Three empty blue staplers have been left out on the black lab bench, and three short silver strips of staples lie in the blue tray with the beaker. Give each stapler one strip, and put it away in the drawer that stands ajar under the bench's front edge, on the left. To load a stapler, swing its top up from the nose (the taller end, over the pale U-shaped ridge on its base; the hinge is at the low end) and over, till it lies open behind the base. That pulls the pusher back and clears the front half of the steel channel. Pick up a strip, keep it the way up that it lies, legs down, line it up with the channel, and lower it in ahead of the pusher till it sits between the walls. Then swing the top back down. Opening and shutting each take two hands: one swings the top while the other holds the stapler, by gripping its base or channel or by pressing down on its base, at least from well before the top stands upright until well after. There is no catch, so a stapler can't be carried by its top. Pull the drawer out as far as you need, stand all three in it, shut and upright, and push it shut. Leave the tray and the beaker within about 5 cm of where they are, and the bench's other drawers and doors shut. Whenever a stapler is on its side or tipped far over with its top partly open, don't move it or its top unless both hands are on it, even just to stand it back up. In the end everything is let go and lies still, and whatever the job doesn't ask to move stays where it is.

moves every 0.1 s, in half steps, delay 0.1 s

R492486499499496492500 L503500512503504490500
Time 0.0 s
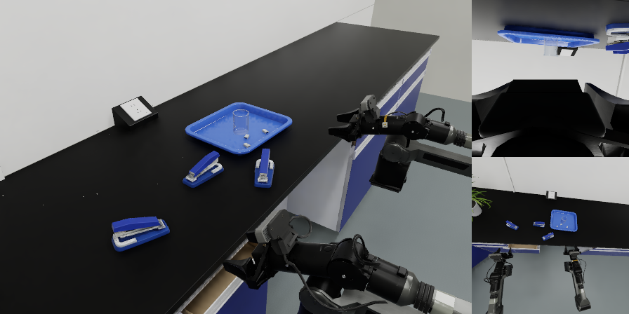C531 R579638517417527549452511413086 L506642389418534546450497414086

R486474499501494484500 L506498526505510482500
R468442498502486470500 L512500561509518459500
R454400499505480462500 L518490593514526445500
R428384499507472457500 L527488624514526435500
R412390500507466455500 L532494644509522431500
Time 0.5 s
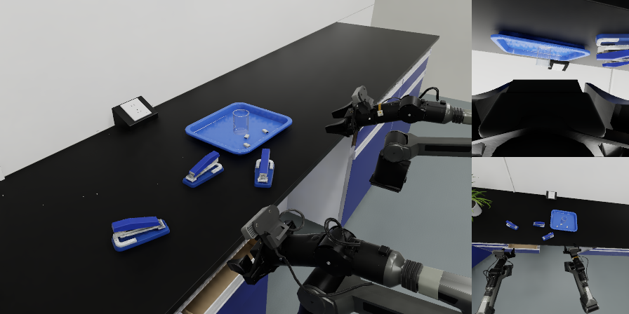C531 R574633516421545542462518409086 L509648397436555553441510420086

R396410499505460458500 L544518649501516434500
R388424498501458462500 L554536645492512440500
R379440496500458468500 L544528609493508460480
R380452498498458472500 L531514574496504476480
R377466493496456478500 L522504551501502486465
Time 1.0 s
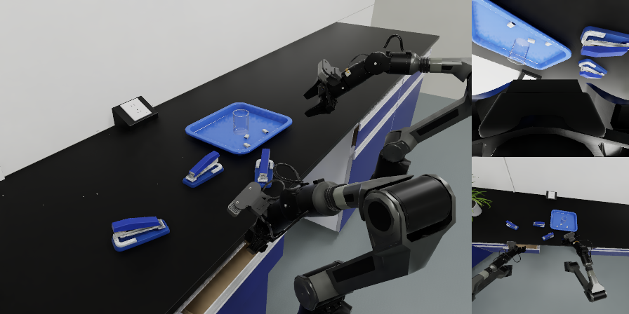C531 R553622516431569522495526404086 L517656421470579553442529424072

R377474487495454482500 L519502543501500488474
R378482482493454486500 L515502539501500490463
R380488480491454489500 L512504535501500492475
R386496474489452493500 L504510532504500494476
R390500470490452495500 L500516532504498496488
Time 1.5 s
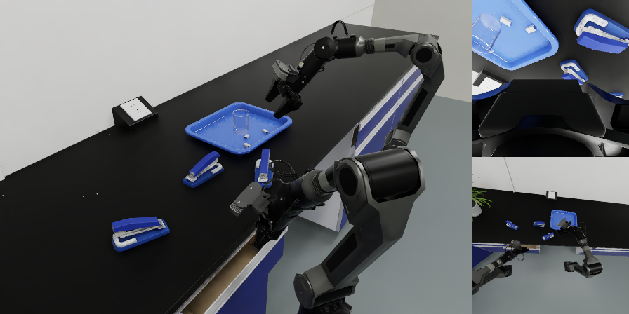C531 R528626517441581500527520406086 L521661426477583550443530424015

R395504465488450499500 L490528531
R399506463486450501500 L484540529504500502500
R407510456484448505486 L482548527
R412510452482448507486 L480550525504500504500
R422510447481448511476 L480540523506500506500
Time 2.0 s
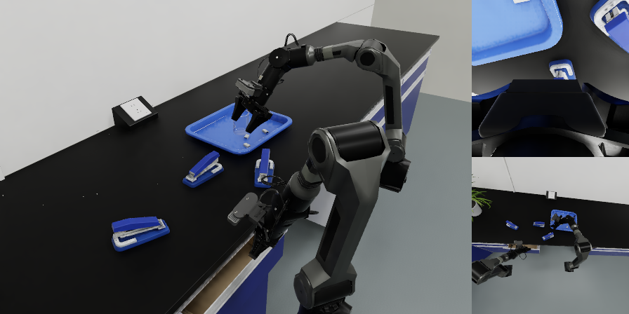C531 R505641516451584479555511417077 L519672430478584549443530423005

R426506445479448513482 L482532523506498506500
R444486448481456513484 L483520519506498506500
R461462453483464513492 L487514517506496504500
R485432457487476513500 L491508511
R497412462489482515500 L494506506
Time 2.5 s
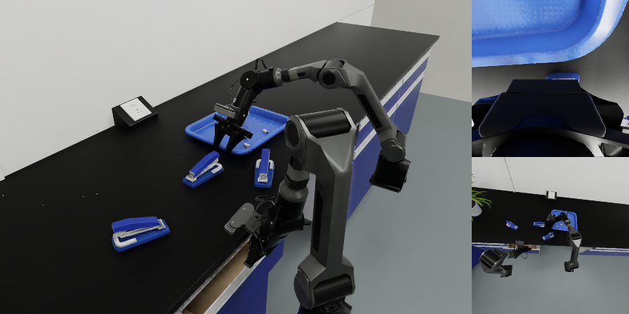C531 R491658512458583462572505431049 L517680432476583551443531424005

R505402464489486515500
R506400466489488515500
R508402465489490513500 L500496498
R508402465489490513500 L500496498
R508410469491490511500 L500496498
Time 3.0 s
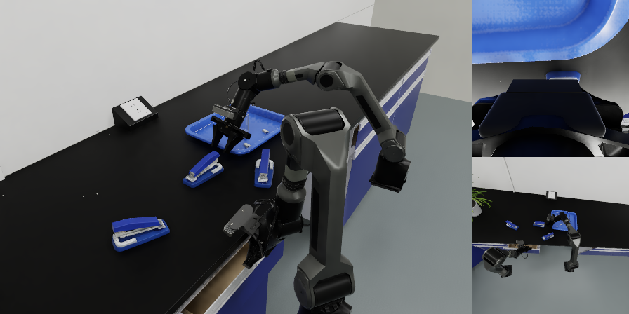C531 R490657511458581460574505433049 L516681433476582552443531424005

R510428477493492509500 L502496498
R511458483496494504500 L502496498
R507484491
R504500498
R502506500
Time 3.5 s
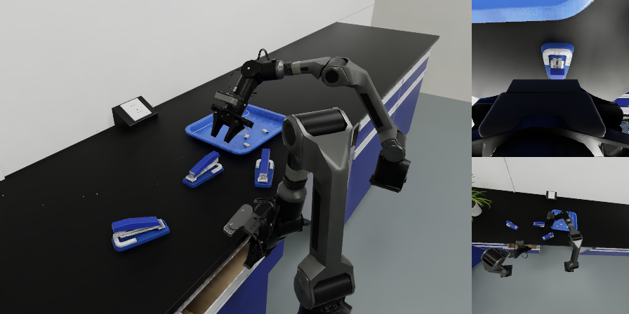C531 R490646508455578456576507435049 L516681432476583551444531423005

R502506500
R500506500
R500504500
R500504500
R500504500
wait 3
L504500500500502500500
L510502495500504498500
L527504484489506493500
L542506471479508489500
L567512451459510483500
L583520432442512476500
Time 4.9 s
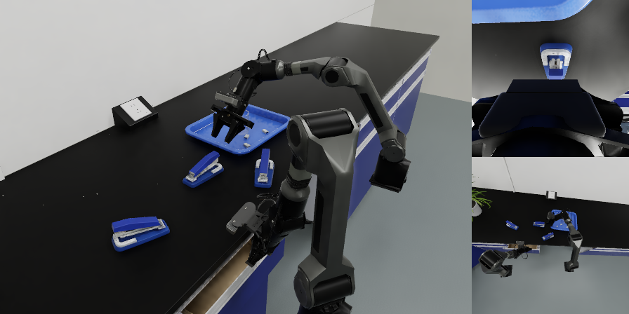C531 R491646508456578455576507436049 L520679432479585549442530424005

L600526415440510474500
L609528402442508476500
L613528394444504480500
L609526390445502486500
L589522398453498491500
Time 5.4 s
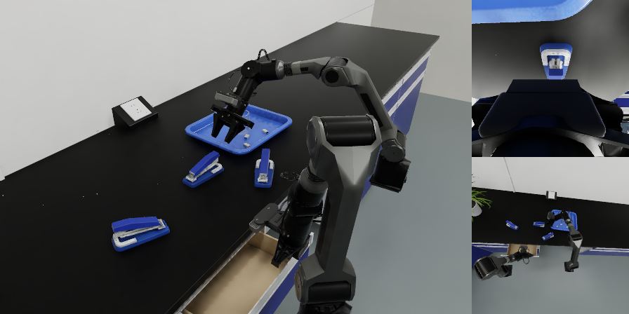C531 R491646508456578455576507436049 L539681423494597525438516423005

L570518409462496497500
L543514429472494500500
L524514442478496502500
L507512455482496503500
L497510462484496503500
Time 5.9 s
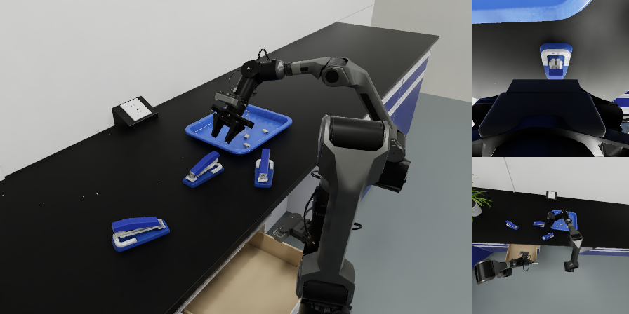C531 R491646508456578455576507436049 L552682414498599512438508422005

L494510464486496503500
L492510466486498503500
L492510466486498503500
L492510466486498503500
L492510468486498503500
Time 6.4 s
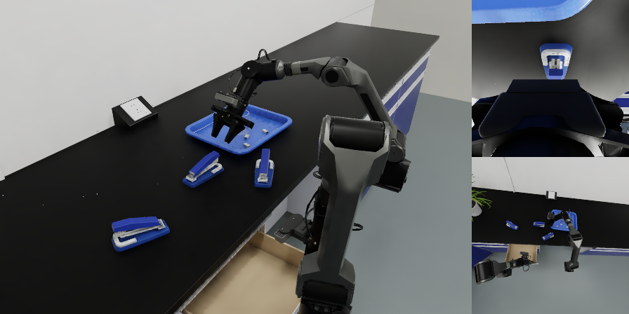C531 R491647508456578455576507436049 L552682413498599512438508422005

L492510472488498503500
L494508476488498503500
L495506480490498503500
L495506484492498503500
L497504488
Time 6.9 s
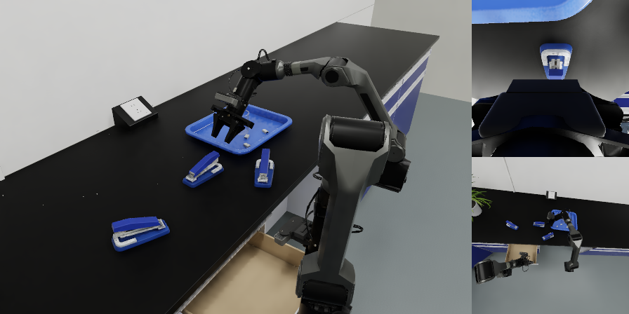C531 R491647508456578455576507436049 L551683411497600508439504421005

L498504494
L500502496
hold
hold
hold
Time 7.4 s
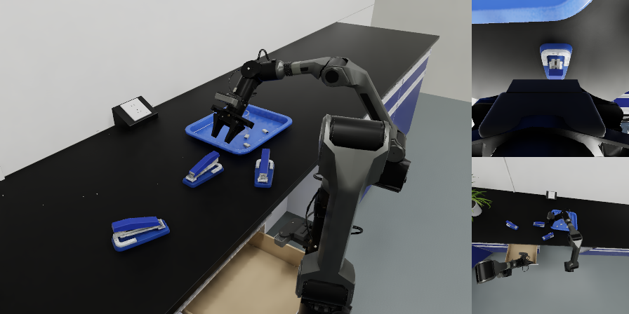C531 R491647508456578455576507436049 L551683410496600506439503420005

R493504492502500498500 L494480502
R489508485506500494500 L490460507
R474516466513500489500 L473416522506500502509
R462518450519502487500 L463378545516500501509
R462528450517502489500 L446350564530500502522
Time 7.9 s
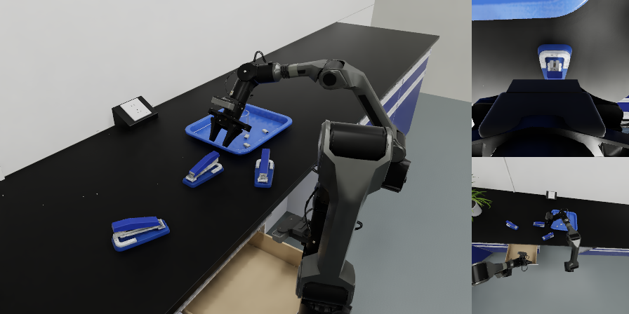C531 R488649504459581458577506437049 L549677408495600503440499420010

R467538458513502489500 L435338569540500503518
R474544474510502493500 L434360563548498503523
R477544492506504498500 L440384558554498502515
R484532503504504502500 L449422552568496503516
R487522509504504506500 L455446551582492504510
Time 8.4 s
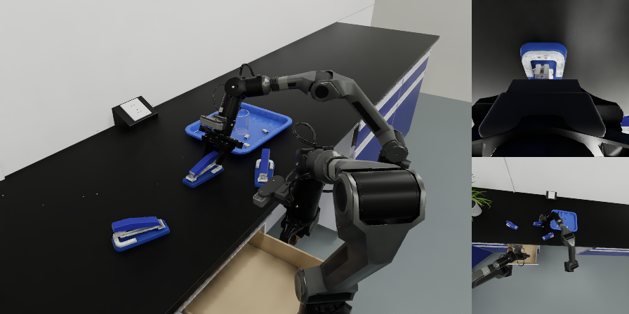C531 R484659495467587463578503438049 L537653415494597523442516420045

R491512509504502506500 L452460553591494516511
R492506507502502506500 L444462556594494530507
R492498507 L432454559586496550512
R492494507 L420444558577496567509
R494494506 L414440554556498578512
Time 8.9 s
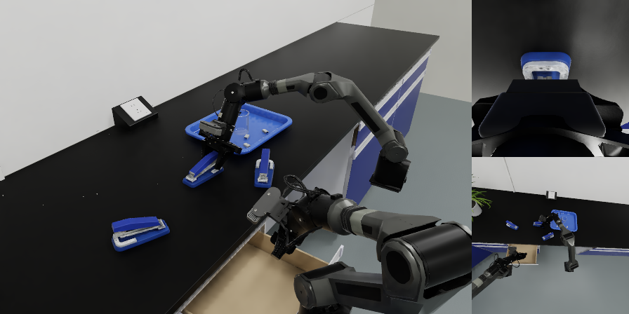C531 R483663495466587464577504437049 L533654416487577563438543434064

R494494506 L413436552542502581508
R494494506 L431432545529498568500
R494494506 L435436541513494569507
R496494506 L428440533497488576506
R496494504502500502460 L421448522491482575505
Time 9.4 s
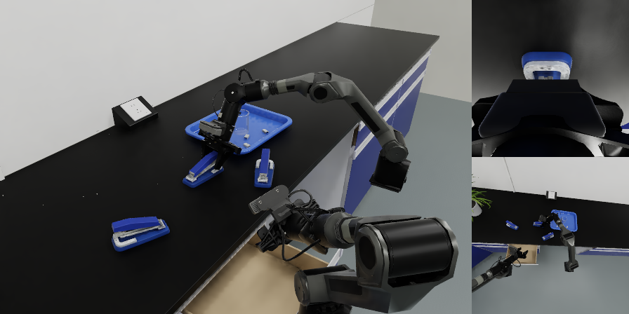C531 R483663495465586464577504437049 L527652422470558576419526448077

R498494504502500502460 L423450515490480565500
R498494504502500500466 L443450514501484542500
R500496502502500500477 L457450515506488530500
R500494502502500500477 L465452516512490521500
R500496502502500500477 L467452516511490519500
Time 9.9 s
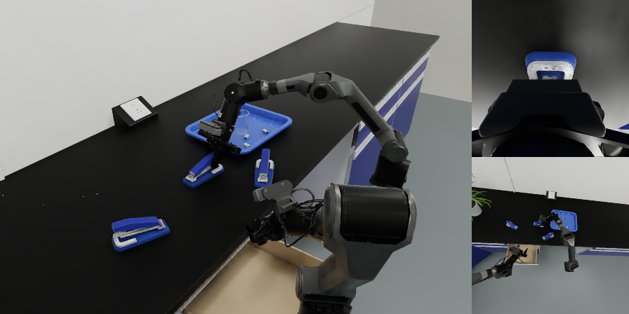C531 R483663496465586464577505437025 L521653422454556569417500444080

R500496502 L467452516513490519500
R500496502 L467452516513490519500
R500496502 L471458512511492517500
L478468508507494514500
L484480503505496510500
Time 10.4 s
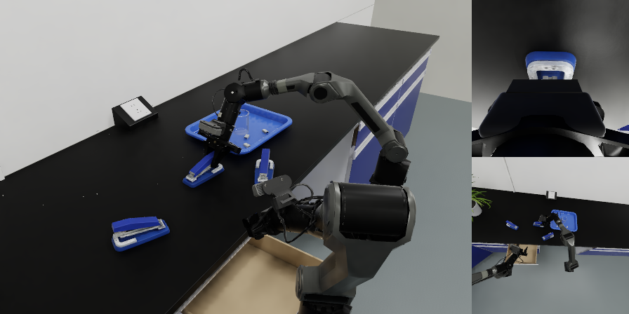C531 R483663496465587465577506437025 L519649424449552569419498442080

L490488501502498506500
L494496498
hold
hold
hold
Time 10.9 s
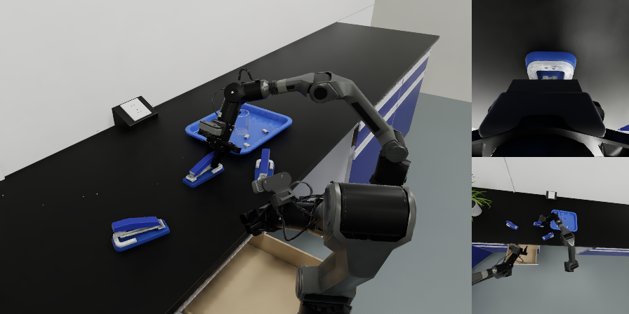C531 R483663496465587465577506437025 L518647425447549569419496441080

hold
R500484500
R498470500498500502490
R501452490498506502490
R503436482498514504490
R511444455496538504490
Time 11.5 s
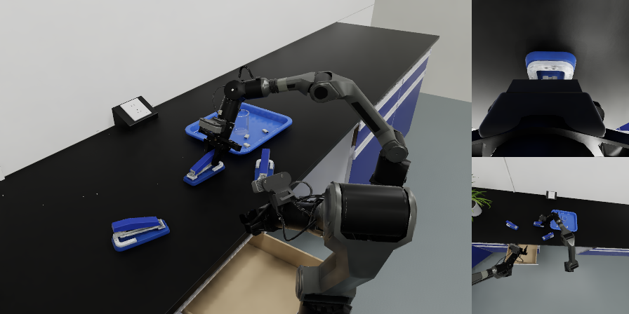C531 R483660496465587466576505436025 L517647425447549569419496441080

R519462429496556504490
R526482406494572506490
R527492402496578506490
R532492412497582508490
R531490422499582510490
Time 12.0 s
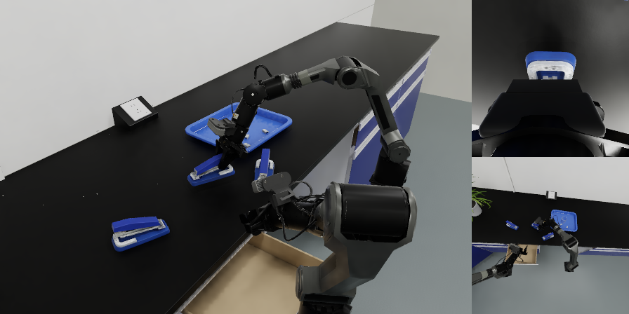C531 R492655481458589481545503411025 L517647425447549570419496441080

R513486451501558514490
R513486457501556514490
R502486474503538516490
R515486459503550516490
R530490444505556514490
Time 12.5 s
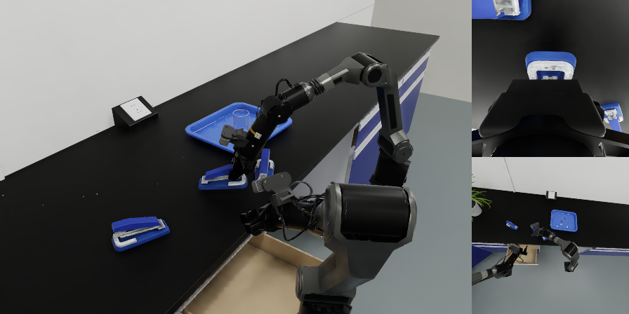C531 R500656470456590502500503400025 L518647425447549570419496442080

R544492437503568510490
R550494442505566510490
R549494452507562508490
R534502470511546507490
R521514485513534507490
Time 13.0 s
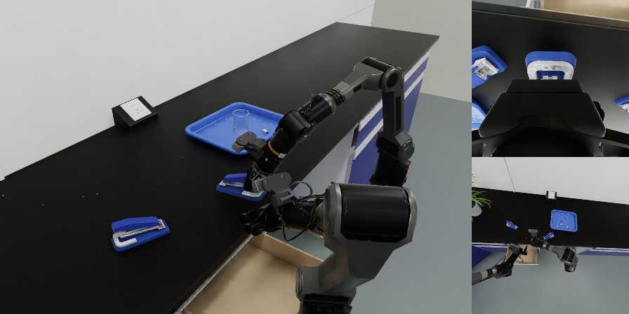C531 R513654457461590521454500411025 L518647425447549570419496442080

R504532500516516505490
R491542511518504505490
R483538515518496505490
R483532517518492505490
R483528513518490505490
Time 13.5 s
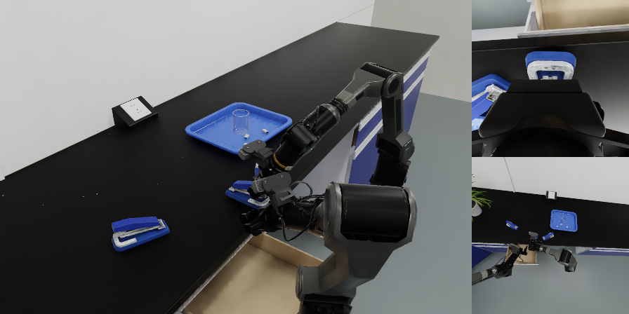C531 R516659454465590526441500419025 L518647425447549570419496442080

R483526513518490505490
R483522513518488505490
R485520513518488505490
R485516513518488505490
R485516513516488505490
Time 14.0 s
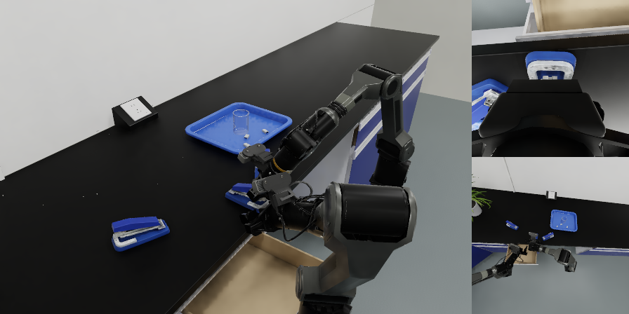C531 R516661454465590527440500420025 L518647425447549570419496442080

R487516513516488503490
R487514513518488503490
R487514513518488503490
R487512513516488503490
R489508511512492501490
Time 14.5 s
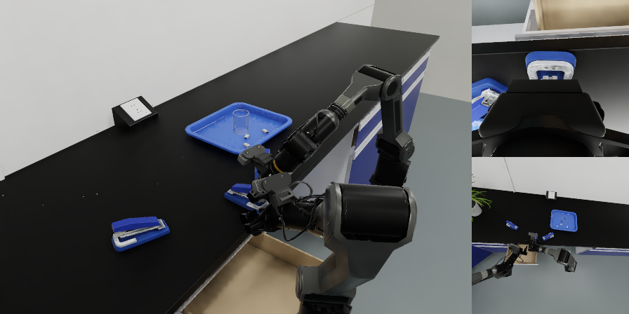C531 R515662455463588529442502419025 L518647425447549570419496442080

R493504511508496501490
R497502508
R498500506
R500500506
R500500504
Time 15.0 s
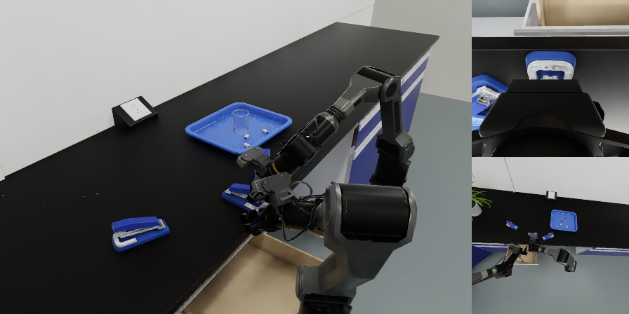C531 R514663455461587530444504417025 L518647425447549570419496442080

hold
hold
R500500500
R500500500500500500514
R500500500500500500506
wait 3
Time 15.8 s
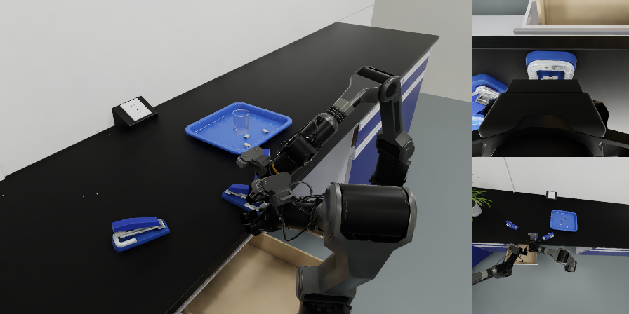C531 R514663456461587531445505417031 L518647425447549570419496442080

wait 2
R502492500498500500504
R502488500
R502488498494500494500 L507502512
R504486498489502489500 L514502523
R506484496478502477500 L528506550500494500500
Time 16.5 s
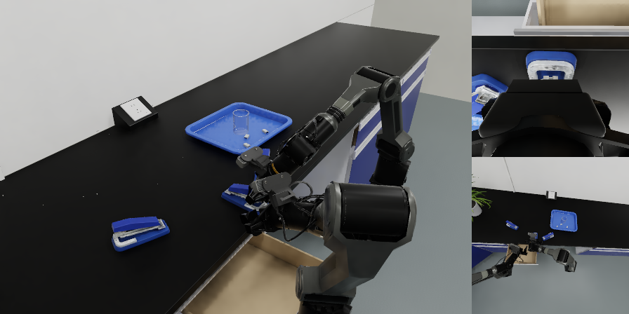C531 R514663456462588530445505417034 L518647425448549570419496442080

R509482491470502468500 L537506574500492502500
R513482487463500460506 L544506589504486502500
R515484485459498459506 L544506591510480501500
R515490483465498464500 L529514578512472503500
R513494481472498472500 L513522565514464503500
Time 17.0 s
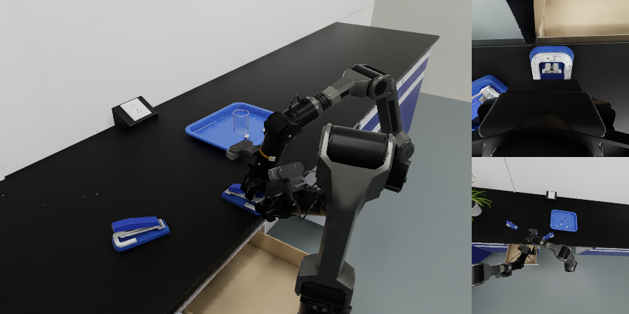C531 R515660456483598512444501417039 L527651441445550567421493439080

R511496481481498483500 L489532545512460503500
R509498481487498491500 L472536530510458501500
R505498482492498497500 L461530521510466501500
R503496482492500499500 L457522517510474501500
R503494482492500499500 L457512515510482503500
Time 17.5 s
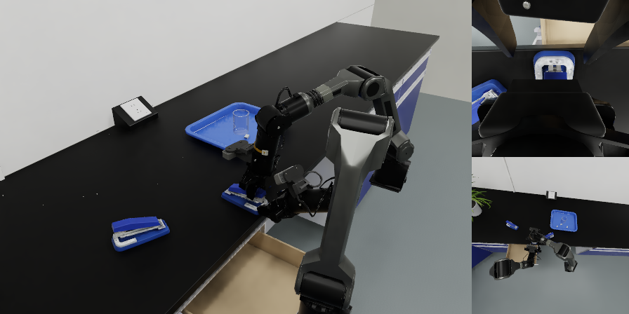C531 R516660455492600506444501417039 L526662451432549555435493425080

R503496482492500499500 L463502517510490503500
R503496484494500500500 L473496516510494503500
R501498490 L479498510506496504500
R502498494 L484500501504496504500
R502498496 L488500497
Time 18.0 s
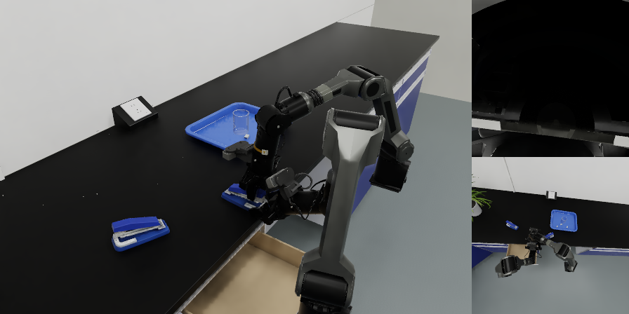C531 R516660454493600503444499417039 L521665454429545554438496422080

R502498496 L492502495
L491500493
L493500492
L493500490
L493500490500494498460
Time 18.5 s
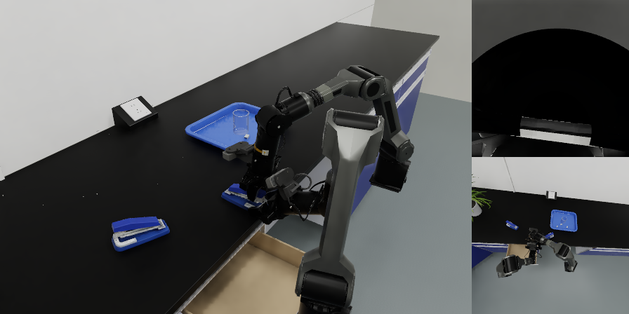C531 R517660453493600503444499417039 L521665455429544555438496422080

L493500490500494498460
L493502490500496498460
L497502492500496498460
L497502492500496498460
L497502492500496498460
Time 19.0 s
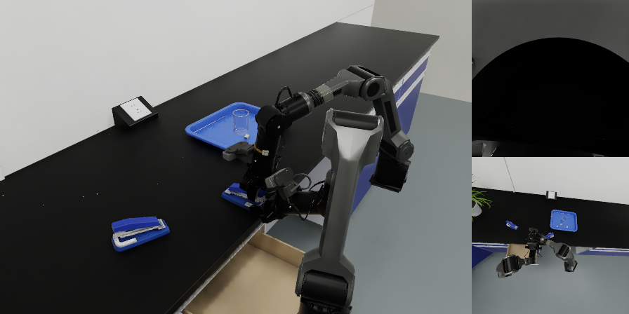C531 R517660453493600503444499417039 L521664455428544554438495422059

L498502494
L498502494
L498502494
L498500496
L500500496
L500500496
L500502496
L498502496
hold
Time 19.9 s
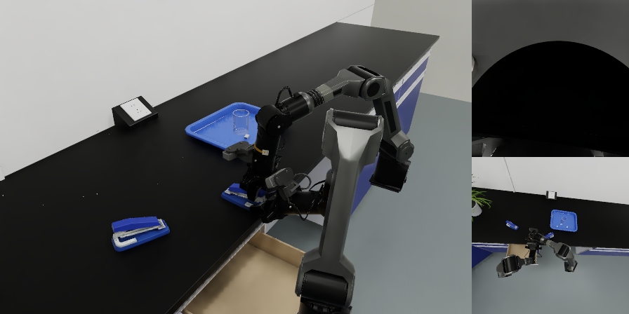C531 R517659453493600503444499417039 L521664455428544554438495421059

hold
R502504502500498498500
R502506504498494498500
R502504504
R502504504
R498502506500500500495
R496502506500500500495
R496502506500500500495
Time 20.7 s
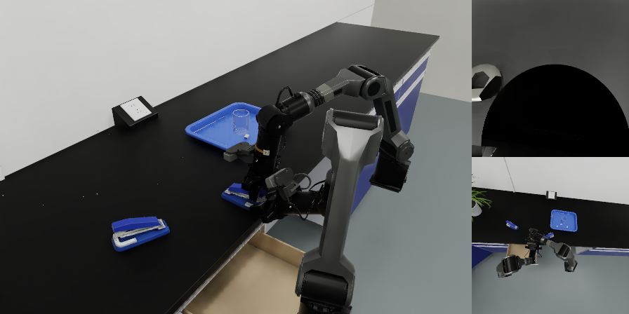C531 R518660453494600503446499416036 L520664455428544554438495421059

R496502504500500502495
R496502502500500502495
R498502500500500500495
R498500500500500500495
R498500500500500500495
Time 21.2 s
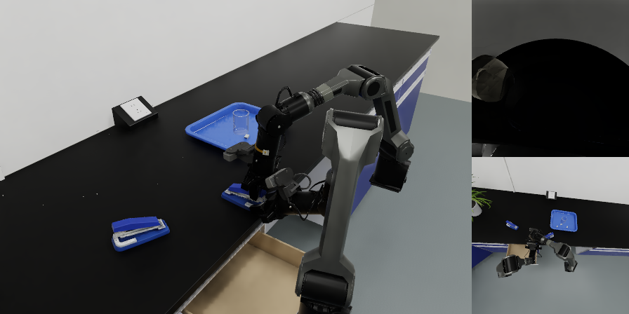C531 R517660454494600503446499416028 L520664455428544554438495421059

R498500500500500500495
R498500500500500500495
R498500500500500500495
R500500500500500500495
R500500502500500500495
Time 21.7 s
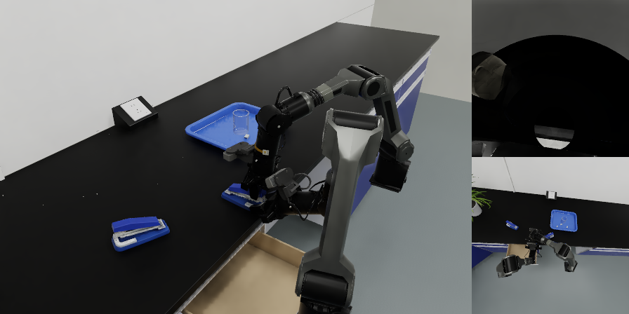C531 R517660454493600502446498416023 L520664455428544554438495421059

R498496502502500502508
R498490502502500504500
R496474504507500512500
R492460507513500517500
R485442513518500527500
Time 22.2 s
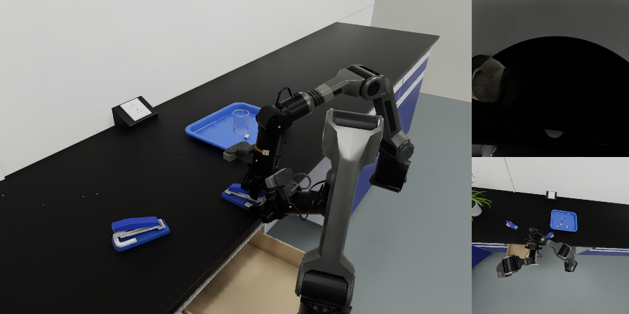C531 R517659454491600504446499416023 L520664455428544554438495421059

R477428520522500531500
R468424526522502535500
R462424531525502536500
R453428539529502544500
R445430544534502550500
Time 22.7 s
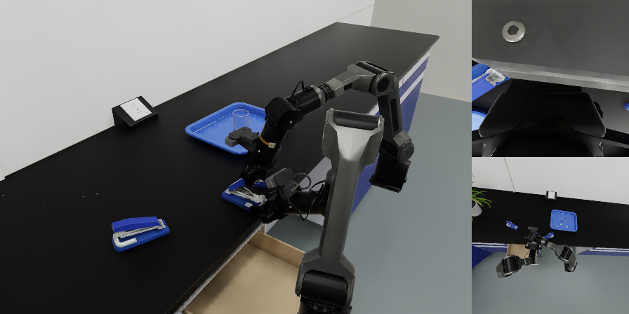C531 R513650457475596516447501415023 L521664454428544553439495421059

R439440548534502550500
R435446551531502546500
R430456555527502540500
R428464557525502536500
R424476559518500529500
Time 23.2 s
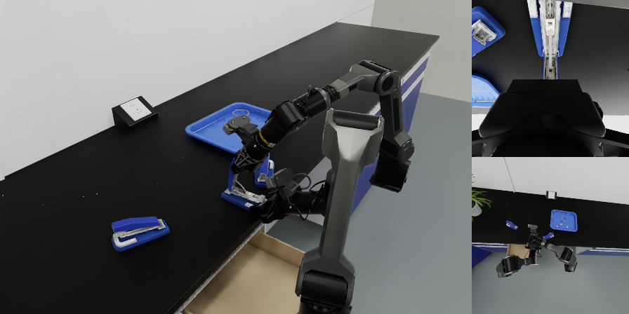C531 R502644464453582532446502416023 L520664454428544553439496421059

R424486561514500523500
R426498559509500513500
R428506557505502508500
R434516555500500500500
R439524550494500494500
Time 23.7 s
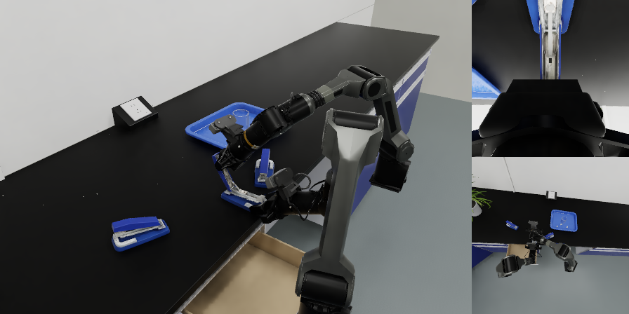C531 R491647472449579535446503416023 L520664454428544553439496421059

R449532544487500489500
R455538539485500483500
R464542533483502479500
R472542528480502477500
R482536523483502479500
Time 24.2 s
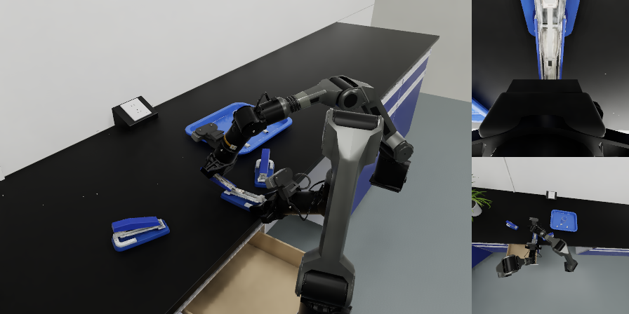C531 R484658476463589525447502415023 L520664454428544553439496421059

R485530519485502483500
R487518517489502489500
R489510517494502494500
R489502517
R489496517
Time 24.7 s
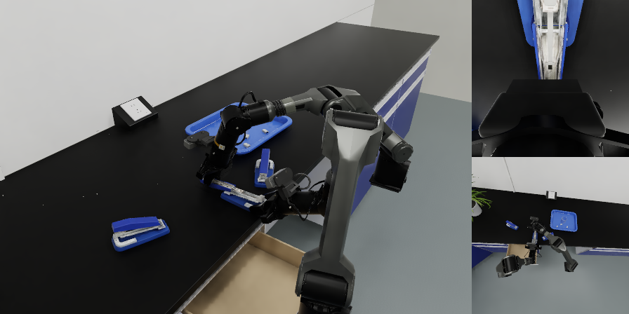C531 R484664476475596516448500415023 L520664454428544553439496421059

R487494517500504506500
R487492517502504506500
R487492517502504506500
R487492517502504506500
R489492517502502506500
R489492517502502506500
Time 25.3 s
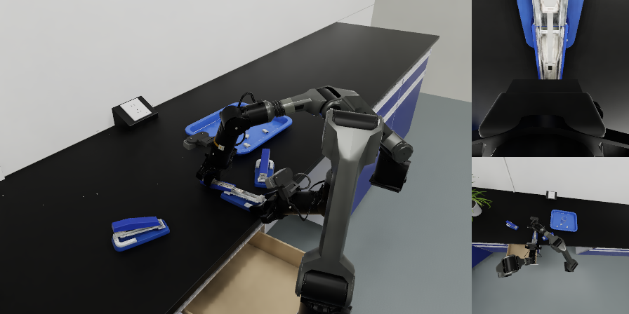C531 R484664476476596515448500415023 L520664454428544553439496421059

R489492517502502506520
R489492515502502506520
R493494509500502504511
R499496488
R503496484
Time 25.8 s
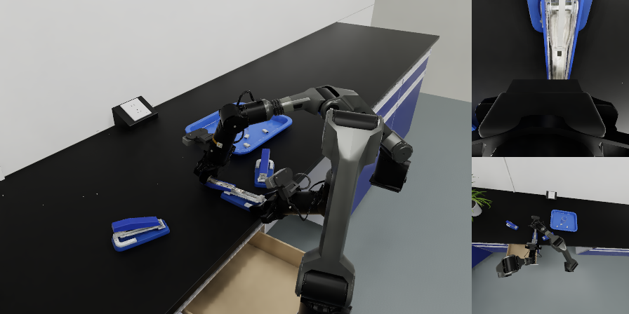C531 R482664480474595517446500416042 L520664454428544553439496421059

R503496486
R503476486
R503456488498498502500
R508416497497500514500
R514384503494500524500
R533388540493506519500
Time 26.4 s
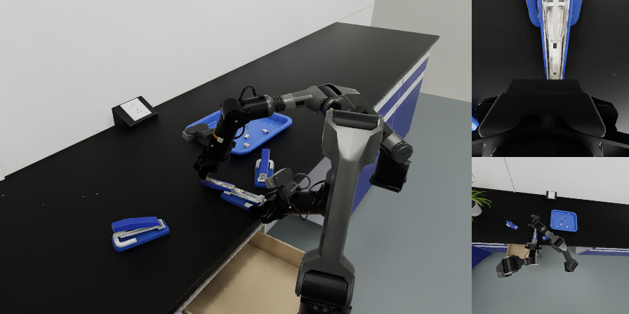C531 R482657480471594516446498416042 L520664454428544553439496421059

R543412573494510506500
R564458614493516490500
R580490635494518478500
R592508642492518474500
R594510642492518476500
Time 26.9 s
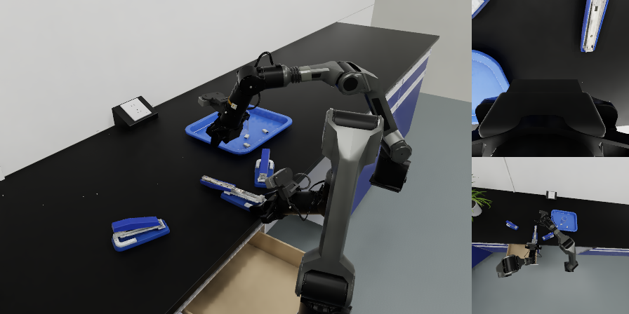C531 R492643498471594516438494422042 L520664454428544553439496421059

R594508638491518481495
R594508636489518483495
R594510634489518485495
R595512632489518487500
R595514630489518489500
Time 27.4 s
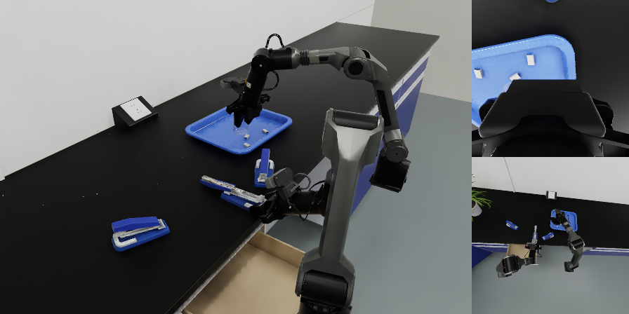C531 R510642528482597515426497432037 L520664454428544553439496421059

R595514628489516491500
R589520620489516493500
R584526614489514493500
R559556576485510489500
R539584543483506485500
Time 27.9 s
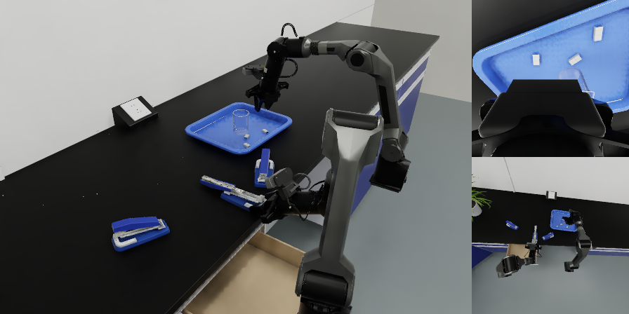C531 R527642556487598515418498443036 L520664454428544553439496421058

R517592511483500487500
R503588492485498491500
R497560486490498497500
R497540488492498499500
R499528488492500499500
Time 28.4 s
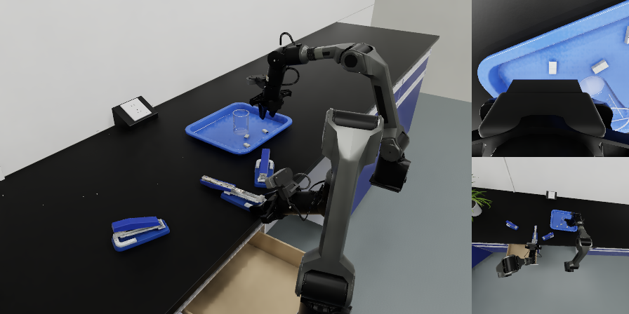C531 R531653561492599512417500445036 L520664454428544553439496421058

R499524488492500499500
R501524488490500497500
R501524488490500497500
R501520490492500497500
R504514494
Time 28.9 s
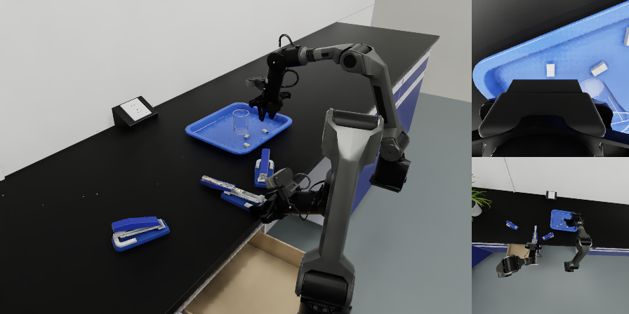C531 R530655560492599510417499445036 L520664454428544553439496421058

R506506496
R504504496
R504502498
hold
hold
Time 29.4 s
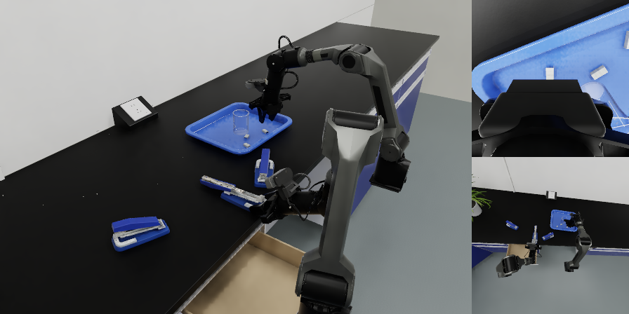C531 R530656560493599508417498445036 L520664454428544553439496421058

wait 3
R500506500
R498512500
R498514500
R496516502500498500500
R492514503
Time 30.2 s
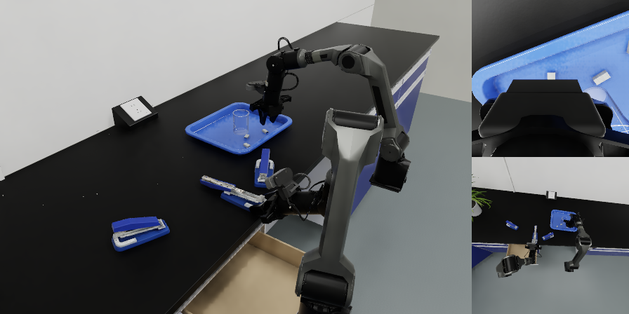C531 R531658559495600507417499445036 L520664454428544553439496421058

R490514505
R490514505500500502500
R490516505
R490514505
R488514507
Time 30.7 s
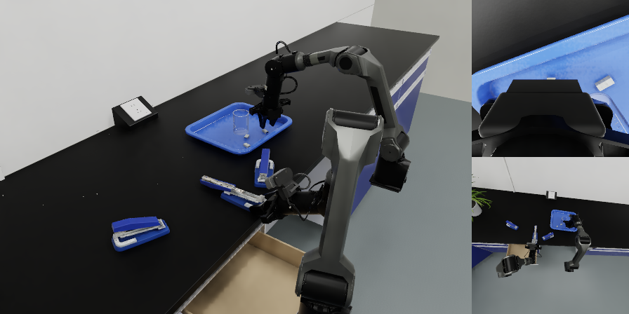C531 R531661559496600506417500444036 L520664454428544553439496421058

R490514505500500504500
R490514505
R492514505
R492514505500500502500
R492512505
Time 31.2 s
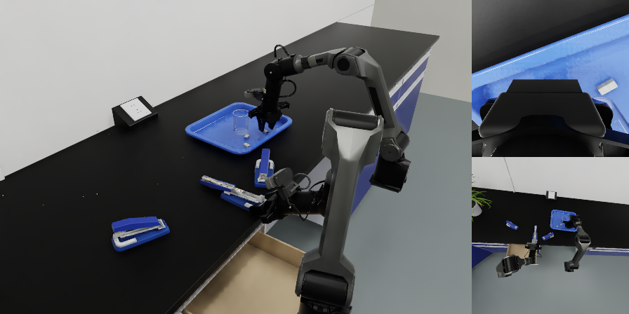C531 R531665559496600505417499444036 L520664454428544553439496421058

R492510505
R492508505
R492508505
R492508505
R492510505
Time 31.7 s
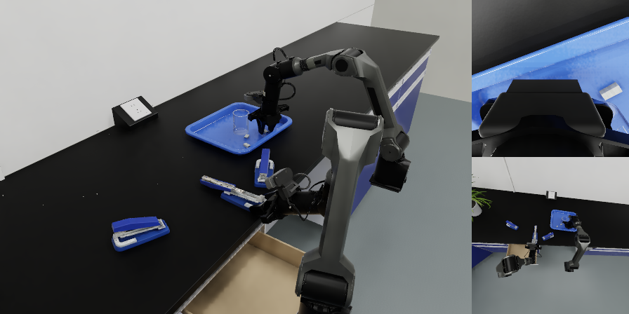C531 R530667559496600504417499444036 L520664454428544553439496421058

R494510504
R494514504
R500500500500500500500
hold
R500500500
R500498500
R500496500
R500496500
R496490502502500502500
R492484505502500504500
R492484505
R494484502
R494488502
R494492502
R494492502
R494492502
R494492502
R494492502
R494492502502500504465
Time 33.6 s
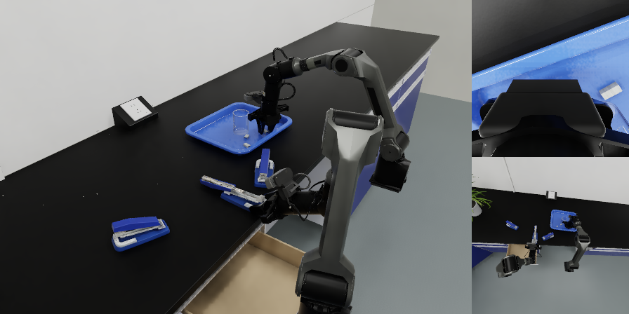C531 R530667559496600505417499444036 L520664454428544553439496421058

R496492502502500504465
R496492502502500504479
R496494502502500502490
R498494502502500502490
R498496502500500500490
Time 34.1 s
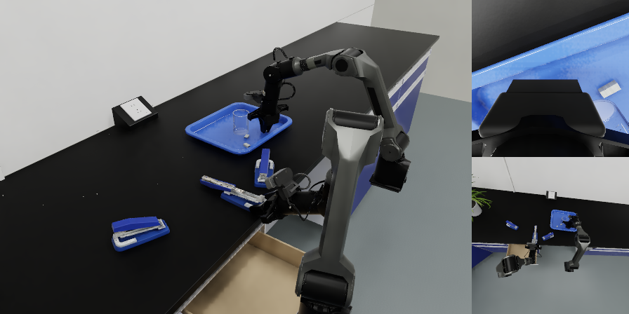C531 R530667559495600505417499444011 L520664454428544553439496421058

hold
hold
hold
hold
hold
R504478498
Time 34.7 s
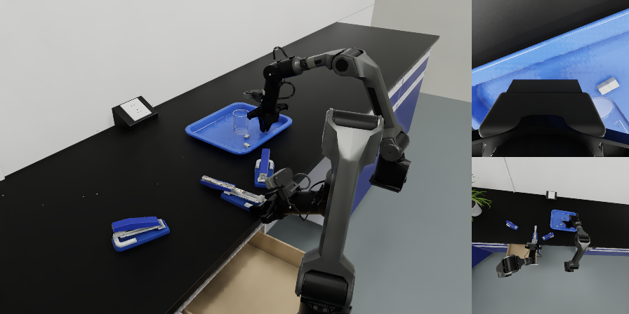C531 R529666560494600506417498444011 L520664454428544553439496421058

R504456498
R503412490504498506490
R501376482509498511490
R490390443507492512490
R479418405503488508490
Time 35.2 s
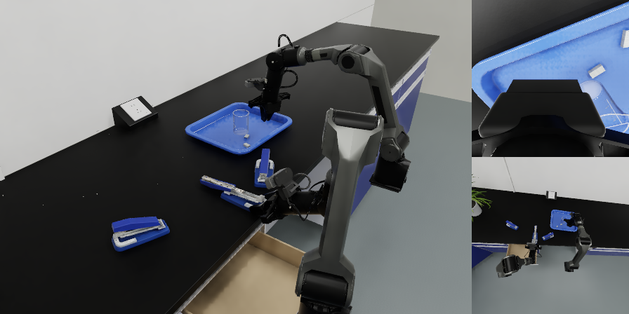C531 R530652559491599508417497444011 L520664454428544553439496421058

R470466360498484500490
R468498334494482494490
R468514324493482492490
R470516324496482494490
R470514326496482496490
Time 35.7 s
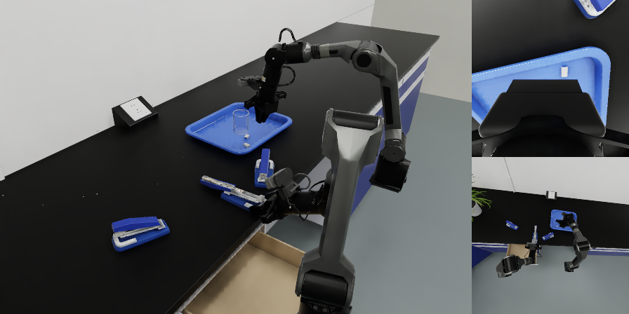C531 R523644530489599506426495433011 L520664454428544553439496421058

R470512328498482496490
R468512330498482498490
R470514330498484500490
R468514332498484502490
R466518334498484504490
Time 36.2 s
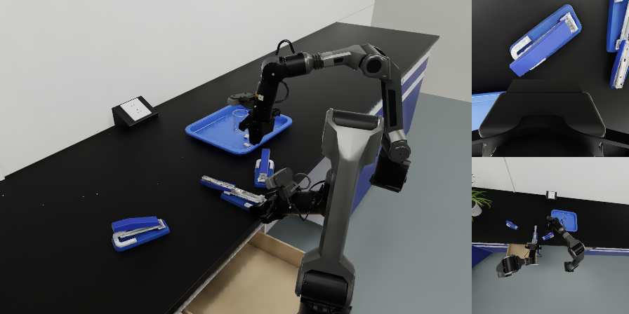C531 R516644494487599501436493423011 L520664454428544553439496421058

R464518334498482506490
R462518332497482508490
R476536363500486504490
R491552396502492496490
R500562444505498492490
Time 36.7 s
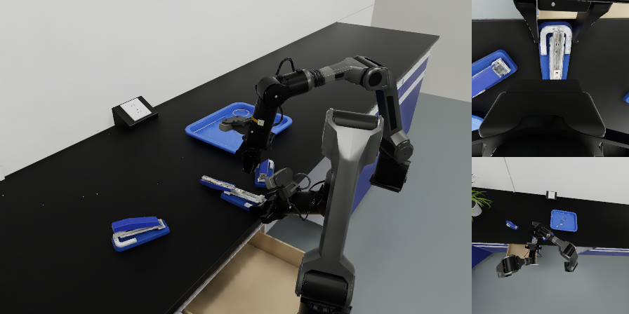C531 R512647460485599497448489415011 L520664454428544553439496421058

R500562476507500489490
R498546494507502491490
R494534500506500496490
R494520502
R498512502
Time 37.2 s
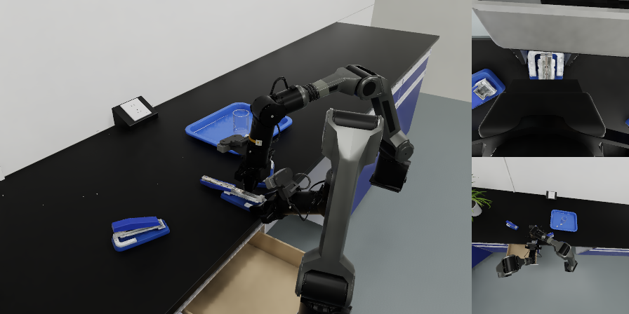C531 R513656455491600499448494415011 L520664454428544553439496421058

R498510502
R496508502
R496508502
R496508502
R498508502
R498506500
hold
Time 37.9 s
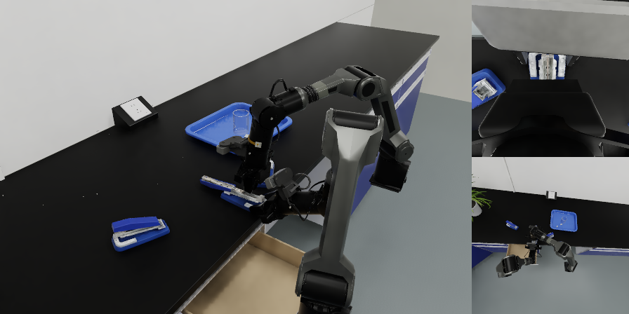C531 R512656455491600500448495415011 L520664454428544553439496421058

hold
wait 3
R502510502500502498490
R502520502502502496490
R502524502
R502524502502500494490
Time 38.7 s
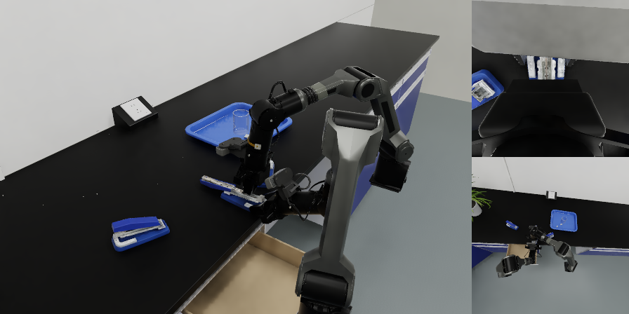C531 R512658455492600500447496415011 L520664454428544553439496421058

R502514500
R502508500
R504508504
R507508508
R509510509
R511510513
R513510515
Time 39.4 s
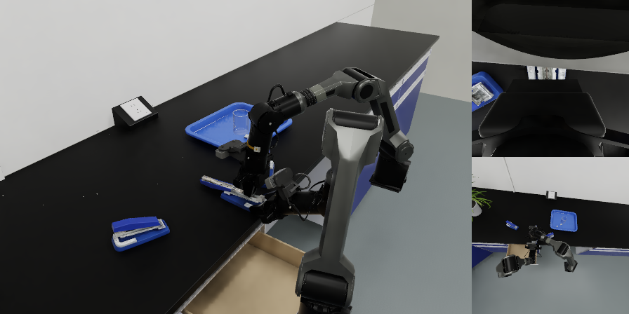C531 R512659455492600501447496415011 L520664454428544553439496421058

R515510519502500494490
R515510517502502494490
R515510517503502492490
R513510517503500492490
R513510517503500492490
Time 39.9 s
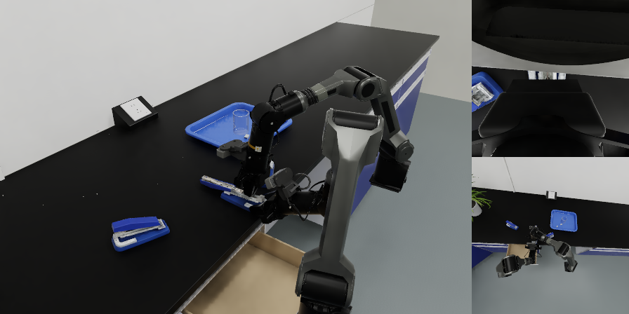C531 R512659456491600500447495415011 L520664454428544553439496421058

R513510515503500492490
R513510515503500492490
R511510515502500494490
R511508513502502494490
R511508511502502494490
R508506505
R509506509
R511506511
R511506511
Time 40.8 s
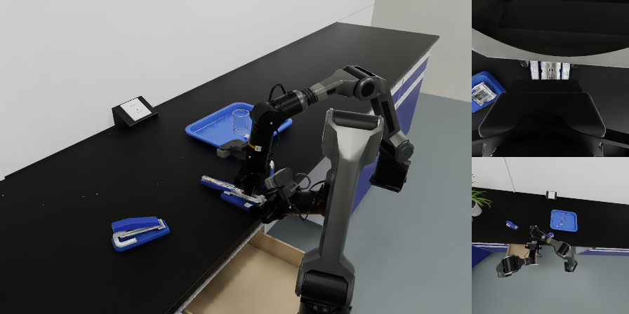C531 R513660457492600500447495415011 L520664454428544553439496421058

R511506511
R511506511
R511506511
R511506511
R511506511
R511506511504500496490
R511506511504500496490
R509506507504500494490
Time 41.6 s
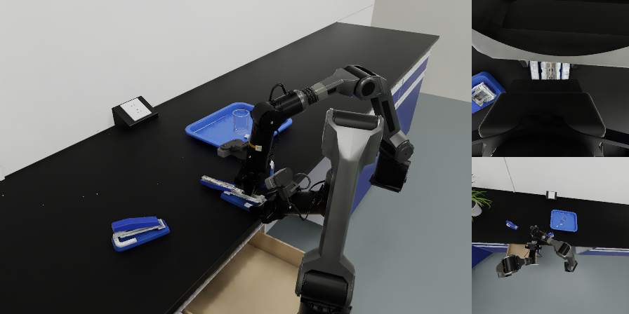C531 R513660457491600499447495415011 L520664454428544553439496421058

R506508504504500494490
R504508502504500494490
R502508498504500494490
R500510496
R497510492
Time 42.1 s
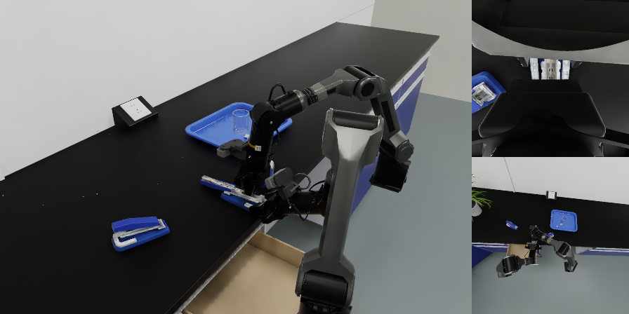C531 R513660457492600500447495415011 L520664454428544553439496421058

R497510492
R499510492
R499508492
R499510492
R498510494502500500514
R499508492502500500509
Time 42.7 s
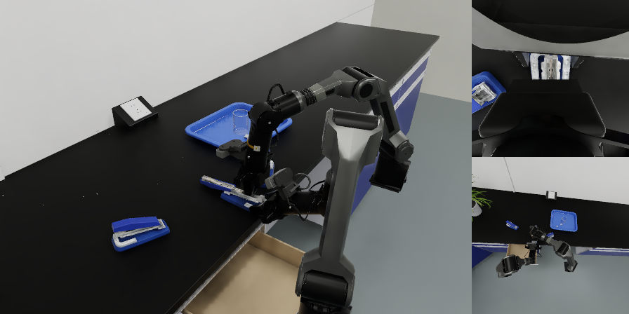C531 R513660457493600500447497415012 L520664454428544553439496421058

R499508492502500500506
R495506490
R495504490
R495504490
R492478495496500506500
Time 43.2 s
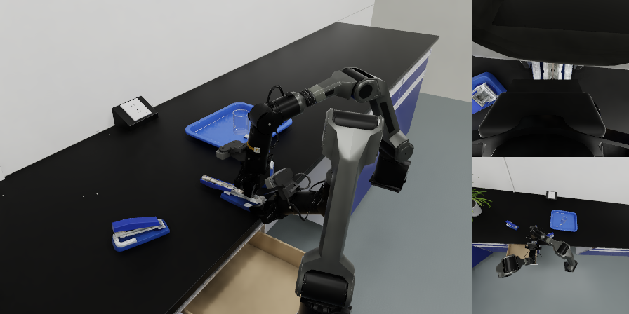C531 R513661457494600502447498415020 L520664454428544553439496421058

R490452497495500512500
R455432521498500524507
R423414543501500536507
R381422572509502543517
R350432591515502547513
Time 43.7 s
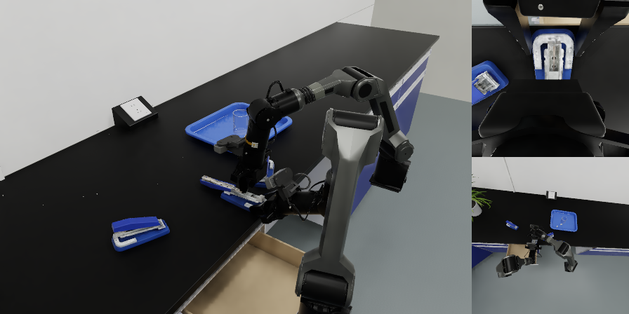C531 R508657461489599504446497416029 L520664454428544553439496421058

R346458591517500545514
R355478584517498539508
R394486558512496529505
R424484533506496522500
R451468513501496520500
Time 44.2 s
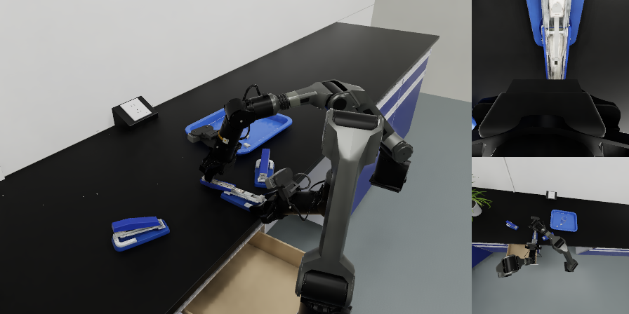C531 R486661477476596515445499416046 L520664454428544553439496421058

R462452503499496520500
R468440500497496520500
R468436500498496522500
R472438500497496520500
R474440500497496520500
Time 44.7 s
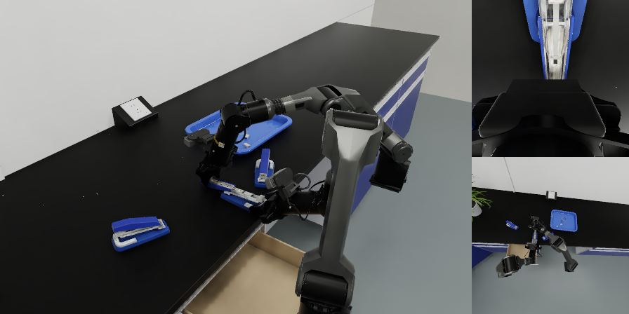C531 R484663478475596516446500416046 L520664454428544553439496421058

R476442500497498518500
R480452499499498516500
R488472499499498510500
R494490500
hold
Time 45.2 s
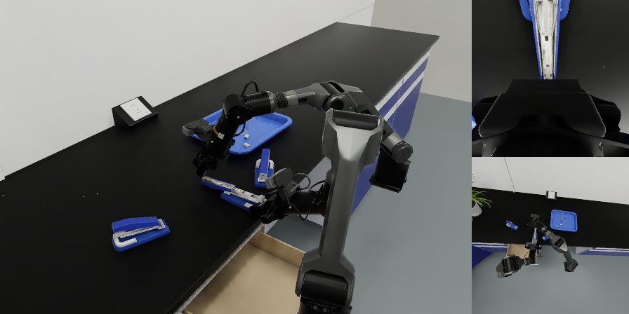C531 R480656478467593514447494415046 L520664454428544553439496421058

R502504502
R502504500
R502504500
R502504500
hold
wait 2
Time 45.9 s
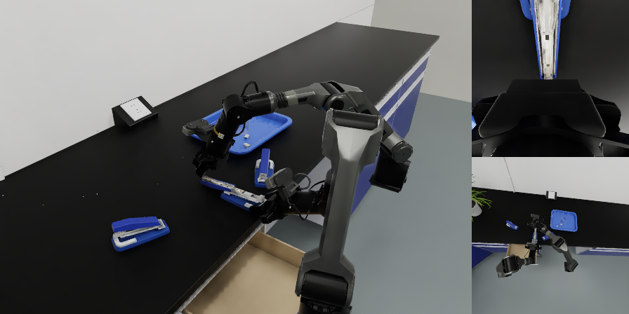C531 R480656478467593514447494415046 L520664454428544553439496421058

hold
R500510498502500496500
R500522498501500492500
R502542498503502488495
R506564498505502482495
R508562497503502484495
R508548497501502490495
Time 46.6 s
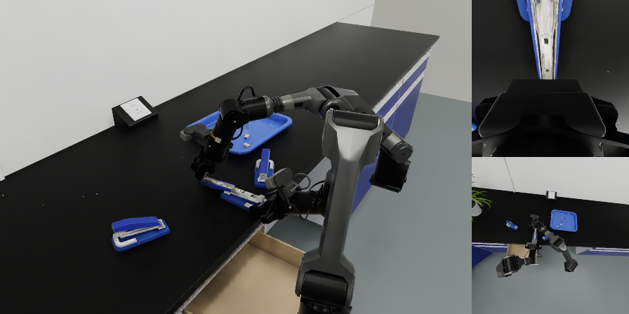C531 R480661479471594515447497415042 L520664454428544553439496421058

R506526496502500494500
R506514496
R504512496500500496495
R504512496500500498495
R504512496500500498495
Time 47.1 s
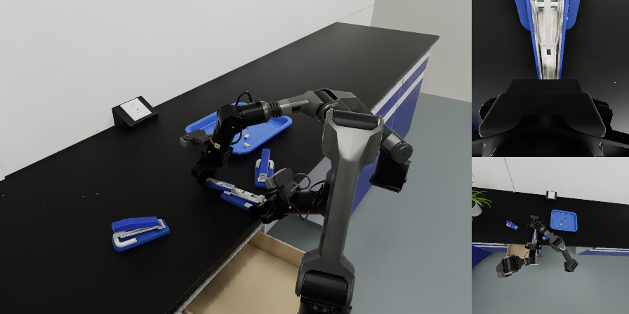C531 R480664479473595516447499415034 L520664454428544553439496421058

R504512496500500496495
R504506496500502498495
R504506496500502498495
R504504496500500498495
R504504498502500498495
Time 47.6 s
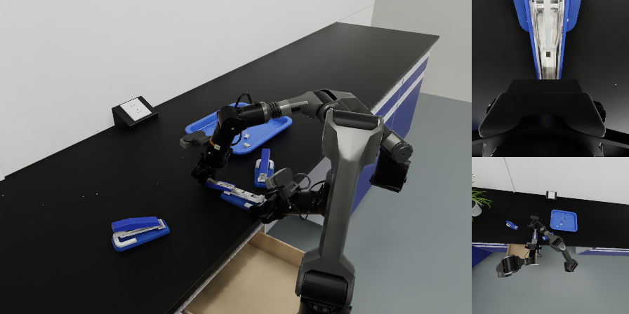C531 R480665479473595516447499415026 L520664454428544553439496421058

R504504498500500498495
R502502498500500498495
R502502498500500498495
R502502498500500498495
R502496500500502500508
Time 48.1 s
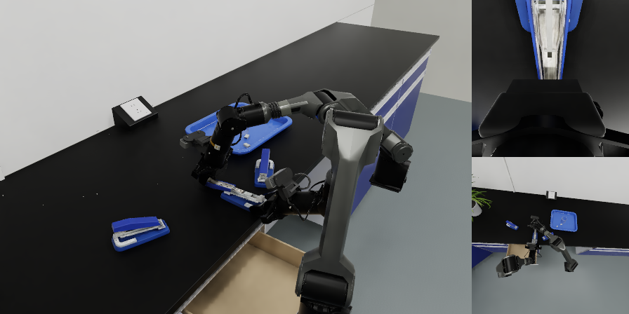C531 R480665479474595516447500415023 L520664454428544553439496421058

R502490500502502502500
R500474500509502513500
R502456500518502525500
R506436498525502536500
R512422493529502542500
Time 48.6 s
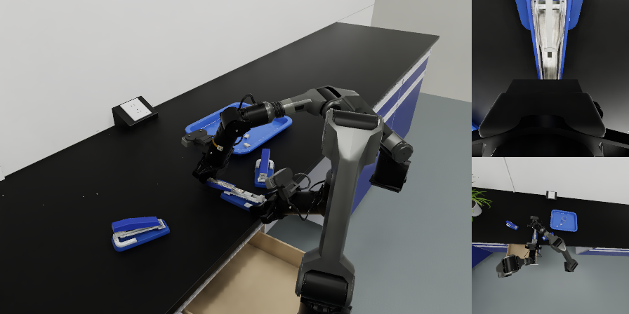C531 R480663479467592521447501415023 L520664454428544553439496421058

R523414486529502542500
R529410478527502540500
R538420471522502535500
R544432469520502529500
R552446462513502519500
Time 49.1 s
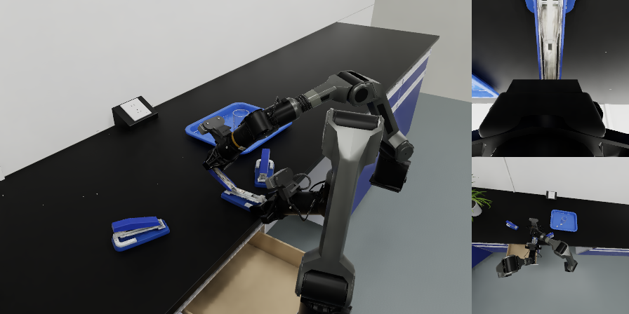C531 R484648476445575537446503416023 L520664454428544553439496421058

R555456460509502513500
R561468454502500504500
R565478451496500494500
R567494449489500485500
R569506449482500475500
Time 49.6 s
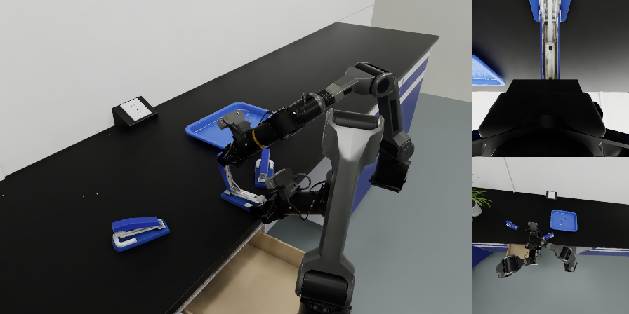C531 R495640469442572539446503416023 L520664454428544553439496421058

R569520449478500465500
R567534451473498458500
R563548454468498450500
R559560456466498448500
R547572461469498452500
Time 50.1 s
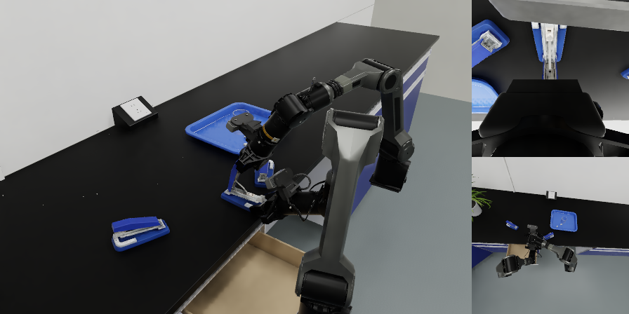C531 R508642459462589524447500415023 L520664454428544553439496421058

R538582467475498460500
R528590474477498463500
R521598481480500465500
R509594489484500469500
R500588496486500475500
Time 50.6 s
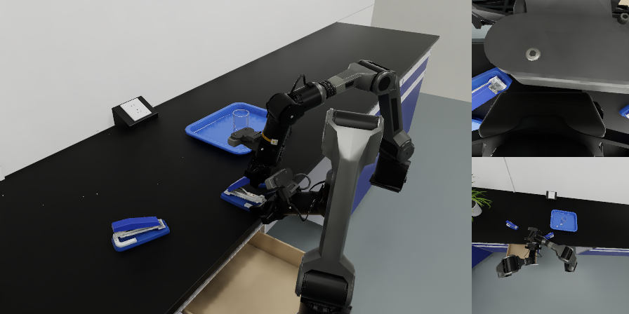C531 R517651452485599507447498415023 L520664454428544553440497420058

R488568503491500485500
R484552507495498492500 L504500502
R483538511 L504500502
R479524513 L504500504
R479520513 L504502504
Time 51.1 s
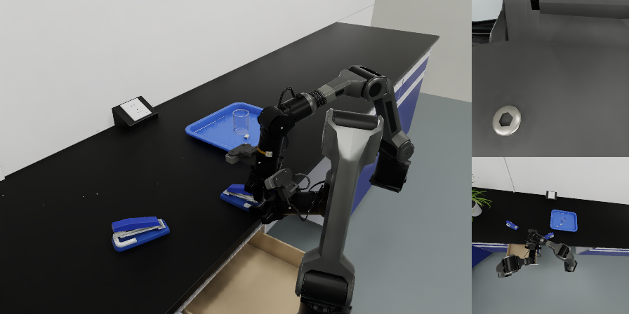C531 R520659451496600503447500415023 L520664454427544553440496420058

R479518513 L504500504
R479518513 L504500504
R479518513 L504500504
R479516513 L504500504
R479514513 L504500504
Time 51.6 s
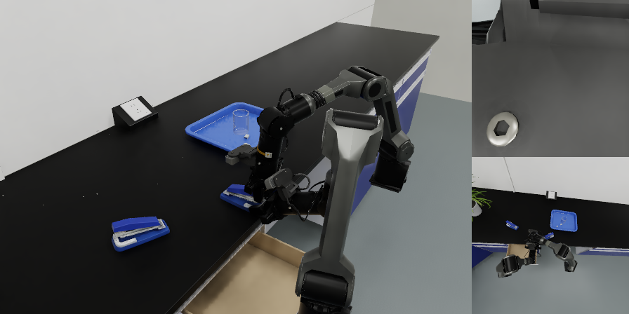C531 R520660451496600502447500415023 L520664454427544553440496420058

R479514513 L504500504
R479514513498502504522 L502498502
R479514513498502504522 L500496500500500500490
R481492517500502504512 L500494500500500500514
R489468515500500502500 L500494500500500500507
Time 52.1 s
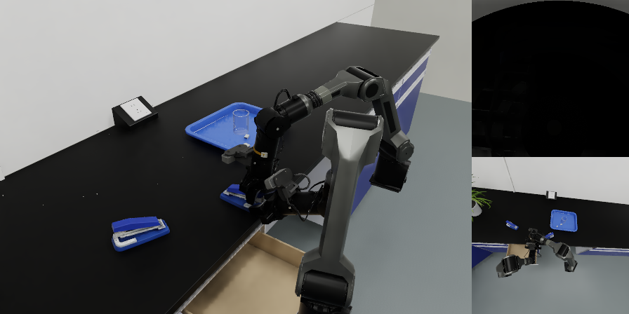C531 R516661453493600501446497416044 L520664454427544553440497420058

R489430537505496510500 L506490496500500500509
R490402563509494517500 L514482493
R511406593520488523500 L527472484502498498512
R530420610526484524500 L537462479502500496511
R538452608528472522500 L533456488511506481505
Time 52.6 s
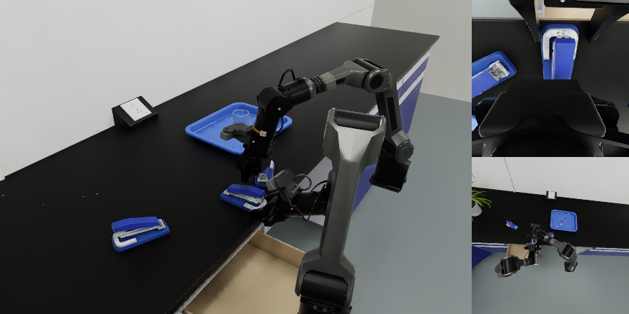C531 R513649464481598506450496414044 L521664451427547550442497419075

R531470596523460520500 L524450498520514469500
R524482587523438514500 L515448511527520454500
R522490583523422510500 L507450520530522446500
R520498579524402504500 L504450528530524440494
R519506571524390498500 L504452530526524436494
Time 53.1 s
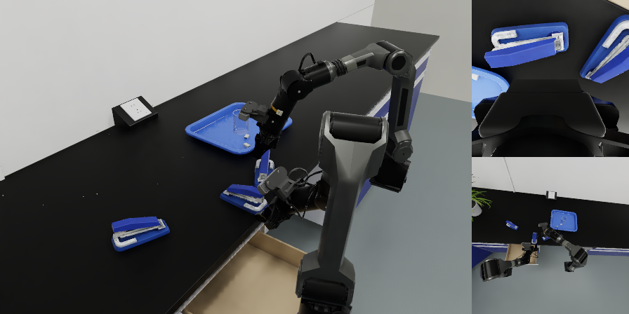C531 R520644487467594511491508401044 L524659447452564560443529423075

R516510559522390494500 L500452530512524437492
R514512551518394493500 L498456530496524440495
R513514543516400493500 L494456534477528454493
R510512521508432493500 L494460528480522475495
R509514519505432492500 L485468521467522482500
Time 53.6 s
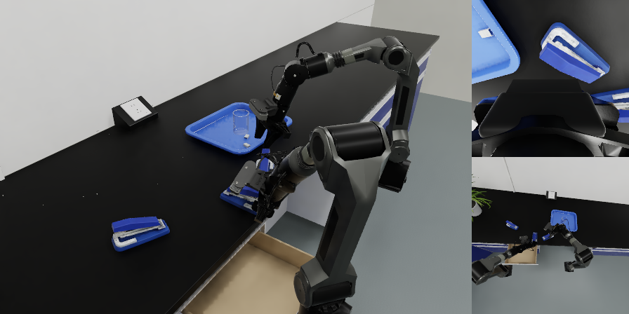C531 R523645501466594502553521418044 L522655450487579560453548426065

R510516523507428487500 L481478517453522491500
R514520535509412485500 L475478522440524496500
R517520537511406485500 L471480520434520509493
R518520535509406485500 L471482516433516517493
R517518521505424486500 L481482509447512520495
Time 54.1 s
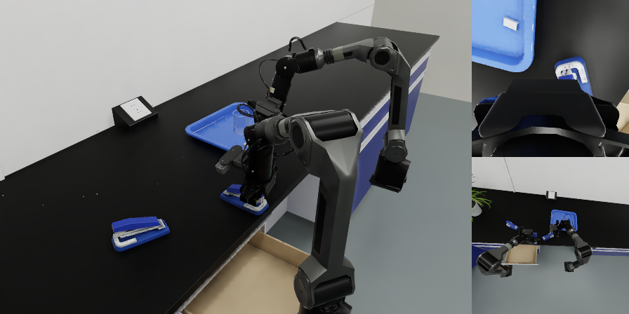C531 R525647512473596497589524461044 L518655454499597526445521419059

R515514507499442488500 L486480505459510517500
R511512491495468490500 L494476502479506512500
R509510483491484491500 L498474500490506507500
R509508479489494491500 L500472500498504506500
R508506477489498493500 L500470502500504506500
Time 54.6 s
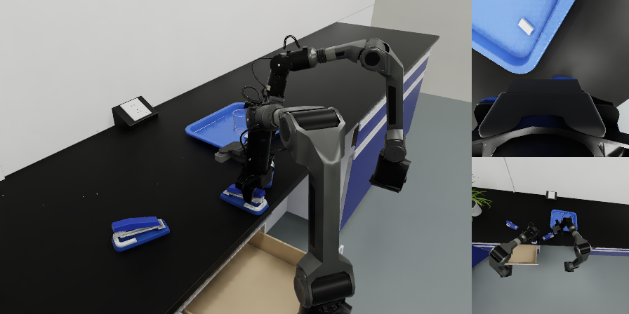C531 R525648517477597495597523492044 L516657456493600504441499419057

R508506477489500493500 L500470502502504504500
R508506477489500493500 L500470500502506504500
R506506477489500493500 L500476500502504504500
R503504482492500497500 L500480500
R499502488 L500488502
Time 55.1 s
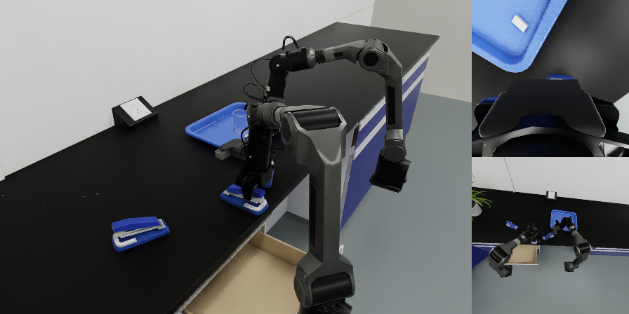C531 R526649516480598492598519492044 L516654456492600503441498419057

R499500492 L500494500
R500500496
hold
hold
hold
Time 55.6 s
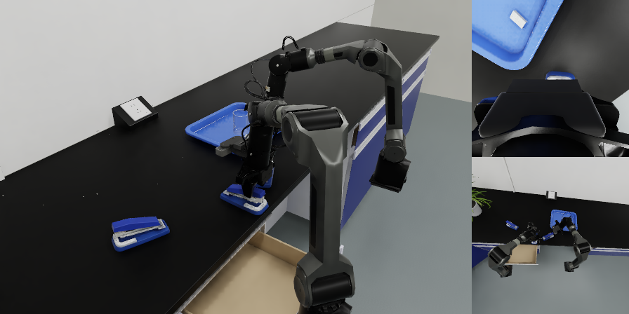C531 R526649515480598490598519492044 L516653456491600504440498420057

L498510502498500498500
L494516504496502496500
L490530507493502492491
L487542509493500490491
L490542505495498492495
L496536504498498494500
L500526504
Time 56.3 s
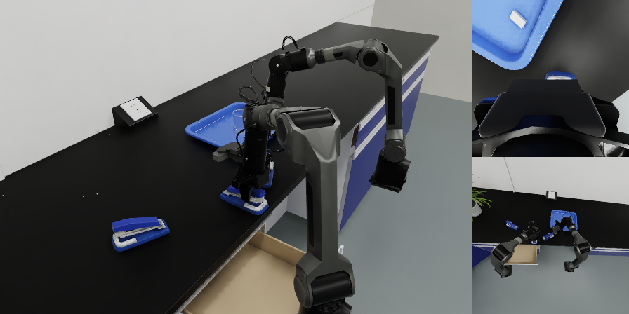C531 R526649515480598490598519492044 L514658457493600500438496422048

L502522504
L502518502500496496500
L502514500500496496500
L504512500502496496500
L504510500502496496500
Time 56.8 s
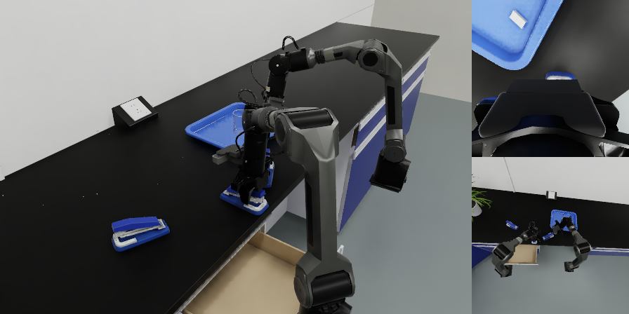C531 R526649515480598490598519491044 L514660457493600500437496422048

L502510502502496496500
L502506502
L500504500500498498460
L500502500500498498460
L500502500500500498466
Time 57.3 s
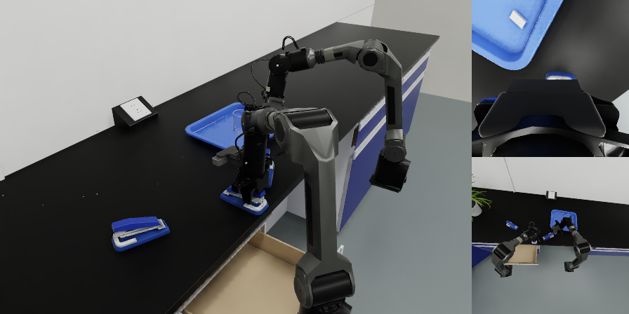C531 R526649515480598490598519491044 L514661457495600501438498421029

L500502498500500500476
L500502500500500500476
L500502498498500500476
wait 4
L500478500
L500456500
L507420491508500501490
L515386485516500505490
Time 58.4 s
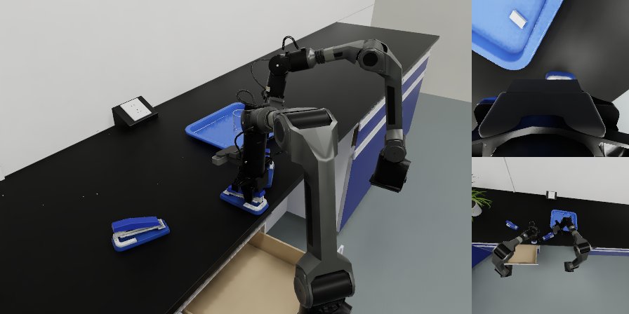C531 R526649515480598490598519492044 L514659457496600499439497421024

L549398452514500503490
L579428420504500500490
L605466392
L614486384496500496490
L607502394
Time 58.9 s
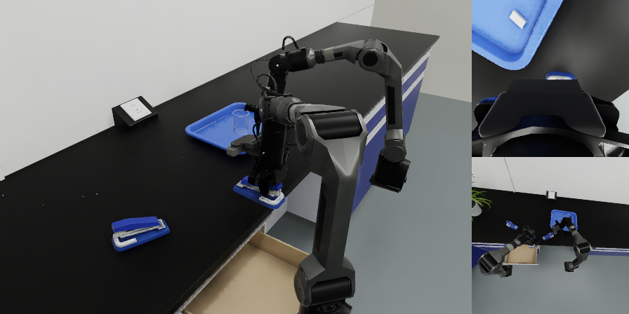C531 R526649515480598490598519492044 L526646443495600502439499421024

L596516407
L568558437
L546594465
L522630492
L511648507
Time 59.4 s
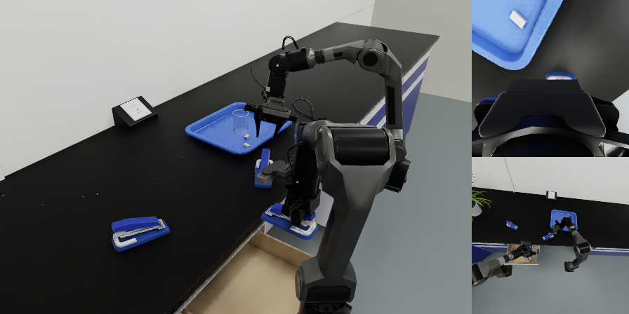C531 R526649515480598490598519492044 L542655425495600501439498421024

L505660512
L503662512
L503650512
L503636510502500500490
L505608510
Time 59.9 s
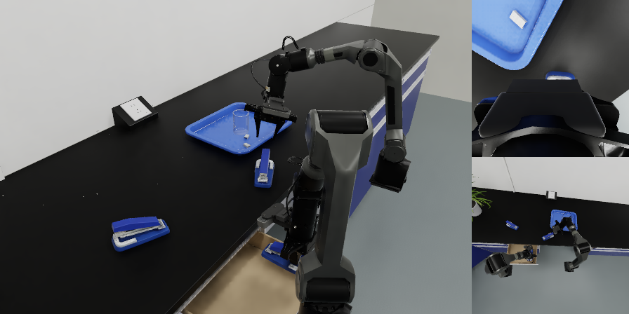C531 R526649515480598490598519492044 L542687425495600501439498421024

L505588508
L504560504
L504542502
L504530502
L504526500
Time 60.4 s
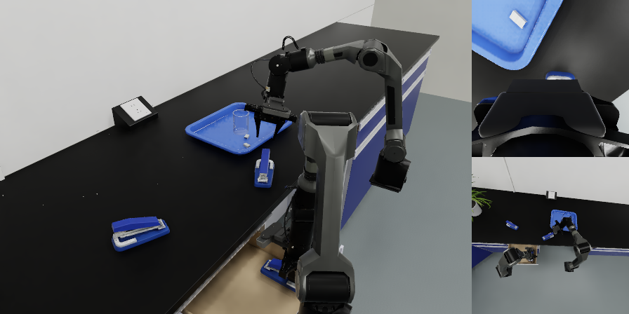C531 R526649515480598490598519491044 L542701426496600502440499420024

L504520500
L504516500
L504510502
L504506502
L504504502
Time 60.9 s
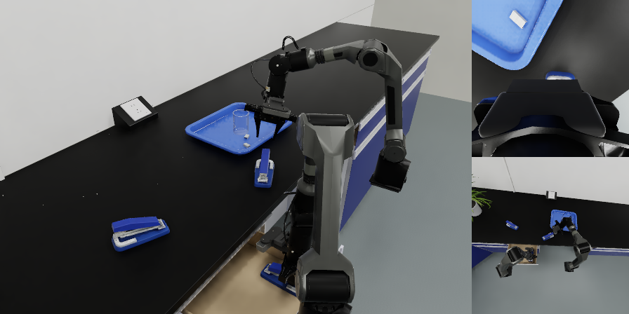C531 R526649515480598490598519491044 L542704425496600502440499420024

L504504502
L504504502
L504504502
L504504502
L504502502
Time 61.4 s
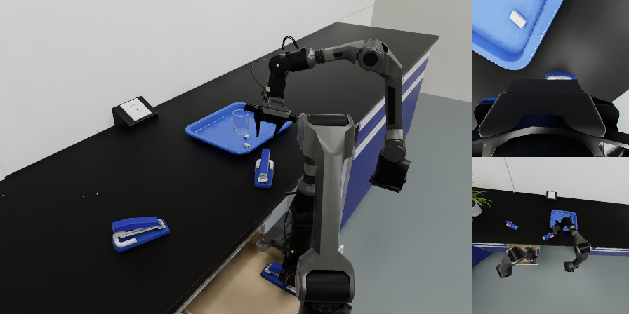C531 R526649515480598490598519491044 L542704425496600502439499421024

R499504488504500496500 L502500500
R498506476508500493500 L500498500
R497514454513502489500 L500500500500500500514
R494520438519504485500 L500500500500500500505
R496534440517504483500 L500494500500500500508
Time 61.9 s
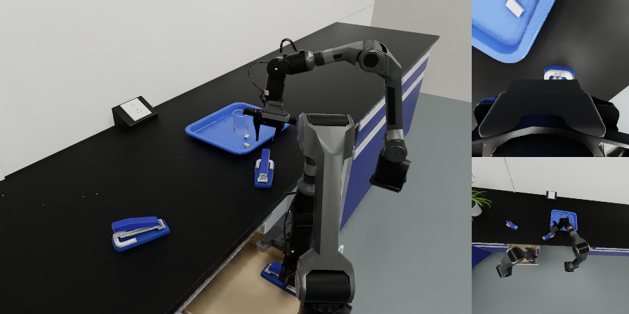C531 R526650509484598493599516493044 L543704426496600502439499421029

R495544450515506483505 L498488498
R498550470509504485500 L498472496498500500506
R497554484507504487500 L500454498500500500505
R496544498506502494500 L500414494498500500511
R494536504 L499382490496500500509
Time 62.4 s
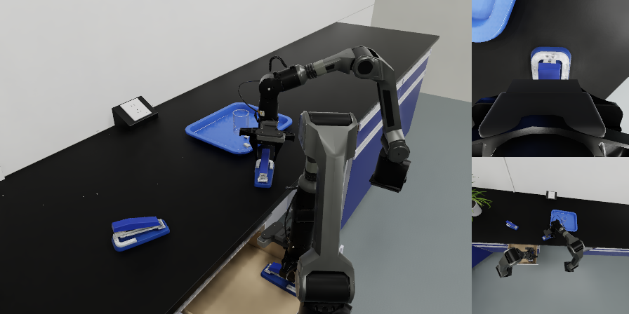C531 R526660498496600498600504493048 L543700427496600505439501421039

R497524508 L499354486494500500505
R501518510 L495342486
R501510510 L495334486498500502500
R501506510 L493330484504502504500
R501504510 L489330485512502503500
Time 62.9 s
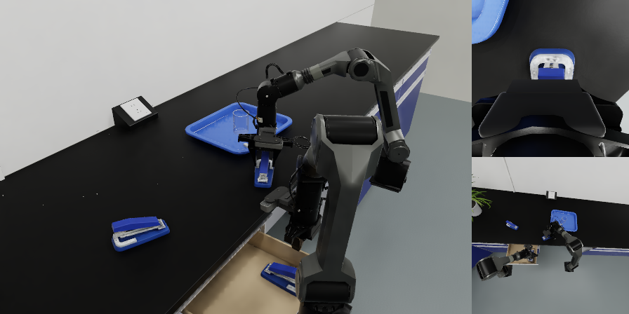C531 R525663498496600498600504492048 L545669428497600507439504421045

R503504510 L487332487516502503500
R503504510 L472384500532504500506
R501502508 L461436511548506497506
R500498504502500500460 L448480528564508504510
R500498502502500500460 L441498540575508513508
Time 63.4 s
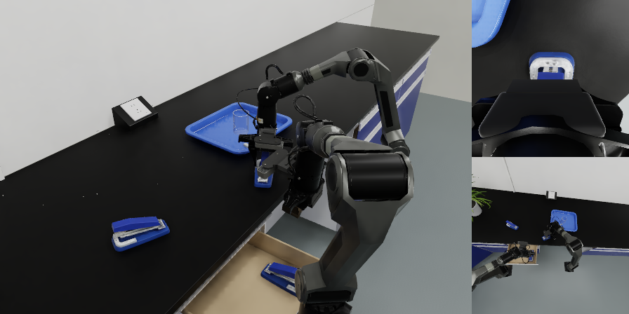C531 R525664499496600500600504492042 L541644427499596528438522425052

R500498502500500500466 L434502553578510531512
R500498502500500500477 L424498561577510547508
R500498500500500500477 L420494564565510564512
R500498500500500500477 L412490562553508576509
L414486558536504586511
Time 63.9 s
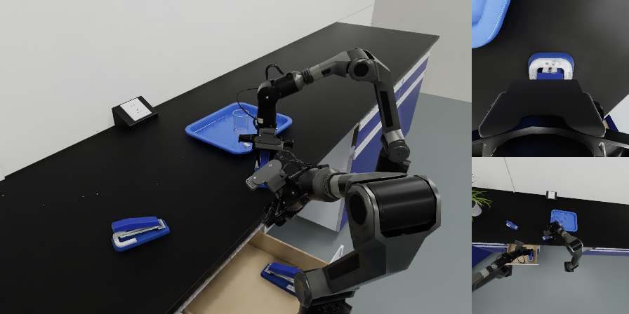C531 R525664499496600500600504492025 L531648433487573568424537446070

L420486556522506593507
L431484543512502581506
L438480532507496566500
L457476523507496542500
L471476516508496528500
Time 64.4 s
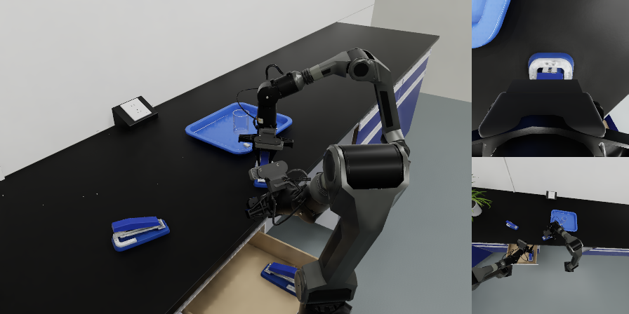C531 R525664499496600500600504492025 L522650440463555575411503454080

L479476513509498517500
L483476513509498513500
L483478511509498511500
L483478511509498513500
L485478511507498512500
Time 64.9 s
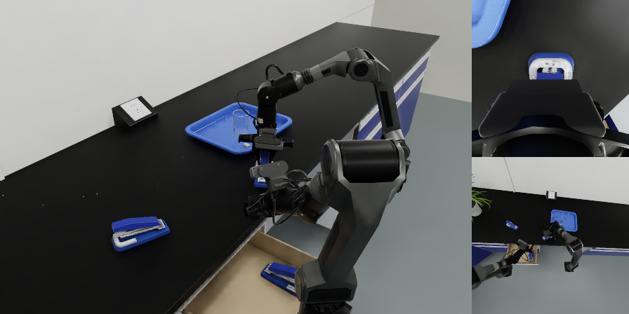C531 R525664499496600500600504492025 L521650440460553575412499453080

L489482509507500510500
L494488506504500506500
L496492504
L498496502
L500498502
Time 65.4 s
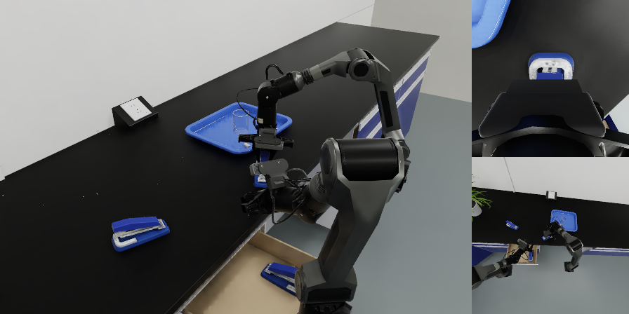C531 R525664499496600500600504492025 L519648441457549576412495453080

hold
R500486500
R498472500
R498464494500512502490
R495462488498524504490
R492468478498552504490
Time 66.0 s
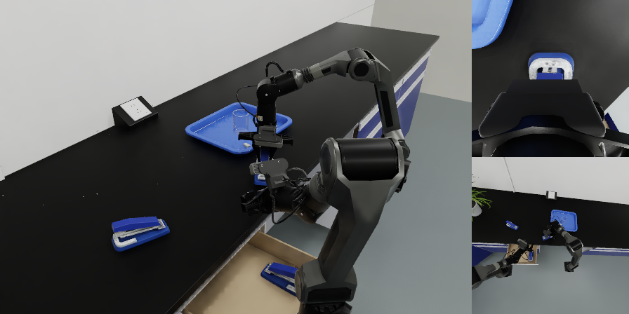C531 R525662499498600501599502489025 L519648441457549576412495453080

R490474469498572504490
R489482463498584504490
R489486463496586504490
R488488465496586506490
R486488465498586506490
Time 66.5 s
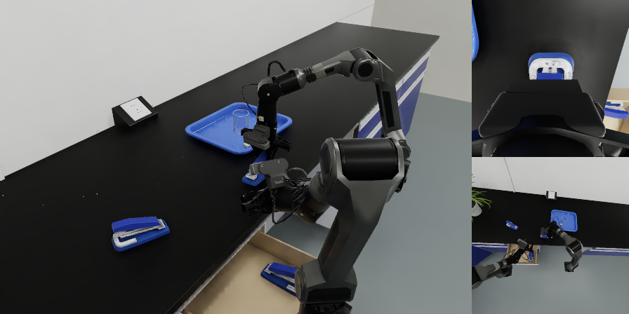C531 R525659493500600502582501443025 L519648441457549576412496453080

R484488465499588508490
R484488465499588508490
R480488465499588508490
R477488463499588510490
R477490463499590510490
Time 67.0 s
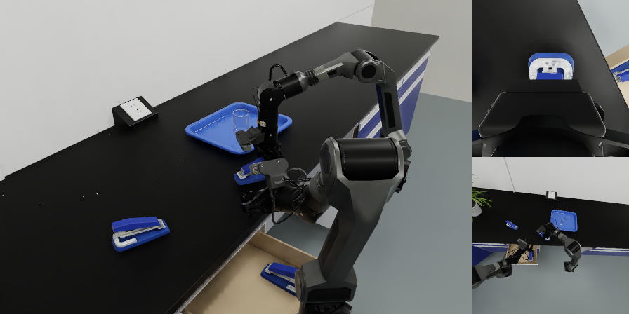C531 R525659486503600503535502406025 L519648441457549576412496453080

R479494463499592508490
R480496465498586506490
R480496469498580506490
R482496471498574506490
R484496475499572508490
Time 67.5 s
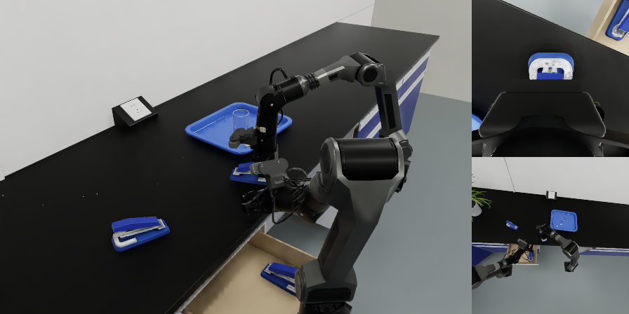C531 R523659478503600502476503403025 L519648441457549576412496453080

R486496477499568508490
R486496477499564508490
R485508485500544506490
R485518491500528502490
R486520499502512502490
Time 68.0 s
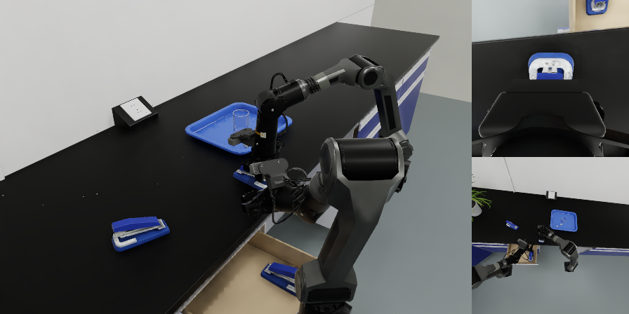C531 R522660473503600501438503422025 L519648441457549576412496453080

R486518501502504504490
R486512501501500508490
R486510503501500508490
R488510503501500508490
R488508503502500506490
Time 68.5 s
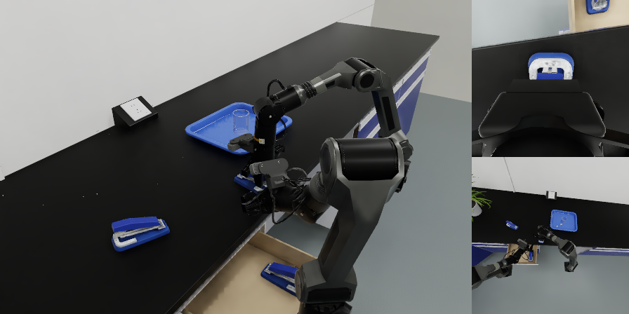C531 R522663472505600501435504424025 L519648441457549576412496453080

R488508503502498506490
R490508505502498506490
R490508505500498506490
R490508505
R490508505
R490506505
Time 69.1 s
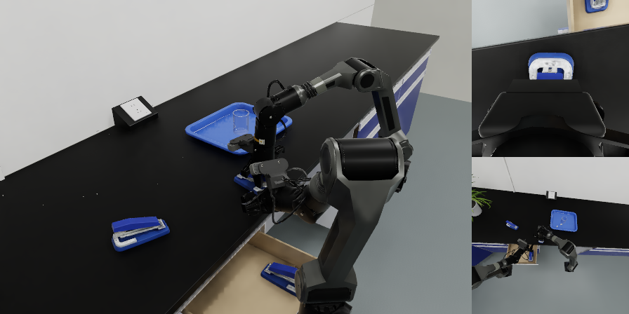C531 R522664472504600501434503425025 L519648441457549576412496453080

R492504505
R496502504
R496502504
R496502504
R498502500 L509500511
R502500498500500500490 L517502521500498498500
R502500500500500500514 L537506546500496498500
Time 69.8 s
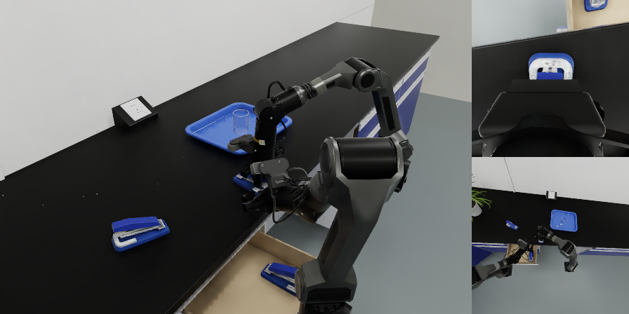C531 R521664472503600501434503425025 L521648443457549576412497453080

R500500500500500500506 L550510563500494500500
R502496500500500500509 L559512574502488504500
R504490500 L561512576502484506500
R506488498 L549518569504476506500
R510486495 L534526562504470504500
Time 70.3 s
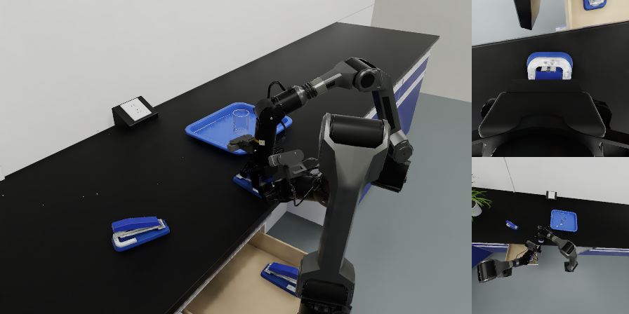C531 R521664472502600501435502424034 L531651457451548573416497446080

R513480489498500502505 L505538544502466502500
R517474485496498506505 L484544531502466502500
R519472483496498506500 L472540526500476502500
R515476483496500506500 L470532526502484502500
R511482485 L472518526504494500500
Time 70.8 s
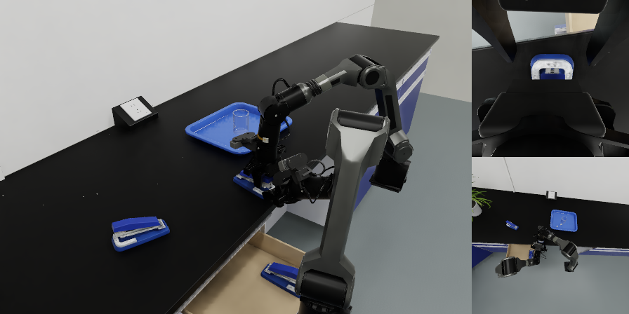C531 R523662472499600500435500424039 L532661466436547561429495430080

R507488489 L474508524
R505490492 L483502519
R505490492 L491504517
R506492494 L497504510
R506494494 L498506506
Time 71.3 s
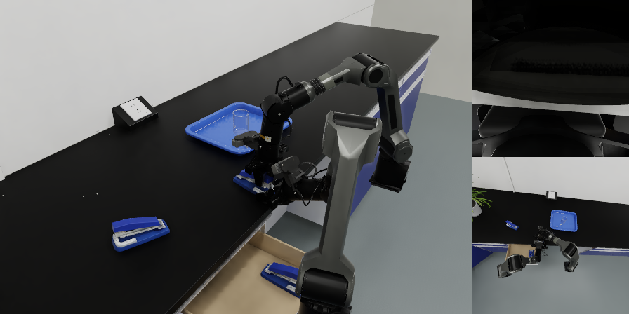C531 R523661471497600500435498424039 L527665470433544559432496427080

R506498496 L500506502
R504500498 L502506500
L502506500498504496500
L502506500498504496500
L504506498496504496460
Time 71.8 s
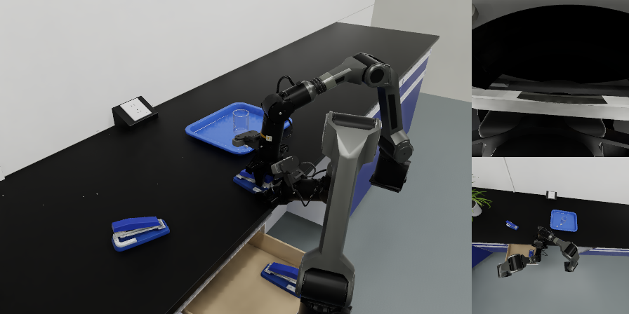C531 R523660470497600499435498424039 L527665471433543560432496427080

L504506498496504496460
L506506498496504496460
L506506498496504496460
L506506498496504496460
L506506498498504496460
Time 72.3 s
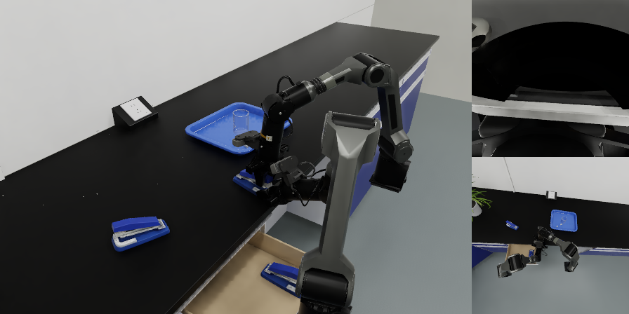C531 R523660470497600499435498424039 L526664471433543560432496427059

L506506498
L506506500
L504504500
L502504498
L502504498
L502504498
L500504498
L502504498
L502504498
L500504498
R500502502 L502504500
R500504504 L502504500
R500504502 L502504498
R500504502 L502504498
R500504502500502500495 L500504498
R500504502500502500495 L500504498
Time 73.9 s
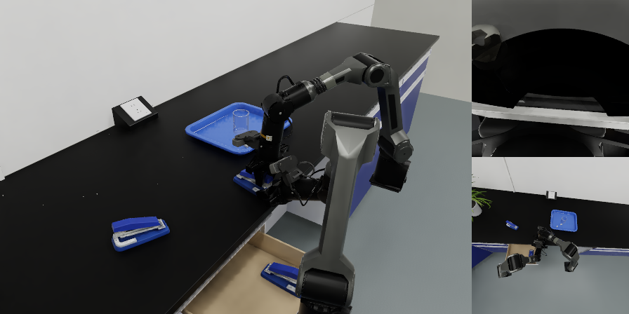C531 R523660470497600499435498424038 L526664471434544561431496428059

R500504502500500498495 L500504498
R502504502500500498495 L502504500
R502504502500500498495
R500504502500500500495 L500504498
R500504500500500500495 L502504500
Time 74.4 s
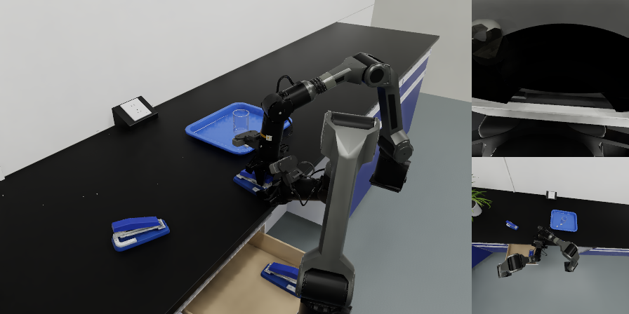C531 R523660470497600499435498424029 L526664471434544561431496428059

R502504500500500500495 L502504500
R502504500500500498495 L502504500
R502504502500500498495 L502504498
R502502502502500498495 L500504498
R502502502502500500495
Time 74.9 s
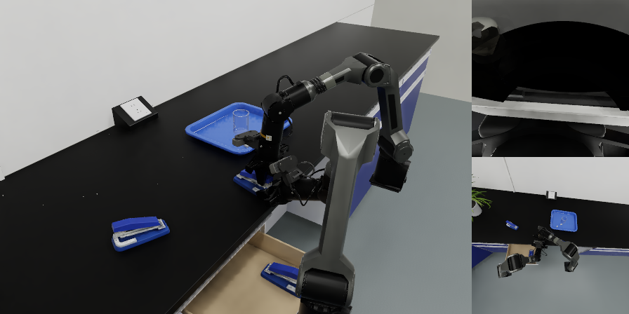C531 R523660470497600499435497424024 L526664471434544561431496428059

R500498502500500500508 L502504500
R500492502
R498476504
R494462506 L500504498
R489444515511498509500
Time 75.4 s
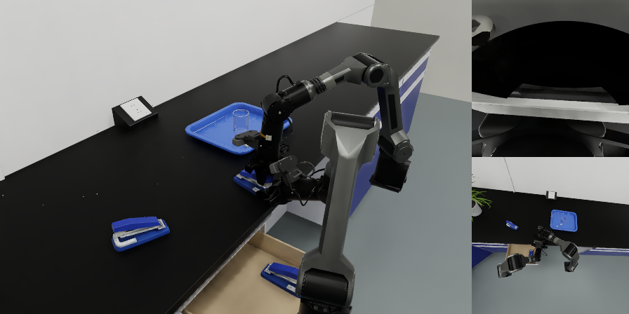C531 R523660470498600499434498425024 L526664471434544561431496428059

R481428521519496519500
R472420528526496528500
R462414537530496534500 L500504498
R453418545537496542500 L500504498
R445422552544496549500 L500504498
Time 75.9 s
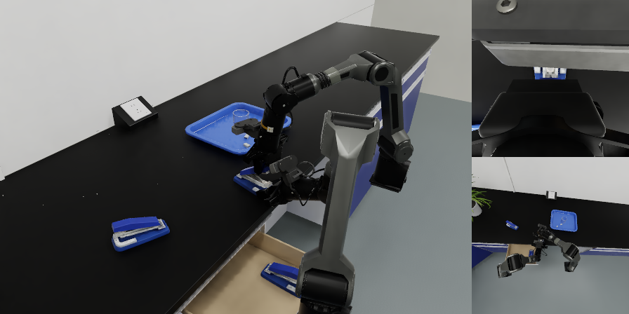C531 R520652473489599510433500425024 L526664471434545561431496428059

R440430558543498547500 L500504498
R434440563539496545500 L500504498
R428450567535496540500 L500504498
R426462567533494536500 L500504498
R426476567526494528500 L500504498
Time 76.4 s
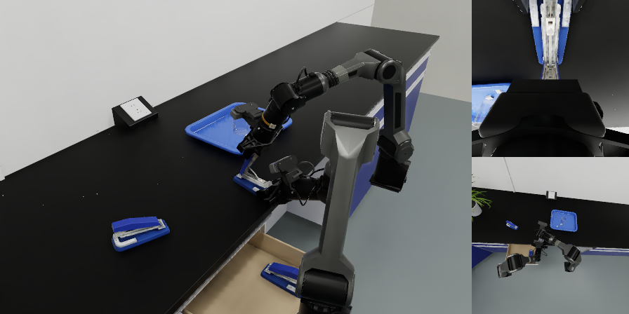C531 R511644482468589531433501426023 L526664471434545561431496428059

R426490567519494521500 L502504498
R428506563513494511500 L502504498
R432518559508494505500 L502504498
R439532552502492498500 L502504498
R447540544493494490500 L502504498
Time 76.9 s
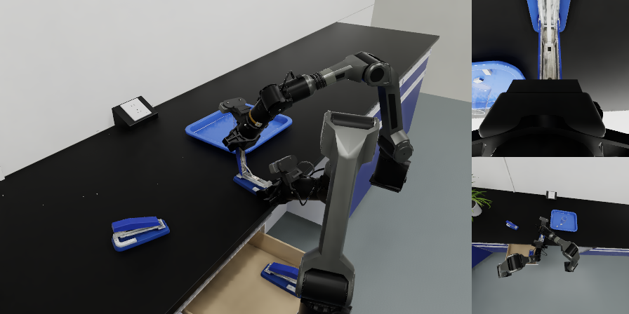C531 R500645494461585536433500426023 L526664471434545561431497428059

R458548531485494483500 L502504498
R466548524481494479500 L500504498
R473538516477494480500 L500504498
R479530512477494480500 L502504498
R484520505479494481500 L500504498
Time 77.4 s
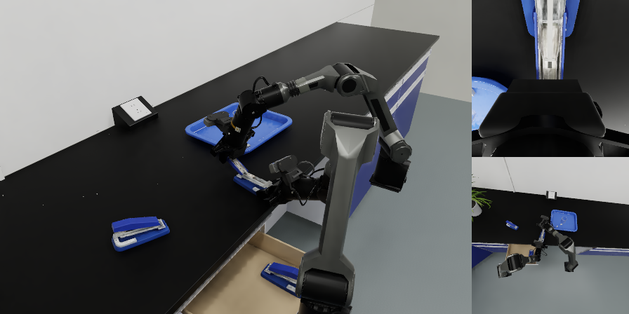C531 R495661499477595523433501426022 L526664471435545561431497428059

R486510501481496485500 L500504498
R488496501487496493500 L502504498
R488486501492496501500 L502504498
R486476503498496506500 L500504498
R486472503501496508500 L500504498
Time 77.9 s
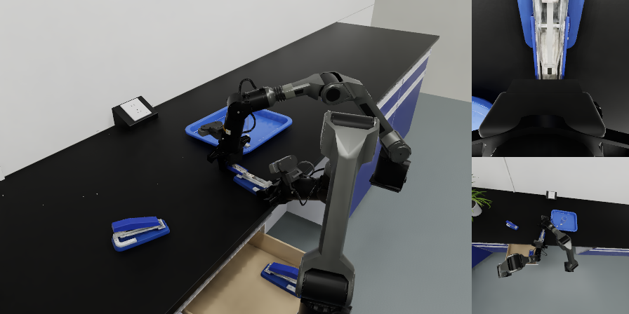C531 R495668499489599511434501425022 L526664471435545561431497428059

R486470503503496508500 L500504498
R486470503503496508500 L500504498
R486470503503498510500 L502504498
R486470503503498510500 L500504498
R486472503503498510500 L500504498
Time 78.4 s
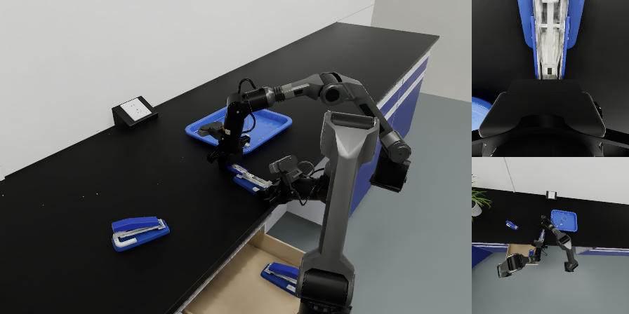C531 R495668499490599510434501425022 L526664471435545561431497428059

R486472503503498508500 L500504498
R486474503501498508500 L500504498
R488476503501498508500 L500504498
R490484501501498508500 L502504498
R492494501 L502504498
R494502498 L502504498
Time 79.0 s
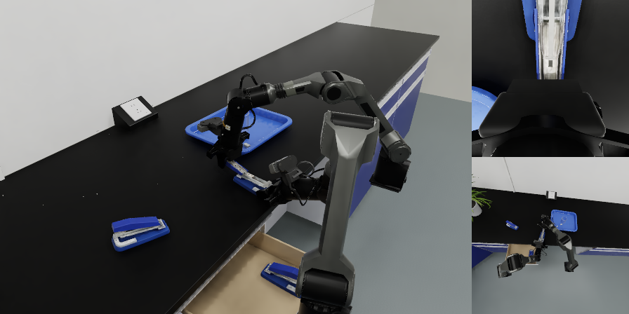C531 R494664499488599511435500424022 L526664471434545561431497428059

R494504498 L502504498
R494502498 L502504498
R494502498 L502504498
R496502498 L502504498
R496502500 L502504498
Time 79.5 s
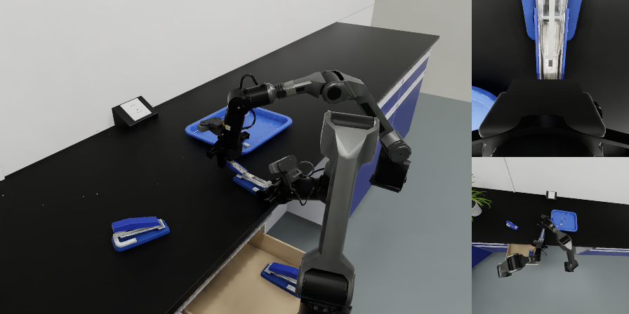C531 R494665499487599511435500424022 L526664471434545561431497428059

R496500498 L502504498
L502504498
R498500500500500500520 L502504498
R498500500500500500520 L502504498
R504502500500500496511 L502504498
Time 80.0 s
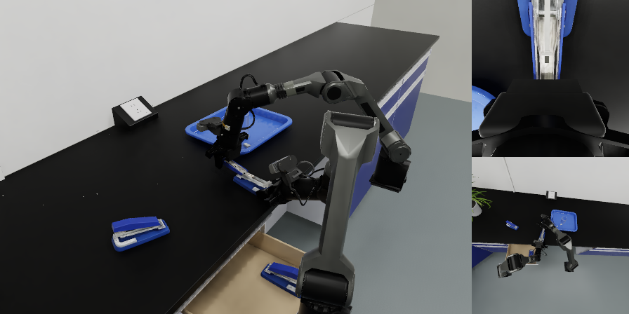C531 R492664499483598511436497424036 L526664471434545561431497428059

R516506501499502492500 L502504498
R516508501499502492500 L502504498
R516508501499502492500 L502504498
R514508501499502492500 L502504498
R512486499 L502504498
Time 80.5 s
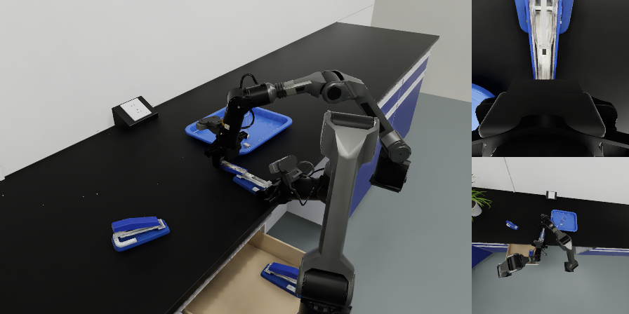C531 R492664499484598511435498424042 L526664471434545561431497428059

R506462500500500498500 L502504498
R506420506499500512500 L502504498
R507384510500500526500
R527392544498502522500
R541418577495504514500
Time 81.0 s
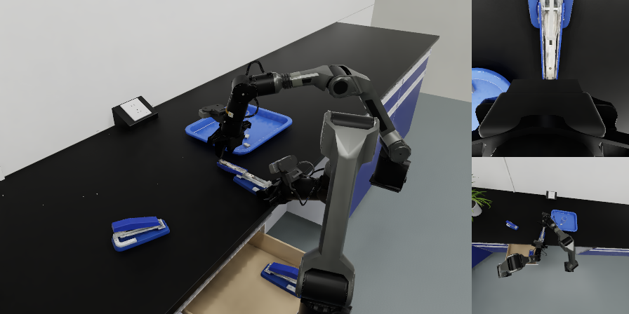C531 R494651501480597511435495425042 L526664471434545561431497428059

R560464612494504500494 L500504498
R571494631491504493494
R575510631491504491493
R575518623489504489500
R554546582489502485500 L502504498
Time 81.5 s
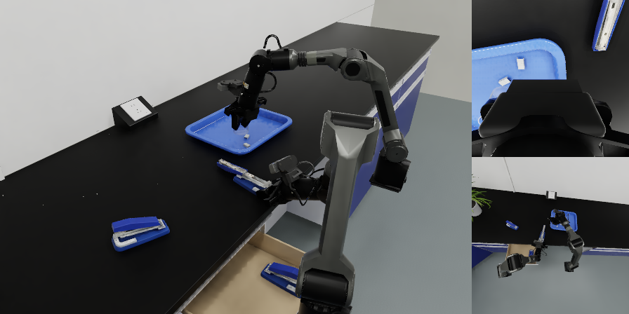C531 R507644525480598509430492429034 L526664471434545561431497428059

R535574548487500481500 L502504498
R515582515489498483500 L500504498
R506584496489496483500 L500504498
R501560490489496489500
R497536490492498495500 L502504498
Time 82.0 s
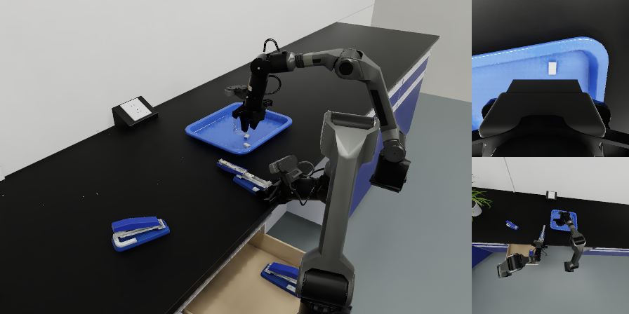C531 R514653535490599505429496430033 L526664471434545561431497428059

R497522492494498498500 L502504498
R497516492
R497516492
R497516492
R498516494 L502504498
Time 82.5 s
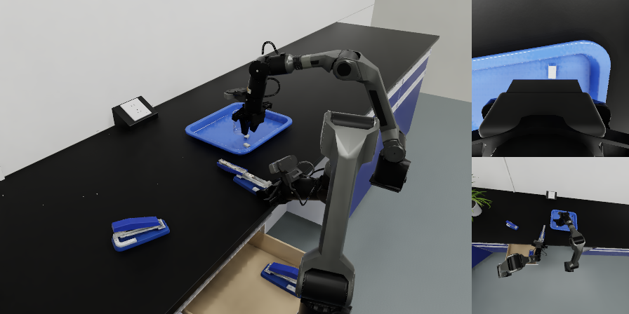C531 R514655534491600503430496429033 L526664471434545561431497428059

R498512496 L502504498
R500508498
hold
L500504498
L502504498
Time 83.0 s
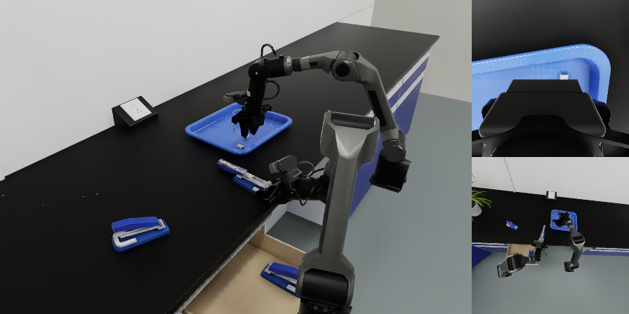C531 R514657534492600502430495429033 L526664471434545561431497428059

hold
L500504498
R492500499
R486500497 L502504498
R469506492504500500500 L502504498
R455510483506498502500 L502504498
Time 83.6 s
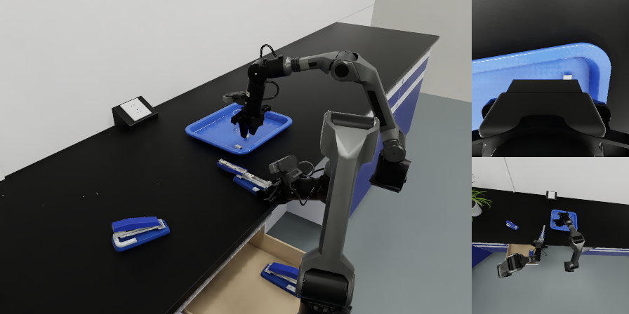C531 R513657534492600502430495429033 L526664471434545561431497428059

R454518479506496500500
R459524481506496498500 L500504498
R475526490 L500504498
R488526497502500496500 L502504498
R494522498 L502504498
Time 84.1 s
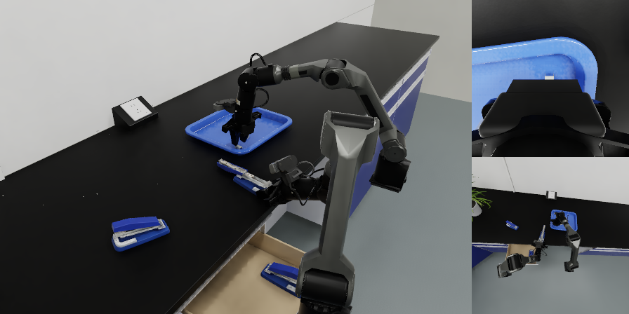C531 R506663531492600503432497427033 L526664471434545561431497428059

R494518502
R494510502 L502504498
R496506500
L502504498
hold
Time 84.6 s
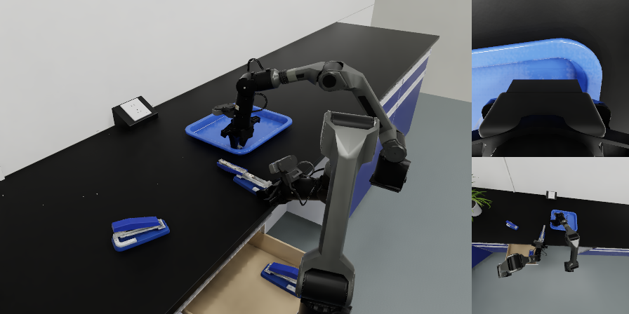C531 R505667531493600503432497427033 L526664471434545561431497428059

hold
hold
hold
hold
R500498500502500500467 L500504498
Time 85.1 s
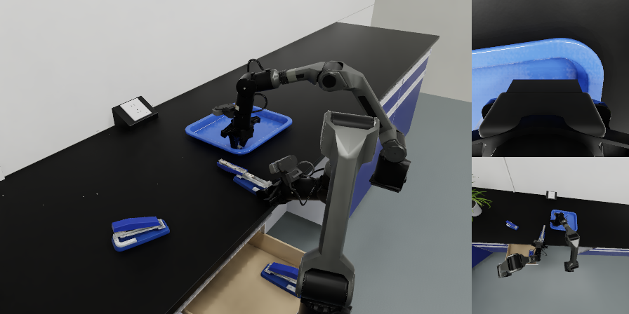C531 R505667531493600503431498427033 L526664471434545561431497428059

R500498500502500500467
R500498500500500500482
R500498500500500500490
R500498500500500500490 L502504498
R500498500500500500490
L502504498
hold
hold
L502504498
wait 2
L502504498
L500504498
R500476500500500502490
R500454500500500504490
R502410494505500516490 L502504498
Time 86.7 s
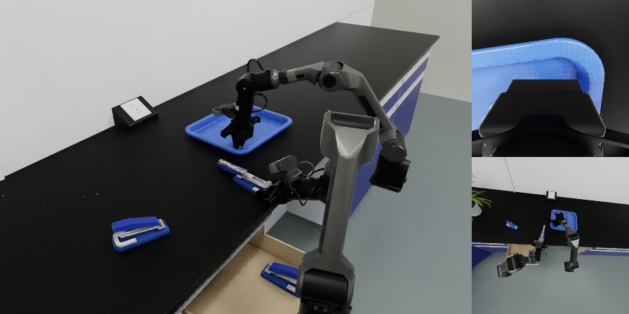C531 R505666531493600504431498428011 L526664471434545561431497428059

R501370488508500528490 L502504498
R509382451506498524490
R514414419501498516490
R523464376494498502490 L502504498
R528498350491498493490
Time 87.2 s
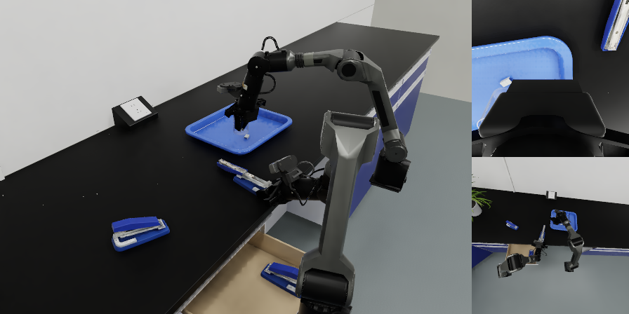C531 R506646523481598507432492427011 L526664471434545561431497428059

R533512337489498489490 L502504498
R537516335491498489490 L502504498
R539516339491498491490 L502504498
R539516339491500491490
R537536373495500486490 L502504498
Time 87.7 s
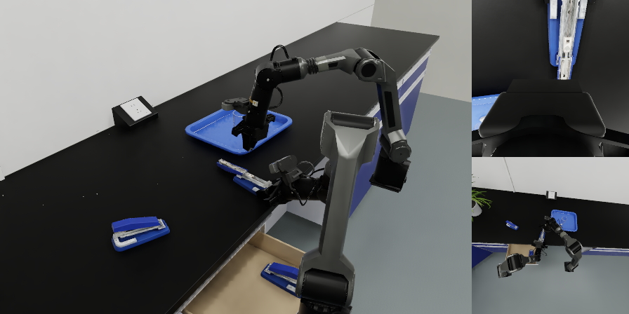C531 R513646489486599501434491425011 L526664471434545561431497428059

R538554405497502482490 L502504498
R529562450501502482490
R521568479503504482490 L500504498
R512558493501504486490
R506548500501502490490
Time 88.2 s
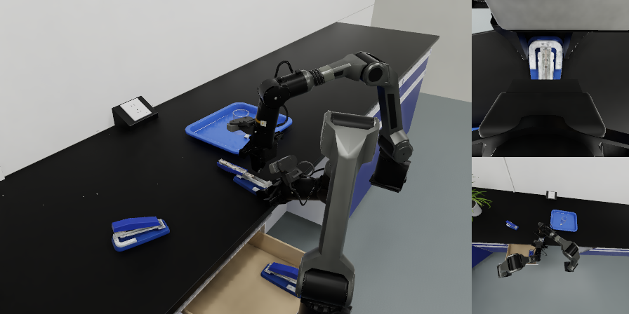C531 R518652473494600500434496425011 L526664471434545561431497428059

R502534500 L502504498
R502526500 L502504498
R502524500
R502522500 L502504498
R502522500 L502504498
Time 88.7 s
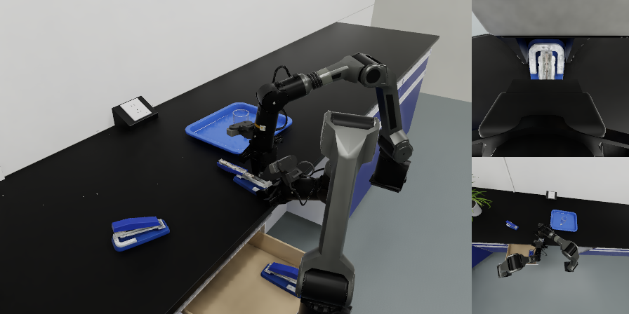C531 R519655473495600500434497425011 L526664471434545561431497428059

R504518500 L502504498
R502512500
R502504500 L500504498
L502504498
L502504498
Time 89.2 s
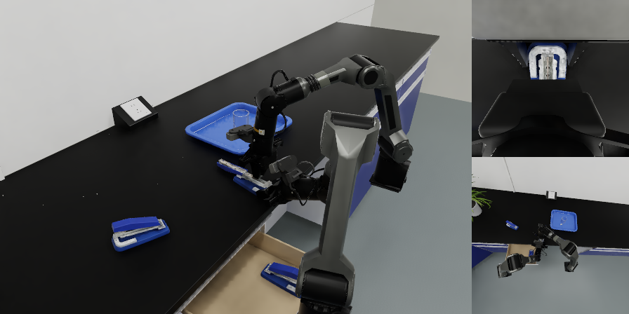C531 R519657473497600500433498425011 L526664471434545561431497428059

L502504498
R500506500 L502504498
R500512500
R500516500 L502504498
R500518500 L502504498
R500512500
R500506500 L502504498
R502506502
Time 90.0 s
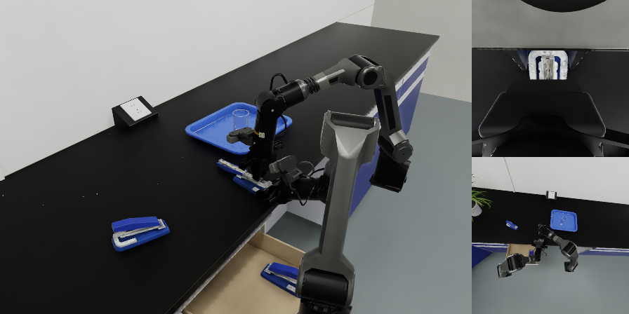C531 R519660473497600500433498425011 L526664471434545561431497428059

R504506506 L500504498
R507506508 L500504498
R511506509 L502504498
R513506513 L502504498
R515506515 L500504498
R515506515
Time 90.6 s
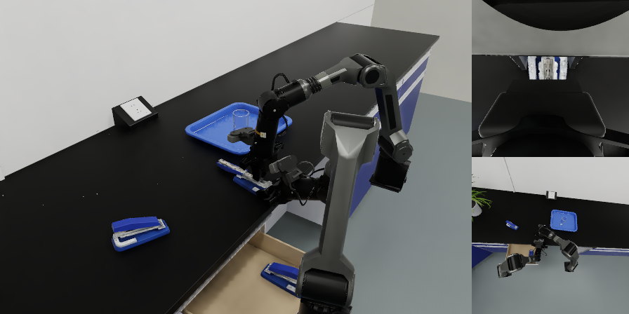C531 R519660473495600500434496425011 L526664471434545561431497428059

R515506515 L502504498
R513506513 L502504498
R513506513 L502504498
R509504509 L502504498
R507504508
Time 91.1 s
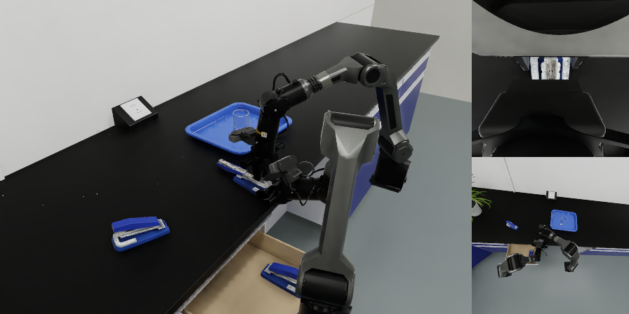C531 R520660474495600499433496426011 L526664471434545561431497428059

R507504508 L500504498
R507504508 L500504498
R507504508 L502504498
R502504504 L502504498
R500506502
R498506500 L500504498
R496508496
R496508498 L502504498
R496506498 L502504498
R496506498 L500504498
R496506498 L500504498
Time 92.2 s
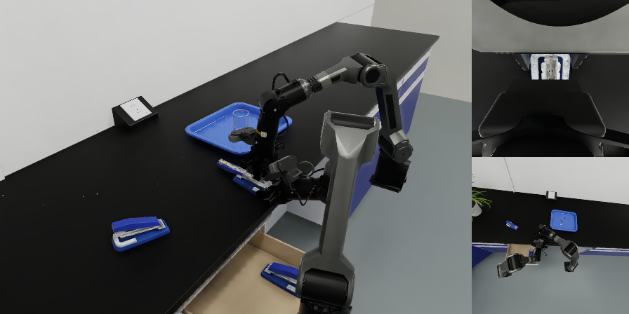C531 R520660474496600499433496426011 L526664471434545561431497428059

R496506498502500498514 L502504498
R496506498502500498509 L502504498
R496506498500500500506 L502504498
R494500496 L502504498
R494496496 L500504498
R496496496
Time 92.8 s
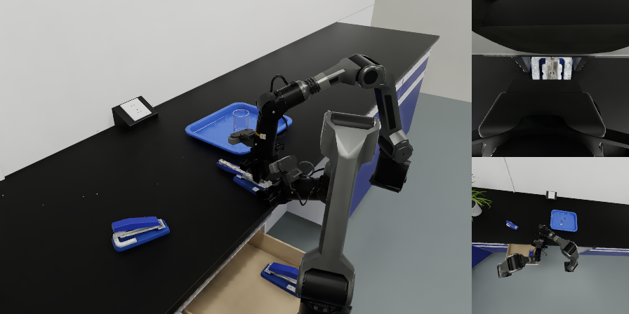C531 R520661474498600500433498426020 L526664471434545561431497428059

R492474501 L502504498
R490450503 L502504498
R462430531503500512507
R436420557506500524507 L500504498
R402438591510500529516 L502504498
R383460610514500529513 L502504498
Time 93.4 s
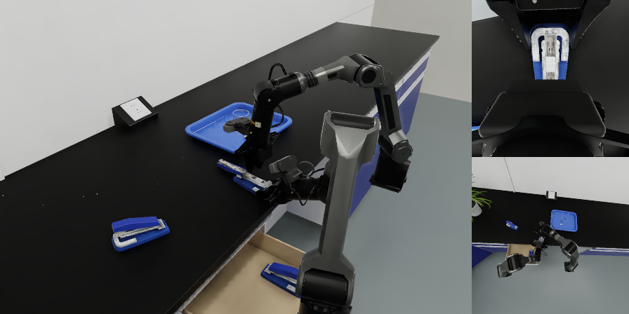C531 R514653480493600501433496426029 L526664471434545561431497428059

R383488610516498523515
R389502602515498521509 L500504498
R418510566511496515500 L500504498
R443508538507496512500 L502504498
R465494514503496510500 L502504498
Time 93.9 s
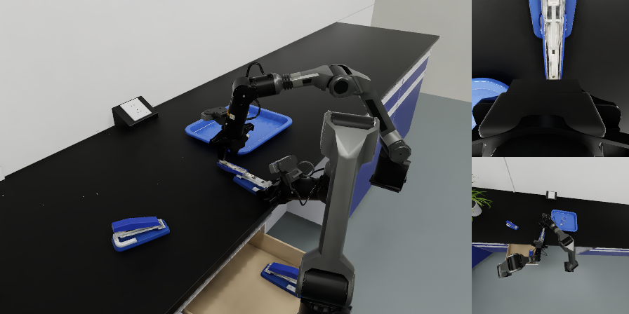C531 R496657500486598510432498427046 L526664471434545561431497428059

R472478502501496512500 L502504498
R478468500501498514500 L500504498
R480464499501498514500 L502504498
R482464499501498514500 L502504498
R482464497501498514500
R484466499501498512500 L500504498
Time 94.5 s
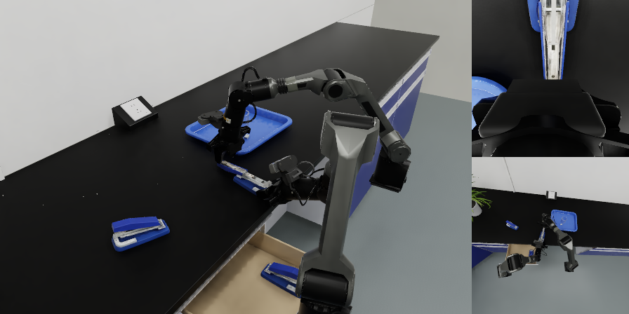C531 R494660501486598510433498426046 L526664471434545561431497428059

R486470499501498510500 L502504498
R492478499501498508500 L500504498
R496490498 L502504498
L502504498
R502506500 L500504498
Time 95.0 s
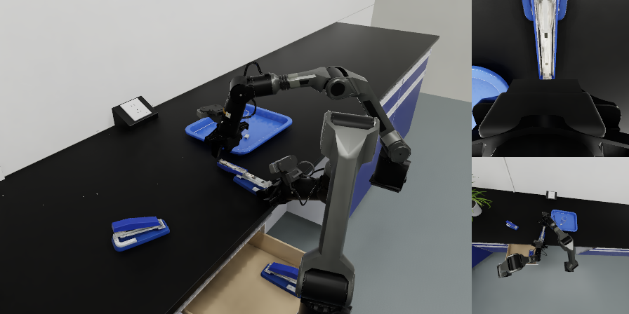C531 R491655501480597510433494426046 L526664471434545561431497428059

R504506500
R504506498 L502504498
R502504498 L502504498
L500504498
L500504498
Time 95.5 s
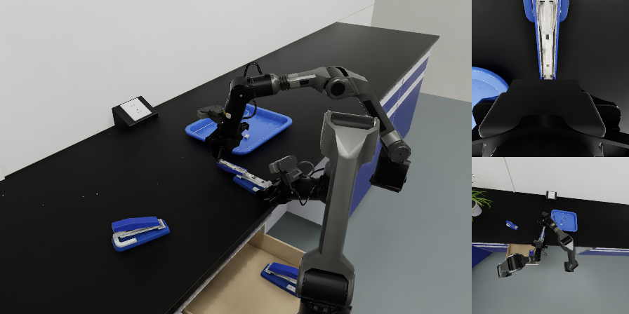C531 R492656501481598510434495425046 L526664471434545561431497428059

L502504498
R500512498500500496500 L502504498
R500524498500500494500 L500504498
R498544498499500490495 L500504498
R500562496499498486495 L502504498
R500554496499500490495 L502504498
R502540496499500492495 L500504498
R502520496 L500504498
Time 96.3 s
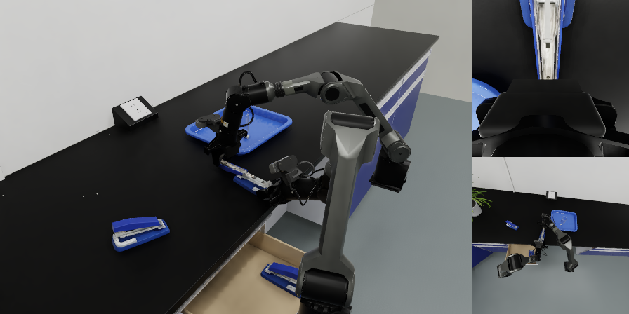C531 R492663501485598510434498425040 L526664471434545561431497428059

R502514498 L502504498
R502510498500500498495 L502504498
R502510498500500498495 L502504498
R502510498500500498495 L500504498
R504512498500500498495 L500504498
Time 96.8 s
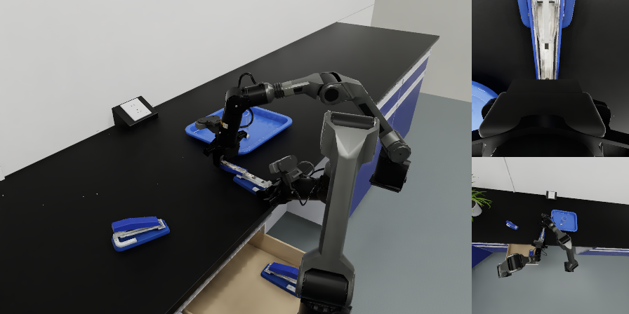C531 R491664501485598510434498425033 L526664471434545561431497428059

R504510498500500498495 L502504498
R502508498500500498495 L502504498
R500504500500502498495 L502504498
R500502500498502498495 L502504498
R500500498498500500495 L502504498
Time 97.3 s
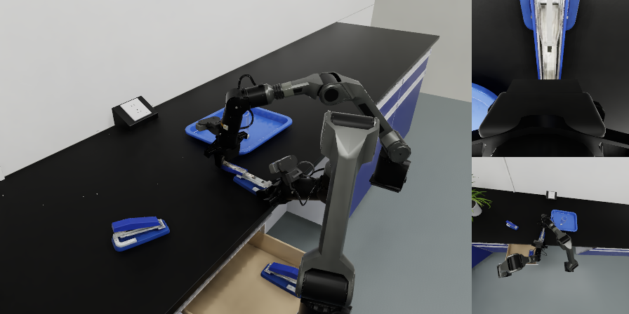C531 R492665501487598511434499425025 L526664471434545561431497428059

R498500496498500500495 L500504498
R498500496498500500495 L500504498
R498500496498500500495 L502504498
R498494498500500502508 L502504498
R498488498 L500504498
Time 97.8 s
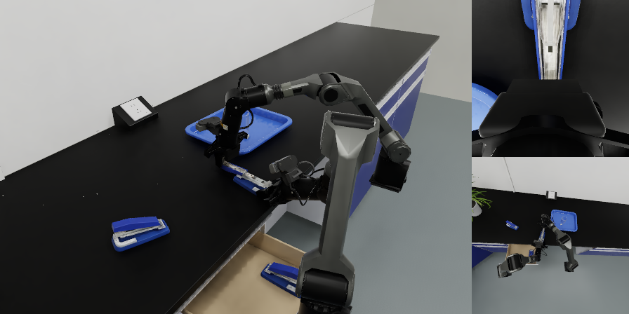C531 R492665501487599511434500425023 L526664471434545561431497428059

R498472498511500513500 L502504498
R498454498520500523500 L502504498
R502434494530500534500 L500504498
R507418489537500540500 L500504498
R517410481539500541500 L502504498
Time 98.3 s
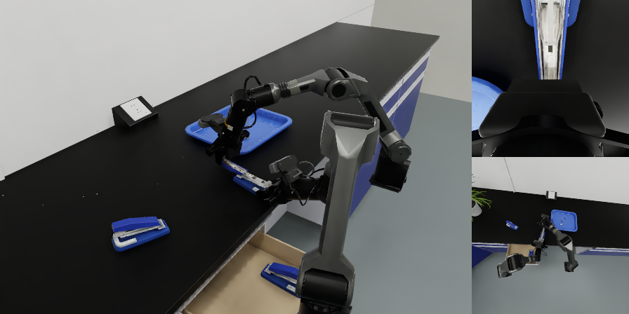C531 R492661502477595521434500425023 L526664471434545561431497428059

R524410474537500538500 L500504498
R532420466530500532500 L500504498
R537430459526500526500 L500504498
R545442455517500517500 L500504498
R549452451511500511500 L500504498
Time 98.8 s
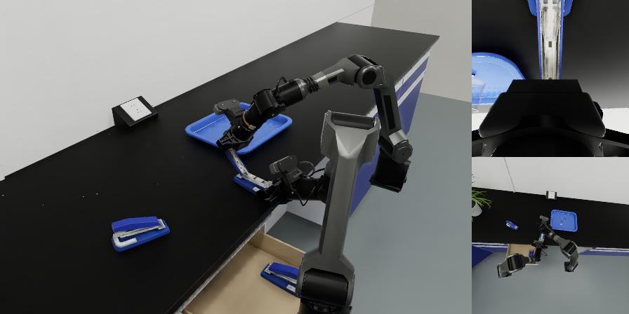C531 R497646497457581540433502425023 L526664471434544561431497428059

R554466446502500500500 L500504498
R558476442496500494500
R560492440487500485500 L500504498
R560506438480500477500 L500504498
R560522440472500468500
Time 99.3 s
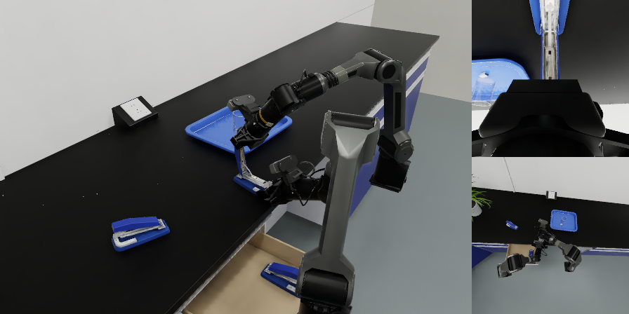C531 R507640487458583538434501425023 L526664471434544561431497428059

R560534440465500460500 L500504500
R556548442459498455500 L500504498
R552560446456498451500
R545574453461498455500
R539586457467498460500
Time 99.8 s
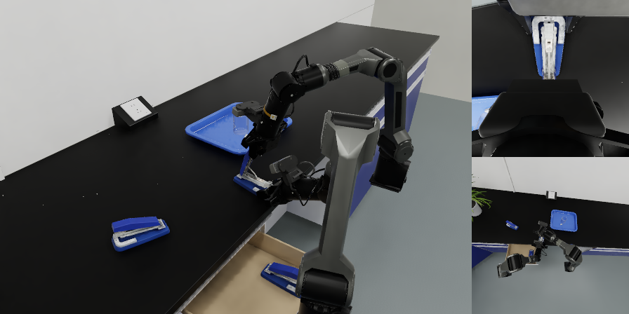C531 R517642476479597514434497425024 L526664471434544561431497428059

R530594466476498468500 L500504500
R520600475482500473500 L500504500
R509596487489500483500
R498584498495500490500 L500504500
R489564509 L500504500
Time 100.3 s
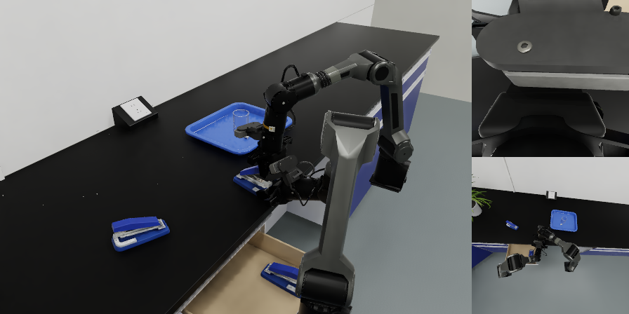C531 R525654468498600499434498425023 L526664471434544561431497427059

R485546513 L500504500
R483532515 L502504500
R481524517 L502504500
R481522517 L500504500
R481520517 L500504500
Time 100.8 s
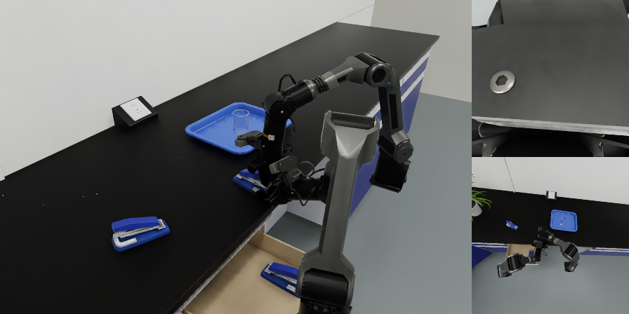C531 R526659467500600498434498425023 L526664471434544561431497427058

R481520517 L502504500
R481518517 L502504500
R481518517 L502504500
R481518517 L502504500
R481516517502500506522 L500500500
R481516517502500506522 L500496502500500500490
R482496525504500502512 L500494502500500500514
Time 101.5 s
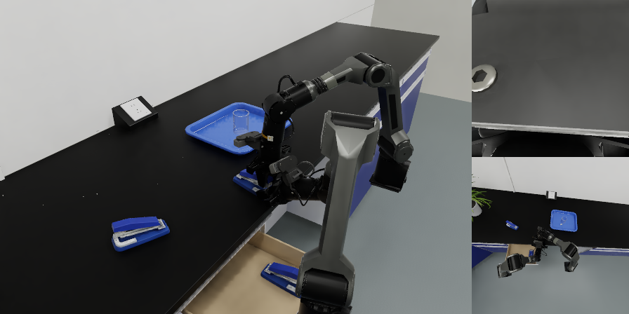C531 R523660468497600497433496425038 L526664471434544561431497427058

R492472529504500494500 L500494502500500498507
R498434554510496501500 L506490496500500498509
R508408580519494509500 L505484490
R540410613532488526500 L515474479502500498511
R565418634541484539500 L520462471502502498510
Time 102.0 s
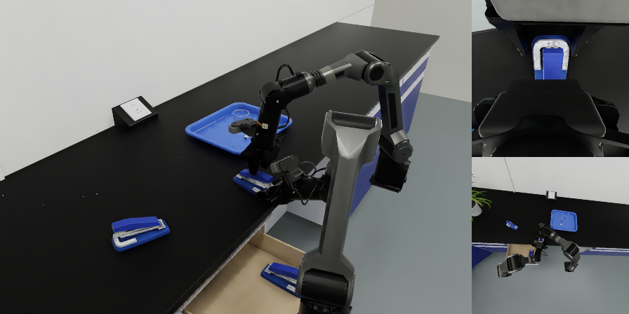C531 R520651477491600503435496424044 L528664470436546561430496429070

R592440638541476543500 L514456475507506483505
R601456631539470543500 L505450484514510471500
R611468619533462540500 L498444500519514457500
R618476610528458534500 L489442511520516448500
R594484584522464527500 L485442519516518441495
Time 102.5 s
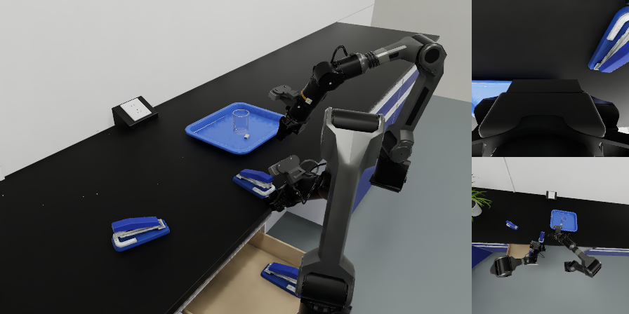C531 R541640504461590521450498413044 L533662464453560565426513434077

R568490557517470519500 L485444521512518439495
R528498526509482511500 L484446523498518442492
R505502508504490506500 L482448525486518447495
R490504501 L476448532469518460493
R488504499 L472452532458518471495
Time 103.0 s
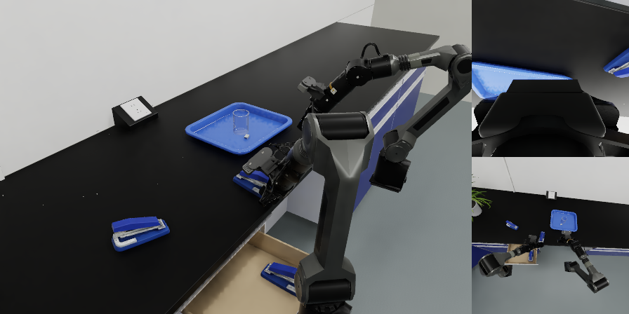C531 R554637514449583522465503406044 L531657465492577563432542440067

R486504499 L466466526445512490493
R486504499 L463476523440510502500
R488506499 L463478521441502514495
R492508499 L463478521444498524500
R496506498 L475476518457494523500
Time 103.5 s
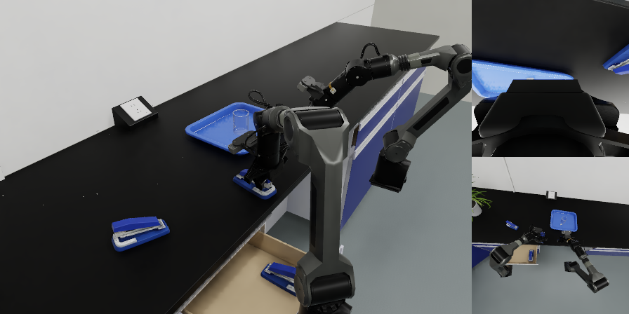C531 R552637514448582521465502406044 L525655471501597525427517434059

R498504500 L483476513469494520500
L488474507487494511500
L492472505498496506500
L492468503
L492466505506498502500
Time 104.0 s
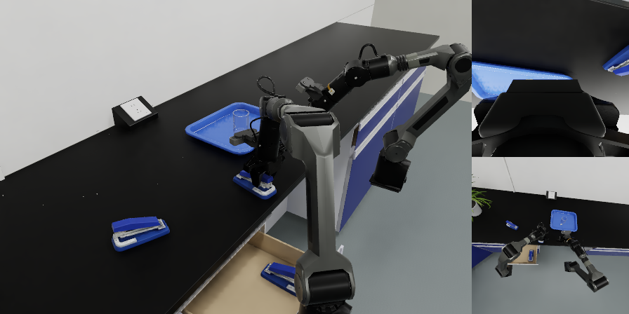C531 R552638514448583521465501406044 L523657473491599505427497432058

L494466506506498502500
L494466506508498501500
L494472504506498502500
L496478502
L498486502
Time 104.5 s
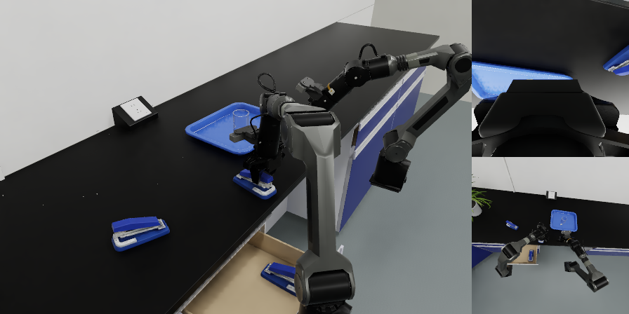C531 R552638514448583521465501406044 L523654474490599507427498431058

L498494500
hold
hold
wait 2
L498508502498502498495
L496516502498502498495
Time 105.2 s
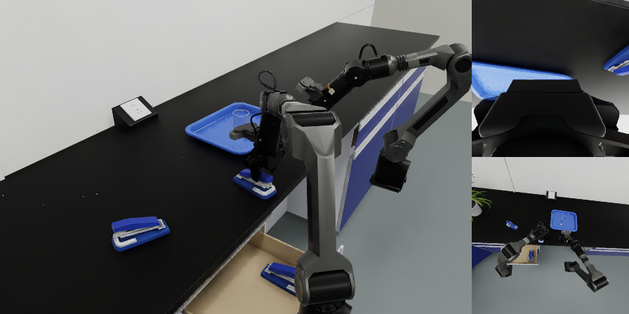C531 R552638514448583521465501406044 L523653474490599508428498431057

L494530504496502496492
L493542509493504492494
L494544506493502492500
L498540506496502494500
L502528504
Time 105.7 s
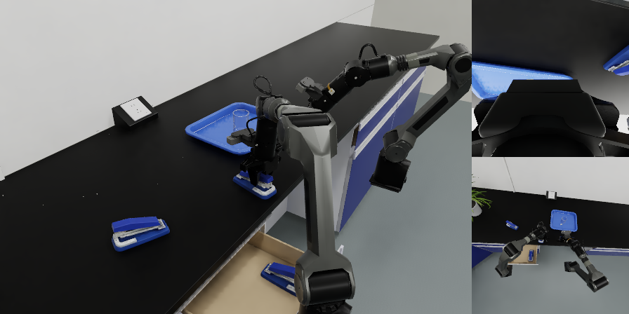C531 R552638514448583521465501406044 L521658474491600504427496432049

L504522506
L504516506
L504514504
L504514502
L504512502
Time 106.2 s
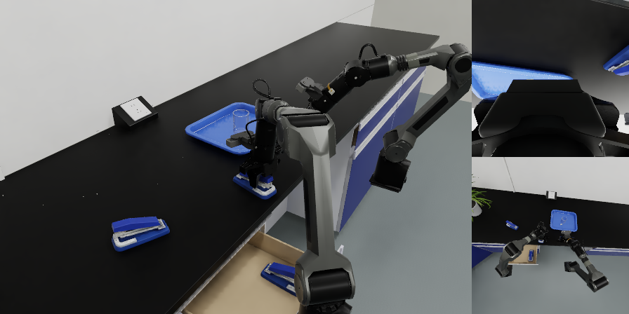C531 R552638514448583521465501406044 L521660474492600504427497432049

L504512502
L504510500
L502508500498500498460
L502504500500500498460
L500500500500500500465
L500498500500500500476
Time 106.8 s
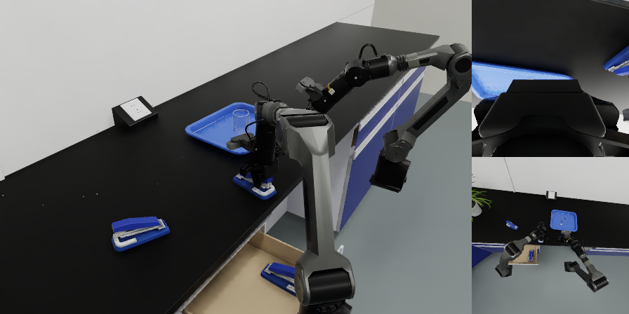C531 R552638514448583521465501406044 L522661474493600504427498432024

L500498500500500500476
L500498500500500500476
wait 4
L500476500504500502490
L500452502508500501490
L494430474510498501490
L490408449512494501490
L487426403504490500490
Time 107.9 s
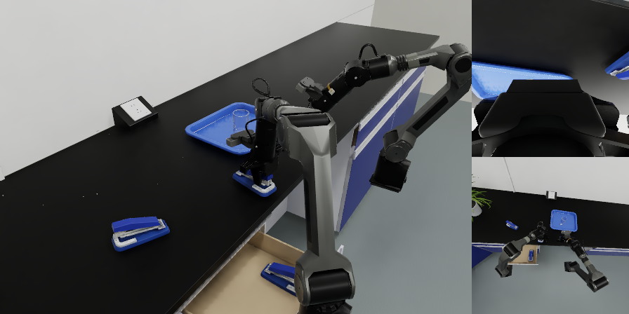C531 R552638514448583521465501406044 L522656473493600506427499432024

L489456368494486498490
L505484345494486496490
L521498338496486498490
L533502343500488498490
L538504351504488500490
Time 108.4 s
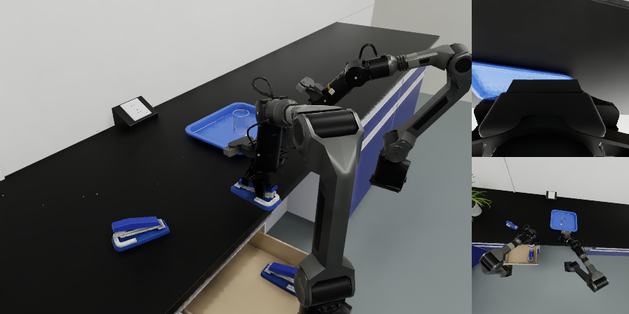C531 R552638514448583521465501406044 L522648443494600503432498426024

L538510359504488500490
L538518361502488500490
L530548388500490498490
L522578414498490498490
L511622455498494498490
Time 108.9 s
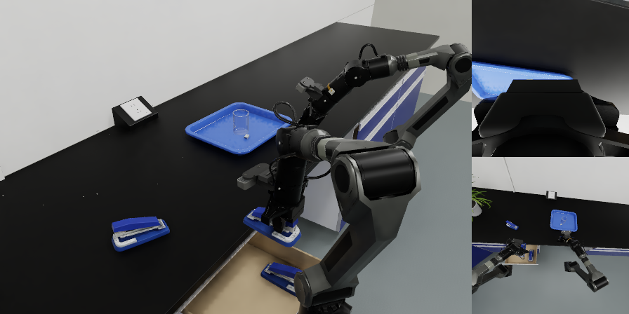C531 R552638514448583521465501406044 L530650413493600506437500422024

L505650484
L500666502498496498490
L501674508
L500664506
L502652504
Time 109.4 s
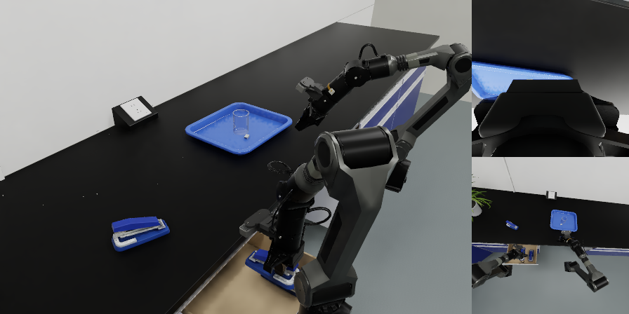C531 R552638514448583521465501406044 L531678408494600505439501421024

L502624500498498498490
L504604496
L505574492
L507554487
L507540485494502498490
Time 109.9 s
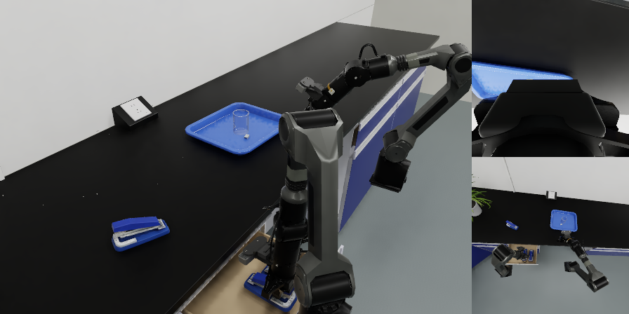C531 R552638514448583521465501406044 L531699410494600507440502420024

L507538483492500499490
L507532483492500499490
L505526488
L505520490
L505516490
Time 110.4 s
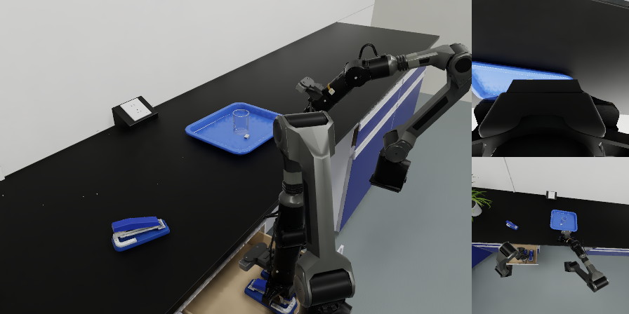C531 R552638514448583521465501406044 L531703410495600506440501420024

L505514488
L505512488
L505512488
L503510490
L502506494
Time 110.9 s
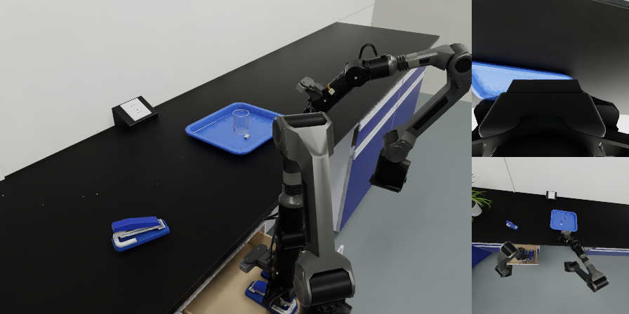C531 R552638514448583521465501406044 L531704409495600504440500420024

L502504496
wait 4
L500500500
L500498500
L500498500500500500514
L500498500500500500505
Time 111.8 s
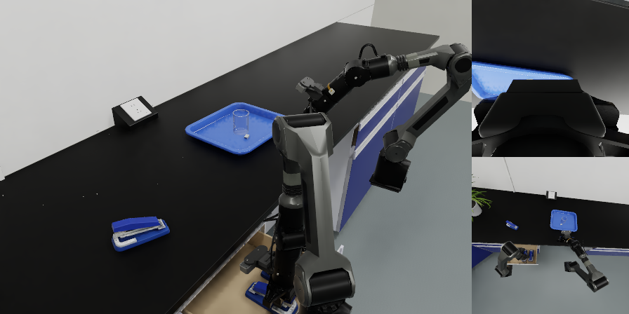C531 R552638514448583521465501406044 L531705409495600504440500420025

hold
hold
hold
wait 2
L500494500500500500504
L500488500
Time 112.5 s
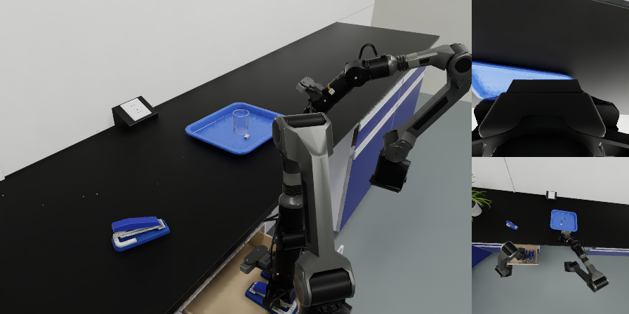C531 R552638514448583521465501406044 L531704409495600504440500420030

L500472498500500500507
L502460494498500500505
L501422490496500498511
L503390486494500498509
L503364482494500498505
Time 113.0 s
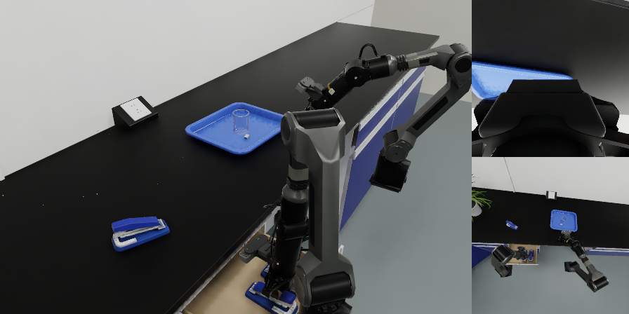C531 R552638514448583521465501406044 L531695411494600507439502421043

L501352484
L501342484500502500500
L501336484504502502500
L495334484506506506500
L487332485507510510500
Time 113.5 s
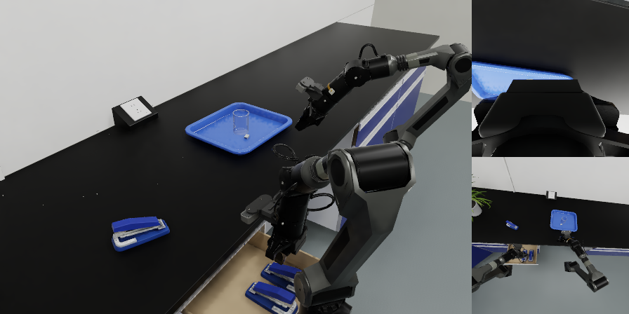C531 R552638514448583521465501406044 L532662411494599512439505421045

L450374497497528518500
L414414508486544525500
L375456521472566530500
L352476530462582533500
L344492535456592531500
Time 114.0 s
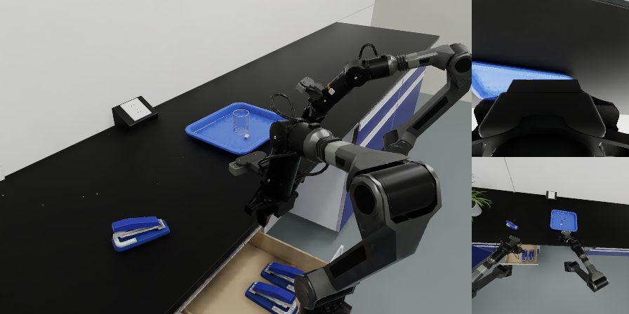C531 R552638514448583521465501406044 L520640413486598512421496439045

L344496533454596529500
L348498531454598525500
L352500528451598521500
L355504526451596517500
L357504526449596516500
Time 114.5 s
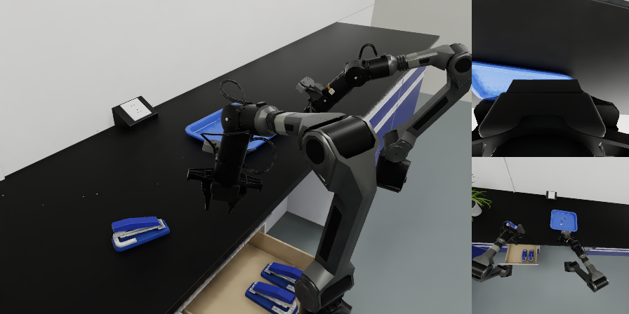C531 R552638514448583521465501406044 L492641421475597497403476506045

L359506524449596514500
L359504522449596514500
L361504520447594512500
L361504518447592512500
L387496512455574511500
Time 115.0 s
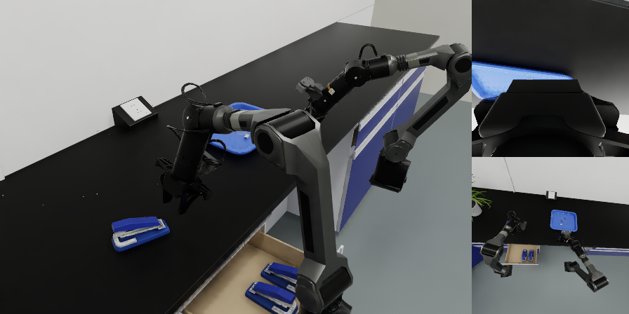C531 R552638514448583521465501406044 L466647427467594487431485571045

L412490504465556510500
L446478496479530510500
L467468488489514511500
L481464485495504510500
L483462483497502510500
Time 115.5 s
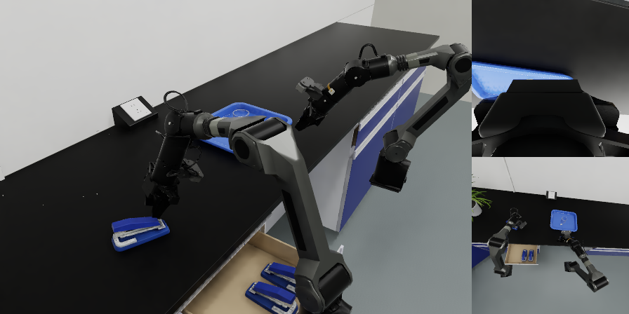C531 R552638514448583521465501406044 L454652430463591483456499590045

L483462485497500510500
L485462485497500512500
L487466489499500510500
L491474491501500508500
L496486494
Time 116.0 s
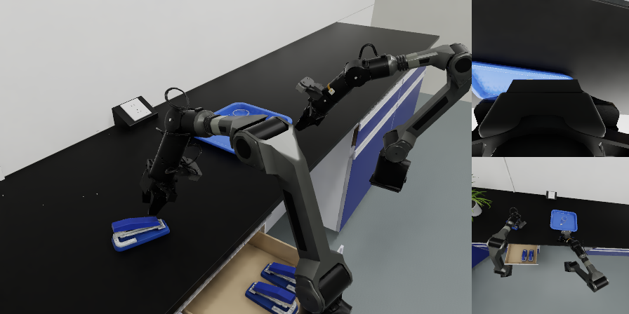C531 R552638514448583521465501406044 L452648429460590482457499590045

L500494498
L500502498
L502504498
L502504500
hold
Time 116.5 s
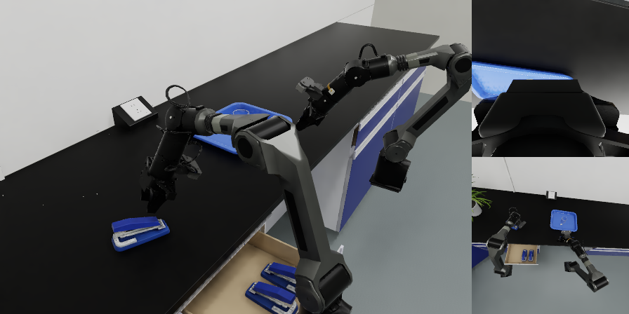C531 R552638514448583521465501406044 L452647428459589482457498590045

hold
hold
L487506493504500494500
L475510486505500488500
L454522475511502479500
L442534470516502473500
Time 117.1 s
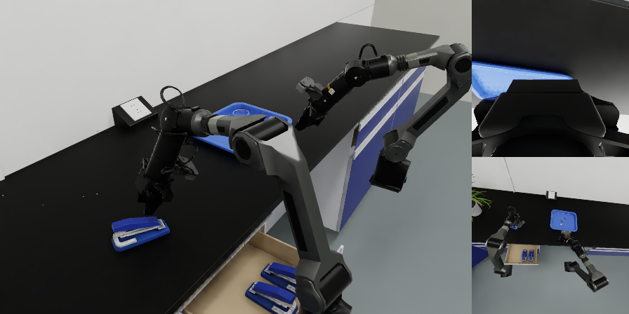C531 R552638514448583521465501406044 L448647425462591484456497590045

L450554473510502475500
L461566481504502478500
L480562495501502486500
L493552511503504492500
L501534516506504496495
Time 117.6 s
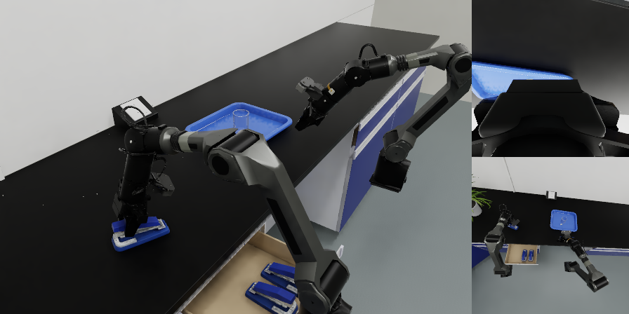C531 R552638514448583521465501406044 L440657418474595484455502589045

L501524516506502498495
L503516514506502498500
L505512512506502498500
L505508512
L505506512
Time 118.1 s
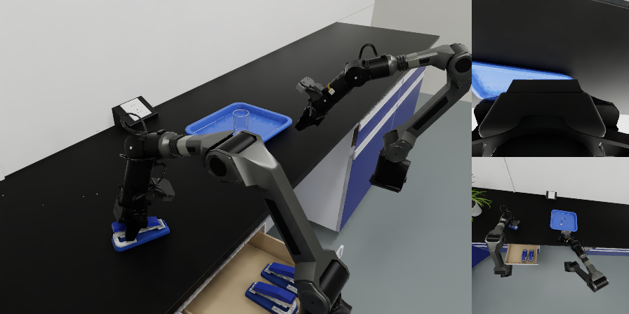C531 R552638514448583521465501406044 L440661419474595485456502590041

L503504512506500498495
L503504512506500498495
L503502510504500498495
L503502508502500498495
L500500506502500500495
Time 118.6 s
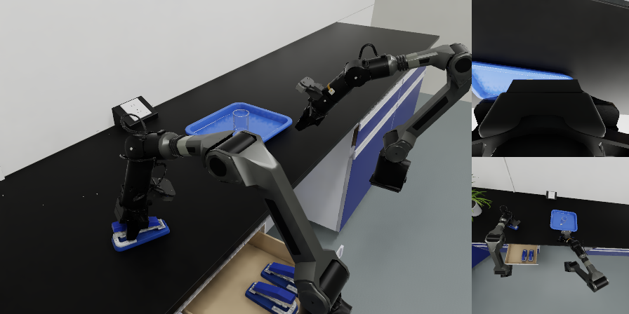C531 R552638514448583521465501406044 L440661419475596486455501590035

L500500504502500500495
L500500502500500500495
L500500500500500500495
L502500500500500500495
L502500500500500500495
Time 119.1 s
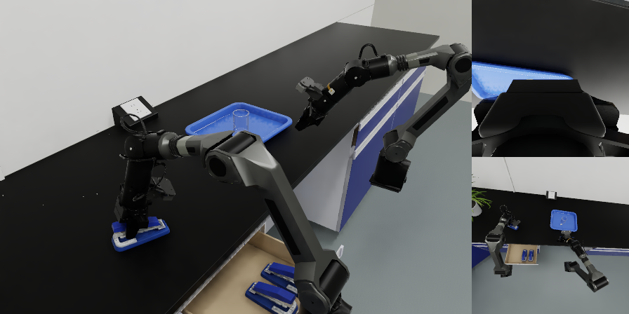C531 R552638514448583521465501406044 L440661420474596488456500590026

L502500498498500498495
L502500498498500498495
L502500500500500500495
L502500500500500500495
L500500500500500500508
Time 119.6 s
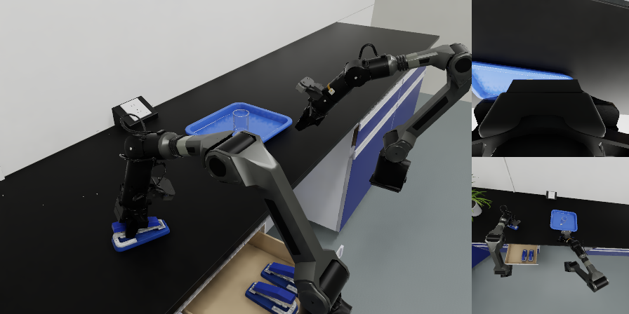C531 R552638514448583521465501406044 L440661420474596488456500590025

hold
hold
hold
L510500497
L518500497500496500500
L540500495500488498500
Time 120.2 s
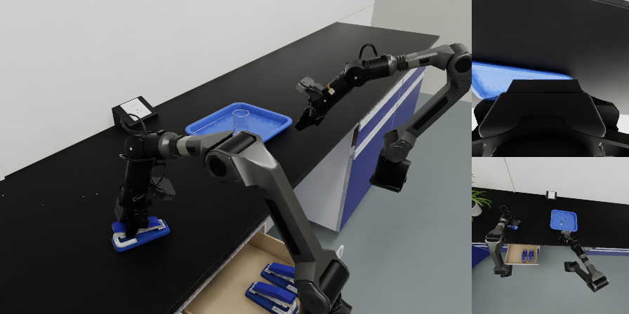C531 R552638514448583521465501406044 L440661420474596488456500590025

L560500496500480498500
L582502498504470494500
L592502504507462491500
L599502511511452487500
L603502517515446483500
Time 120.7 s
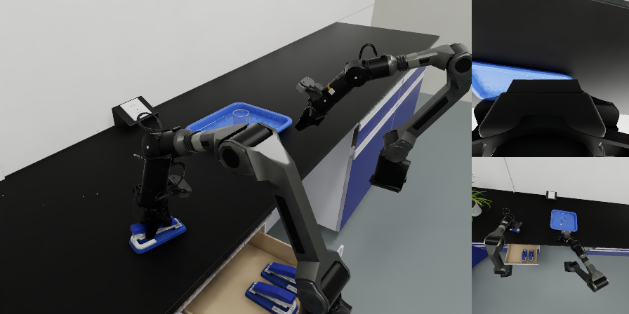C531 R552638514448583521465501406044 L453661420479597485442499581025

L606504525517440481500
L606504531517440483500
L603504537517438485500
L601504543519438485500
L598504549519438485500
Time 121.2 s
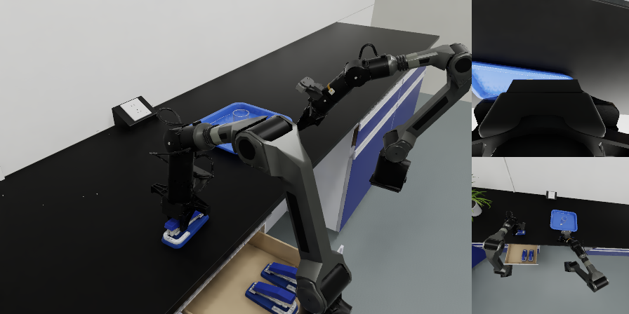C531 R552638514448583521465501406044 L472660426491599490415497553024

L594506554519438487500
L593508562519438489508
L591508566521438490500
L589508574522436492500
L588508578522436492500
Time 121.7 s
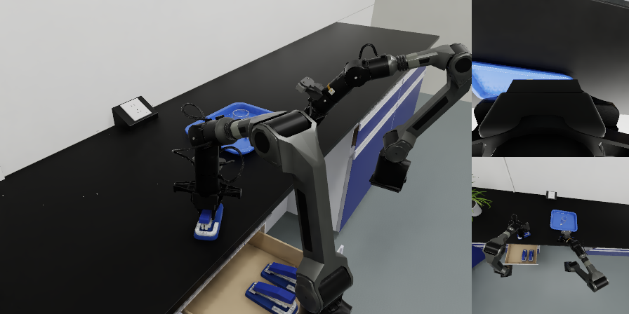C531 R552638514448583521465501406044 L489660436497600499401497515023

L584508580522436494500
L582506583520436497500
L578506585516438497500
L576506587514440495500
L566506586510444497500
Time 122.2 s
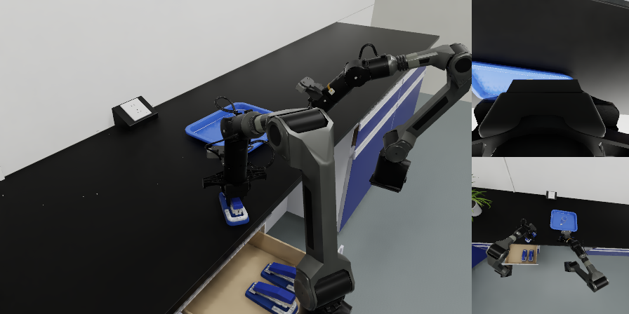C531 R552638514448583521465501406044 L505660451494600508403496474023

L558504584508446497500
L549504575506452498500
L547506567502456498500
L542506561502458498500
L542506561502460498500
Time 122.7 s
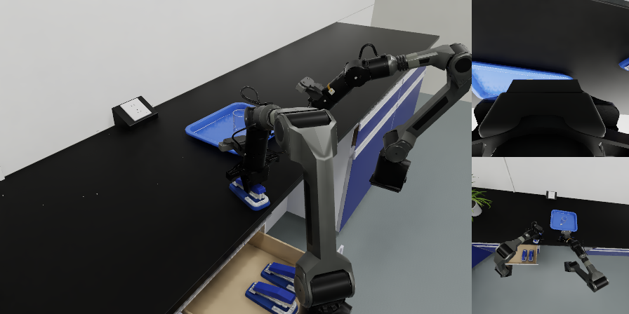C531 R552638514448583521465501406044 L516659467491599509417497444023

L534508550502468498500
L527510540500476500500
L516512523500486500500
L507514514500494500500
L505512508
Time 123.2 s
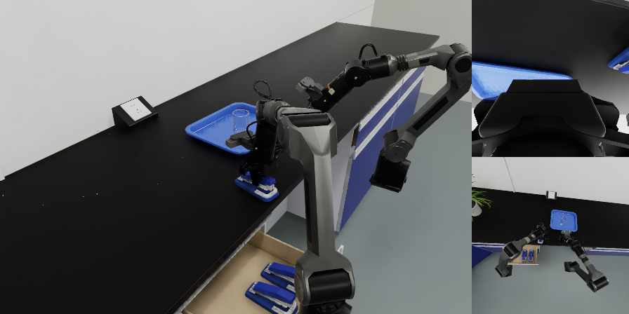C531 R552638514448583521465501406044 L520660474489599507428497430023

L503512508
L503512508
L503512508
L502512506
L502512506
L502510506
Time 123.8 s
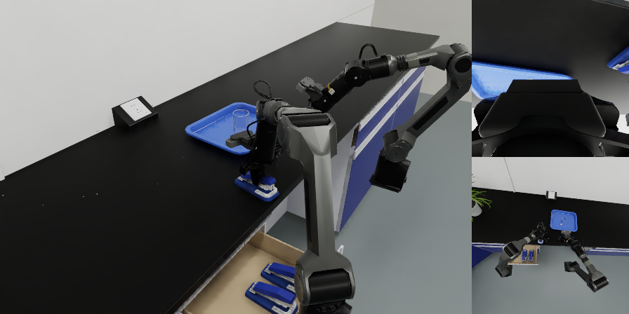C531 R552638514448583521465501406044 L521660475489599507429497430023

L502510504
L502510504
L502510504
L502510504
L500504502500500500490
L500498500
L500498500500500500514
L500500500500500500507
hold
L496490500
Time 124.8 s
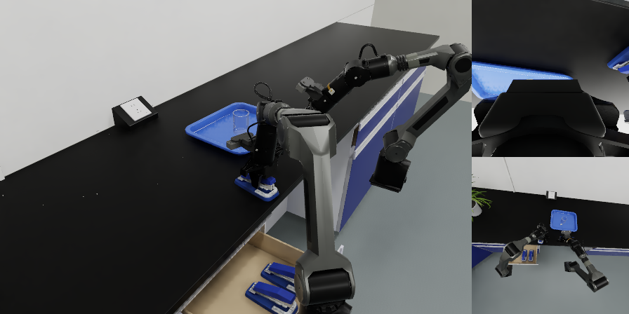C531 R552638514448583521465501406044 L521662475490599506429497430031

L496486500
L496484500
L496486500
L496480500502500500504
L498478500
L506480494504500504513
L513482487507500508511
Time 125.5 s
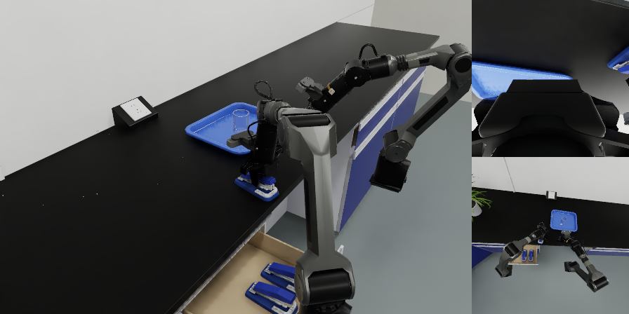C531 R552638514448583521465501406044 L521660476489599508429498430035

L524484474519500509524
L536484469531500510520
L538486471550502493514
L535488478563502478500
L531494482577500479506
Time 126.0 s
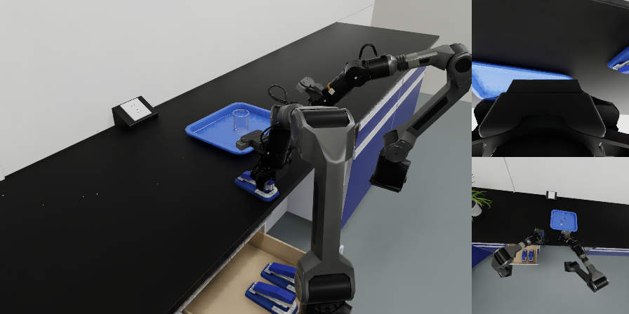C531 R552638514448583521465501406044 L527656468488596525429510430064

L530494492579496482505
L512496499562492496500
L500496502556486520505
L494500500555480542505
L492508499541476565507
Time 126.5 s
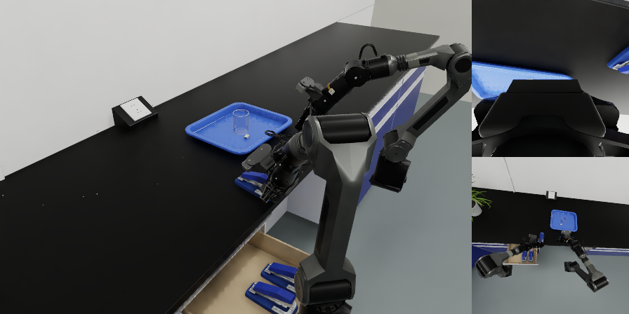C531 R552638514448583521465501406044 L534655462494578563431542441072

L484508501526472580505
L472510502506466590505
L462518495495462595500
L462512495489468579500
L466502498490474563500
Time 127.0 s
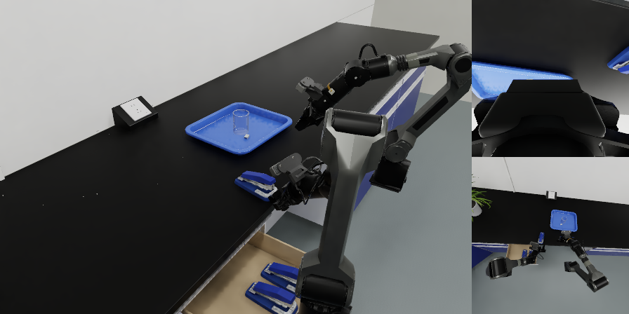C531 R552638514448583521465501406044 L536659462452557567426515435080

L474496500495484542500
L476494500498492528500
L480492499499496520500
L482492501499498518500
L482492501501498518500
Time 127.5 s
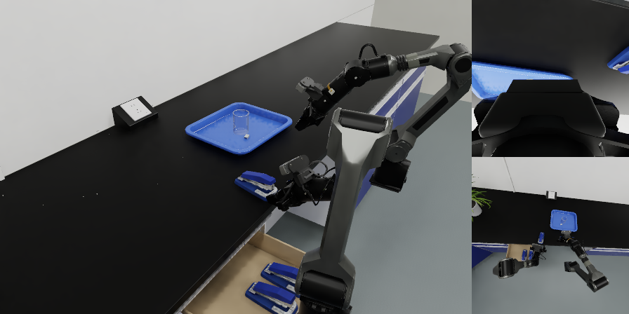C531 R552638514448583521465501406044 L535660463439550561429501429080

L482492501501498518500
L486490501501498514500
L492490503501500510500
L496492504500500506500
L500496504
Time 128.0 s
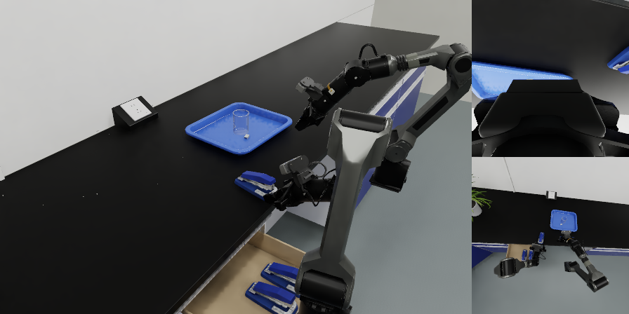C531 R552638514448583521465501406044 L532660462435547560431497428080

hold
hold
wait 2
R483502483496504496500 L496504502
R464506466493508492500 L492508505
R425512433489522483500 L485514513
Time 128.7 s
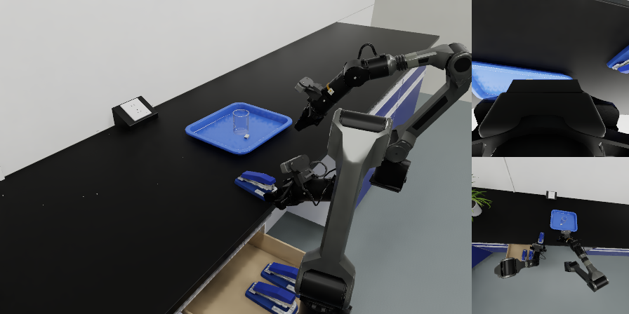C531 R550638513449583520464501407044 L533660463435546561430495429080

R400516411484532475500 L479518519502498500500
R394520389480538469500 L475520522
R401524381478538467500 L479520521
R425528369471532462500 L485518515
R444530360465528456500 L489518511
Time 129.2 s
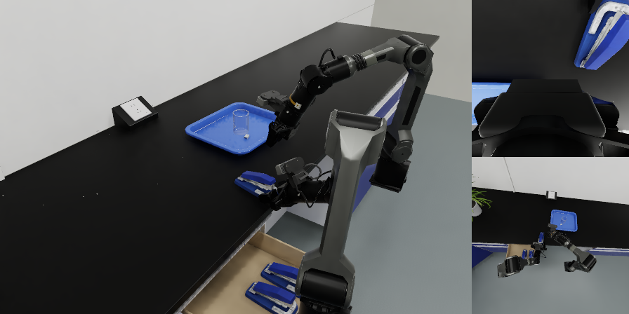C531 R528642491468593516447496415044 L529663467434545561430494429080

R472522380467520462500 L492514507
R491514406474514468500 L494512502
R513498451487510481500 L496512498
R521488481495506488500 L496510496
R526480496500504494500 L498510496
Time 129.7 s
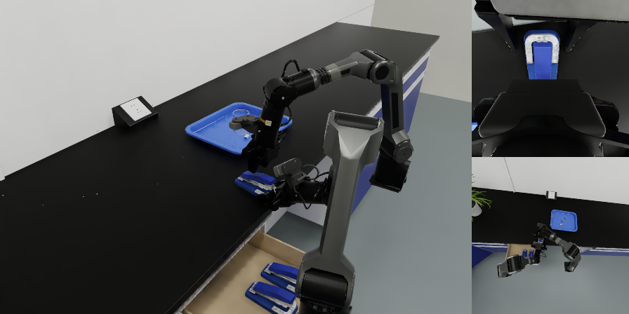C531 R518649471487599500437492423044 L529665468434544562430496429080

R526478502 L498510496
R526478502 L496510496498496496460
R526480502 L496510496498496496460
R522480500 L498510496498498496460
R514484501 L500510494498498496460
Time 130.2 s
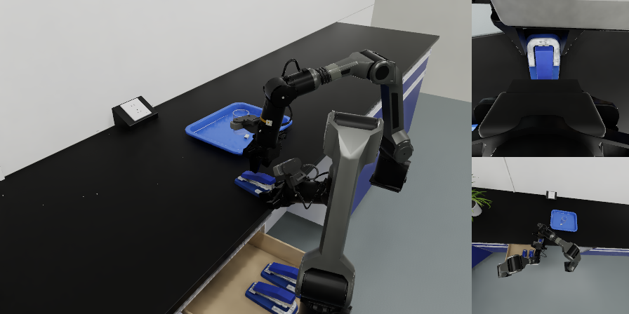C531 R520648471489599501436493423044 L528664468434543561430496428059

R510492501 L500510494498498496460
R506498502 L500508496498498496460
R504502502 L500508496
L500508496
L500508496
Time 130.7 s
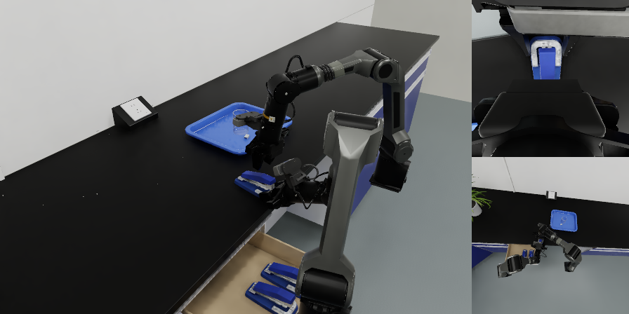C531 R521647470489599501436494423044 L528664468434543561430496428059

L502508496
L500506498
L500506498
L502508496
L500508496
L500506496
L500508496
L500508496
L500506496
R502512498500498496500 L502506496
R506524494499498492500 L502508498
R511546489497498486500 L500508498
R515568485497500482500 L500506496
R515572485499498484495 L500506496
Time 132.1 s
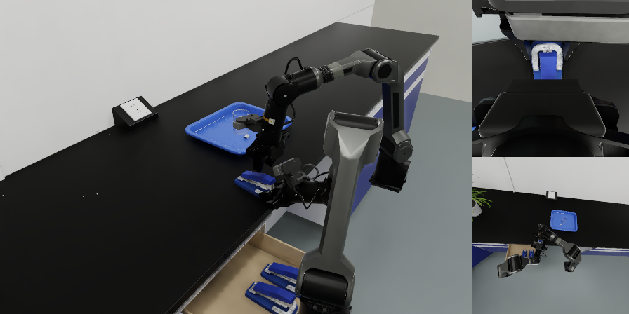C531 R523651470494600500435496424044 L528664468434543561431496428059

R511566485499498492495 L500508496
R505548490500498496495 L500508496
R501534490 L502506496
R500522494 L500508496
R498516496 L500508496
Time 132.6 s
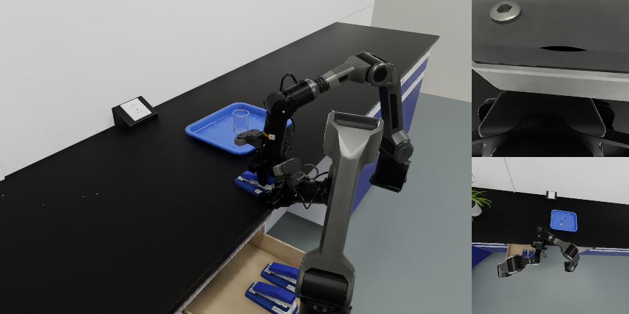C531 R525658468498600500436498423038 L528664468434543561431496428059

R498514496498500500495 L502506498
R500512496498500498495 L500506496
R500512498500500498495 L500508496
R500510498500500498495 L500508496
R500508498500500498495 L500508496
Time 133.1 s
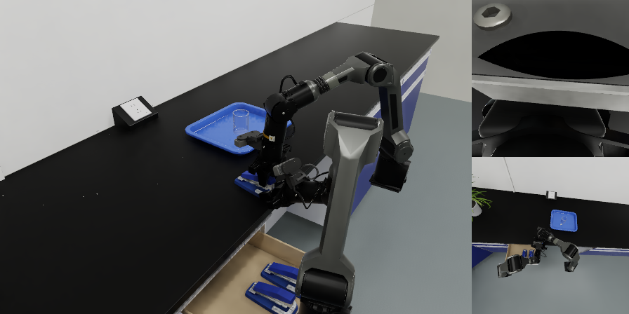C531 R525659468498600499436498423031 L528664468434543561431496428059

R498506498500500500495 L500508496
R498502498500500500495 L500508496
R500500500500500500495 L500506496
R500500500500500500495 L500508496
R500500498500500500495 L500508496
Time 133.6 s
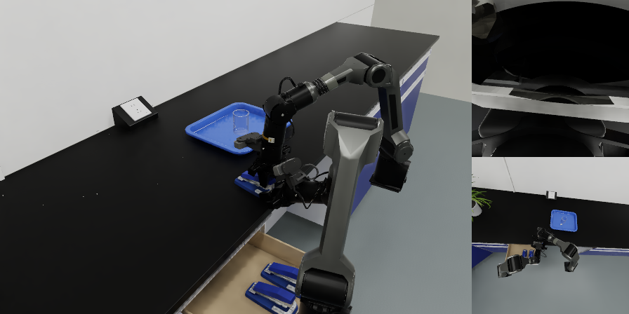C531 R525660468498600499436498423023 L528664468434543561431496428059

R500498498500500500495 L500506496
R500500500500500500495 L500506496
R498494500500500500508 L502508496
R498488500 L500508496
R496474502 L500506496
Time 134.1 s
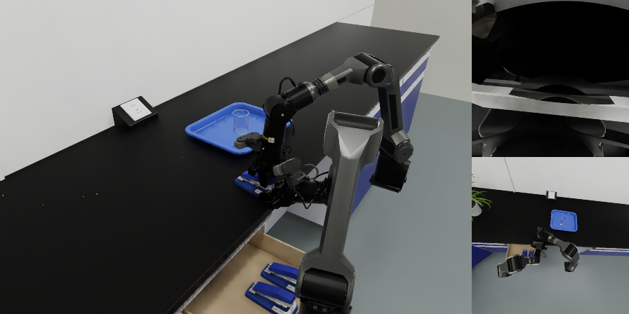C531 R525660468498600499436499423023 L528664468434543561431496428059

R494460504 L502506496
R485440511509500511500 L500508496
R477426518518500523500 L500508496
R470420528524500532500 L502508496
R463416539529502538500 L502508496
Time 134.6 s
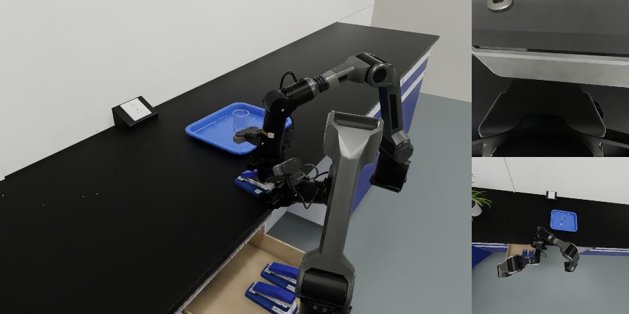C531 R523655469496600504436500423023 L528664468434543561431496428059

R453422545535502544500 L500508496
R447426550542502549500 L502508496
R442434556539500547500 L502508496
R436438561535500544500 L502508496
R430446567529500540500 L502508496
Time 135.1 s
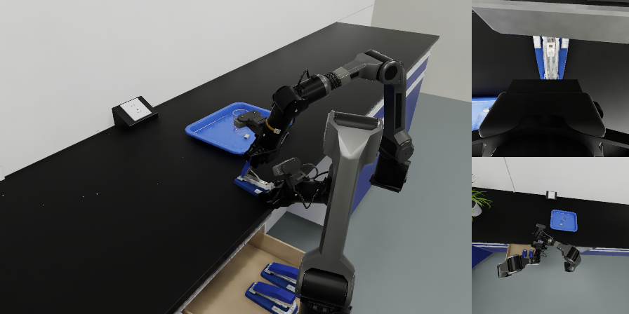C531 R517647475474593525436503423023 L528664468434544561431496428059

R427454569527500536500 L502508496
R427466571520500529500 L502508496
R425478573515498521500 L502508496
R427490571509498513500 L502508496
R429500569507498508500 L502508496
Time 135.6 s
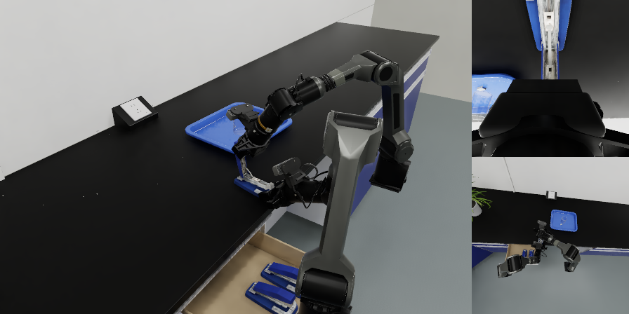C531 R506646485463586534435502424023 L528664469434544561431496428059

R434510563500496502500 L502508496
R440518556494496496500 L502506496
R449524550487496491500 L502506496
R453530545483498489500 L504506496
R462530537479500485500 L504506496
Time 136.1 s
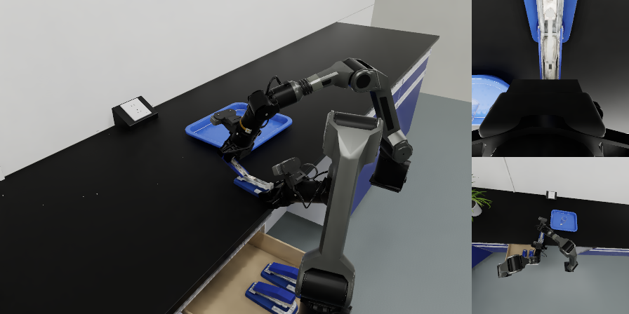C531 R498655492470591528436503423023 L528664469434544561431496428059

R470530532477500482500 L504508496
R476522526479500483500 L504506496
R480514523481500487500 L504506496
R480506523488500495500 L504506496
R482508523492500499500 L504506496
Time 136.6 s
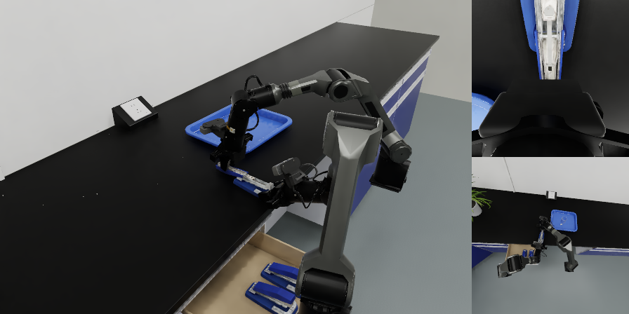C531 R496663493488599511437501423023 L527664469434544561431496427059

R482506523 L504506496
R482504523 L502506496
R482504523500502506500 L502506496
R482504523503502508500 L504506496
R482504523503502508500 L504506496
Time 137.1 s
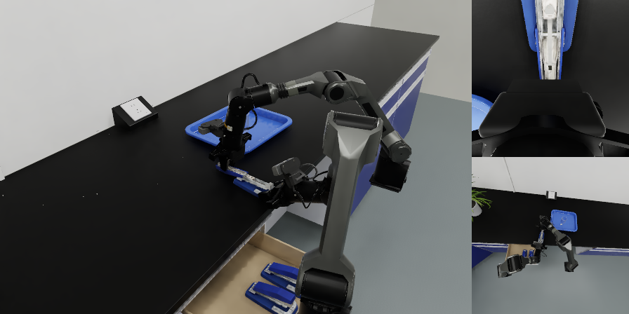C531 R496663493490599508437500422023 L527664469434544561431496427059

R482504523503502508500 L504506496
R482504523503502508500 L504506496
R482504523503502508500 L502506496
R482504523503502508520 L502506496
R482504523503502508520 L504506496
R485498521502502506511 L504506496
R493482513 L502506496
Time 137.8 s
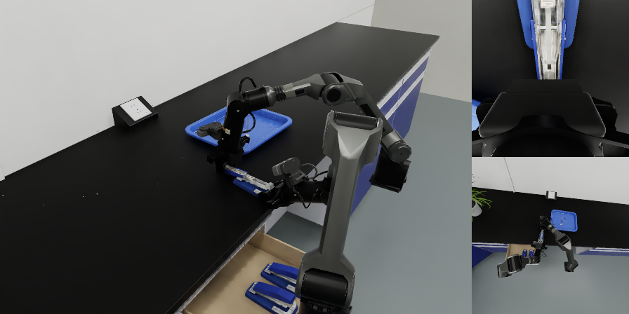C531 R494666495489599508436499423042 L527664469434544561431496427059

R496480506 L502506496
R498482502 L502506496
R500462500500500506500 L502506496
R502440500501500508500 L502506496
R507408508501506516500 L502506496
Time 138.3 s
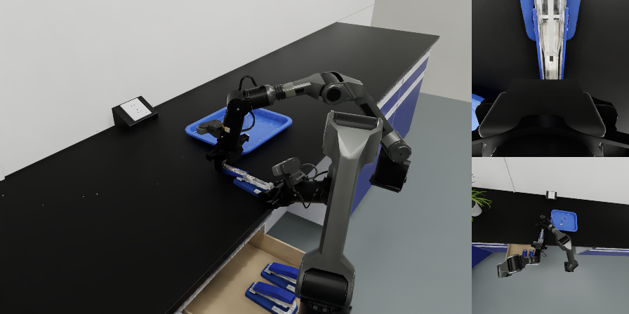C531 R494664496487599509436498423042 L527664469434544561431496427059

R511390515504510522500 L500506496
R527408548511534519500 L502506496
R543438577519556513500 L502506496
R555476604525574508493 L502506496
R562498616526582506493 L502506496
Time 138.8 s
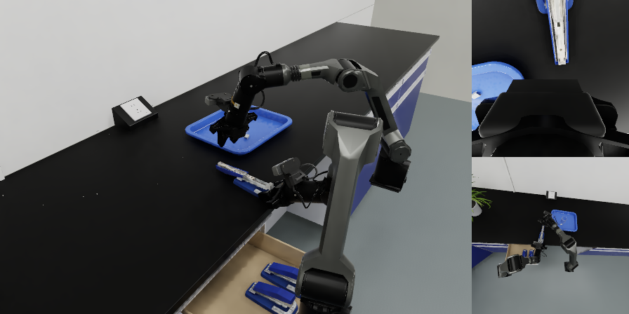C531 R497646504477595519424494436041 L527664469434544561431496427059

R565506622529586510492 L500506496
R565506624529586514500 L502506496
R560512620529578514495 L502506496
R556518614527568512500 L500506496
R541542603522546498500 L500506496
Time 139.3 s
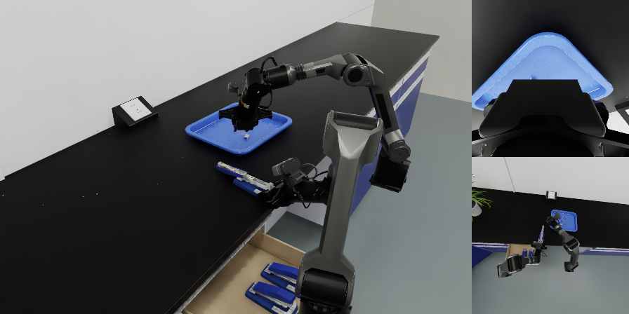C531 R508646526486588545401493485030 L527664469434544561431496427059

R528564592517528485500 L502506496
R517568571510512477500 L502506496
R512564553508504477500 L502506496
R506536534507500483500 L502506496
R506518522507498487500 L502506496
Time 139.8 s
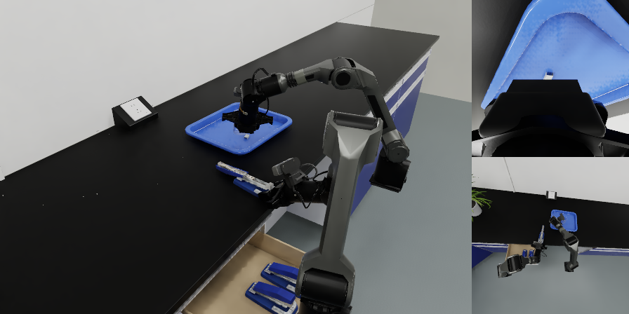C531 R511656540498586550400497502029 L527664469434544561431496427059

R505506516507498491500 L502506496
R507506512507500491500 L502506496
R509506511507500491500 L502506496
R509506513507500491500 L502506496
R509506509507500491500 L502506496
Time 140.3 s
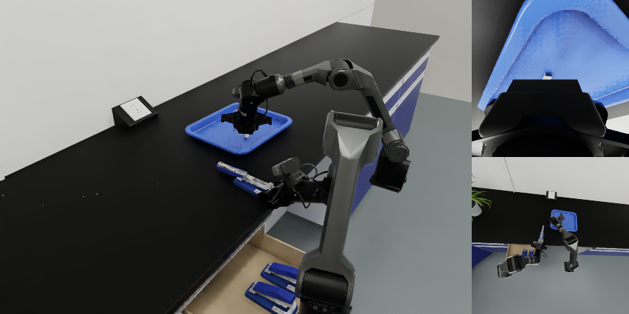C531 R511657541499586551400498501029 L527664469434544561431496427059

R509504507506500494500 L500506496
R508502503 L502506496
R506500500 L502506496
R506500500 L500506496
R504502498 L500506496
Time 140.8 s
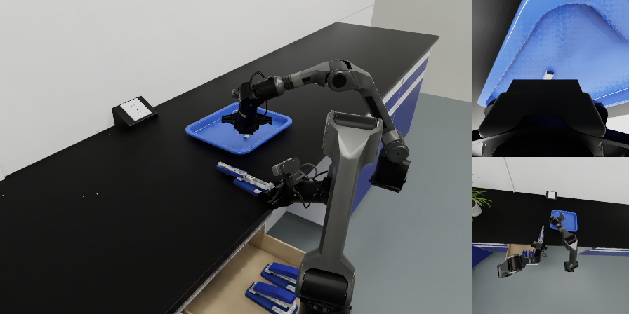C531 R512657542501584554400500500029 L527664469434544561431496427059

L502506496
L502506496
L502506496
L500506496
L502506496
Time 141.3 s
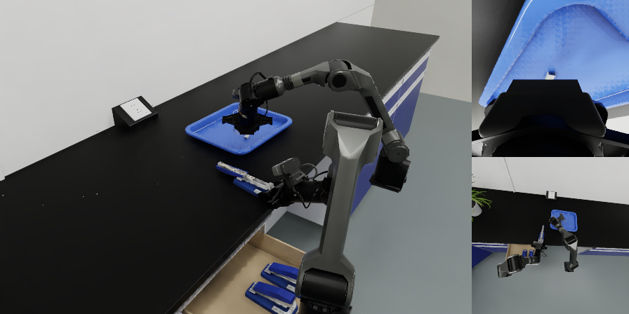C531 R512658542501584554400501501029 L527664469434544561431496427059

L502506496
R500504504 L502506496
R503510508500502500500 L502506496
R501524516 L502506496
R498536526500502498500 L502506496
R496540530 L502506496
R496538530 L502506496
R494528524 L502506496
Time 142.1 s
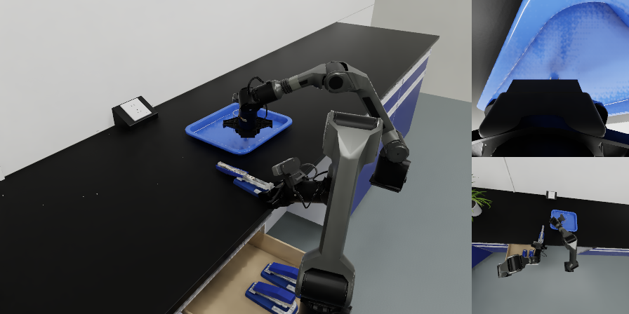C531 R513662545504584554400504501029 L527664469434544561431496427059

R493522521 L502506496
R495518514 L500506496
R495514510 L502506496
R497510508 L502506496
R496506506 L502506496
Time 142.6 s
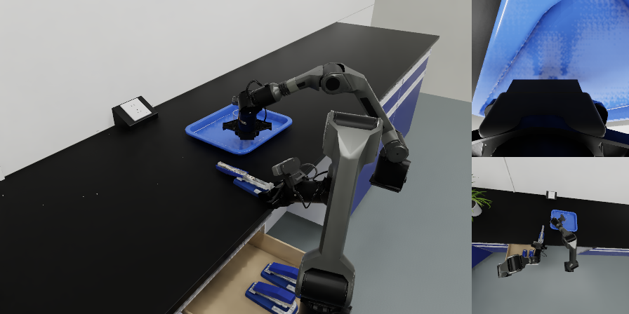C531 R513665547504584554400504501029 L527664469434544561431496427059

R496506506 L500506496
R496506506 L500506496
R496504506498500504471 L502506496
R498504504498500502471 L502506496
R498502502498500502485 L502506496
L500506496
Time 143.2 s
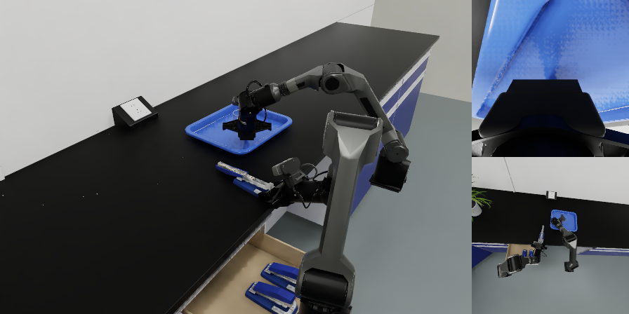C531 R513666548503584554400503501000 L527664469434544561431496427059

L500506496
L502506496
L502506496
L502506496
L502506496
L500506496
L502506496
L502506496
L502506496
L502506496
R500492494500500500514 L502506496
R501484490500500500508 L502506496
R500468478500500500518 L502506496
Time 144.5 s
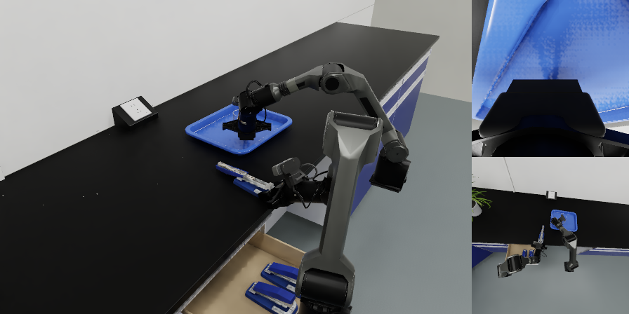C531 R512666548503585553400502501007 L527664469434544561431496427059

R502450466500500500513 L502506496
R502448466502500500515 L500506496
R498452468502498500507 L500506496
R499466480 L502506496
R499478488 L502506496
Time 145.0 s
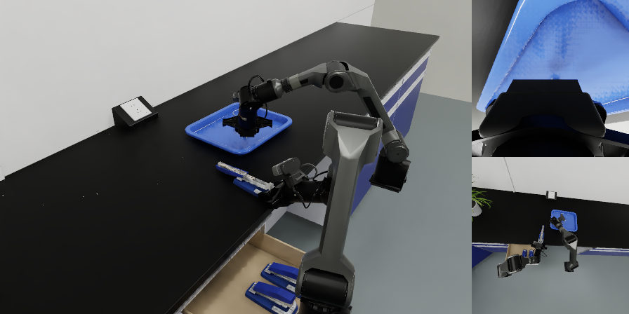C531 R513661544503585553400502502028 L527664469434544561431496427059

R500484494 L502506496
R500484494 L500506496
R500486494 L502506496
R500486494 L502506496
R498488498 L502506496
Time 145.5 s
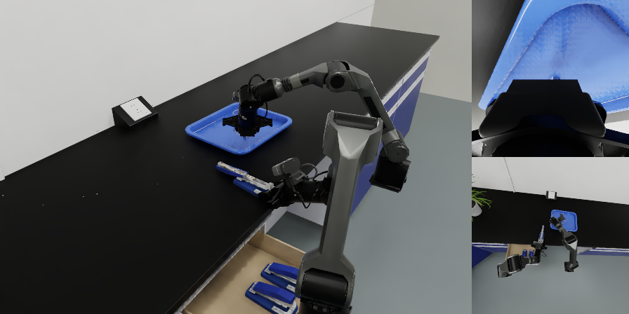C531 R513660543503585553400503502028 L527664469434544561431496427059

R498492498 L500506496
R498496498 L502506496
L502506496
L502506496
L502506496
L502506496
R502500504500490500500 L502506496
R502500506502478500500 L502506496
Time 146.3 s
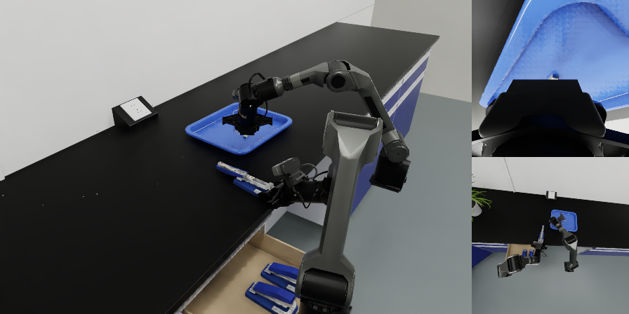C531 R513658543503585553400503501028 L527664469434544561431496427059

R503504512502454498506 L502506496
R501506516504434496506 L500506496
R500510524504424496506 L500506496
R498512526504420498500 L502506496
R496516524502418500500 L502506496
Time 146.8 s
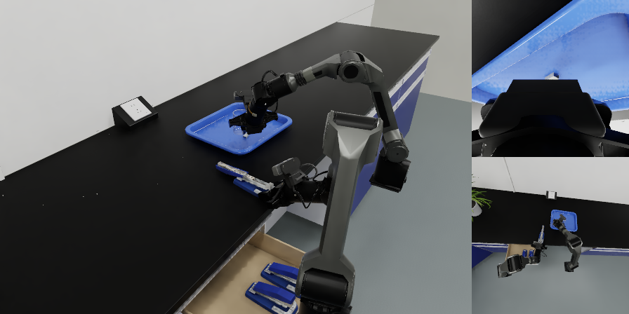C531 R515658544487585552406506467035 L527664469434544561431496427059

R491520521502416502500 L500506496
R489522517502418504500 L500506496
R487524513498420506500 L502506496
R484518507497436508500 L502506496
R480510505497450510500 L502506496
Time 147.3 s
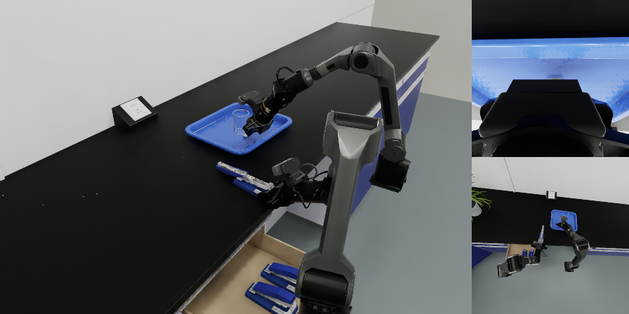C531 R517662549466586539438511422036 L527664469434544561431496427059

R476502502497474514500 L500506496
R474494502497490516500 L500506496
R476492504497502518500 L502506496
R476492506497504518500 L502506496
R476492506495506518500 L502506496
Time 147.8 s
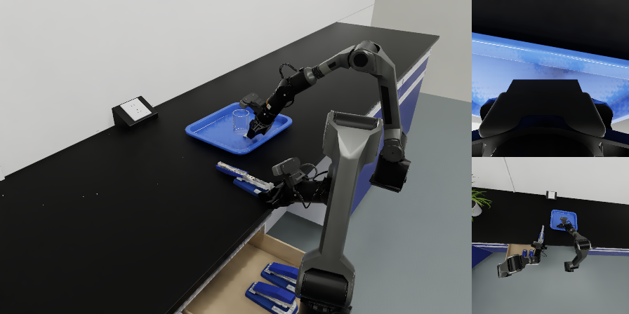C531 R517664549461587531454511412036 L527664469434544561431496427059

R476492506495506518500 L502506496
R478492506497504516500 L502506496
R484496503499502512500 L502506496
R490498503500500506500 L502506496
R494500500 L502506496
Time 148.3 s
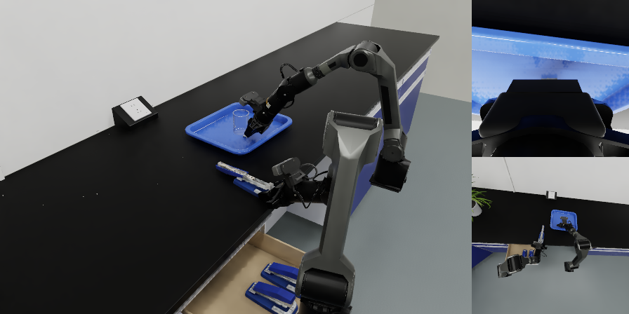C531 R515663549456584530451506413036 L527664469434544561431496427059

L502506496
L502506496
R496506502 L500506496
R494508504 L500506496
R494512506 L500506496
R493514509 L502506496
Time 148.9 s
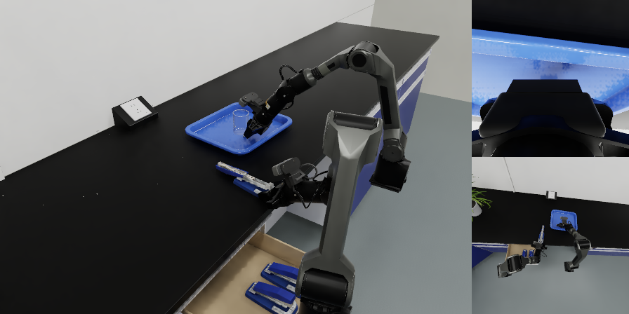C531 R514664550456584530452506413036 L527664469434544561431496427059

R489510511 L502506496
R487506511 L502506496
R485500511 L500506496
R485498511 L502506496
R489498509 L502506496
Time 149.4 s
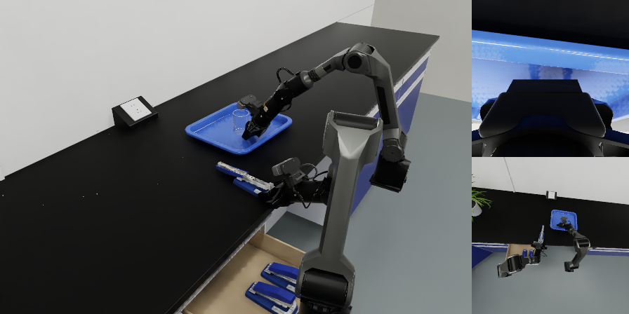C531 R513666551455584530452506413036 L527664469434544561431496427059

R490498507 L502506496
R496498504 L500506496
L502506496
L502506496
L502506496
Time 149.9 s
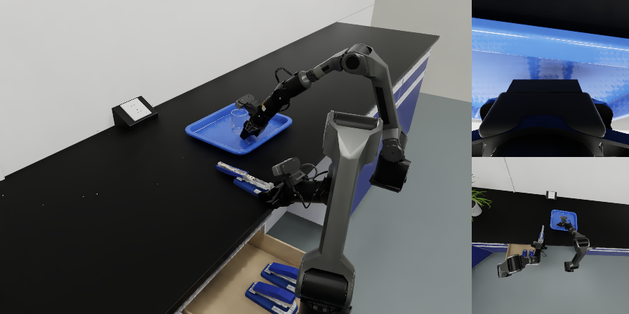C531 R511666552455584530452506413036 L527664469434544561431496427059

R500498502500502500465 L502506496
R502498502500502500465 L502506496
R502498500500502500479 L502506496
R502500500500500500479 L502506496
R500500500500500500479 L502506496
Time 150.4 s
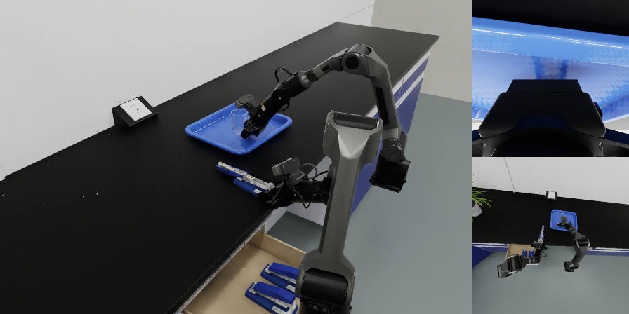C531 R511666552455584530451505413023 L527664469434544561431496427059

L502506496
L500506496
L502506496
L502506496
L502506496
L502506496
L502506496
L502506496
R504496498 L502506496
R508492495 L500506496
R507490483500492498490 L502506496
R506486472500484496490 L502506496
R497488456497468492490 L500506496
R488490443497456488490 L500506496
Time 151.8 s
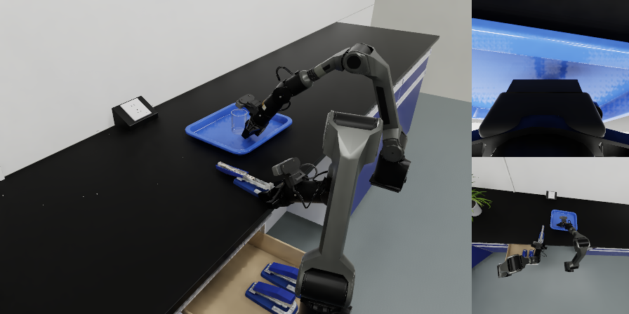C531 R512666550455585528456506411023 L527664469434544561431496427059

R481492435497446486490 L502506496
R475490434497444488490 L502506496
R478496439497450490490 L502506496
R482504445495460490490 L502506496
R491514459495474492490 L502506496
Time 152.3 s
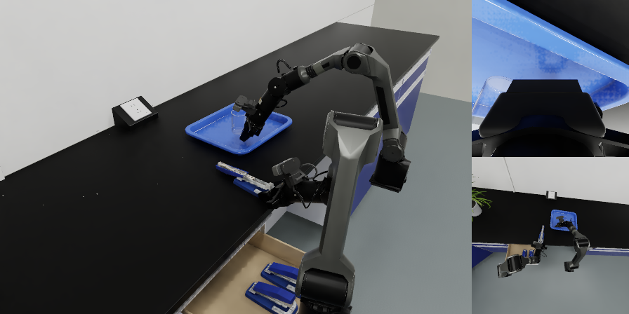C531 R509664541455588512488508401023 L527664469434544561431496427059

R496518470496486494490 L502506496
R499516480496494496490 L502506496
R499514484494496498490 L502506496
R499510484494498498490 L502506496
R499508484 L502506496
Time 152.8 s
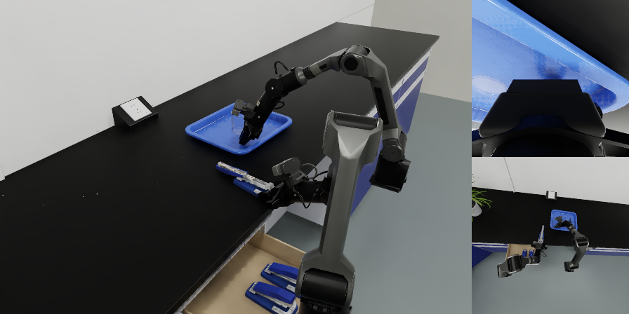C531 R508666538456589508496507400023 L527664469434544561431496427059

R499506486496500498514 L502506496
R499504486496500498513 L502506496
R499506488496500498511 L500506496
R499504488 L502506496
R499504488 L502506496
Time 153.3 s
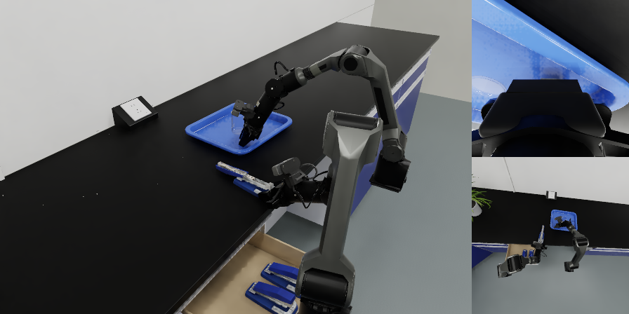C531 R508666538456590508497507400034 L527664469434544561431496427059

R499502492 L500506496
R502494494 L500506496
R502486496 L502506496
R500472498492508501500 L502506496
R500460500490516499500 L502506496
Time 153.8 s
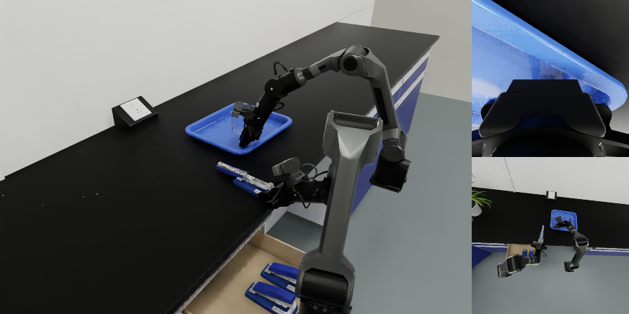C531 R508666536457590506496505400034 L527664469434544561431496427059

R500460500476542494500 L502506496
R502466502465564490500 L502506496
R504476502461580485500 L500506496
R506488502459586483500 L502506496
R508498499462590479500 L502506496
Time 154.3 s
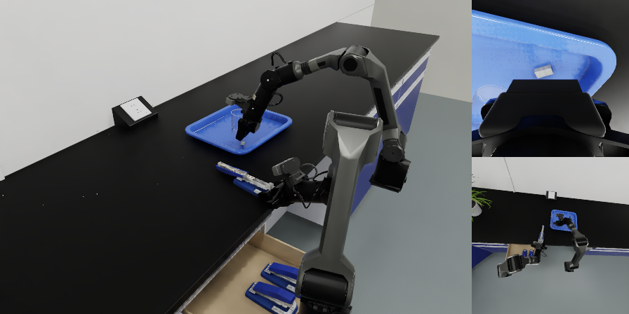C531 R507660536464593502461487409034 L527664469434544561431496427059

R510502501466592478500 L500506496
R510504501470594478500 L502506496
R510504503474594478500 L502506496
R512506503480594477500 L502506496
R512508505484594477500 L502506496
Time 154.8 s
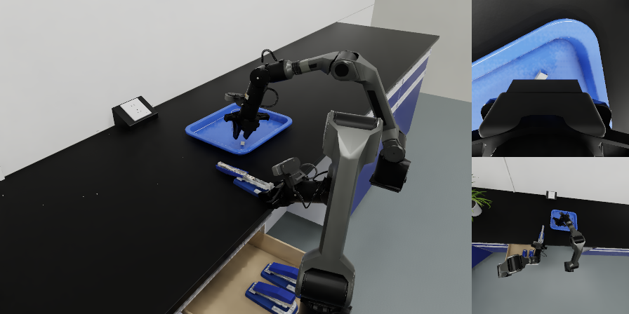C531 R507660535478598499412480456034 L527664469434544561431496427059

R514506505493576480500 L502506496
R517504507497560482500 L502506496
R517502507501532488500 L502506496
R517500509503514490500 L502506496
R515498509503504492500 L502506496
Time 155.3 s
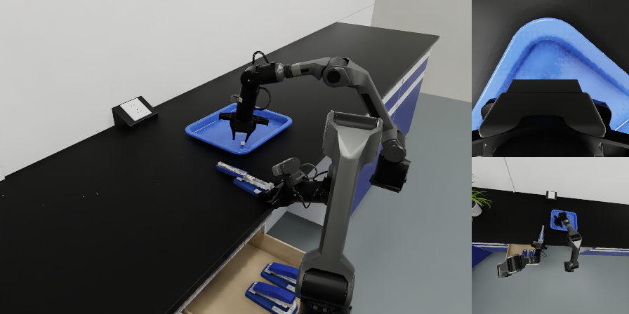C531 R506662535487599500401487501034 L527664469434544561431496427059

R515496509504500494500 L502506496
R517496509504500494500 L502506496
R517498509506498494500 L502506496
R515498507504498494500 L502506496
R510498505 L502506496
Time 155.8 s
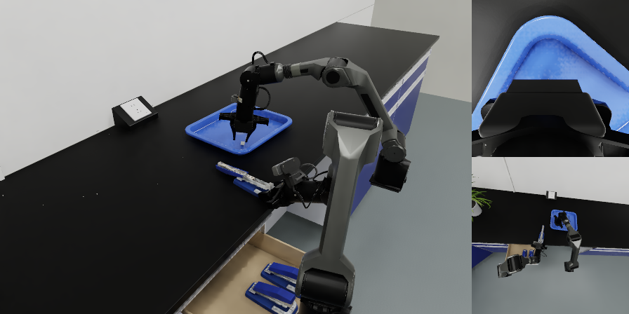C531 R507662535489599501401489501034 L527664469434544561431496427059

R508496503 L502506496
R504496502 L502506496
L500506496
L500506496
L502506496
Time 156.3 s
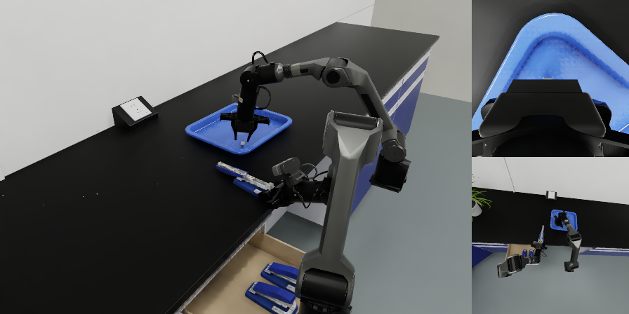C531 R508662536490600502400490501034 L527664469434544561431496427059

L502506496
L502506496
L502506496
L500506496
R500504500500502500500 L502506496
R500506500500504498500 L502506496
R500514502500506498500 L502506496
R500522504498508496500 L502506496
R500528504498506496500 L502506496
R500532502498504494500 L500506496
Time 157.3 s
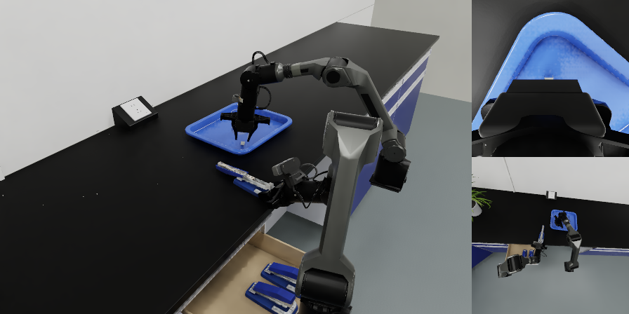C531 R509662536491600502400491502034 L527664469434544561431496427059

R498528502498502494500 L502506496
R498524502 L502506496
R496516502 L502506496
R496510502 L500506496
R496508502 L502506496
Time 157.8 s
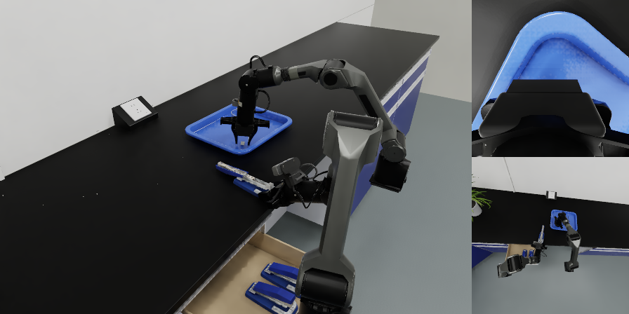C531 R509666536494600501400493503034 L527664469434544561431496427059

R496508502 L502506496
R496508502 L502506496
R496508502 L500506496
R498504502500502500466 L502506496
R498502502500502500466 L502506496
R500500502500500500480 L502506496
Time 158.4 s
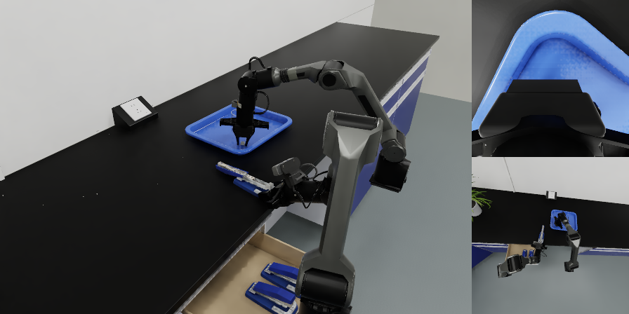C531 R508667536494600501400494504016 L527664469434544561431496427059

R500500502500500500490 L502506496
R500500502500500500490 L502506496
R500500500500500500490 L502506496
L502506496
L502506496
L502506496
L502506496
L502506496
L500506496
L502506496
L502506496
R500480502502500504490 L502506496
R500460500503500510490 L502506496
R502416496507498520490 L502506496
R503376492510496529490 L502506496
R501382462510484527490 L502506496
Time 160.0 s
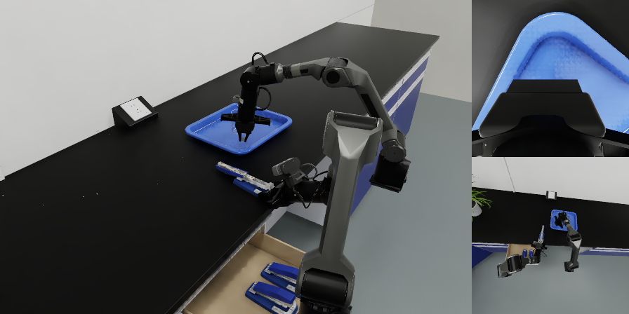C531 R509660536490599502401490504011 L527664469434544561431496427059

R501404432509472519490 L500506496
R506452387506452504490 L502506496
R508484355504438494490 L502506496
R515502339503430490490 L502506496
R518508332503428488490 L500506496
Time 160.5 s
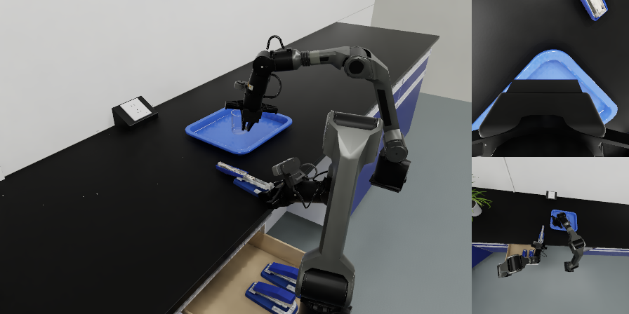C531 R511645519482598503404483479011 L527664469434544561431496427059

R520508330501428490490 L502506496
R520508330501428492490 L502506496
R523512334502432494490 L500506496
R525516338502434494490 L500506496
R527536374499452490490 L502506496
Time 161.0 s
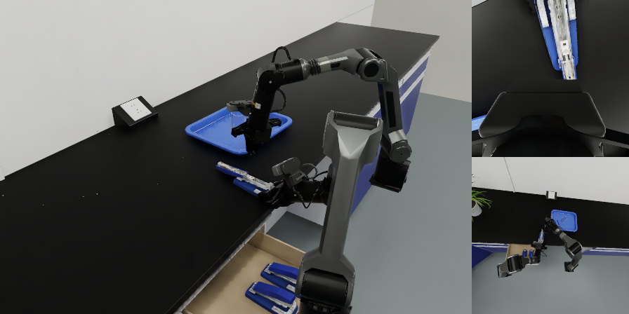C531 R515647486488599499424490435011 L527664469434544561431496427059

R530552408499468484490 L502506496
R523560450499484484490 L502506496
R514562475499492488490 L500506496
R509550487499496492490 L502506496
R501538490 L502506496
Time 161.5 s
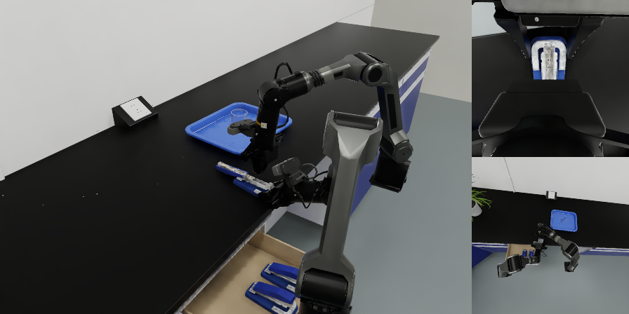C531 R520653472496600498436496423011 L527664469434544561431496427059

R499526488 L502506496
R499520488 L502506496
R501518490 L502506496
R501516490 L502506496
R501518490 L502506496
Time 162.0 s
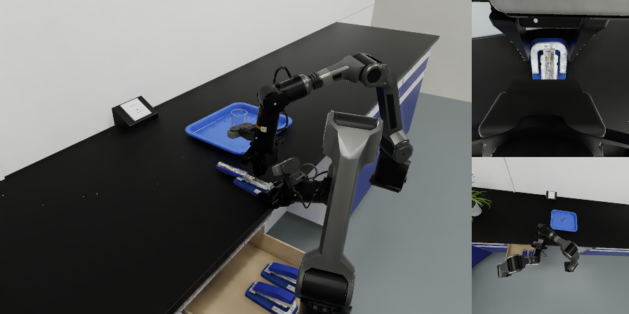C531 R520655472496600498437496423011 L527664469434544561431496427059

R501514492 L502506496
R502508494 L502506496
R500502496 L502506496
L502506496
L500506496
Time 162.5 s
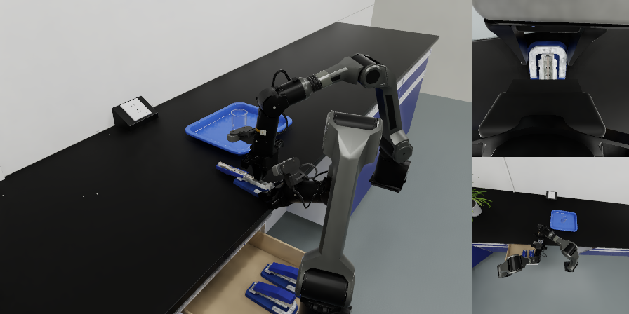C531 R520657471497600498437496422011 L527664469434544561431496427059

L500506496
L502506496
R500504502 L502506496
R500510502 L502506496
R500516502 L502506496
R500520502 L502506496
R500514502 L502506496
R500508502 L502506496
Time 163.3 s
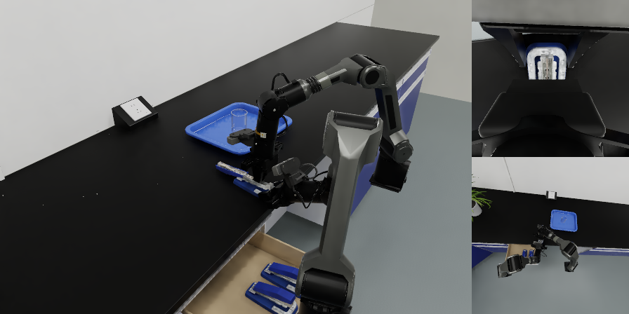C531 R520659471496600498437496422011 L527664469434544561431496427059

R504508504 L502506496
R507508508 L502506496
R509508509 L502506496
R511508513 L502506496
R513510515 L502506496
R515510519 L502506496
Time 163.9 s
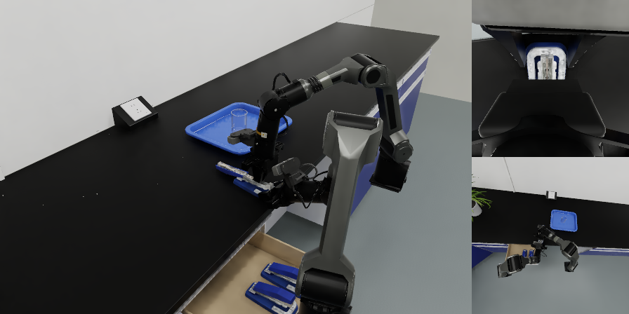C531 R520659471495600497438494422011 L527664469434544561431496427059

R515510517502502494490 L502506496
R515510517502502494490 L502506496
R515510515502504494490 L502506496
R515510515502504494490 L502506496
R515510515502502494490 L502506496
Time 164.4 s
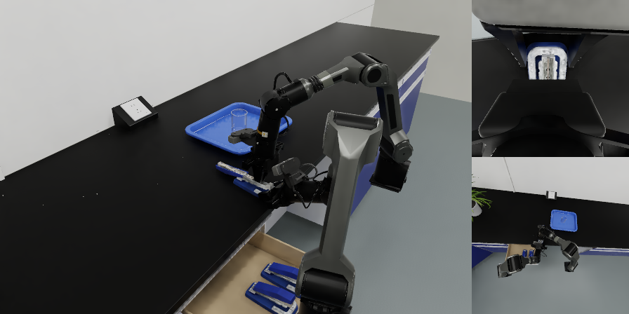C531 R520659471494600496438493422011 L527664469434544561431496427059

R513510515502502494490 L502506496
R513508513502502494490 L502506496
R507504510 L502506496
R509504511 L500506496
R513504513 L502506496
R511504513 L502506496
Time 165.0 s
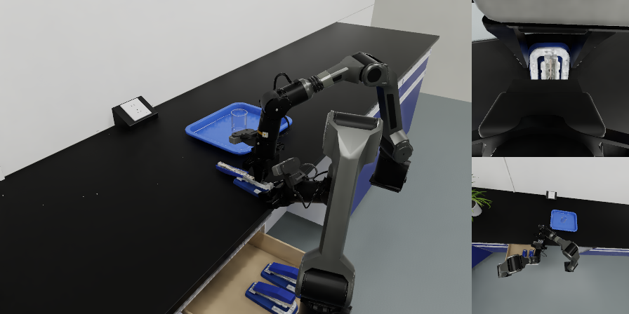C531 R520660472494600496437493422011 L527664469434544561431496427059

R511504513 L502506496
R511504513504500496490 L500506496
R511504513504500494490 L502506496
R511504513504500494490 L502506496
R511504513504500494490 L502506496
R511504513504500494490 L502506496
R511504513504500494490 L502506496
R507504510504500496490 L502506496
R504506504504500494490 L502506496
R500506500504500494490 L502506496
R496506496504500496490 L502506496
R496506496 L502506496
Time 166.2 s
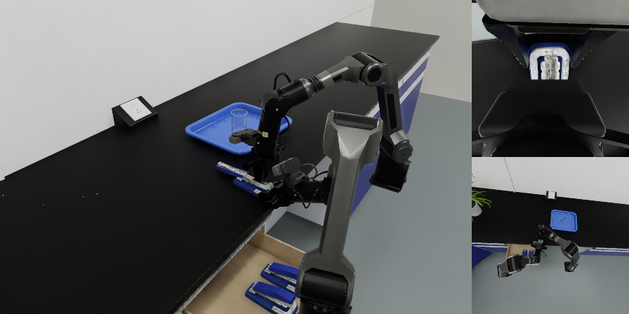C531 R520660472495600495437493423011 L527664469434544561431496427058

R498506498 L502506496
R498506498 L500506496
R498506498 L502506496
R498506498504500498514 L502506496
R498506496504500498509 L500506496
R498506498502500498506 L500506496
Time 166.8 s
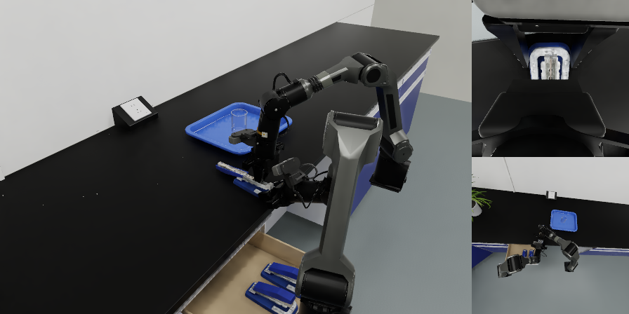C531 R520660472496600496437495422017 L527664469434544561431496427058

R496500494 L502506496
R496500494 L502506496
R496500494 L502506496
R494478498 L502506496
R492454503 L502506496
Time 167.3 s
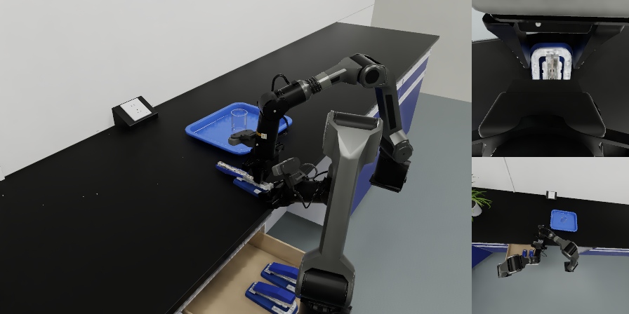C531 R521660472497600497437496422020 L527664469434544561431496427058

R462434529501500512507 L500506496
R434420555504500524507 L502506496
R398434589510500531517 L502506496
R377454611514500531513 L502506496
R377480611516500527514 L500506496
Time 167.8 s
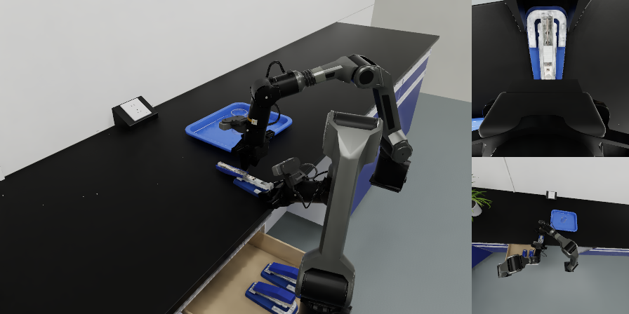C531 R510653481490599501436494423035 L527664469434544561431496427058

R383492604514500525509 L500506496
R415500572509498519505 L502506496
R441498546505496516500 L502506496
R463484521503496514500 L502506496
R473468510501496516500 L500506496
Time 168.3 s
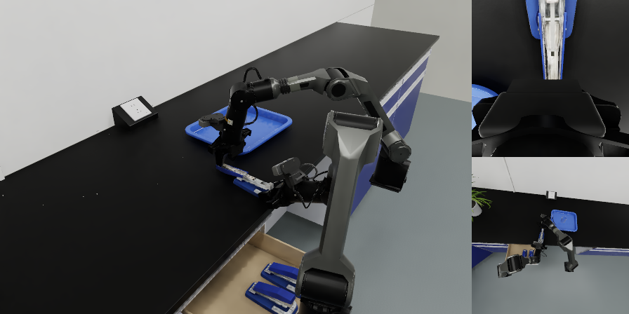C531 R495661496486599507436497423046 L527664469434544561431496427058

R474456506501498518500 L500506496
R476452506501498518500 L502506496
R478452508501498516500 L502506496
R478452508501498516500 L502506496
R480456507501498514500 L502506496
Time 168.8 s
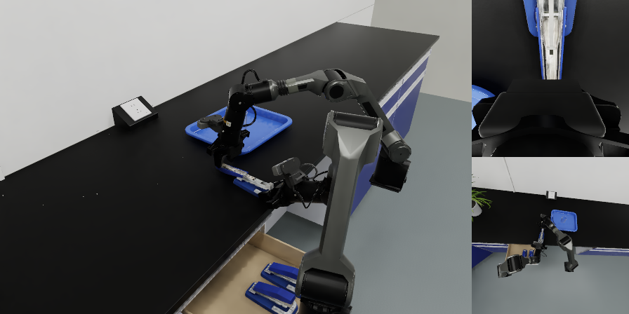C531 R493660496485599507437496423046 L527664469434544561431496427058

R488466505501498512500 L500506496
R492478503501500508500 L500506496
R498490500 L502506496
L502506496
R502504500 L502506496
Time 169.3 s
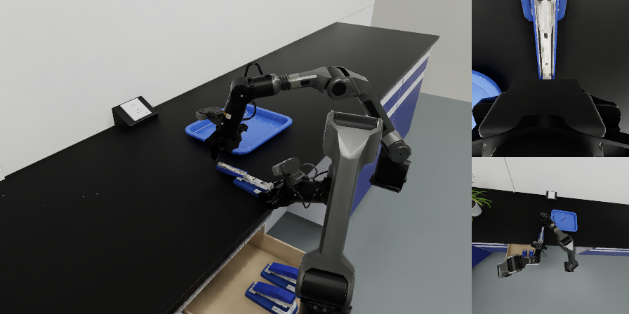C531 R491655497478597508437492422046 L527664469434544561431496427058

R502504500 L500506496
R502504500 L500506496
L502506496
L502506496
L502506496
L502506496
R500512498500498494500 L500506496
R500526498501498490500 L502506496
R500546498501498486495 L502506496
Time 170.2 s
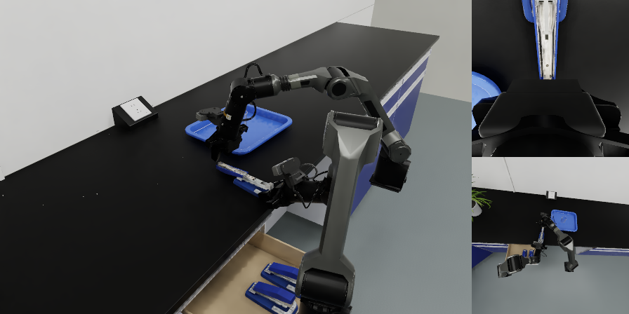C531 R491656497479597508437493422046 L527664469434544561431496427058

R504564498501498482495 L502506496
R506558498501498484495 L502506496
R506542498501498486495 L502506496
R506522496499498490500 L502506496
R506512496500498494500 L502506496
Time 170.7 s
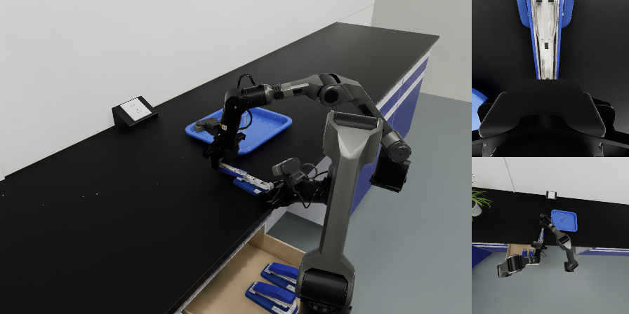C531 R491664497485599508437497423039 L527664469434544561431496427058

R508508495500498494495 L502506496
R508508495500498494495 L502506496
R506508496500498494495 L502506496
R508508495500498494495 L502506496
R506508496500498496495 L502506496
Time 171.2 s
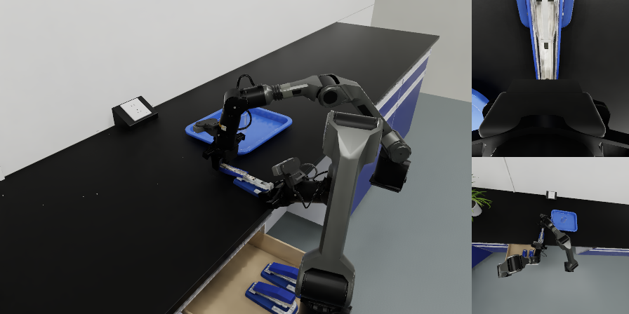C531 R491665497486599508437497422031 L527664469434544561431496427058

R504506496500498496495 L500506496
R504504496500498498495 L502506496
R502504496500498498495 L502506496
R500502496500500500495 L502506496
R500502496500500500495 L502506496
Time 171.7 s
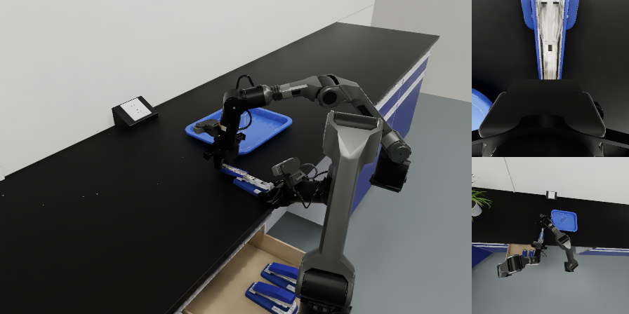C531 R491665498488599508438499422023 L527664469434544561431496427058

R500502498500500500495 L502506496
R500502498500500500495 L500506496
R498496498500500502508 L502506496
R498490498502500504500 L502506496
R498474498513500515500 L502506496
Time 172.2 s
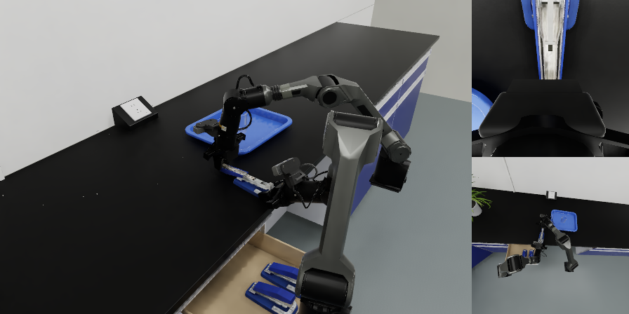C531 R491665498488599508438499422023 L527664469434544561431496427058

R498456500522500527500 L500506496
R504438496533500536500 L500506496
R507424491537500542500 L502506496
R517416483535500542500 L502506496
R524414476533500538500 L502506496
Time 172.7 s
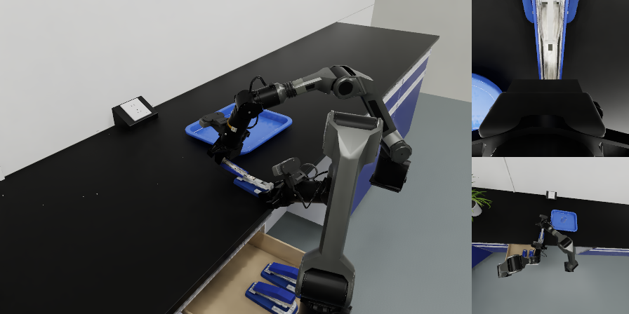C531 R492658498470592525437501422023 L528664468434544561431496428058

R534422468528500532500 L500506496
R538432463524500526500 L502506498
R543444459515500519500 L502506498
R547454455511498511500 L500506498
R553468450504500502500 L500506498
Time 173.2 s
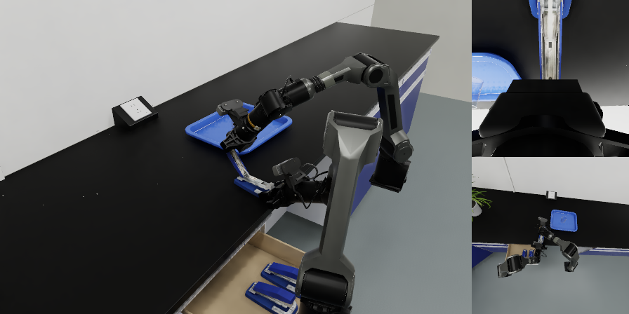C531 R499644492454580538437502422023 L528664468434544561431496428058

R557478448498500496500 L502506498
R558494446489500487500 L502506498
R560508446483500479500 L502506498
R560524446476500470500 L500506498
R560538446469500460500 L500506498
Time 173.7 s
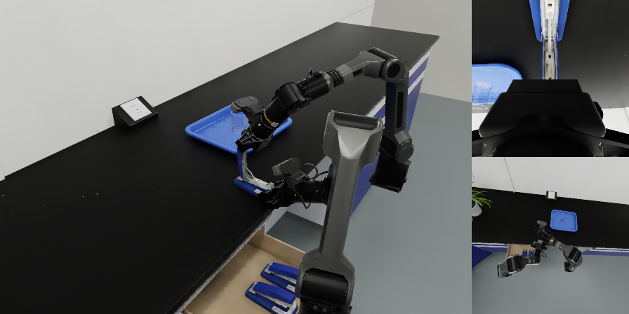C531 R509639482458585533438500422023 L528664468434544561431496428058

R557552448463498452500 L500506498
R555566450458498449500 L502506498
R545578457463498452500 L502506498
R538590463467500456500 L502506498
R526598474475500464500 L500506498
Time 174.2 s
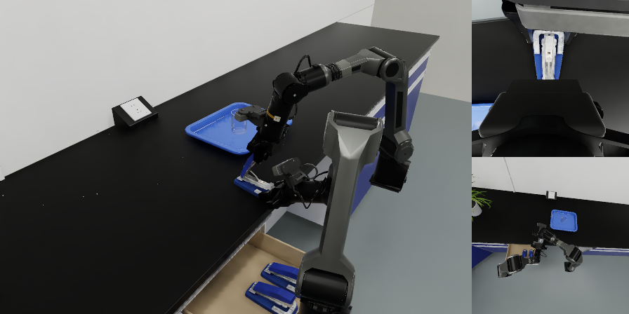C531 R521644471483598509439497421024 L528664468434544561431497427058

R515600485482500471500 L500506498
R504594496491502483500 L502506498
R492584507495504490500 L502506498
R483564513 L502506498
R479548519 L502506498
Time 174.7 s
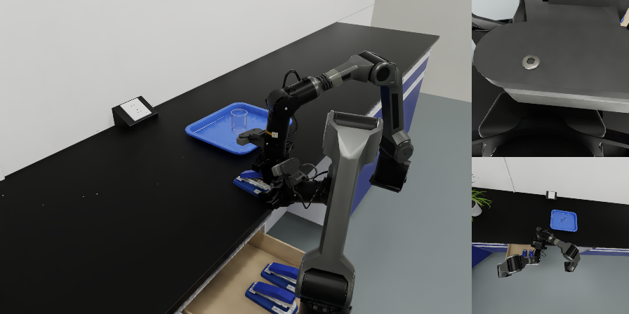C531 R527657465500600498438498421023 L527664468433544561432497427058

R477532522502502504500 L502506498
R478524524504502506500 L502506498
R476522524504502506500 L502506498
R476520524504502506500 L502506498
R476518524504502506500 L502506498
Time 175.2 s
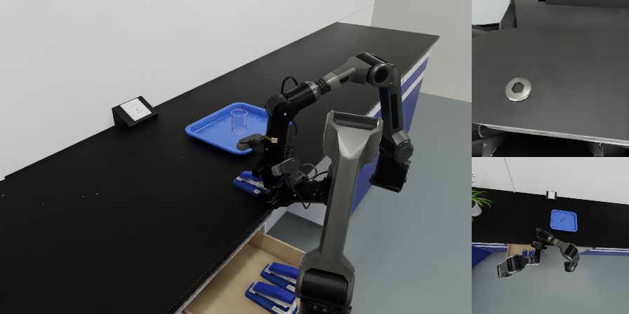C531 R527659465501600497438498421023 L527664468433544561432497427058

R476516524504502506500 L502506498
R476516524504502506500 L502506498
R476516524504502506500 L502506498
R476516524504502506522 L500502500
R476516524504502506522 L500498500500500500490
R476494530504502502513 L500496500500500500514
R482468527 L500496500500500500507
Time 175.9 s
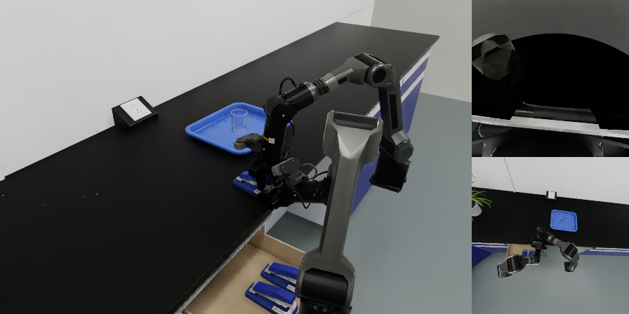C531 R524661467497600499438497422044 L527664468433544561432497427059

R490430553508498505500 L506492496500500500509
R503408578515494513500 L509486491
R536412614528488530500 L519474481500498498512
R560420636539482541500 L526464472500498496511
R588446640539476545500 L523458480505506480505
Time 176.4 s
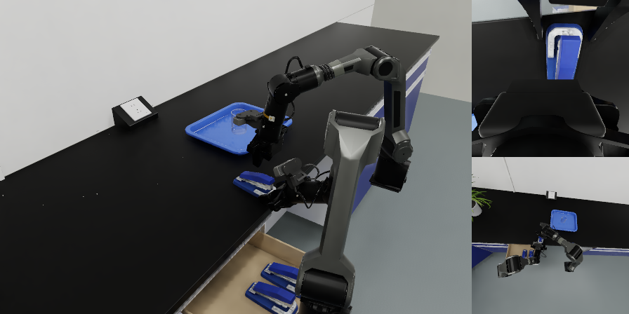C531 R523647481485599508441497419044 L529664466435547559432497427075

R596460636537472544500 L515450491512512467500
R609470623529468538500 L507446508519518453500
R614476612524466534500 L499444516522522446500
R592484586520470527500 L496442524520524442494
R566492560513476519500 L494442526516526441494
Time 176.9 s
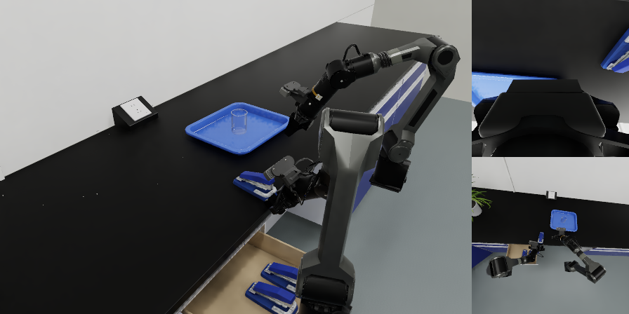C531 R549638511454586522459501409044 L532660461462566565431528433075

R526498526507484512500 L492444529502524444492
R501500508503490508500 L488448529488524447495
R488502499498496506500 L484448533469524460493
R484504499 L481448537460524471495
R484504497 L472460532445518490494
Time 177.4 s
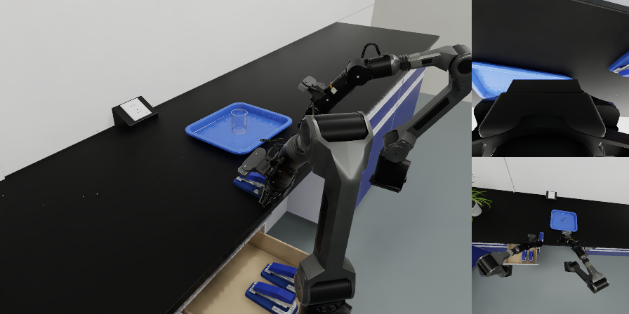C531 R554637514449583522465503406044 L531656464498581559439546435065

R484504497 L467474522436518504500
R486506497 L465476520437510518494
R490508499 L467476522442506526500
R496508498 L475474520456502527500
R498504500 L485474515469500522500
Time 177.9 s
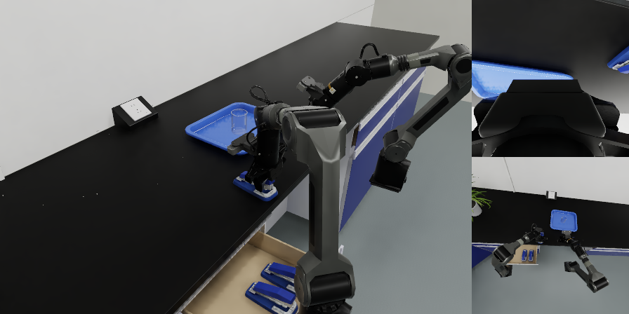C531 R552637514447582521465501406044 L525656469498599516432510427057

L491470509485500515500
L494468506497502508500
L496466506504504506500
L496464506506504504500
L498464506506504504500
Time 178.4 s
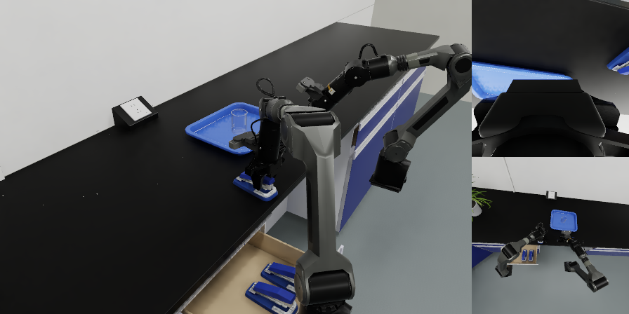C531 R552638514448583520465501406044 L524658470492600503432497426057

L498464506506504504500
L498468506506504504500
L498476506506502502500
L500486504
L500494502
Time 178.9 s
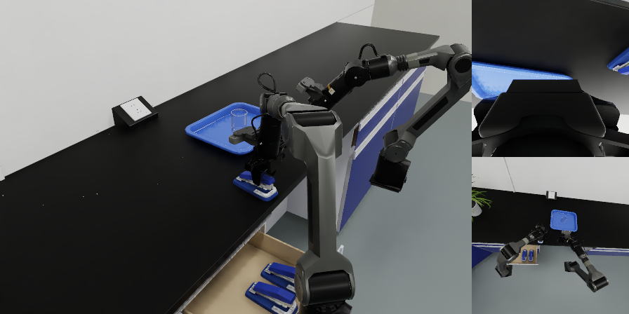C531 R552638514448583520465501406044 L523654471491599506432498427057

hold
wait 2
L498506502500502500495
L494514504498502498495
L492528507496502494493
L490540507493502492495
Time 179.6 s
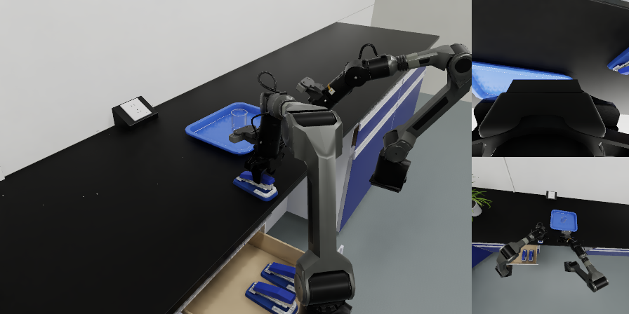C531 R552638514448583520465501406044 L523654472491599506431498428052

L492544505493502492500
L496542502494500494500
L500530502
L502522504
L502514504
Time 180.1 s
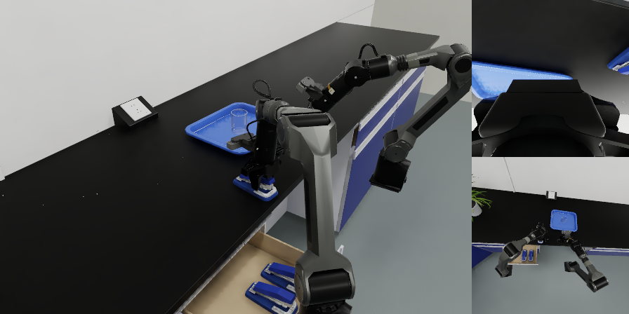C531 R552638514448583520465501406044 L522660471493600501429496430049

L502512504
L502510504
L502510504
L502510502
L502512502
L502510502502498498460
L500508500500498498460
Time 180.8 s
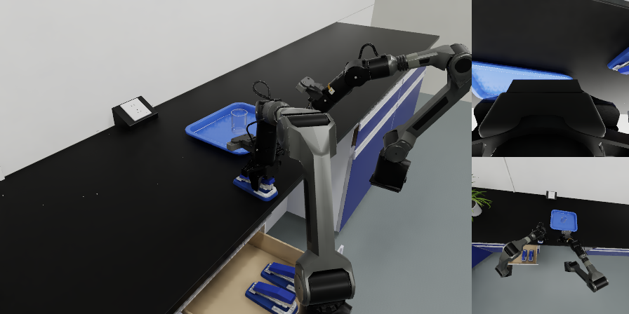C531 R552638514448583520465501406044 L522661472493600502429497430042

L500504498500498498465
L500504498500498498476
L500504498500498500476
L500504498498498500476
L500502498
L500502498
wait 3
L498480498504500500490
L498456500508500501490
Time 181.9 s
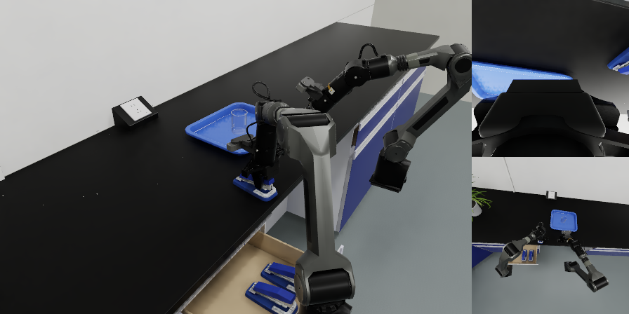C531 R552638514448583520465501406044 L522661472494600503430498429024

L494432474510498503490
L489408451512496503490
L482418407506494502490
L477442377498494500490
L481470349496496500490
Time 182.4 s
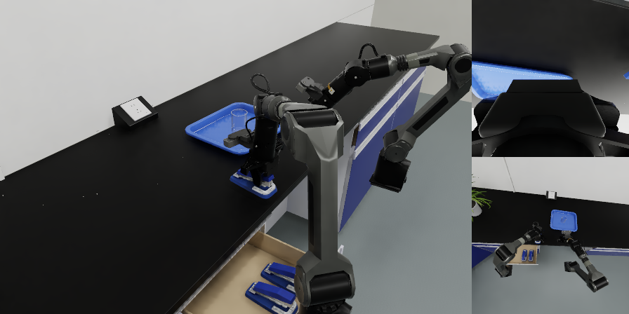C531 R552638514448583520465501406044 L520652462493600505433499425024

L489484338498498502490
L495490340502500504490
L495492348506500504490
L494496352506502504490
L494498350504502504490
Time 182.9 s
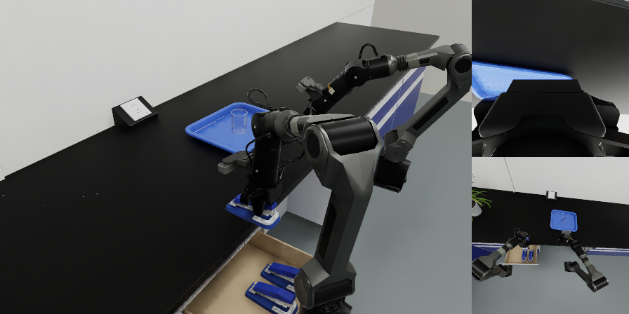C531 R552638514448583520465501406044 L519648427494600501439497421024

L494506354
L496512356500502502490
L498544384
L500574410496504498490
L499616454496506498490
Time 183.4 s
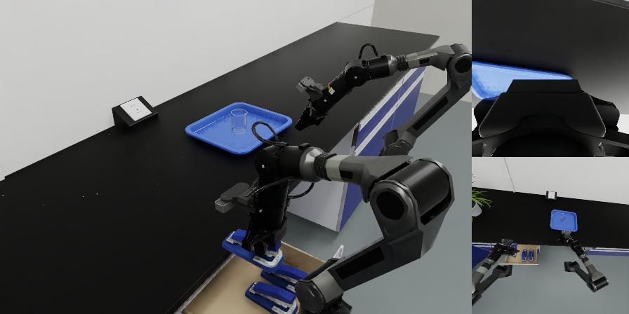C531 R552638514448583520465501406044 L519651396492600504442498418024

L493642488498508500490
L490658507500508500490
L489664511500506500490
L491654511500506500490
L495644508
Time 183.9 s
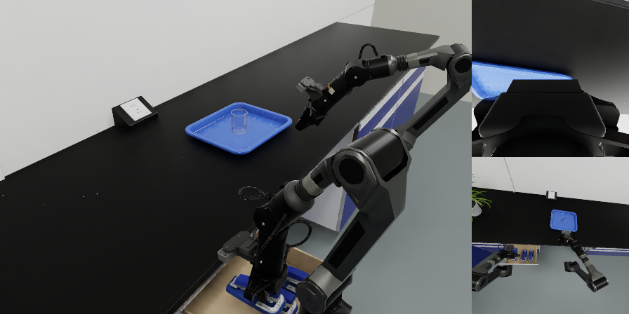C531 R552638514448583520465501406044 L520680391495600502441498419024

L495616508502506502490
L496596504
L498566502
L502546498
L504534496
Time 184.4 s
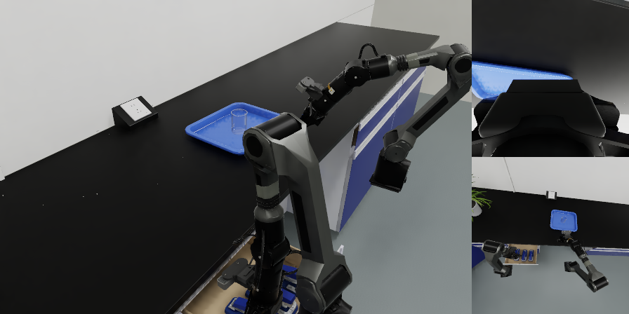C531 R552638514448583520465501406044 L519700393494600503441499419024

L506532496498506498490
L506526496498506498490
L504522498498506498490
L504514498498506498490
L502510500498506498490
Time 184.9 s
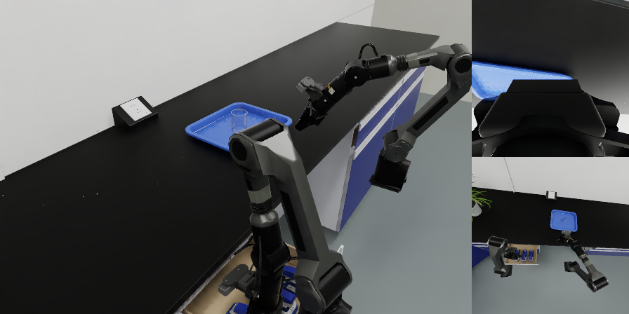C531 R552638514448583520465501406044 L519704392494600503441499419024

L502508498498506500490
L504508498498506500490
L504508498498506498490
L502506498
L502504498
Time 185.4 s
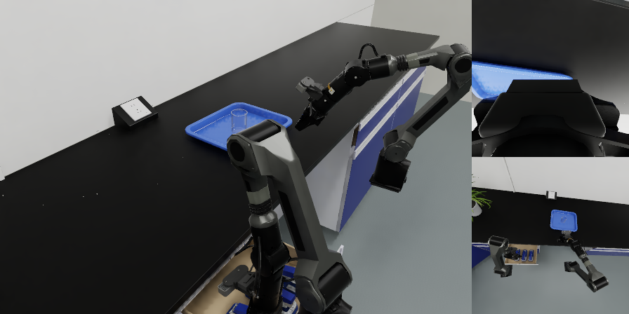C531 R552638514448583520465501406044 L519704392494600503440499420024

L502504498
L500502500
L498498500500500500490
L498498500500500500514
L498500500500500500505
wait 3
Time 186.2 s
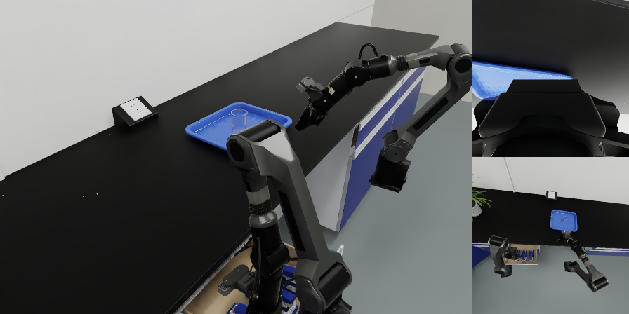C531 R552638514448583520465501406044 L519704392494600503440499420030

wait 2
L502494500500500500504
L502490500
L502472498500500500507
L504460496500500500505
L508424495498502498511
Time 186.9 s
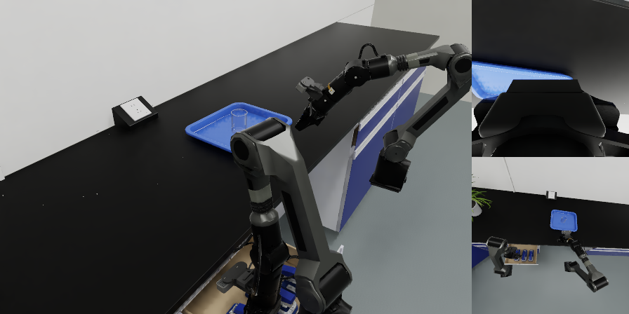C531 R552638514448583520465501406044 L517702394492600505440499420035

L512394493498502498509
L522368492496502496505
L524358498496502494500
L543382515496500494492
L562410526495498492492
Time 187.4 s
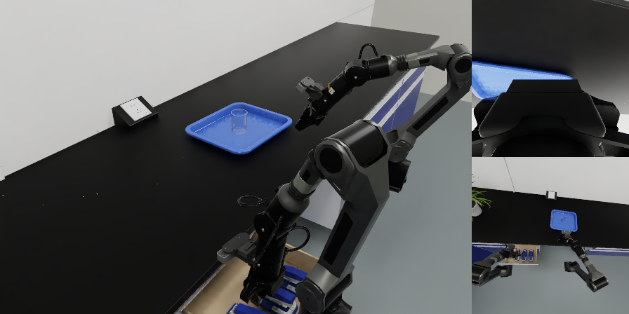C531 R552638514448583520465501406044 L519678395491599506438499421043

L587456538495496490481
L600484547495496492485
L606502553495496492479
L606506555494494494486
L603510541494494496482
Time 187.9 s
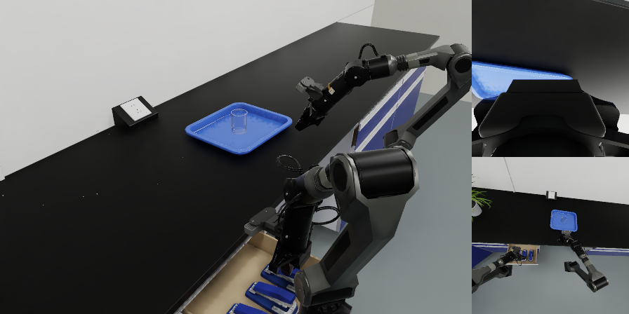C531 R552638514448583520465501406044 L536670404494600505437500422014

L600510529496494496489
L596510495496494498500
L594510469498494498500
L577520459498494498500
L559532458498494498500
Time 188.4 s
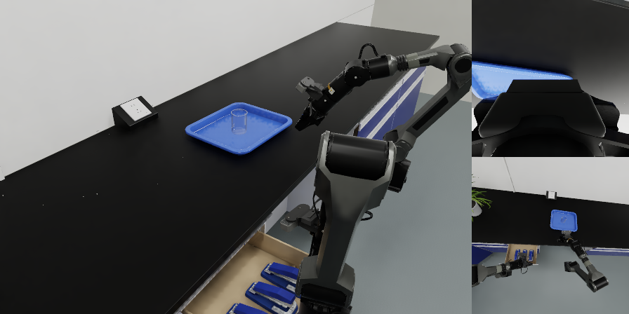C531 R552638514448583520465501406045 L555671407496600504438500422000

L528552472
L507572485
L496566494
L494552496496500502500
L496530496
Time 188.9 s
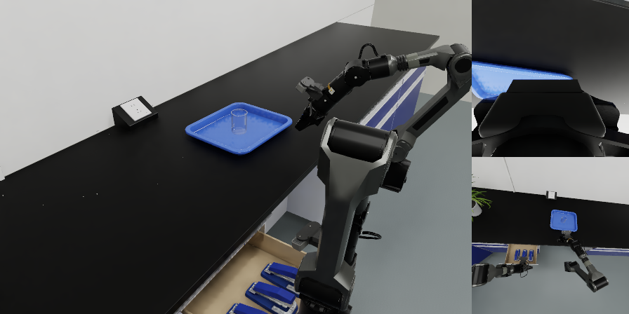C531 R552638514448583520465501406045 L561681404497600505439502421000

L495518492
L495510490
L493506488
L493506488
L493506488
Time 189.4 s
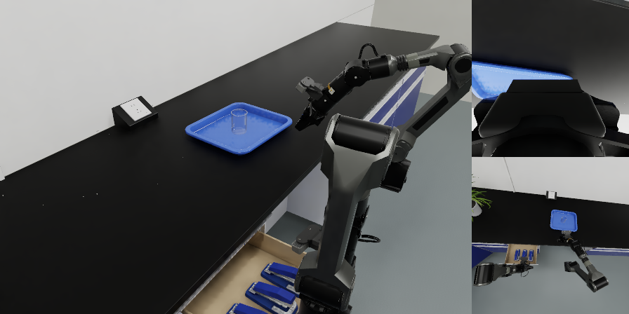C531 R552638514448583520465501406045 L561684404497600504439501421000

L495504490
L498502494
hold
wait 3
L492500505
L485500511
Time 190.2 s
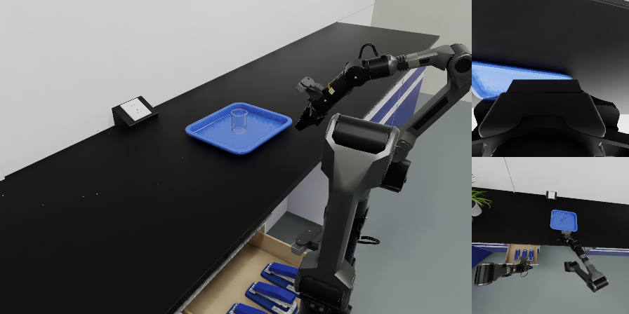C531 R552638514448583520465501406045 L560684403496600503439500421000

L466500524504500502500
L452500535506500502500
L437498550522502496500
L432498555532504492500
L443498546532504494500
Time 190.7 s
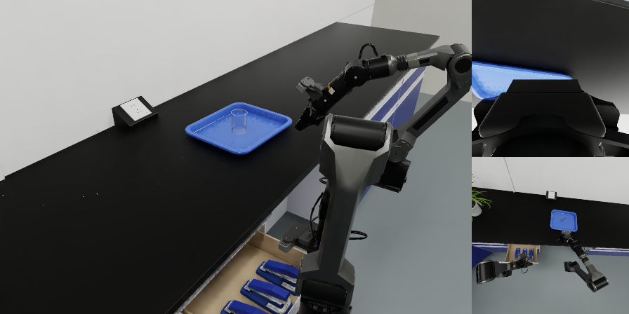C531 R552638514448583520465501406045 L552685407497600506440503420000

L436496555536502505500
L423492568543496517500
L409490580548490523500
L406488591548486525500
L404486597544484533500
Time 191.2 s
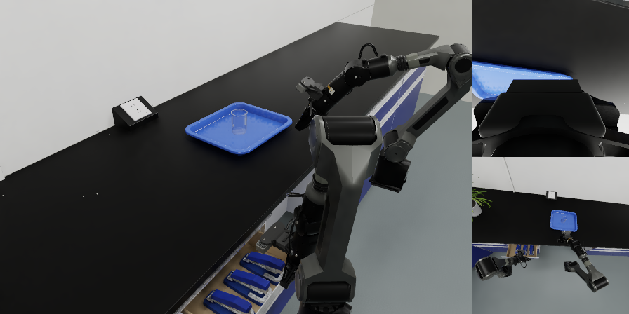C531 R552638514448583520465501406045 L539686413493597524440516422000

L401482599541484541500
L397478603534490554500
L389472610531492564500
L399468603527494564500
L408462593522496561500
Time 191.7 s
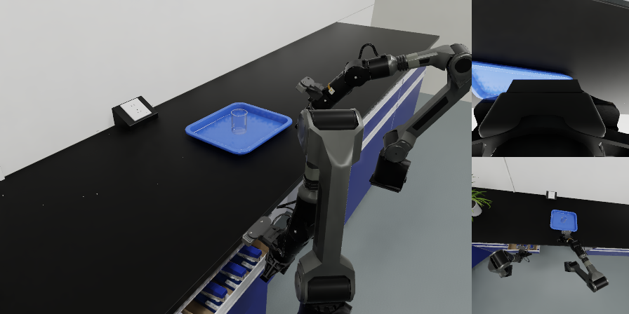C531 R552638514448583520465501406045 L524689424469589533441509420000

L423458582520496553500
L435458573517498547500
L448458564519498539500
L456456557518498533500
L465454551520498525500
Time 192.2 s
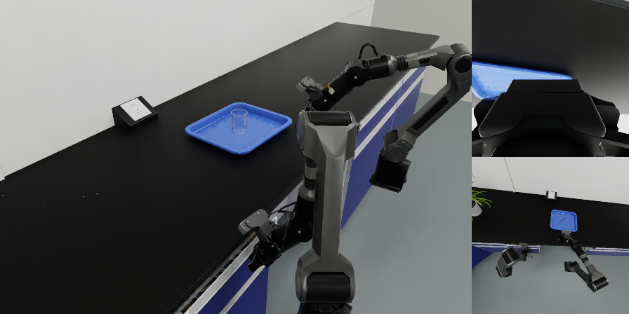C531 R552638514448583520465501406045 L515690431449580533441495420000

L471454546519500521500
L475454544521500519500
L475454544521500519500
L475454544521500517500
L477454544521500517500
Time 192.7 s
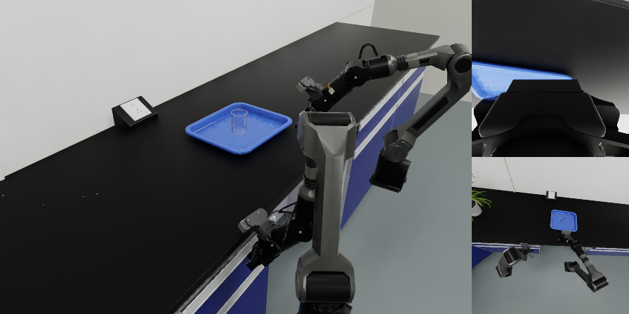C531 R552638514448583520465501406045 L514691432447578532441492420000

L477456542521500517500
L479460538519500515500
L480464531517500513500
L482468527515500511500
L491466521515500511500
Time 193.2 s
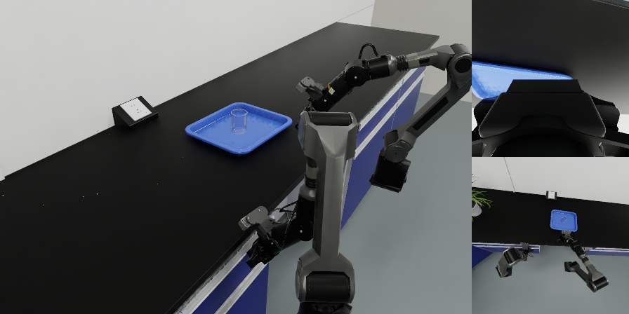C531 R552638514448583520465501406045 L514689433446577534441493420000

L501466514515500511500
L514464503513500511514
L523468488511498509507
L528474472504498506525
L531486458498498502520
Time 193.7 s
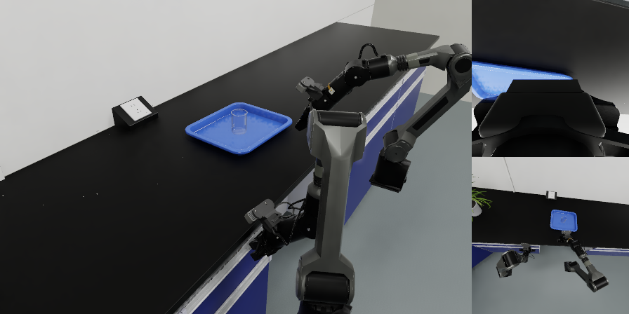C531 R552638514448583520465501406045 L517683436442570541440497420012

L527492454494498498537
L523492456492498501526
L521494458492498501537
L521496458490498499525
L515500461490500499522
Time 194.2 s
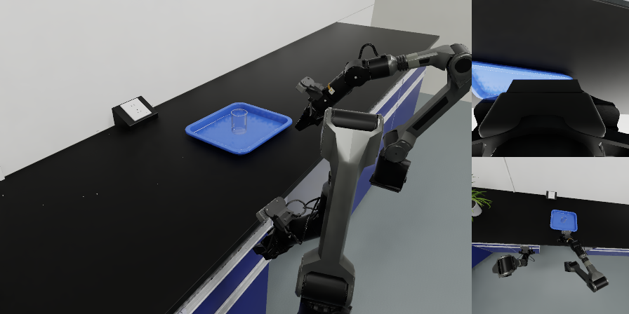C531 R552638514448583520465501406045 L522678433441569542441499419069

L510504465490500499511
L506512470490502499505
L502516472490502499500
L500518474490502499500
L500516476490502499500
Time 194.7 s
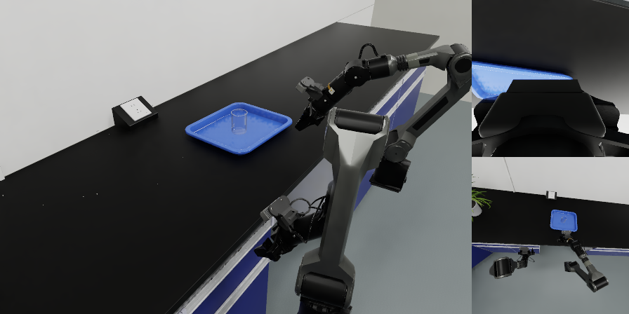C531 R552638514448583520465501406045 L524676431440569542442499419084

L500516476490502499500
L501514480492502499500
L501510488
L502506494
L502504498
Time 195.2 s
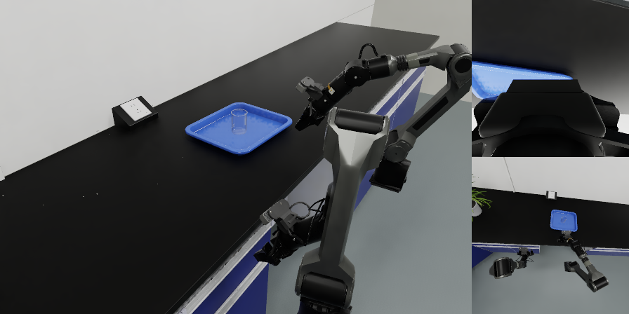C531 R552638514448583520465501406045 L524678428441570540442496419084

hold
hold
hold
hold
hold
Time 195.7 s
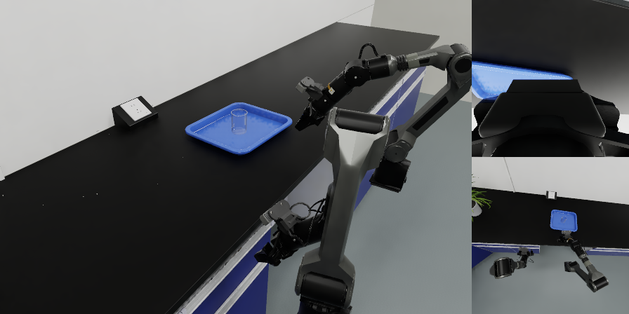C531 R552638514448583520465501406045 L524678428441571539441496419084

hold
hold
hold
hold
hold
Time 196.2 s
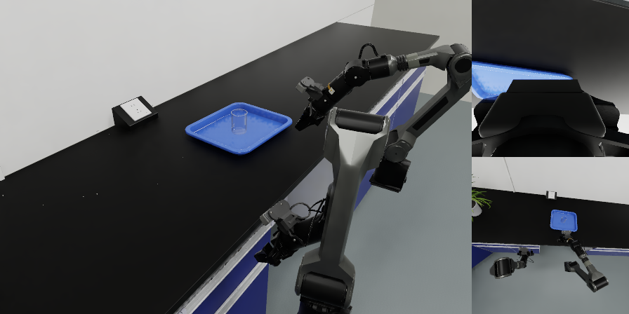C531 R552638514448583520465501406045 L524678428441571539441496419084

hold
hold
hold
hold
hold
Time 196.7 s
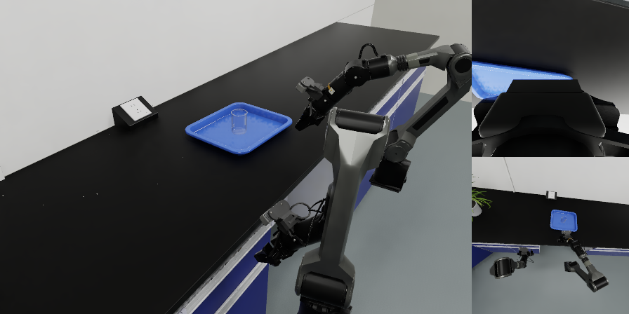C531 R552638514448583520465501406045 L524678428441571539441496419084

done
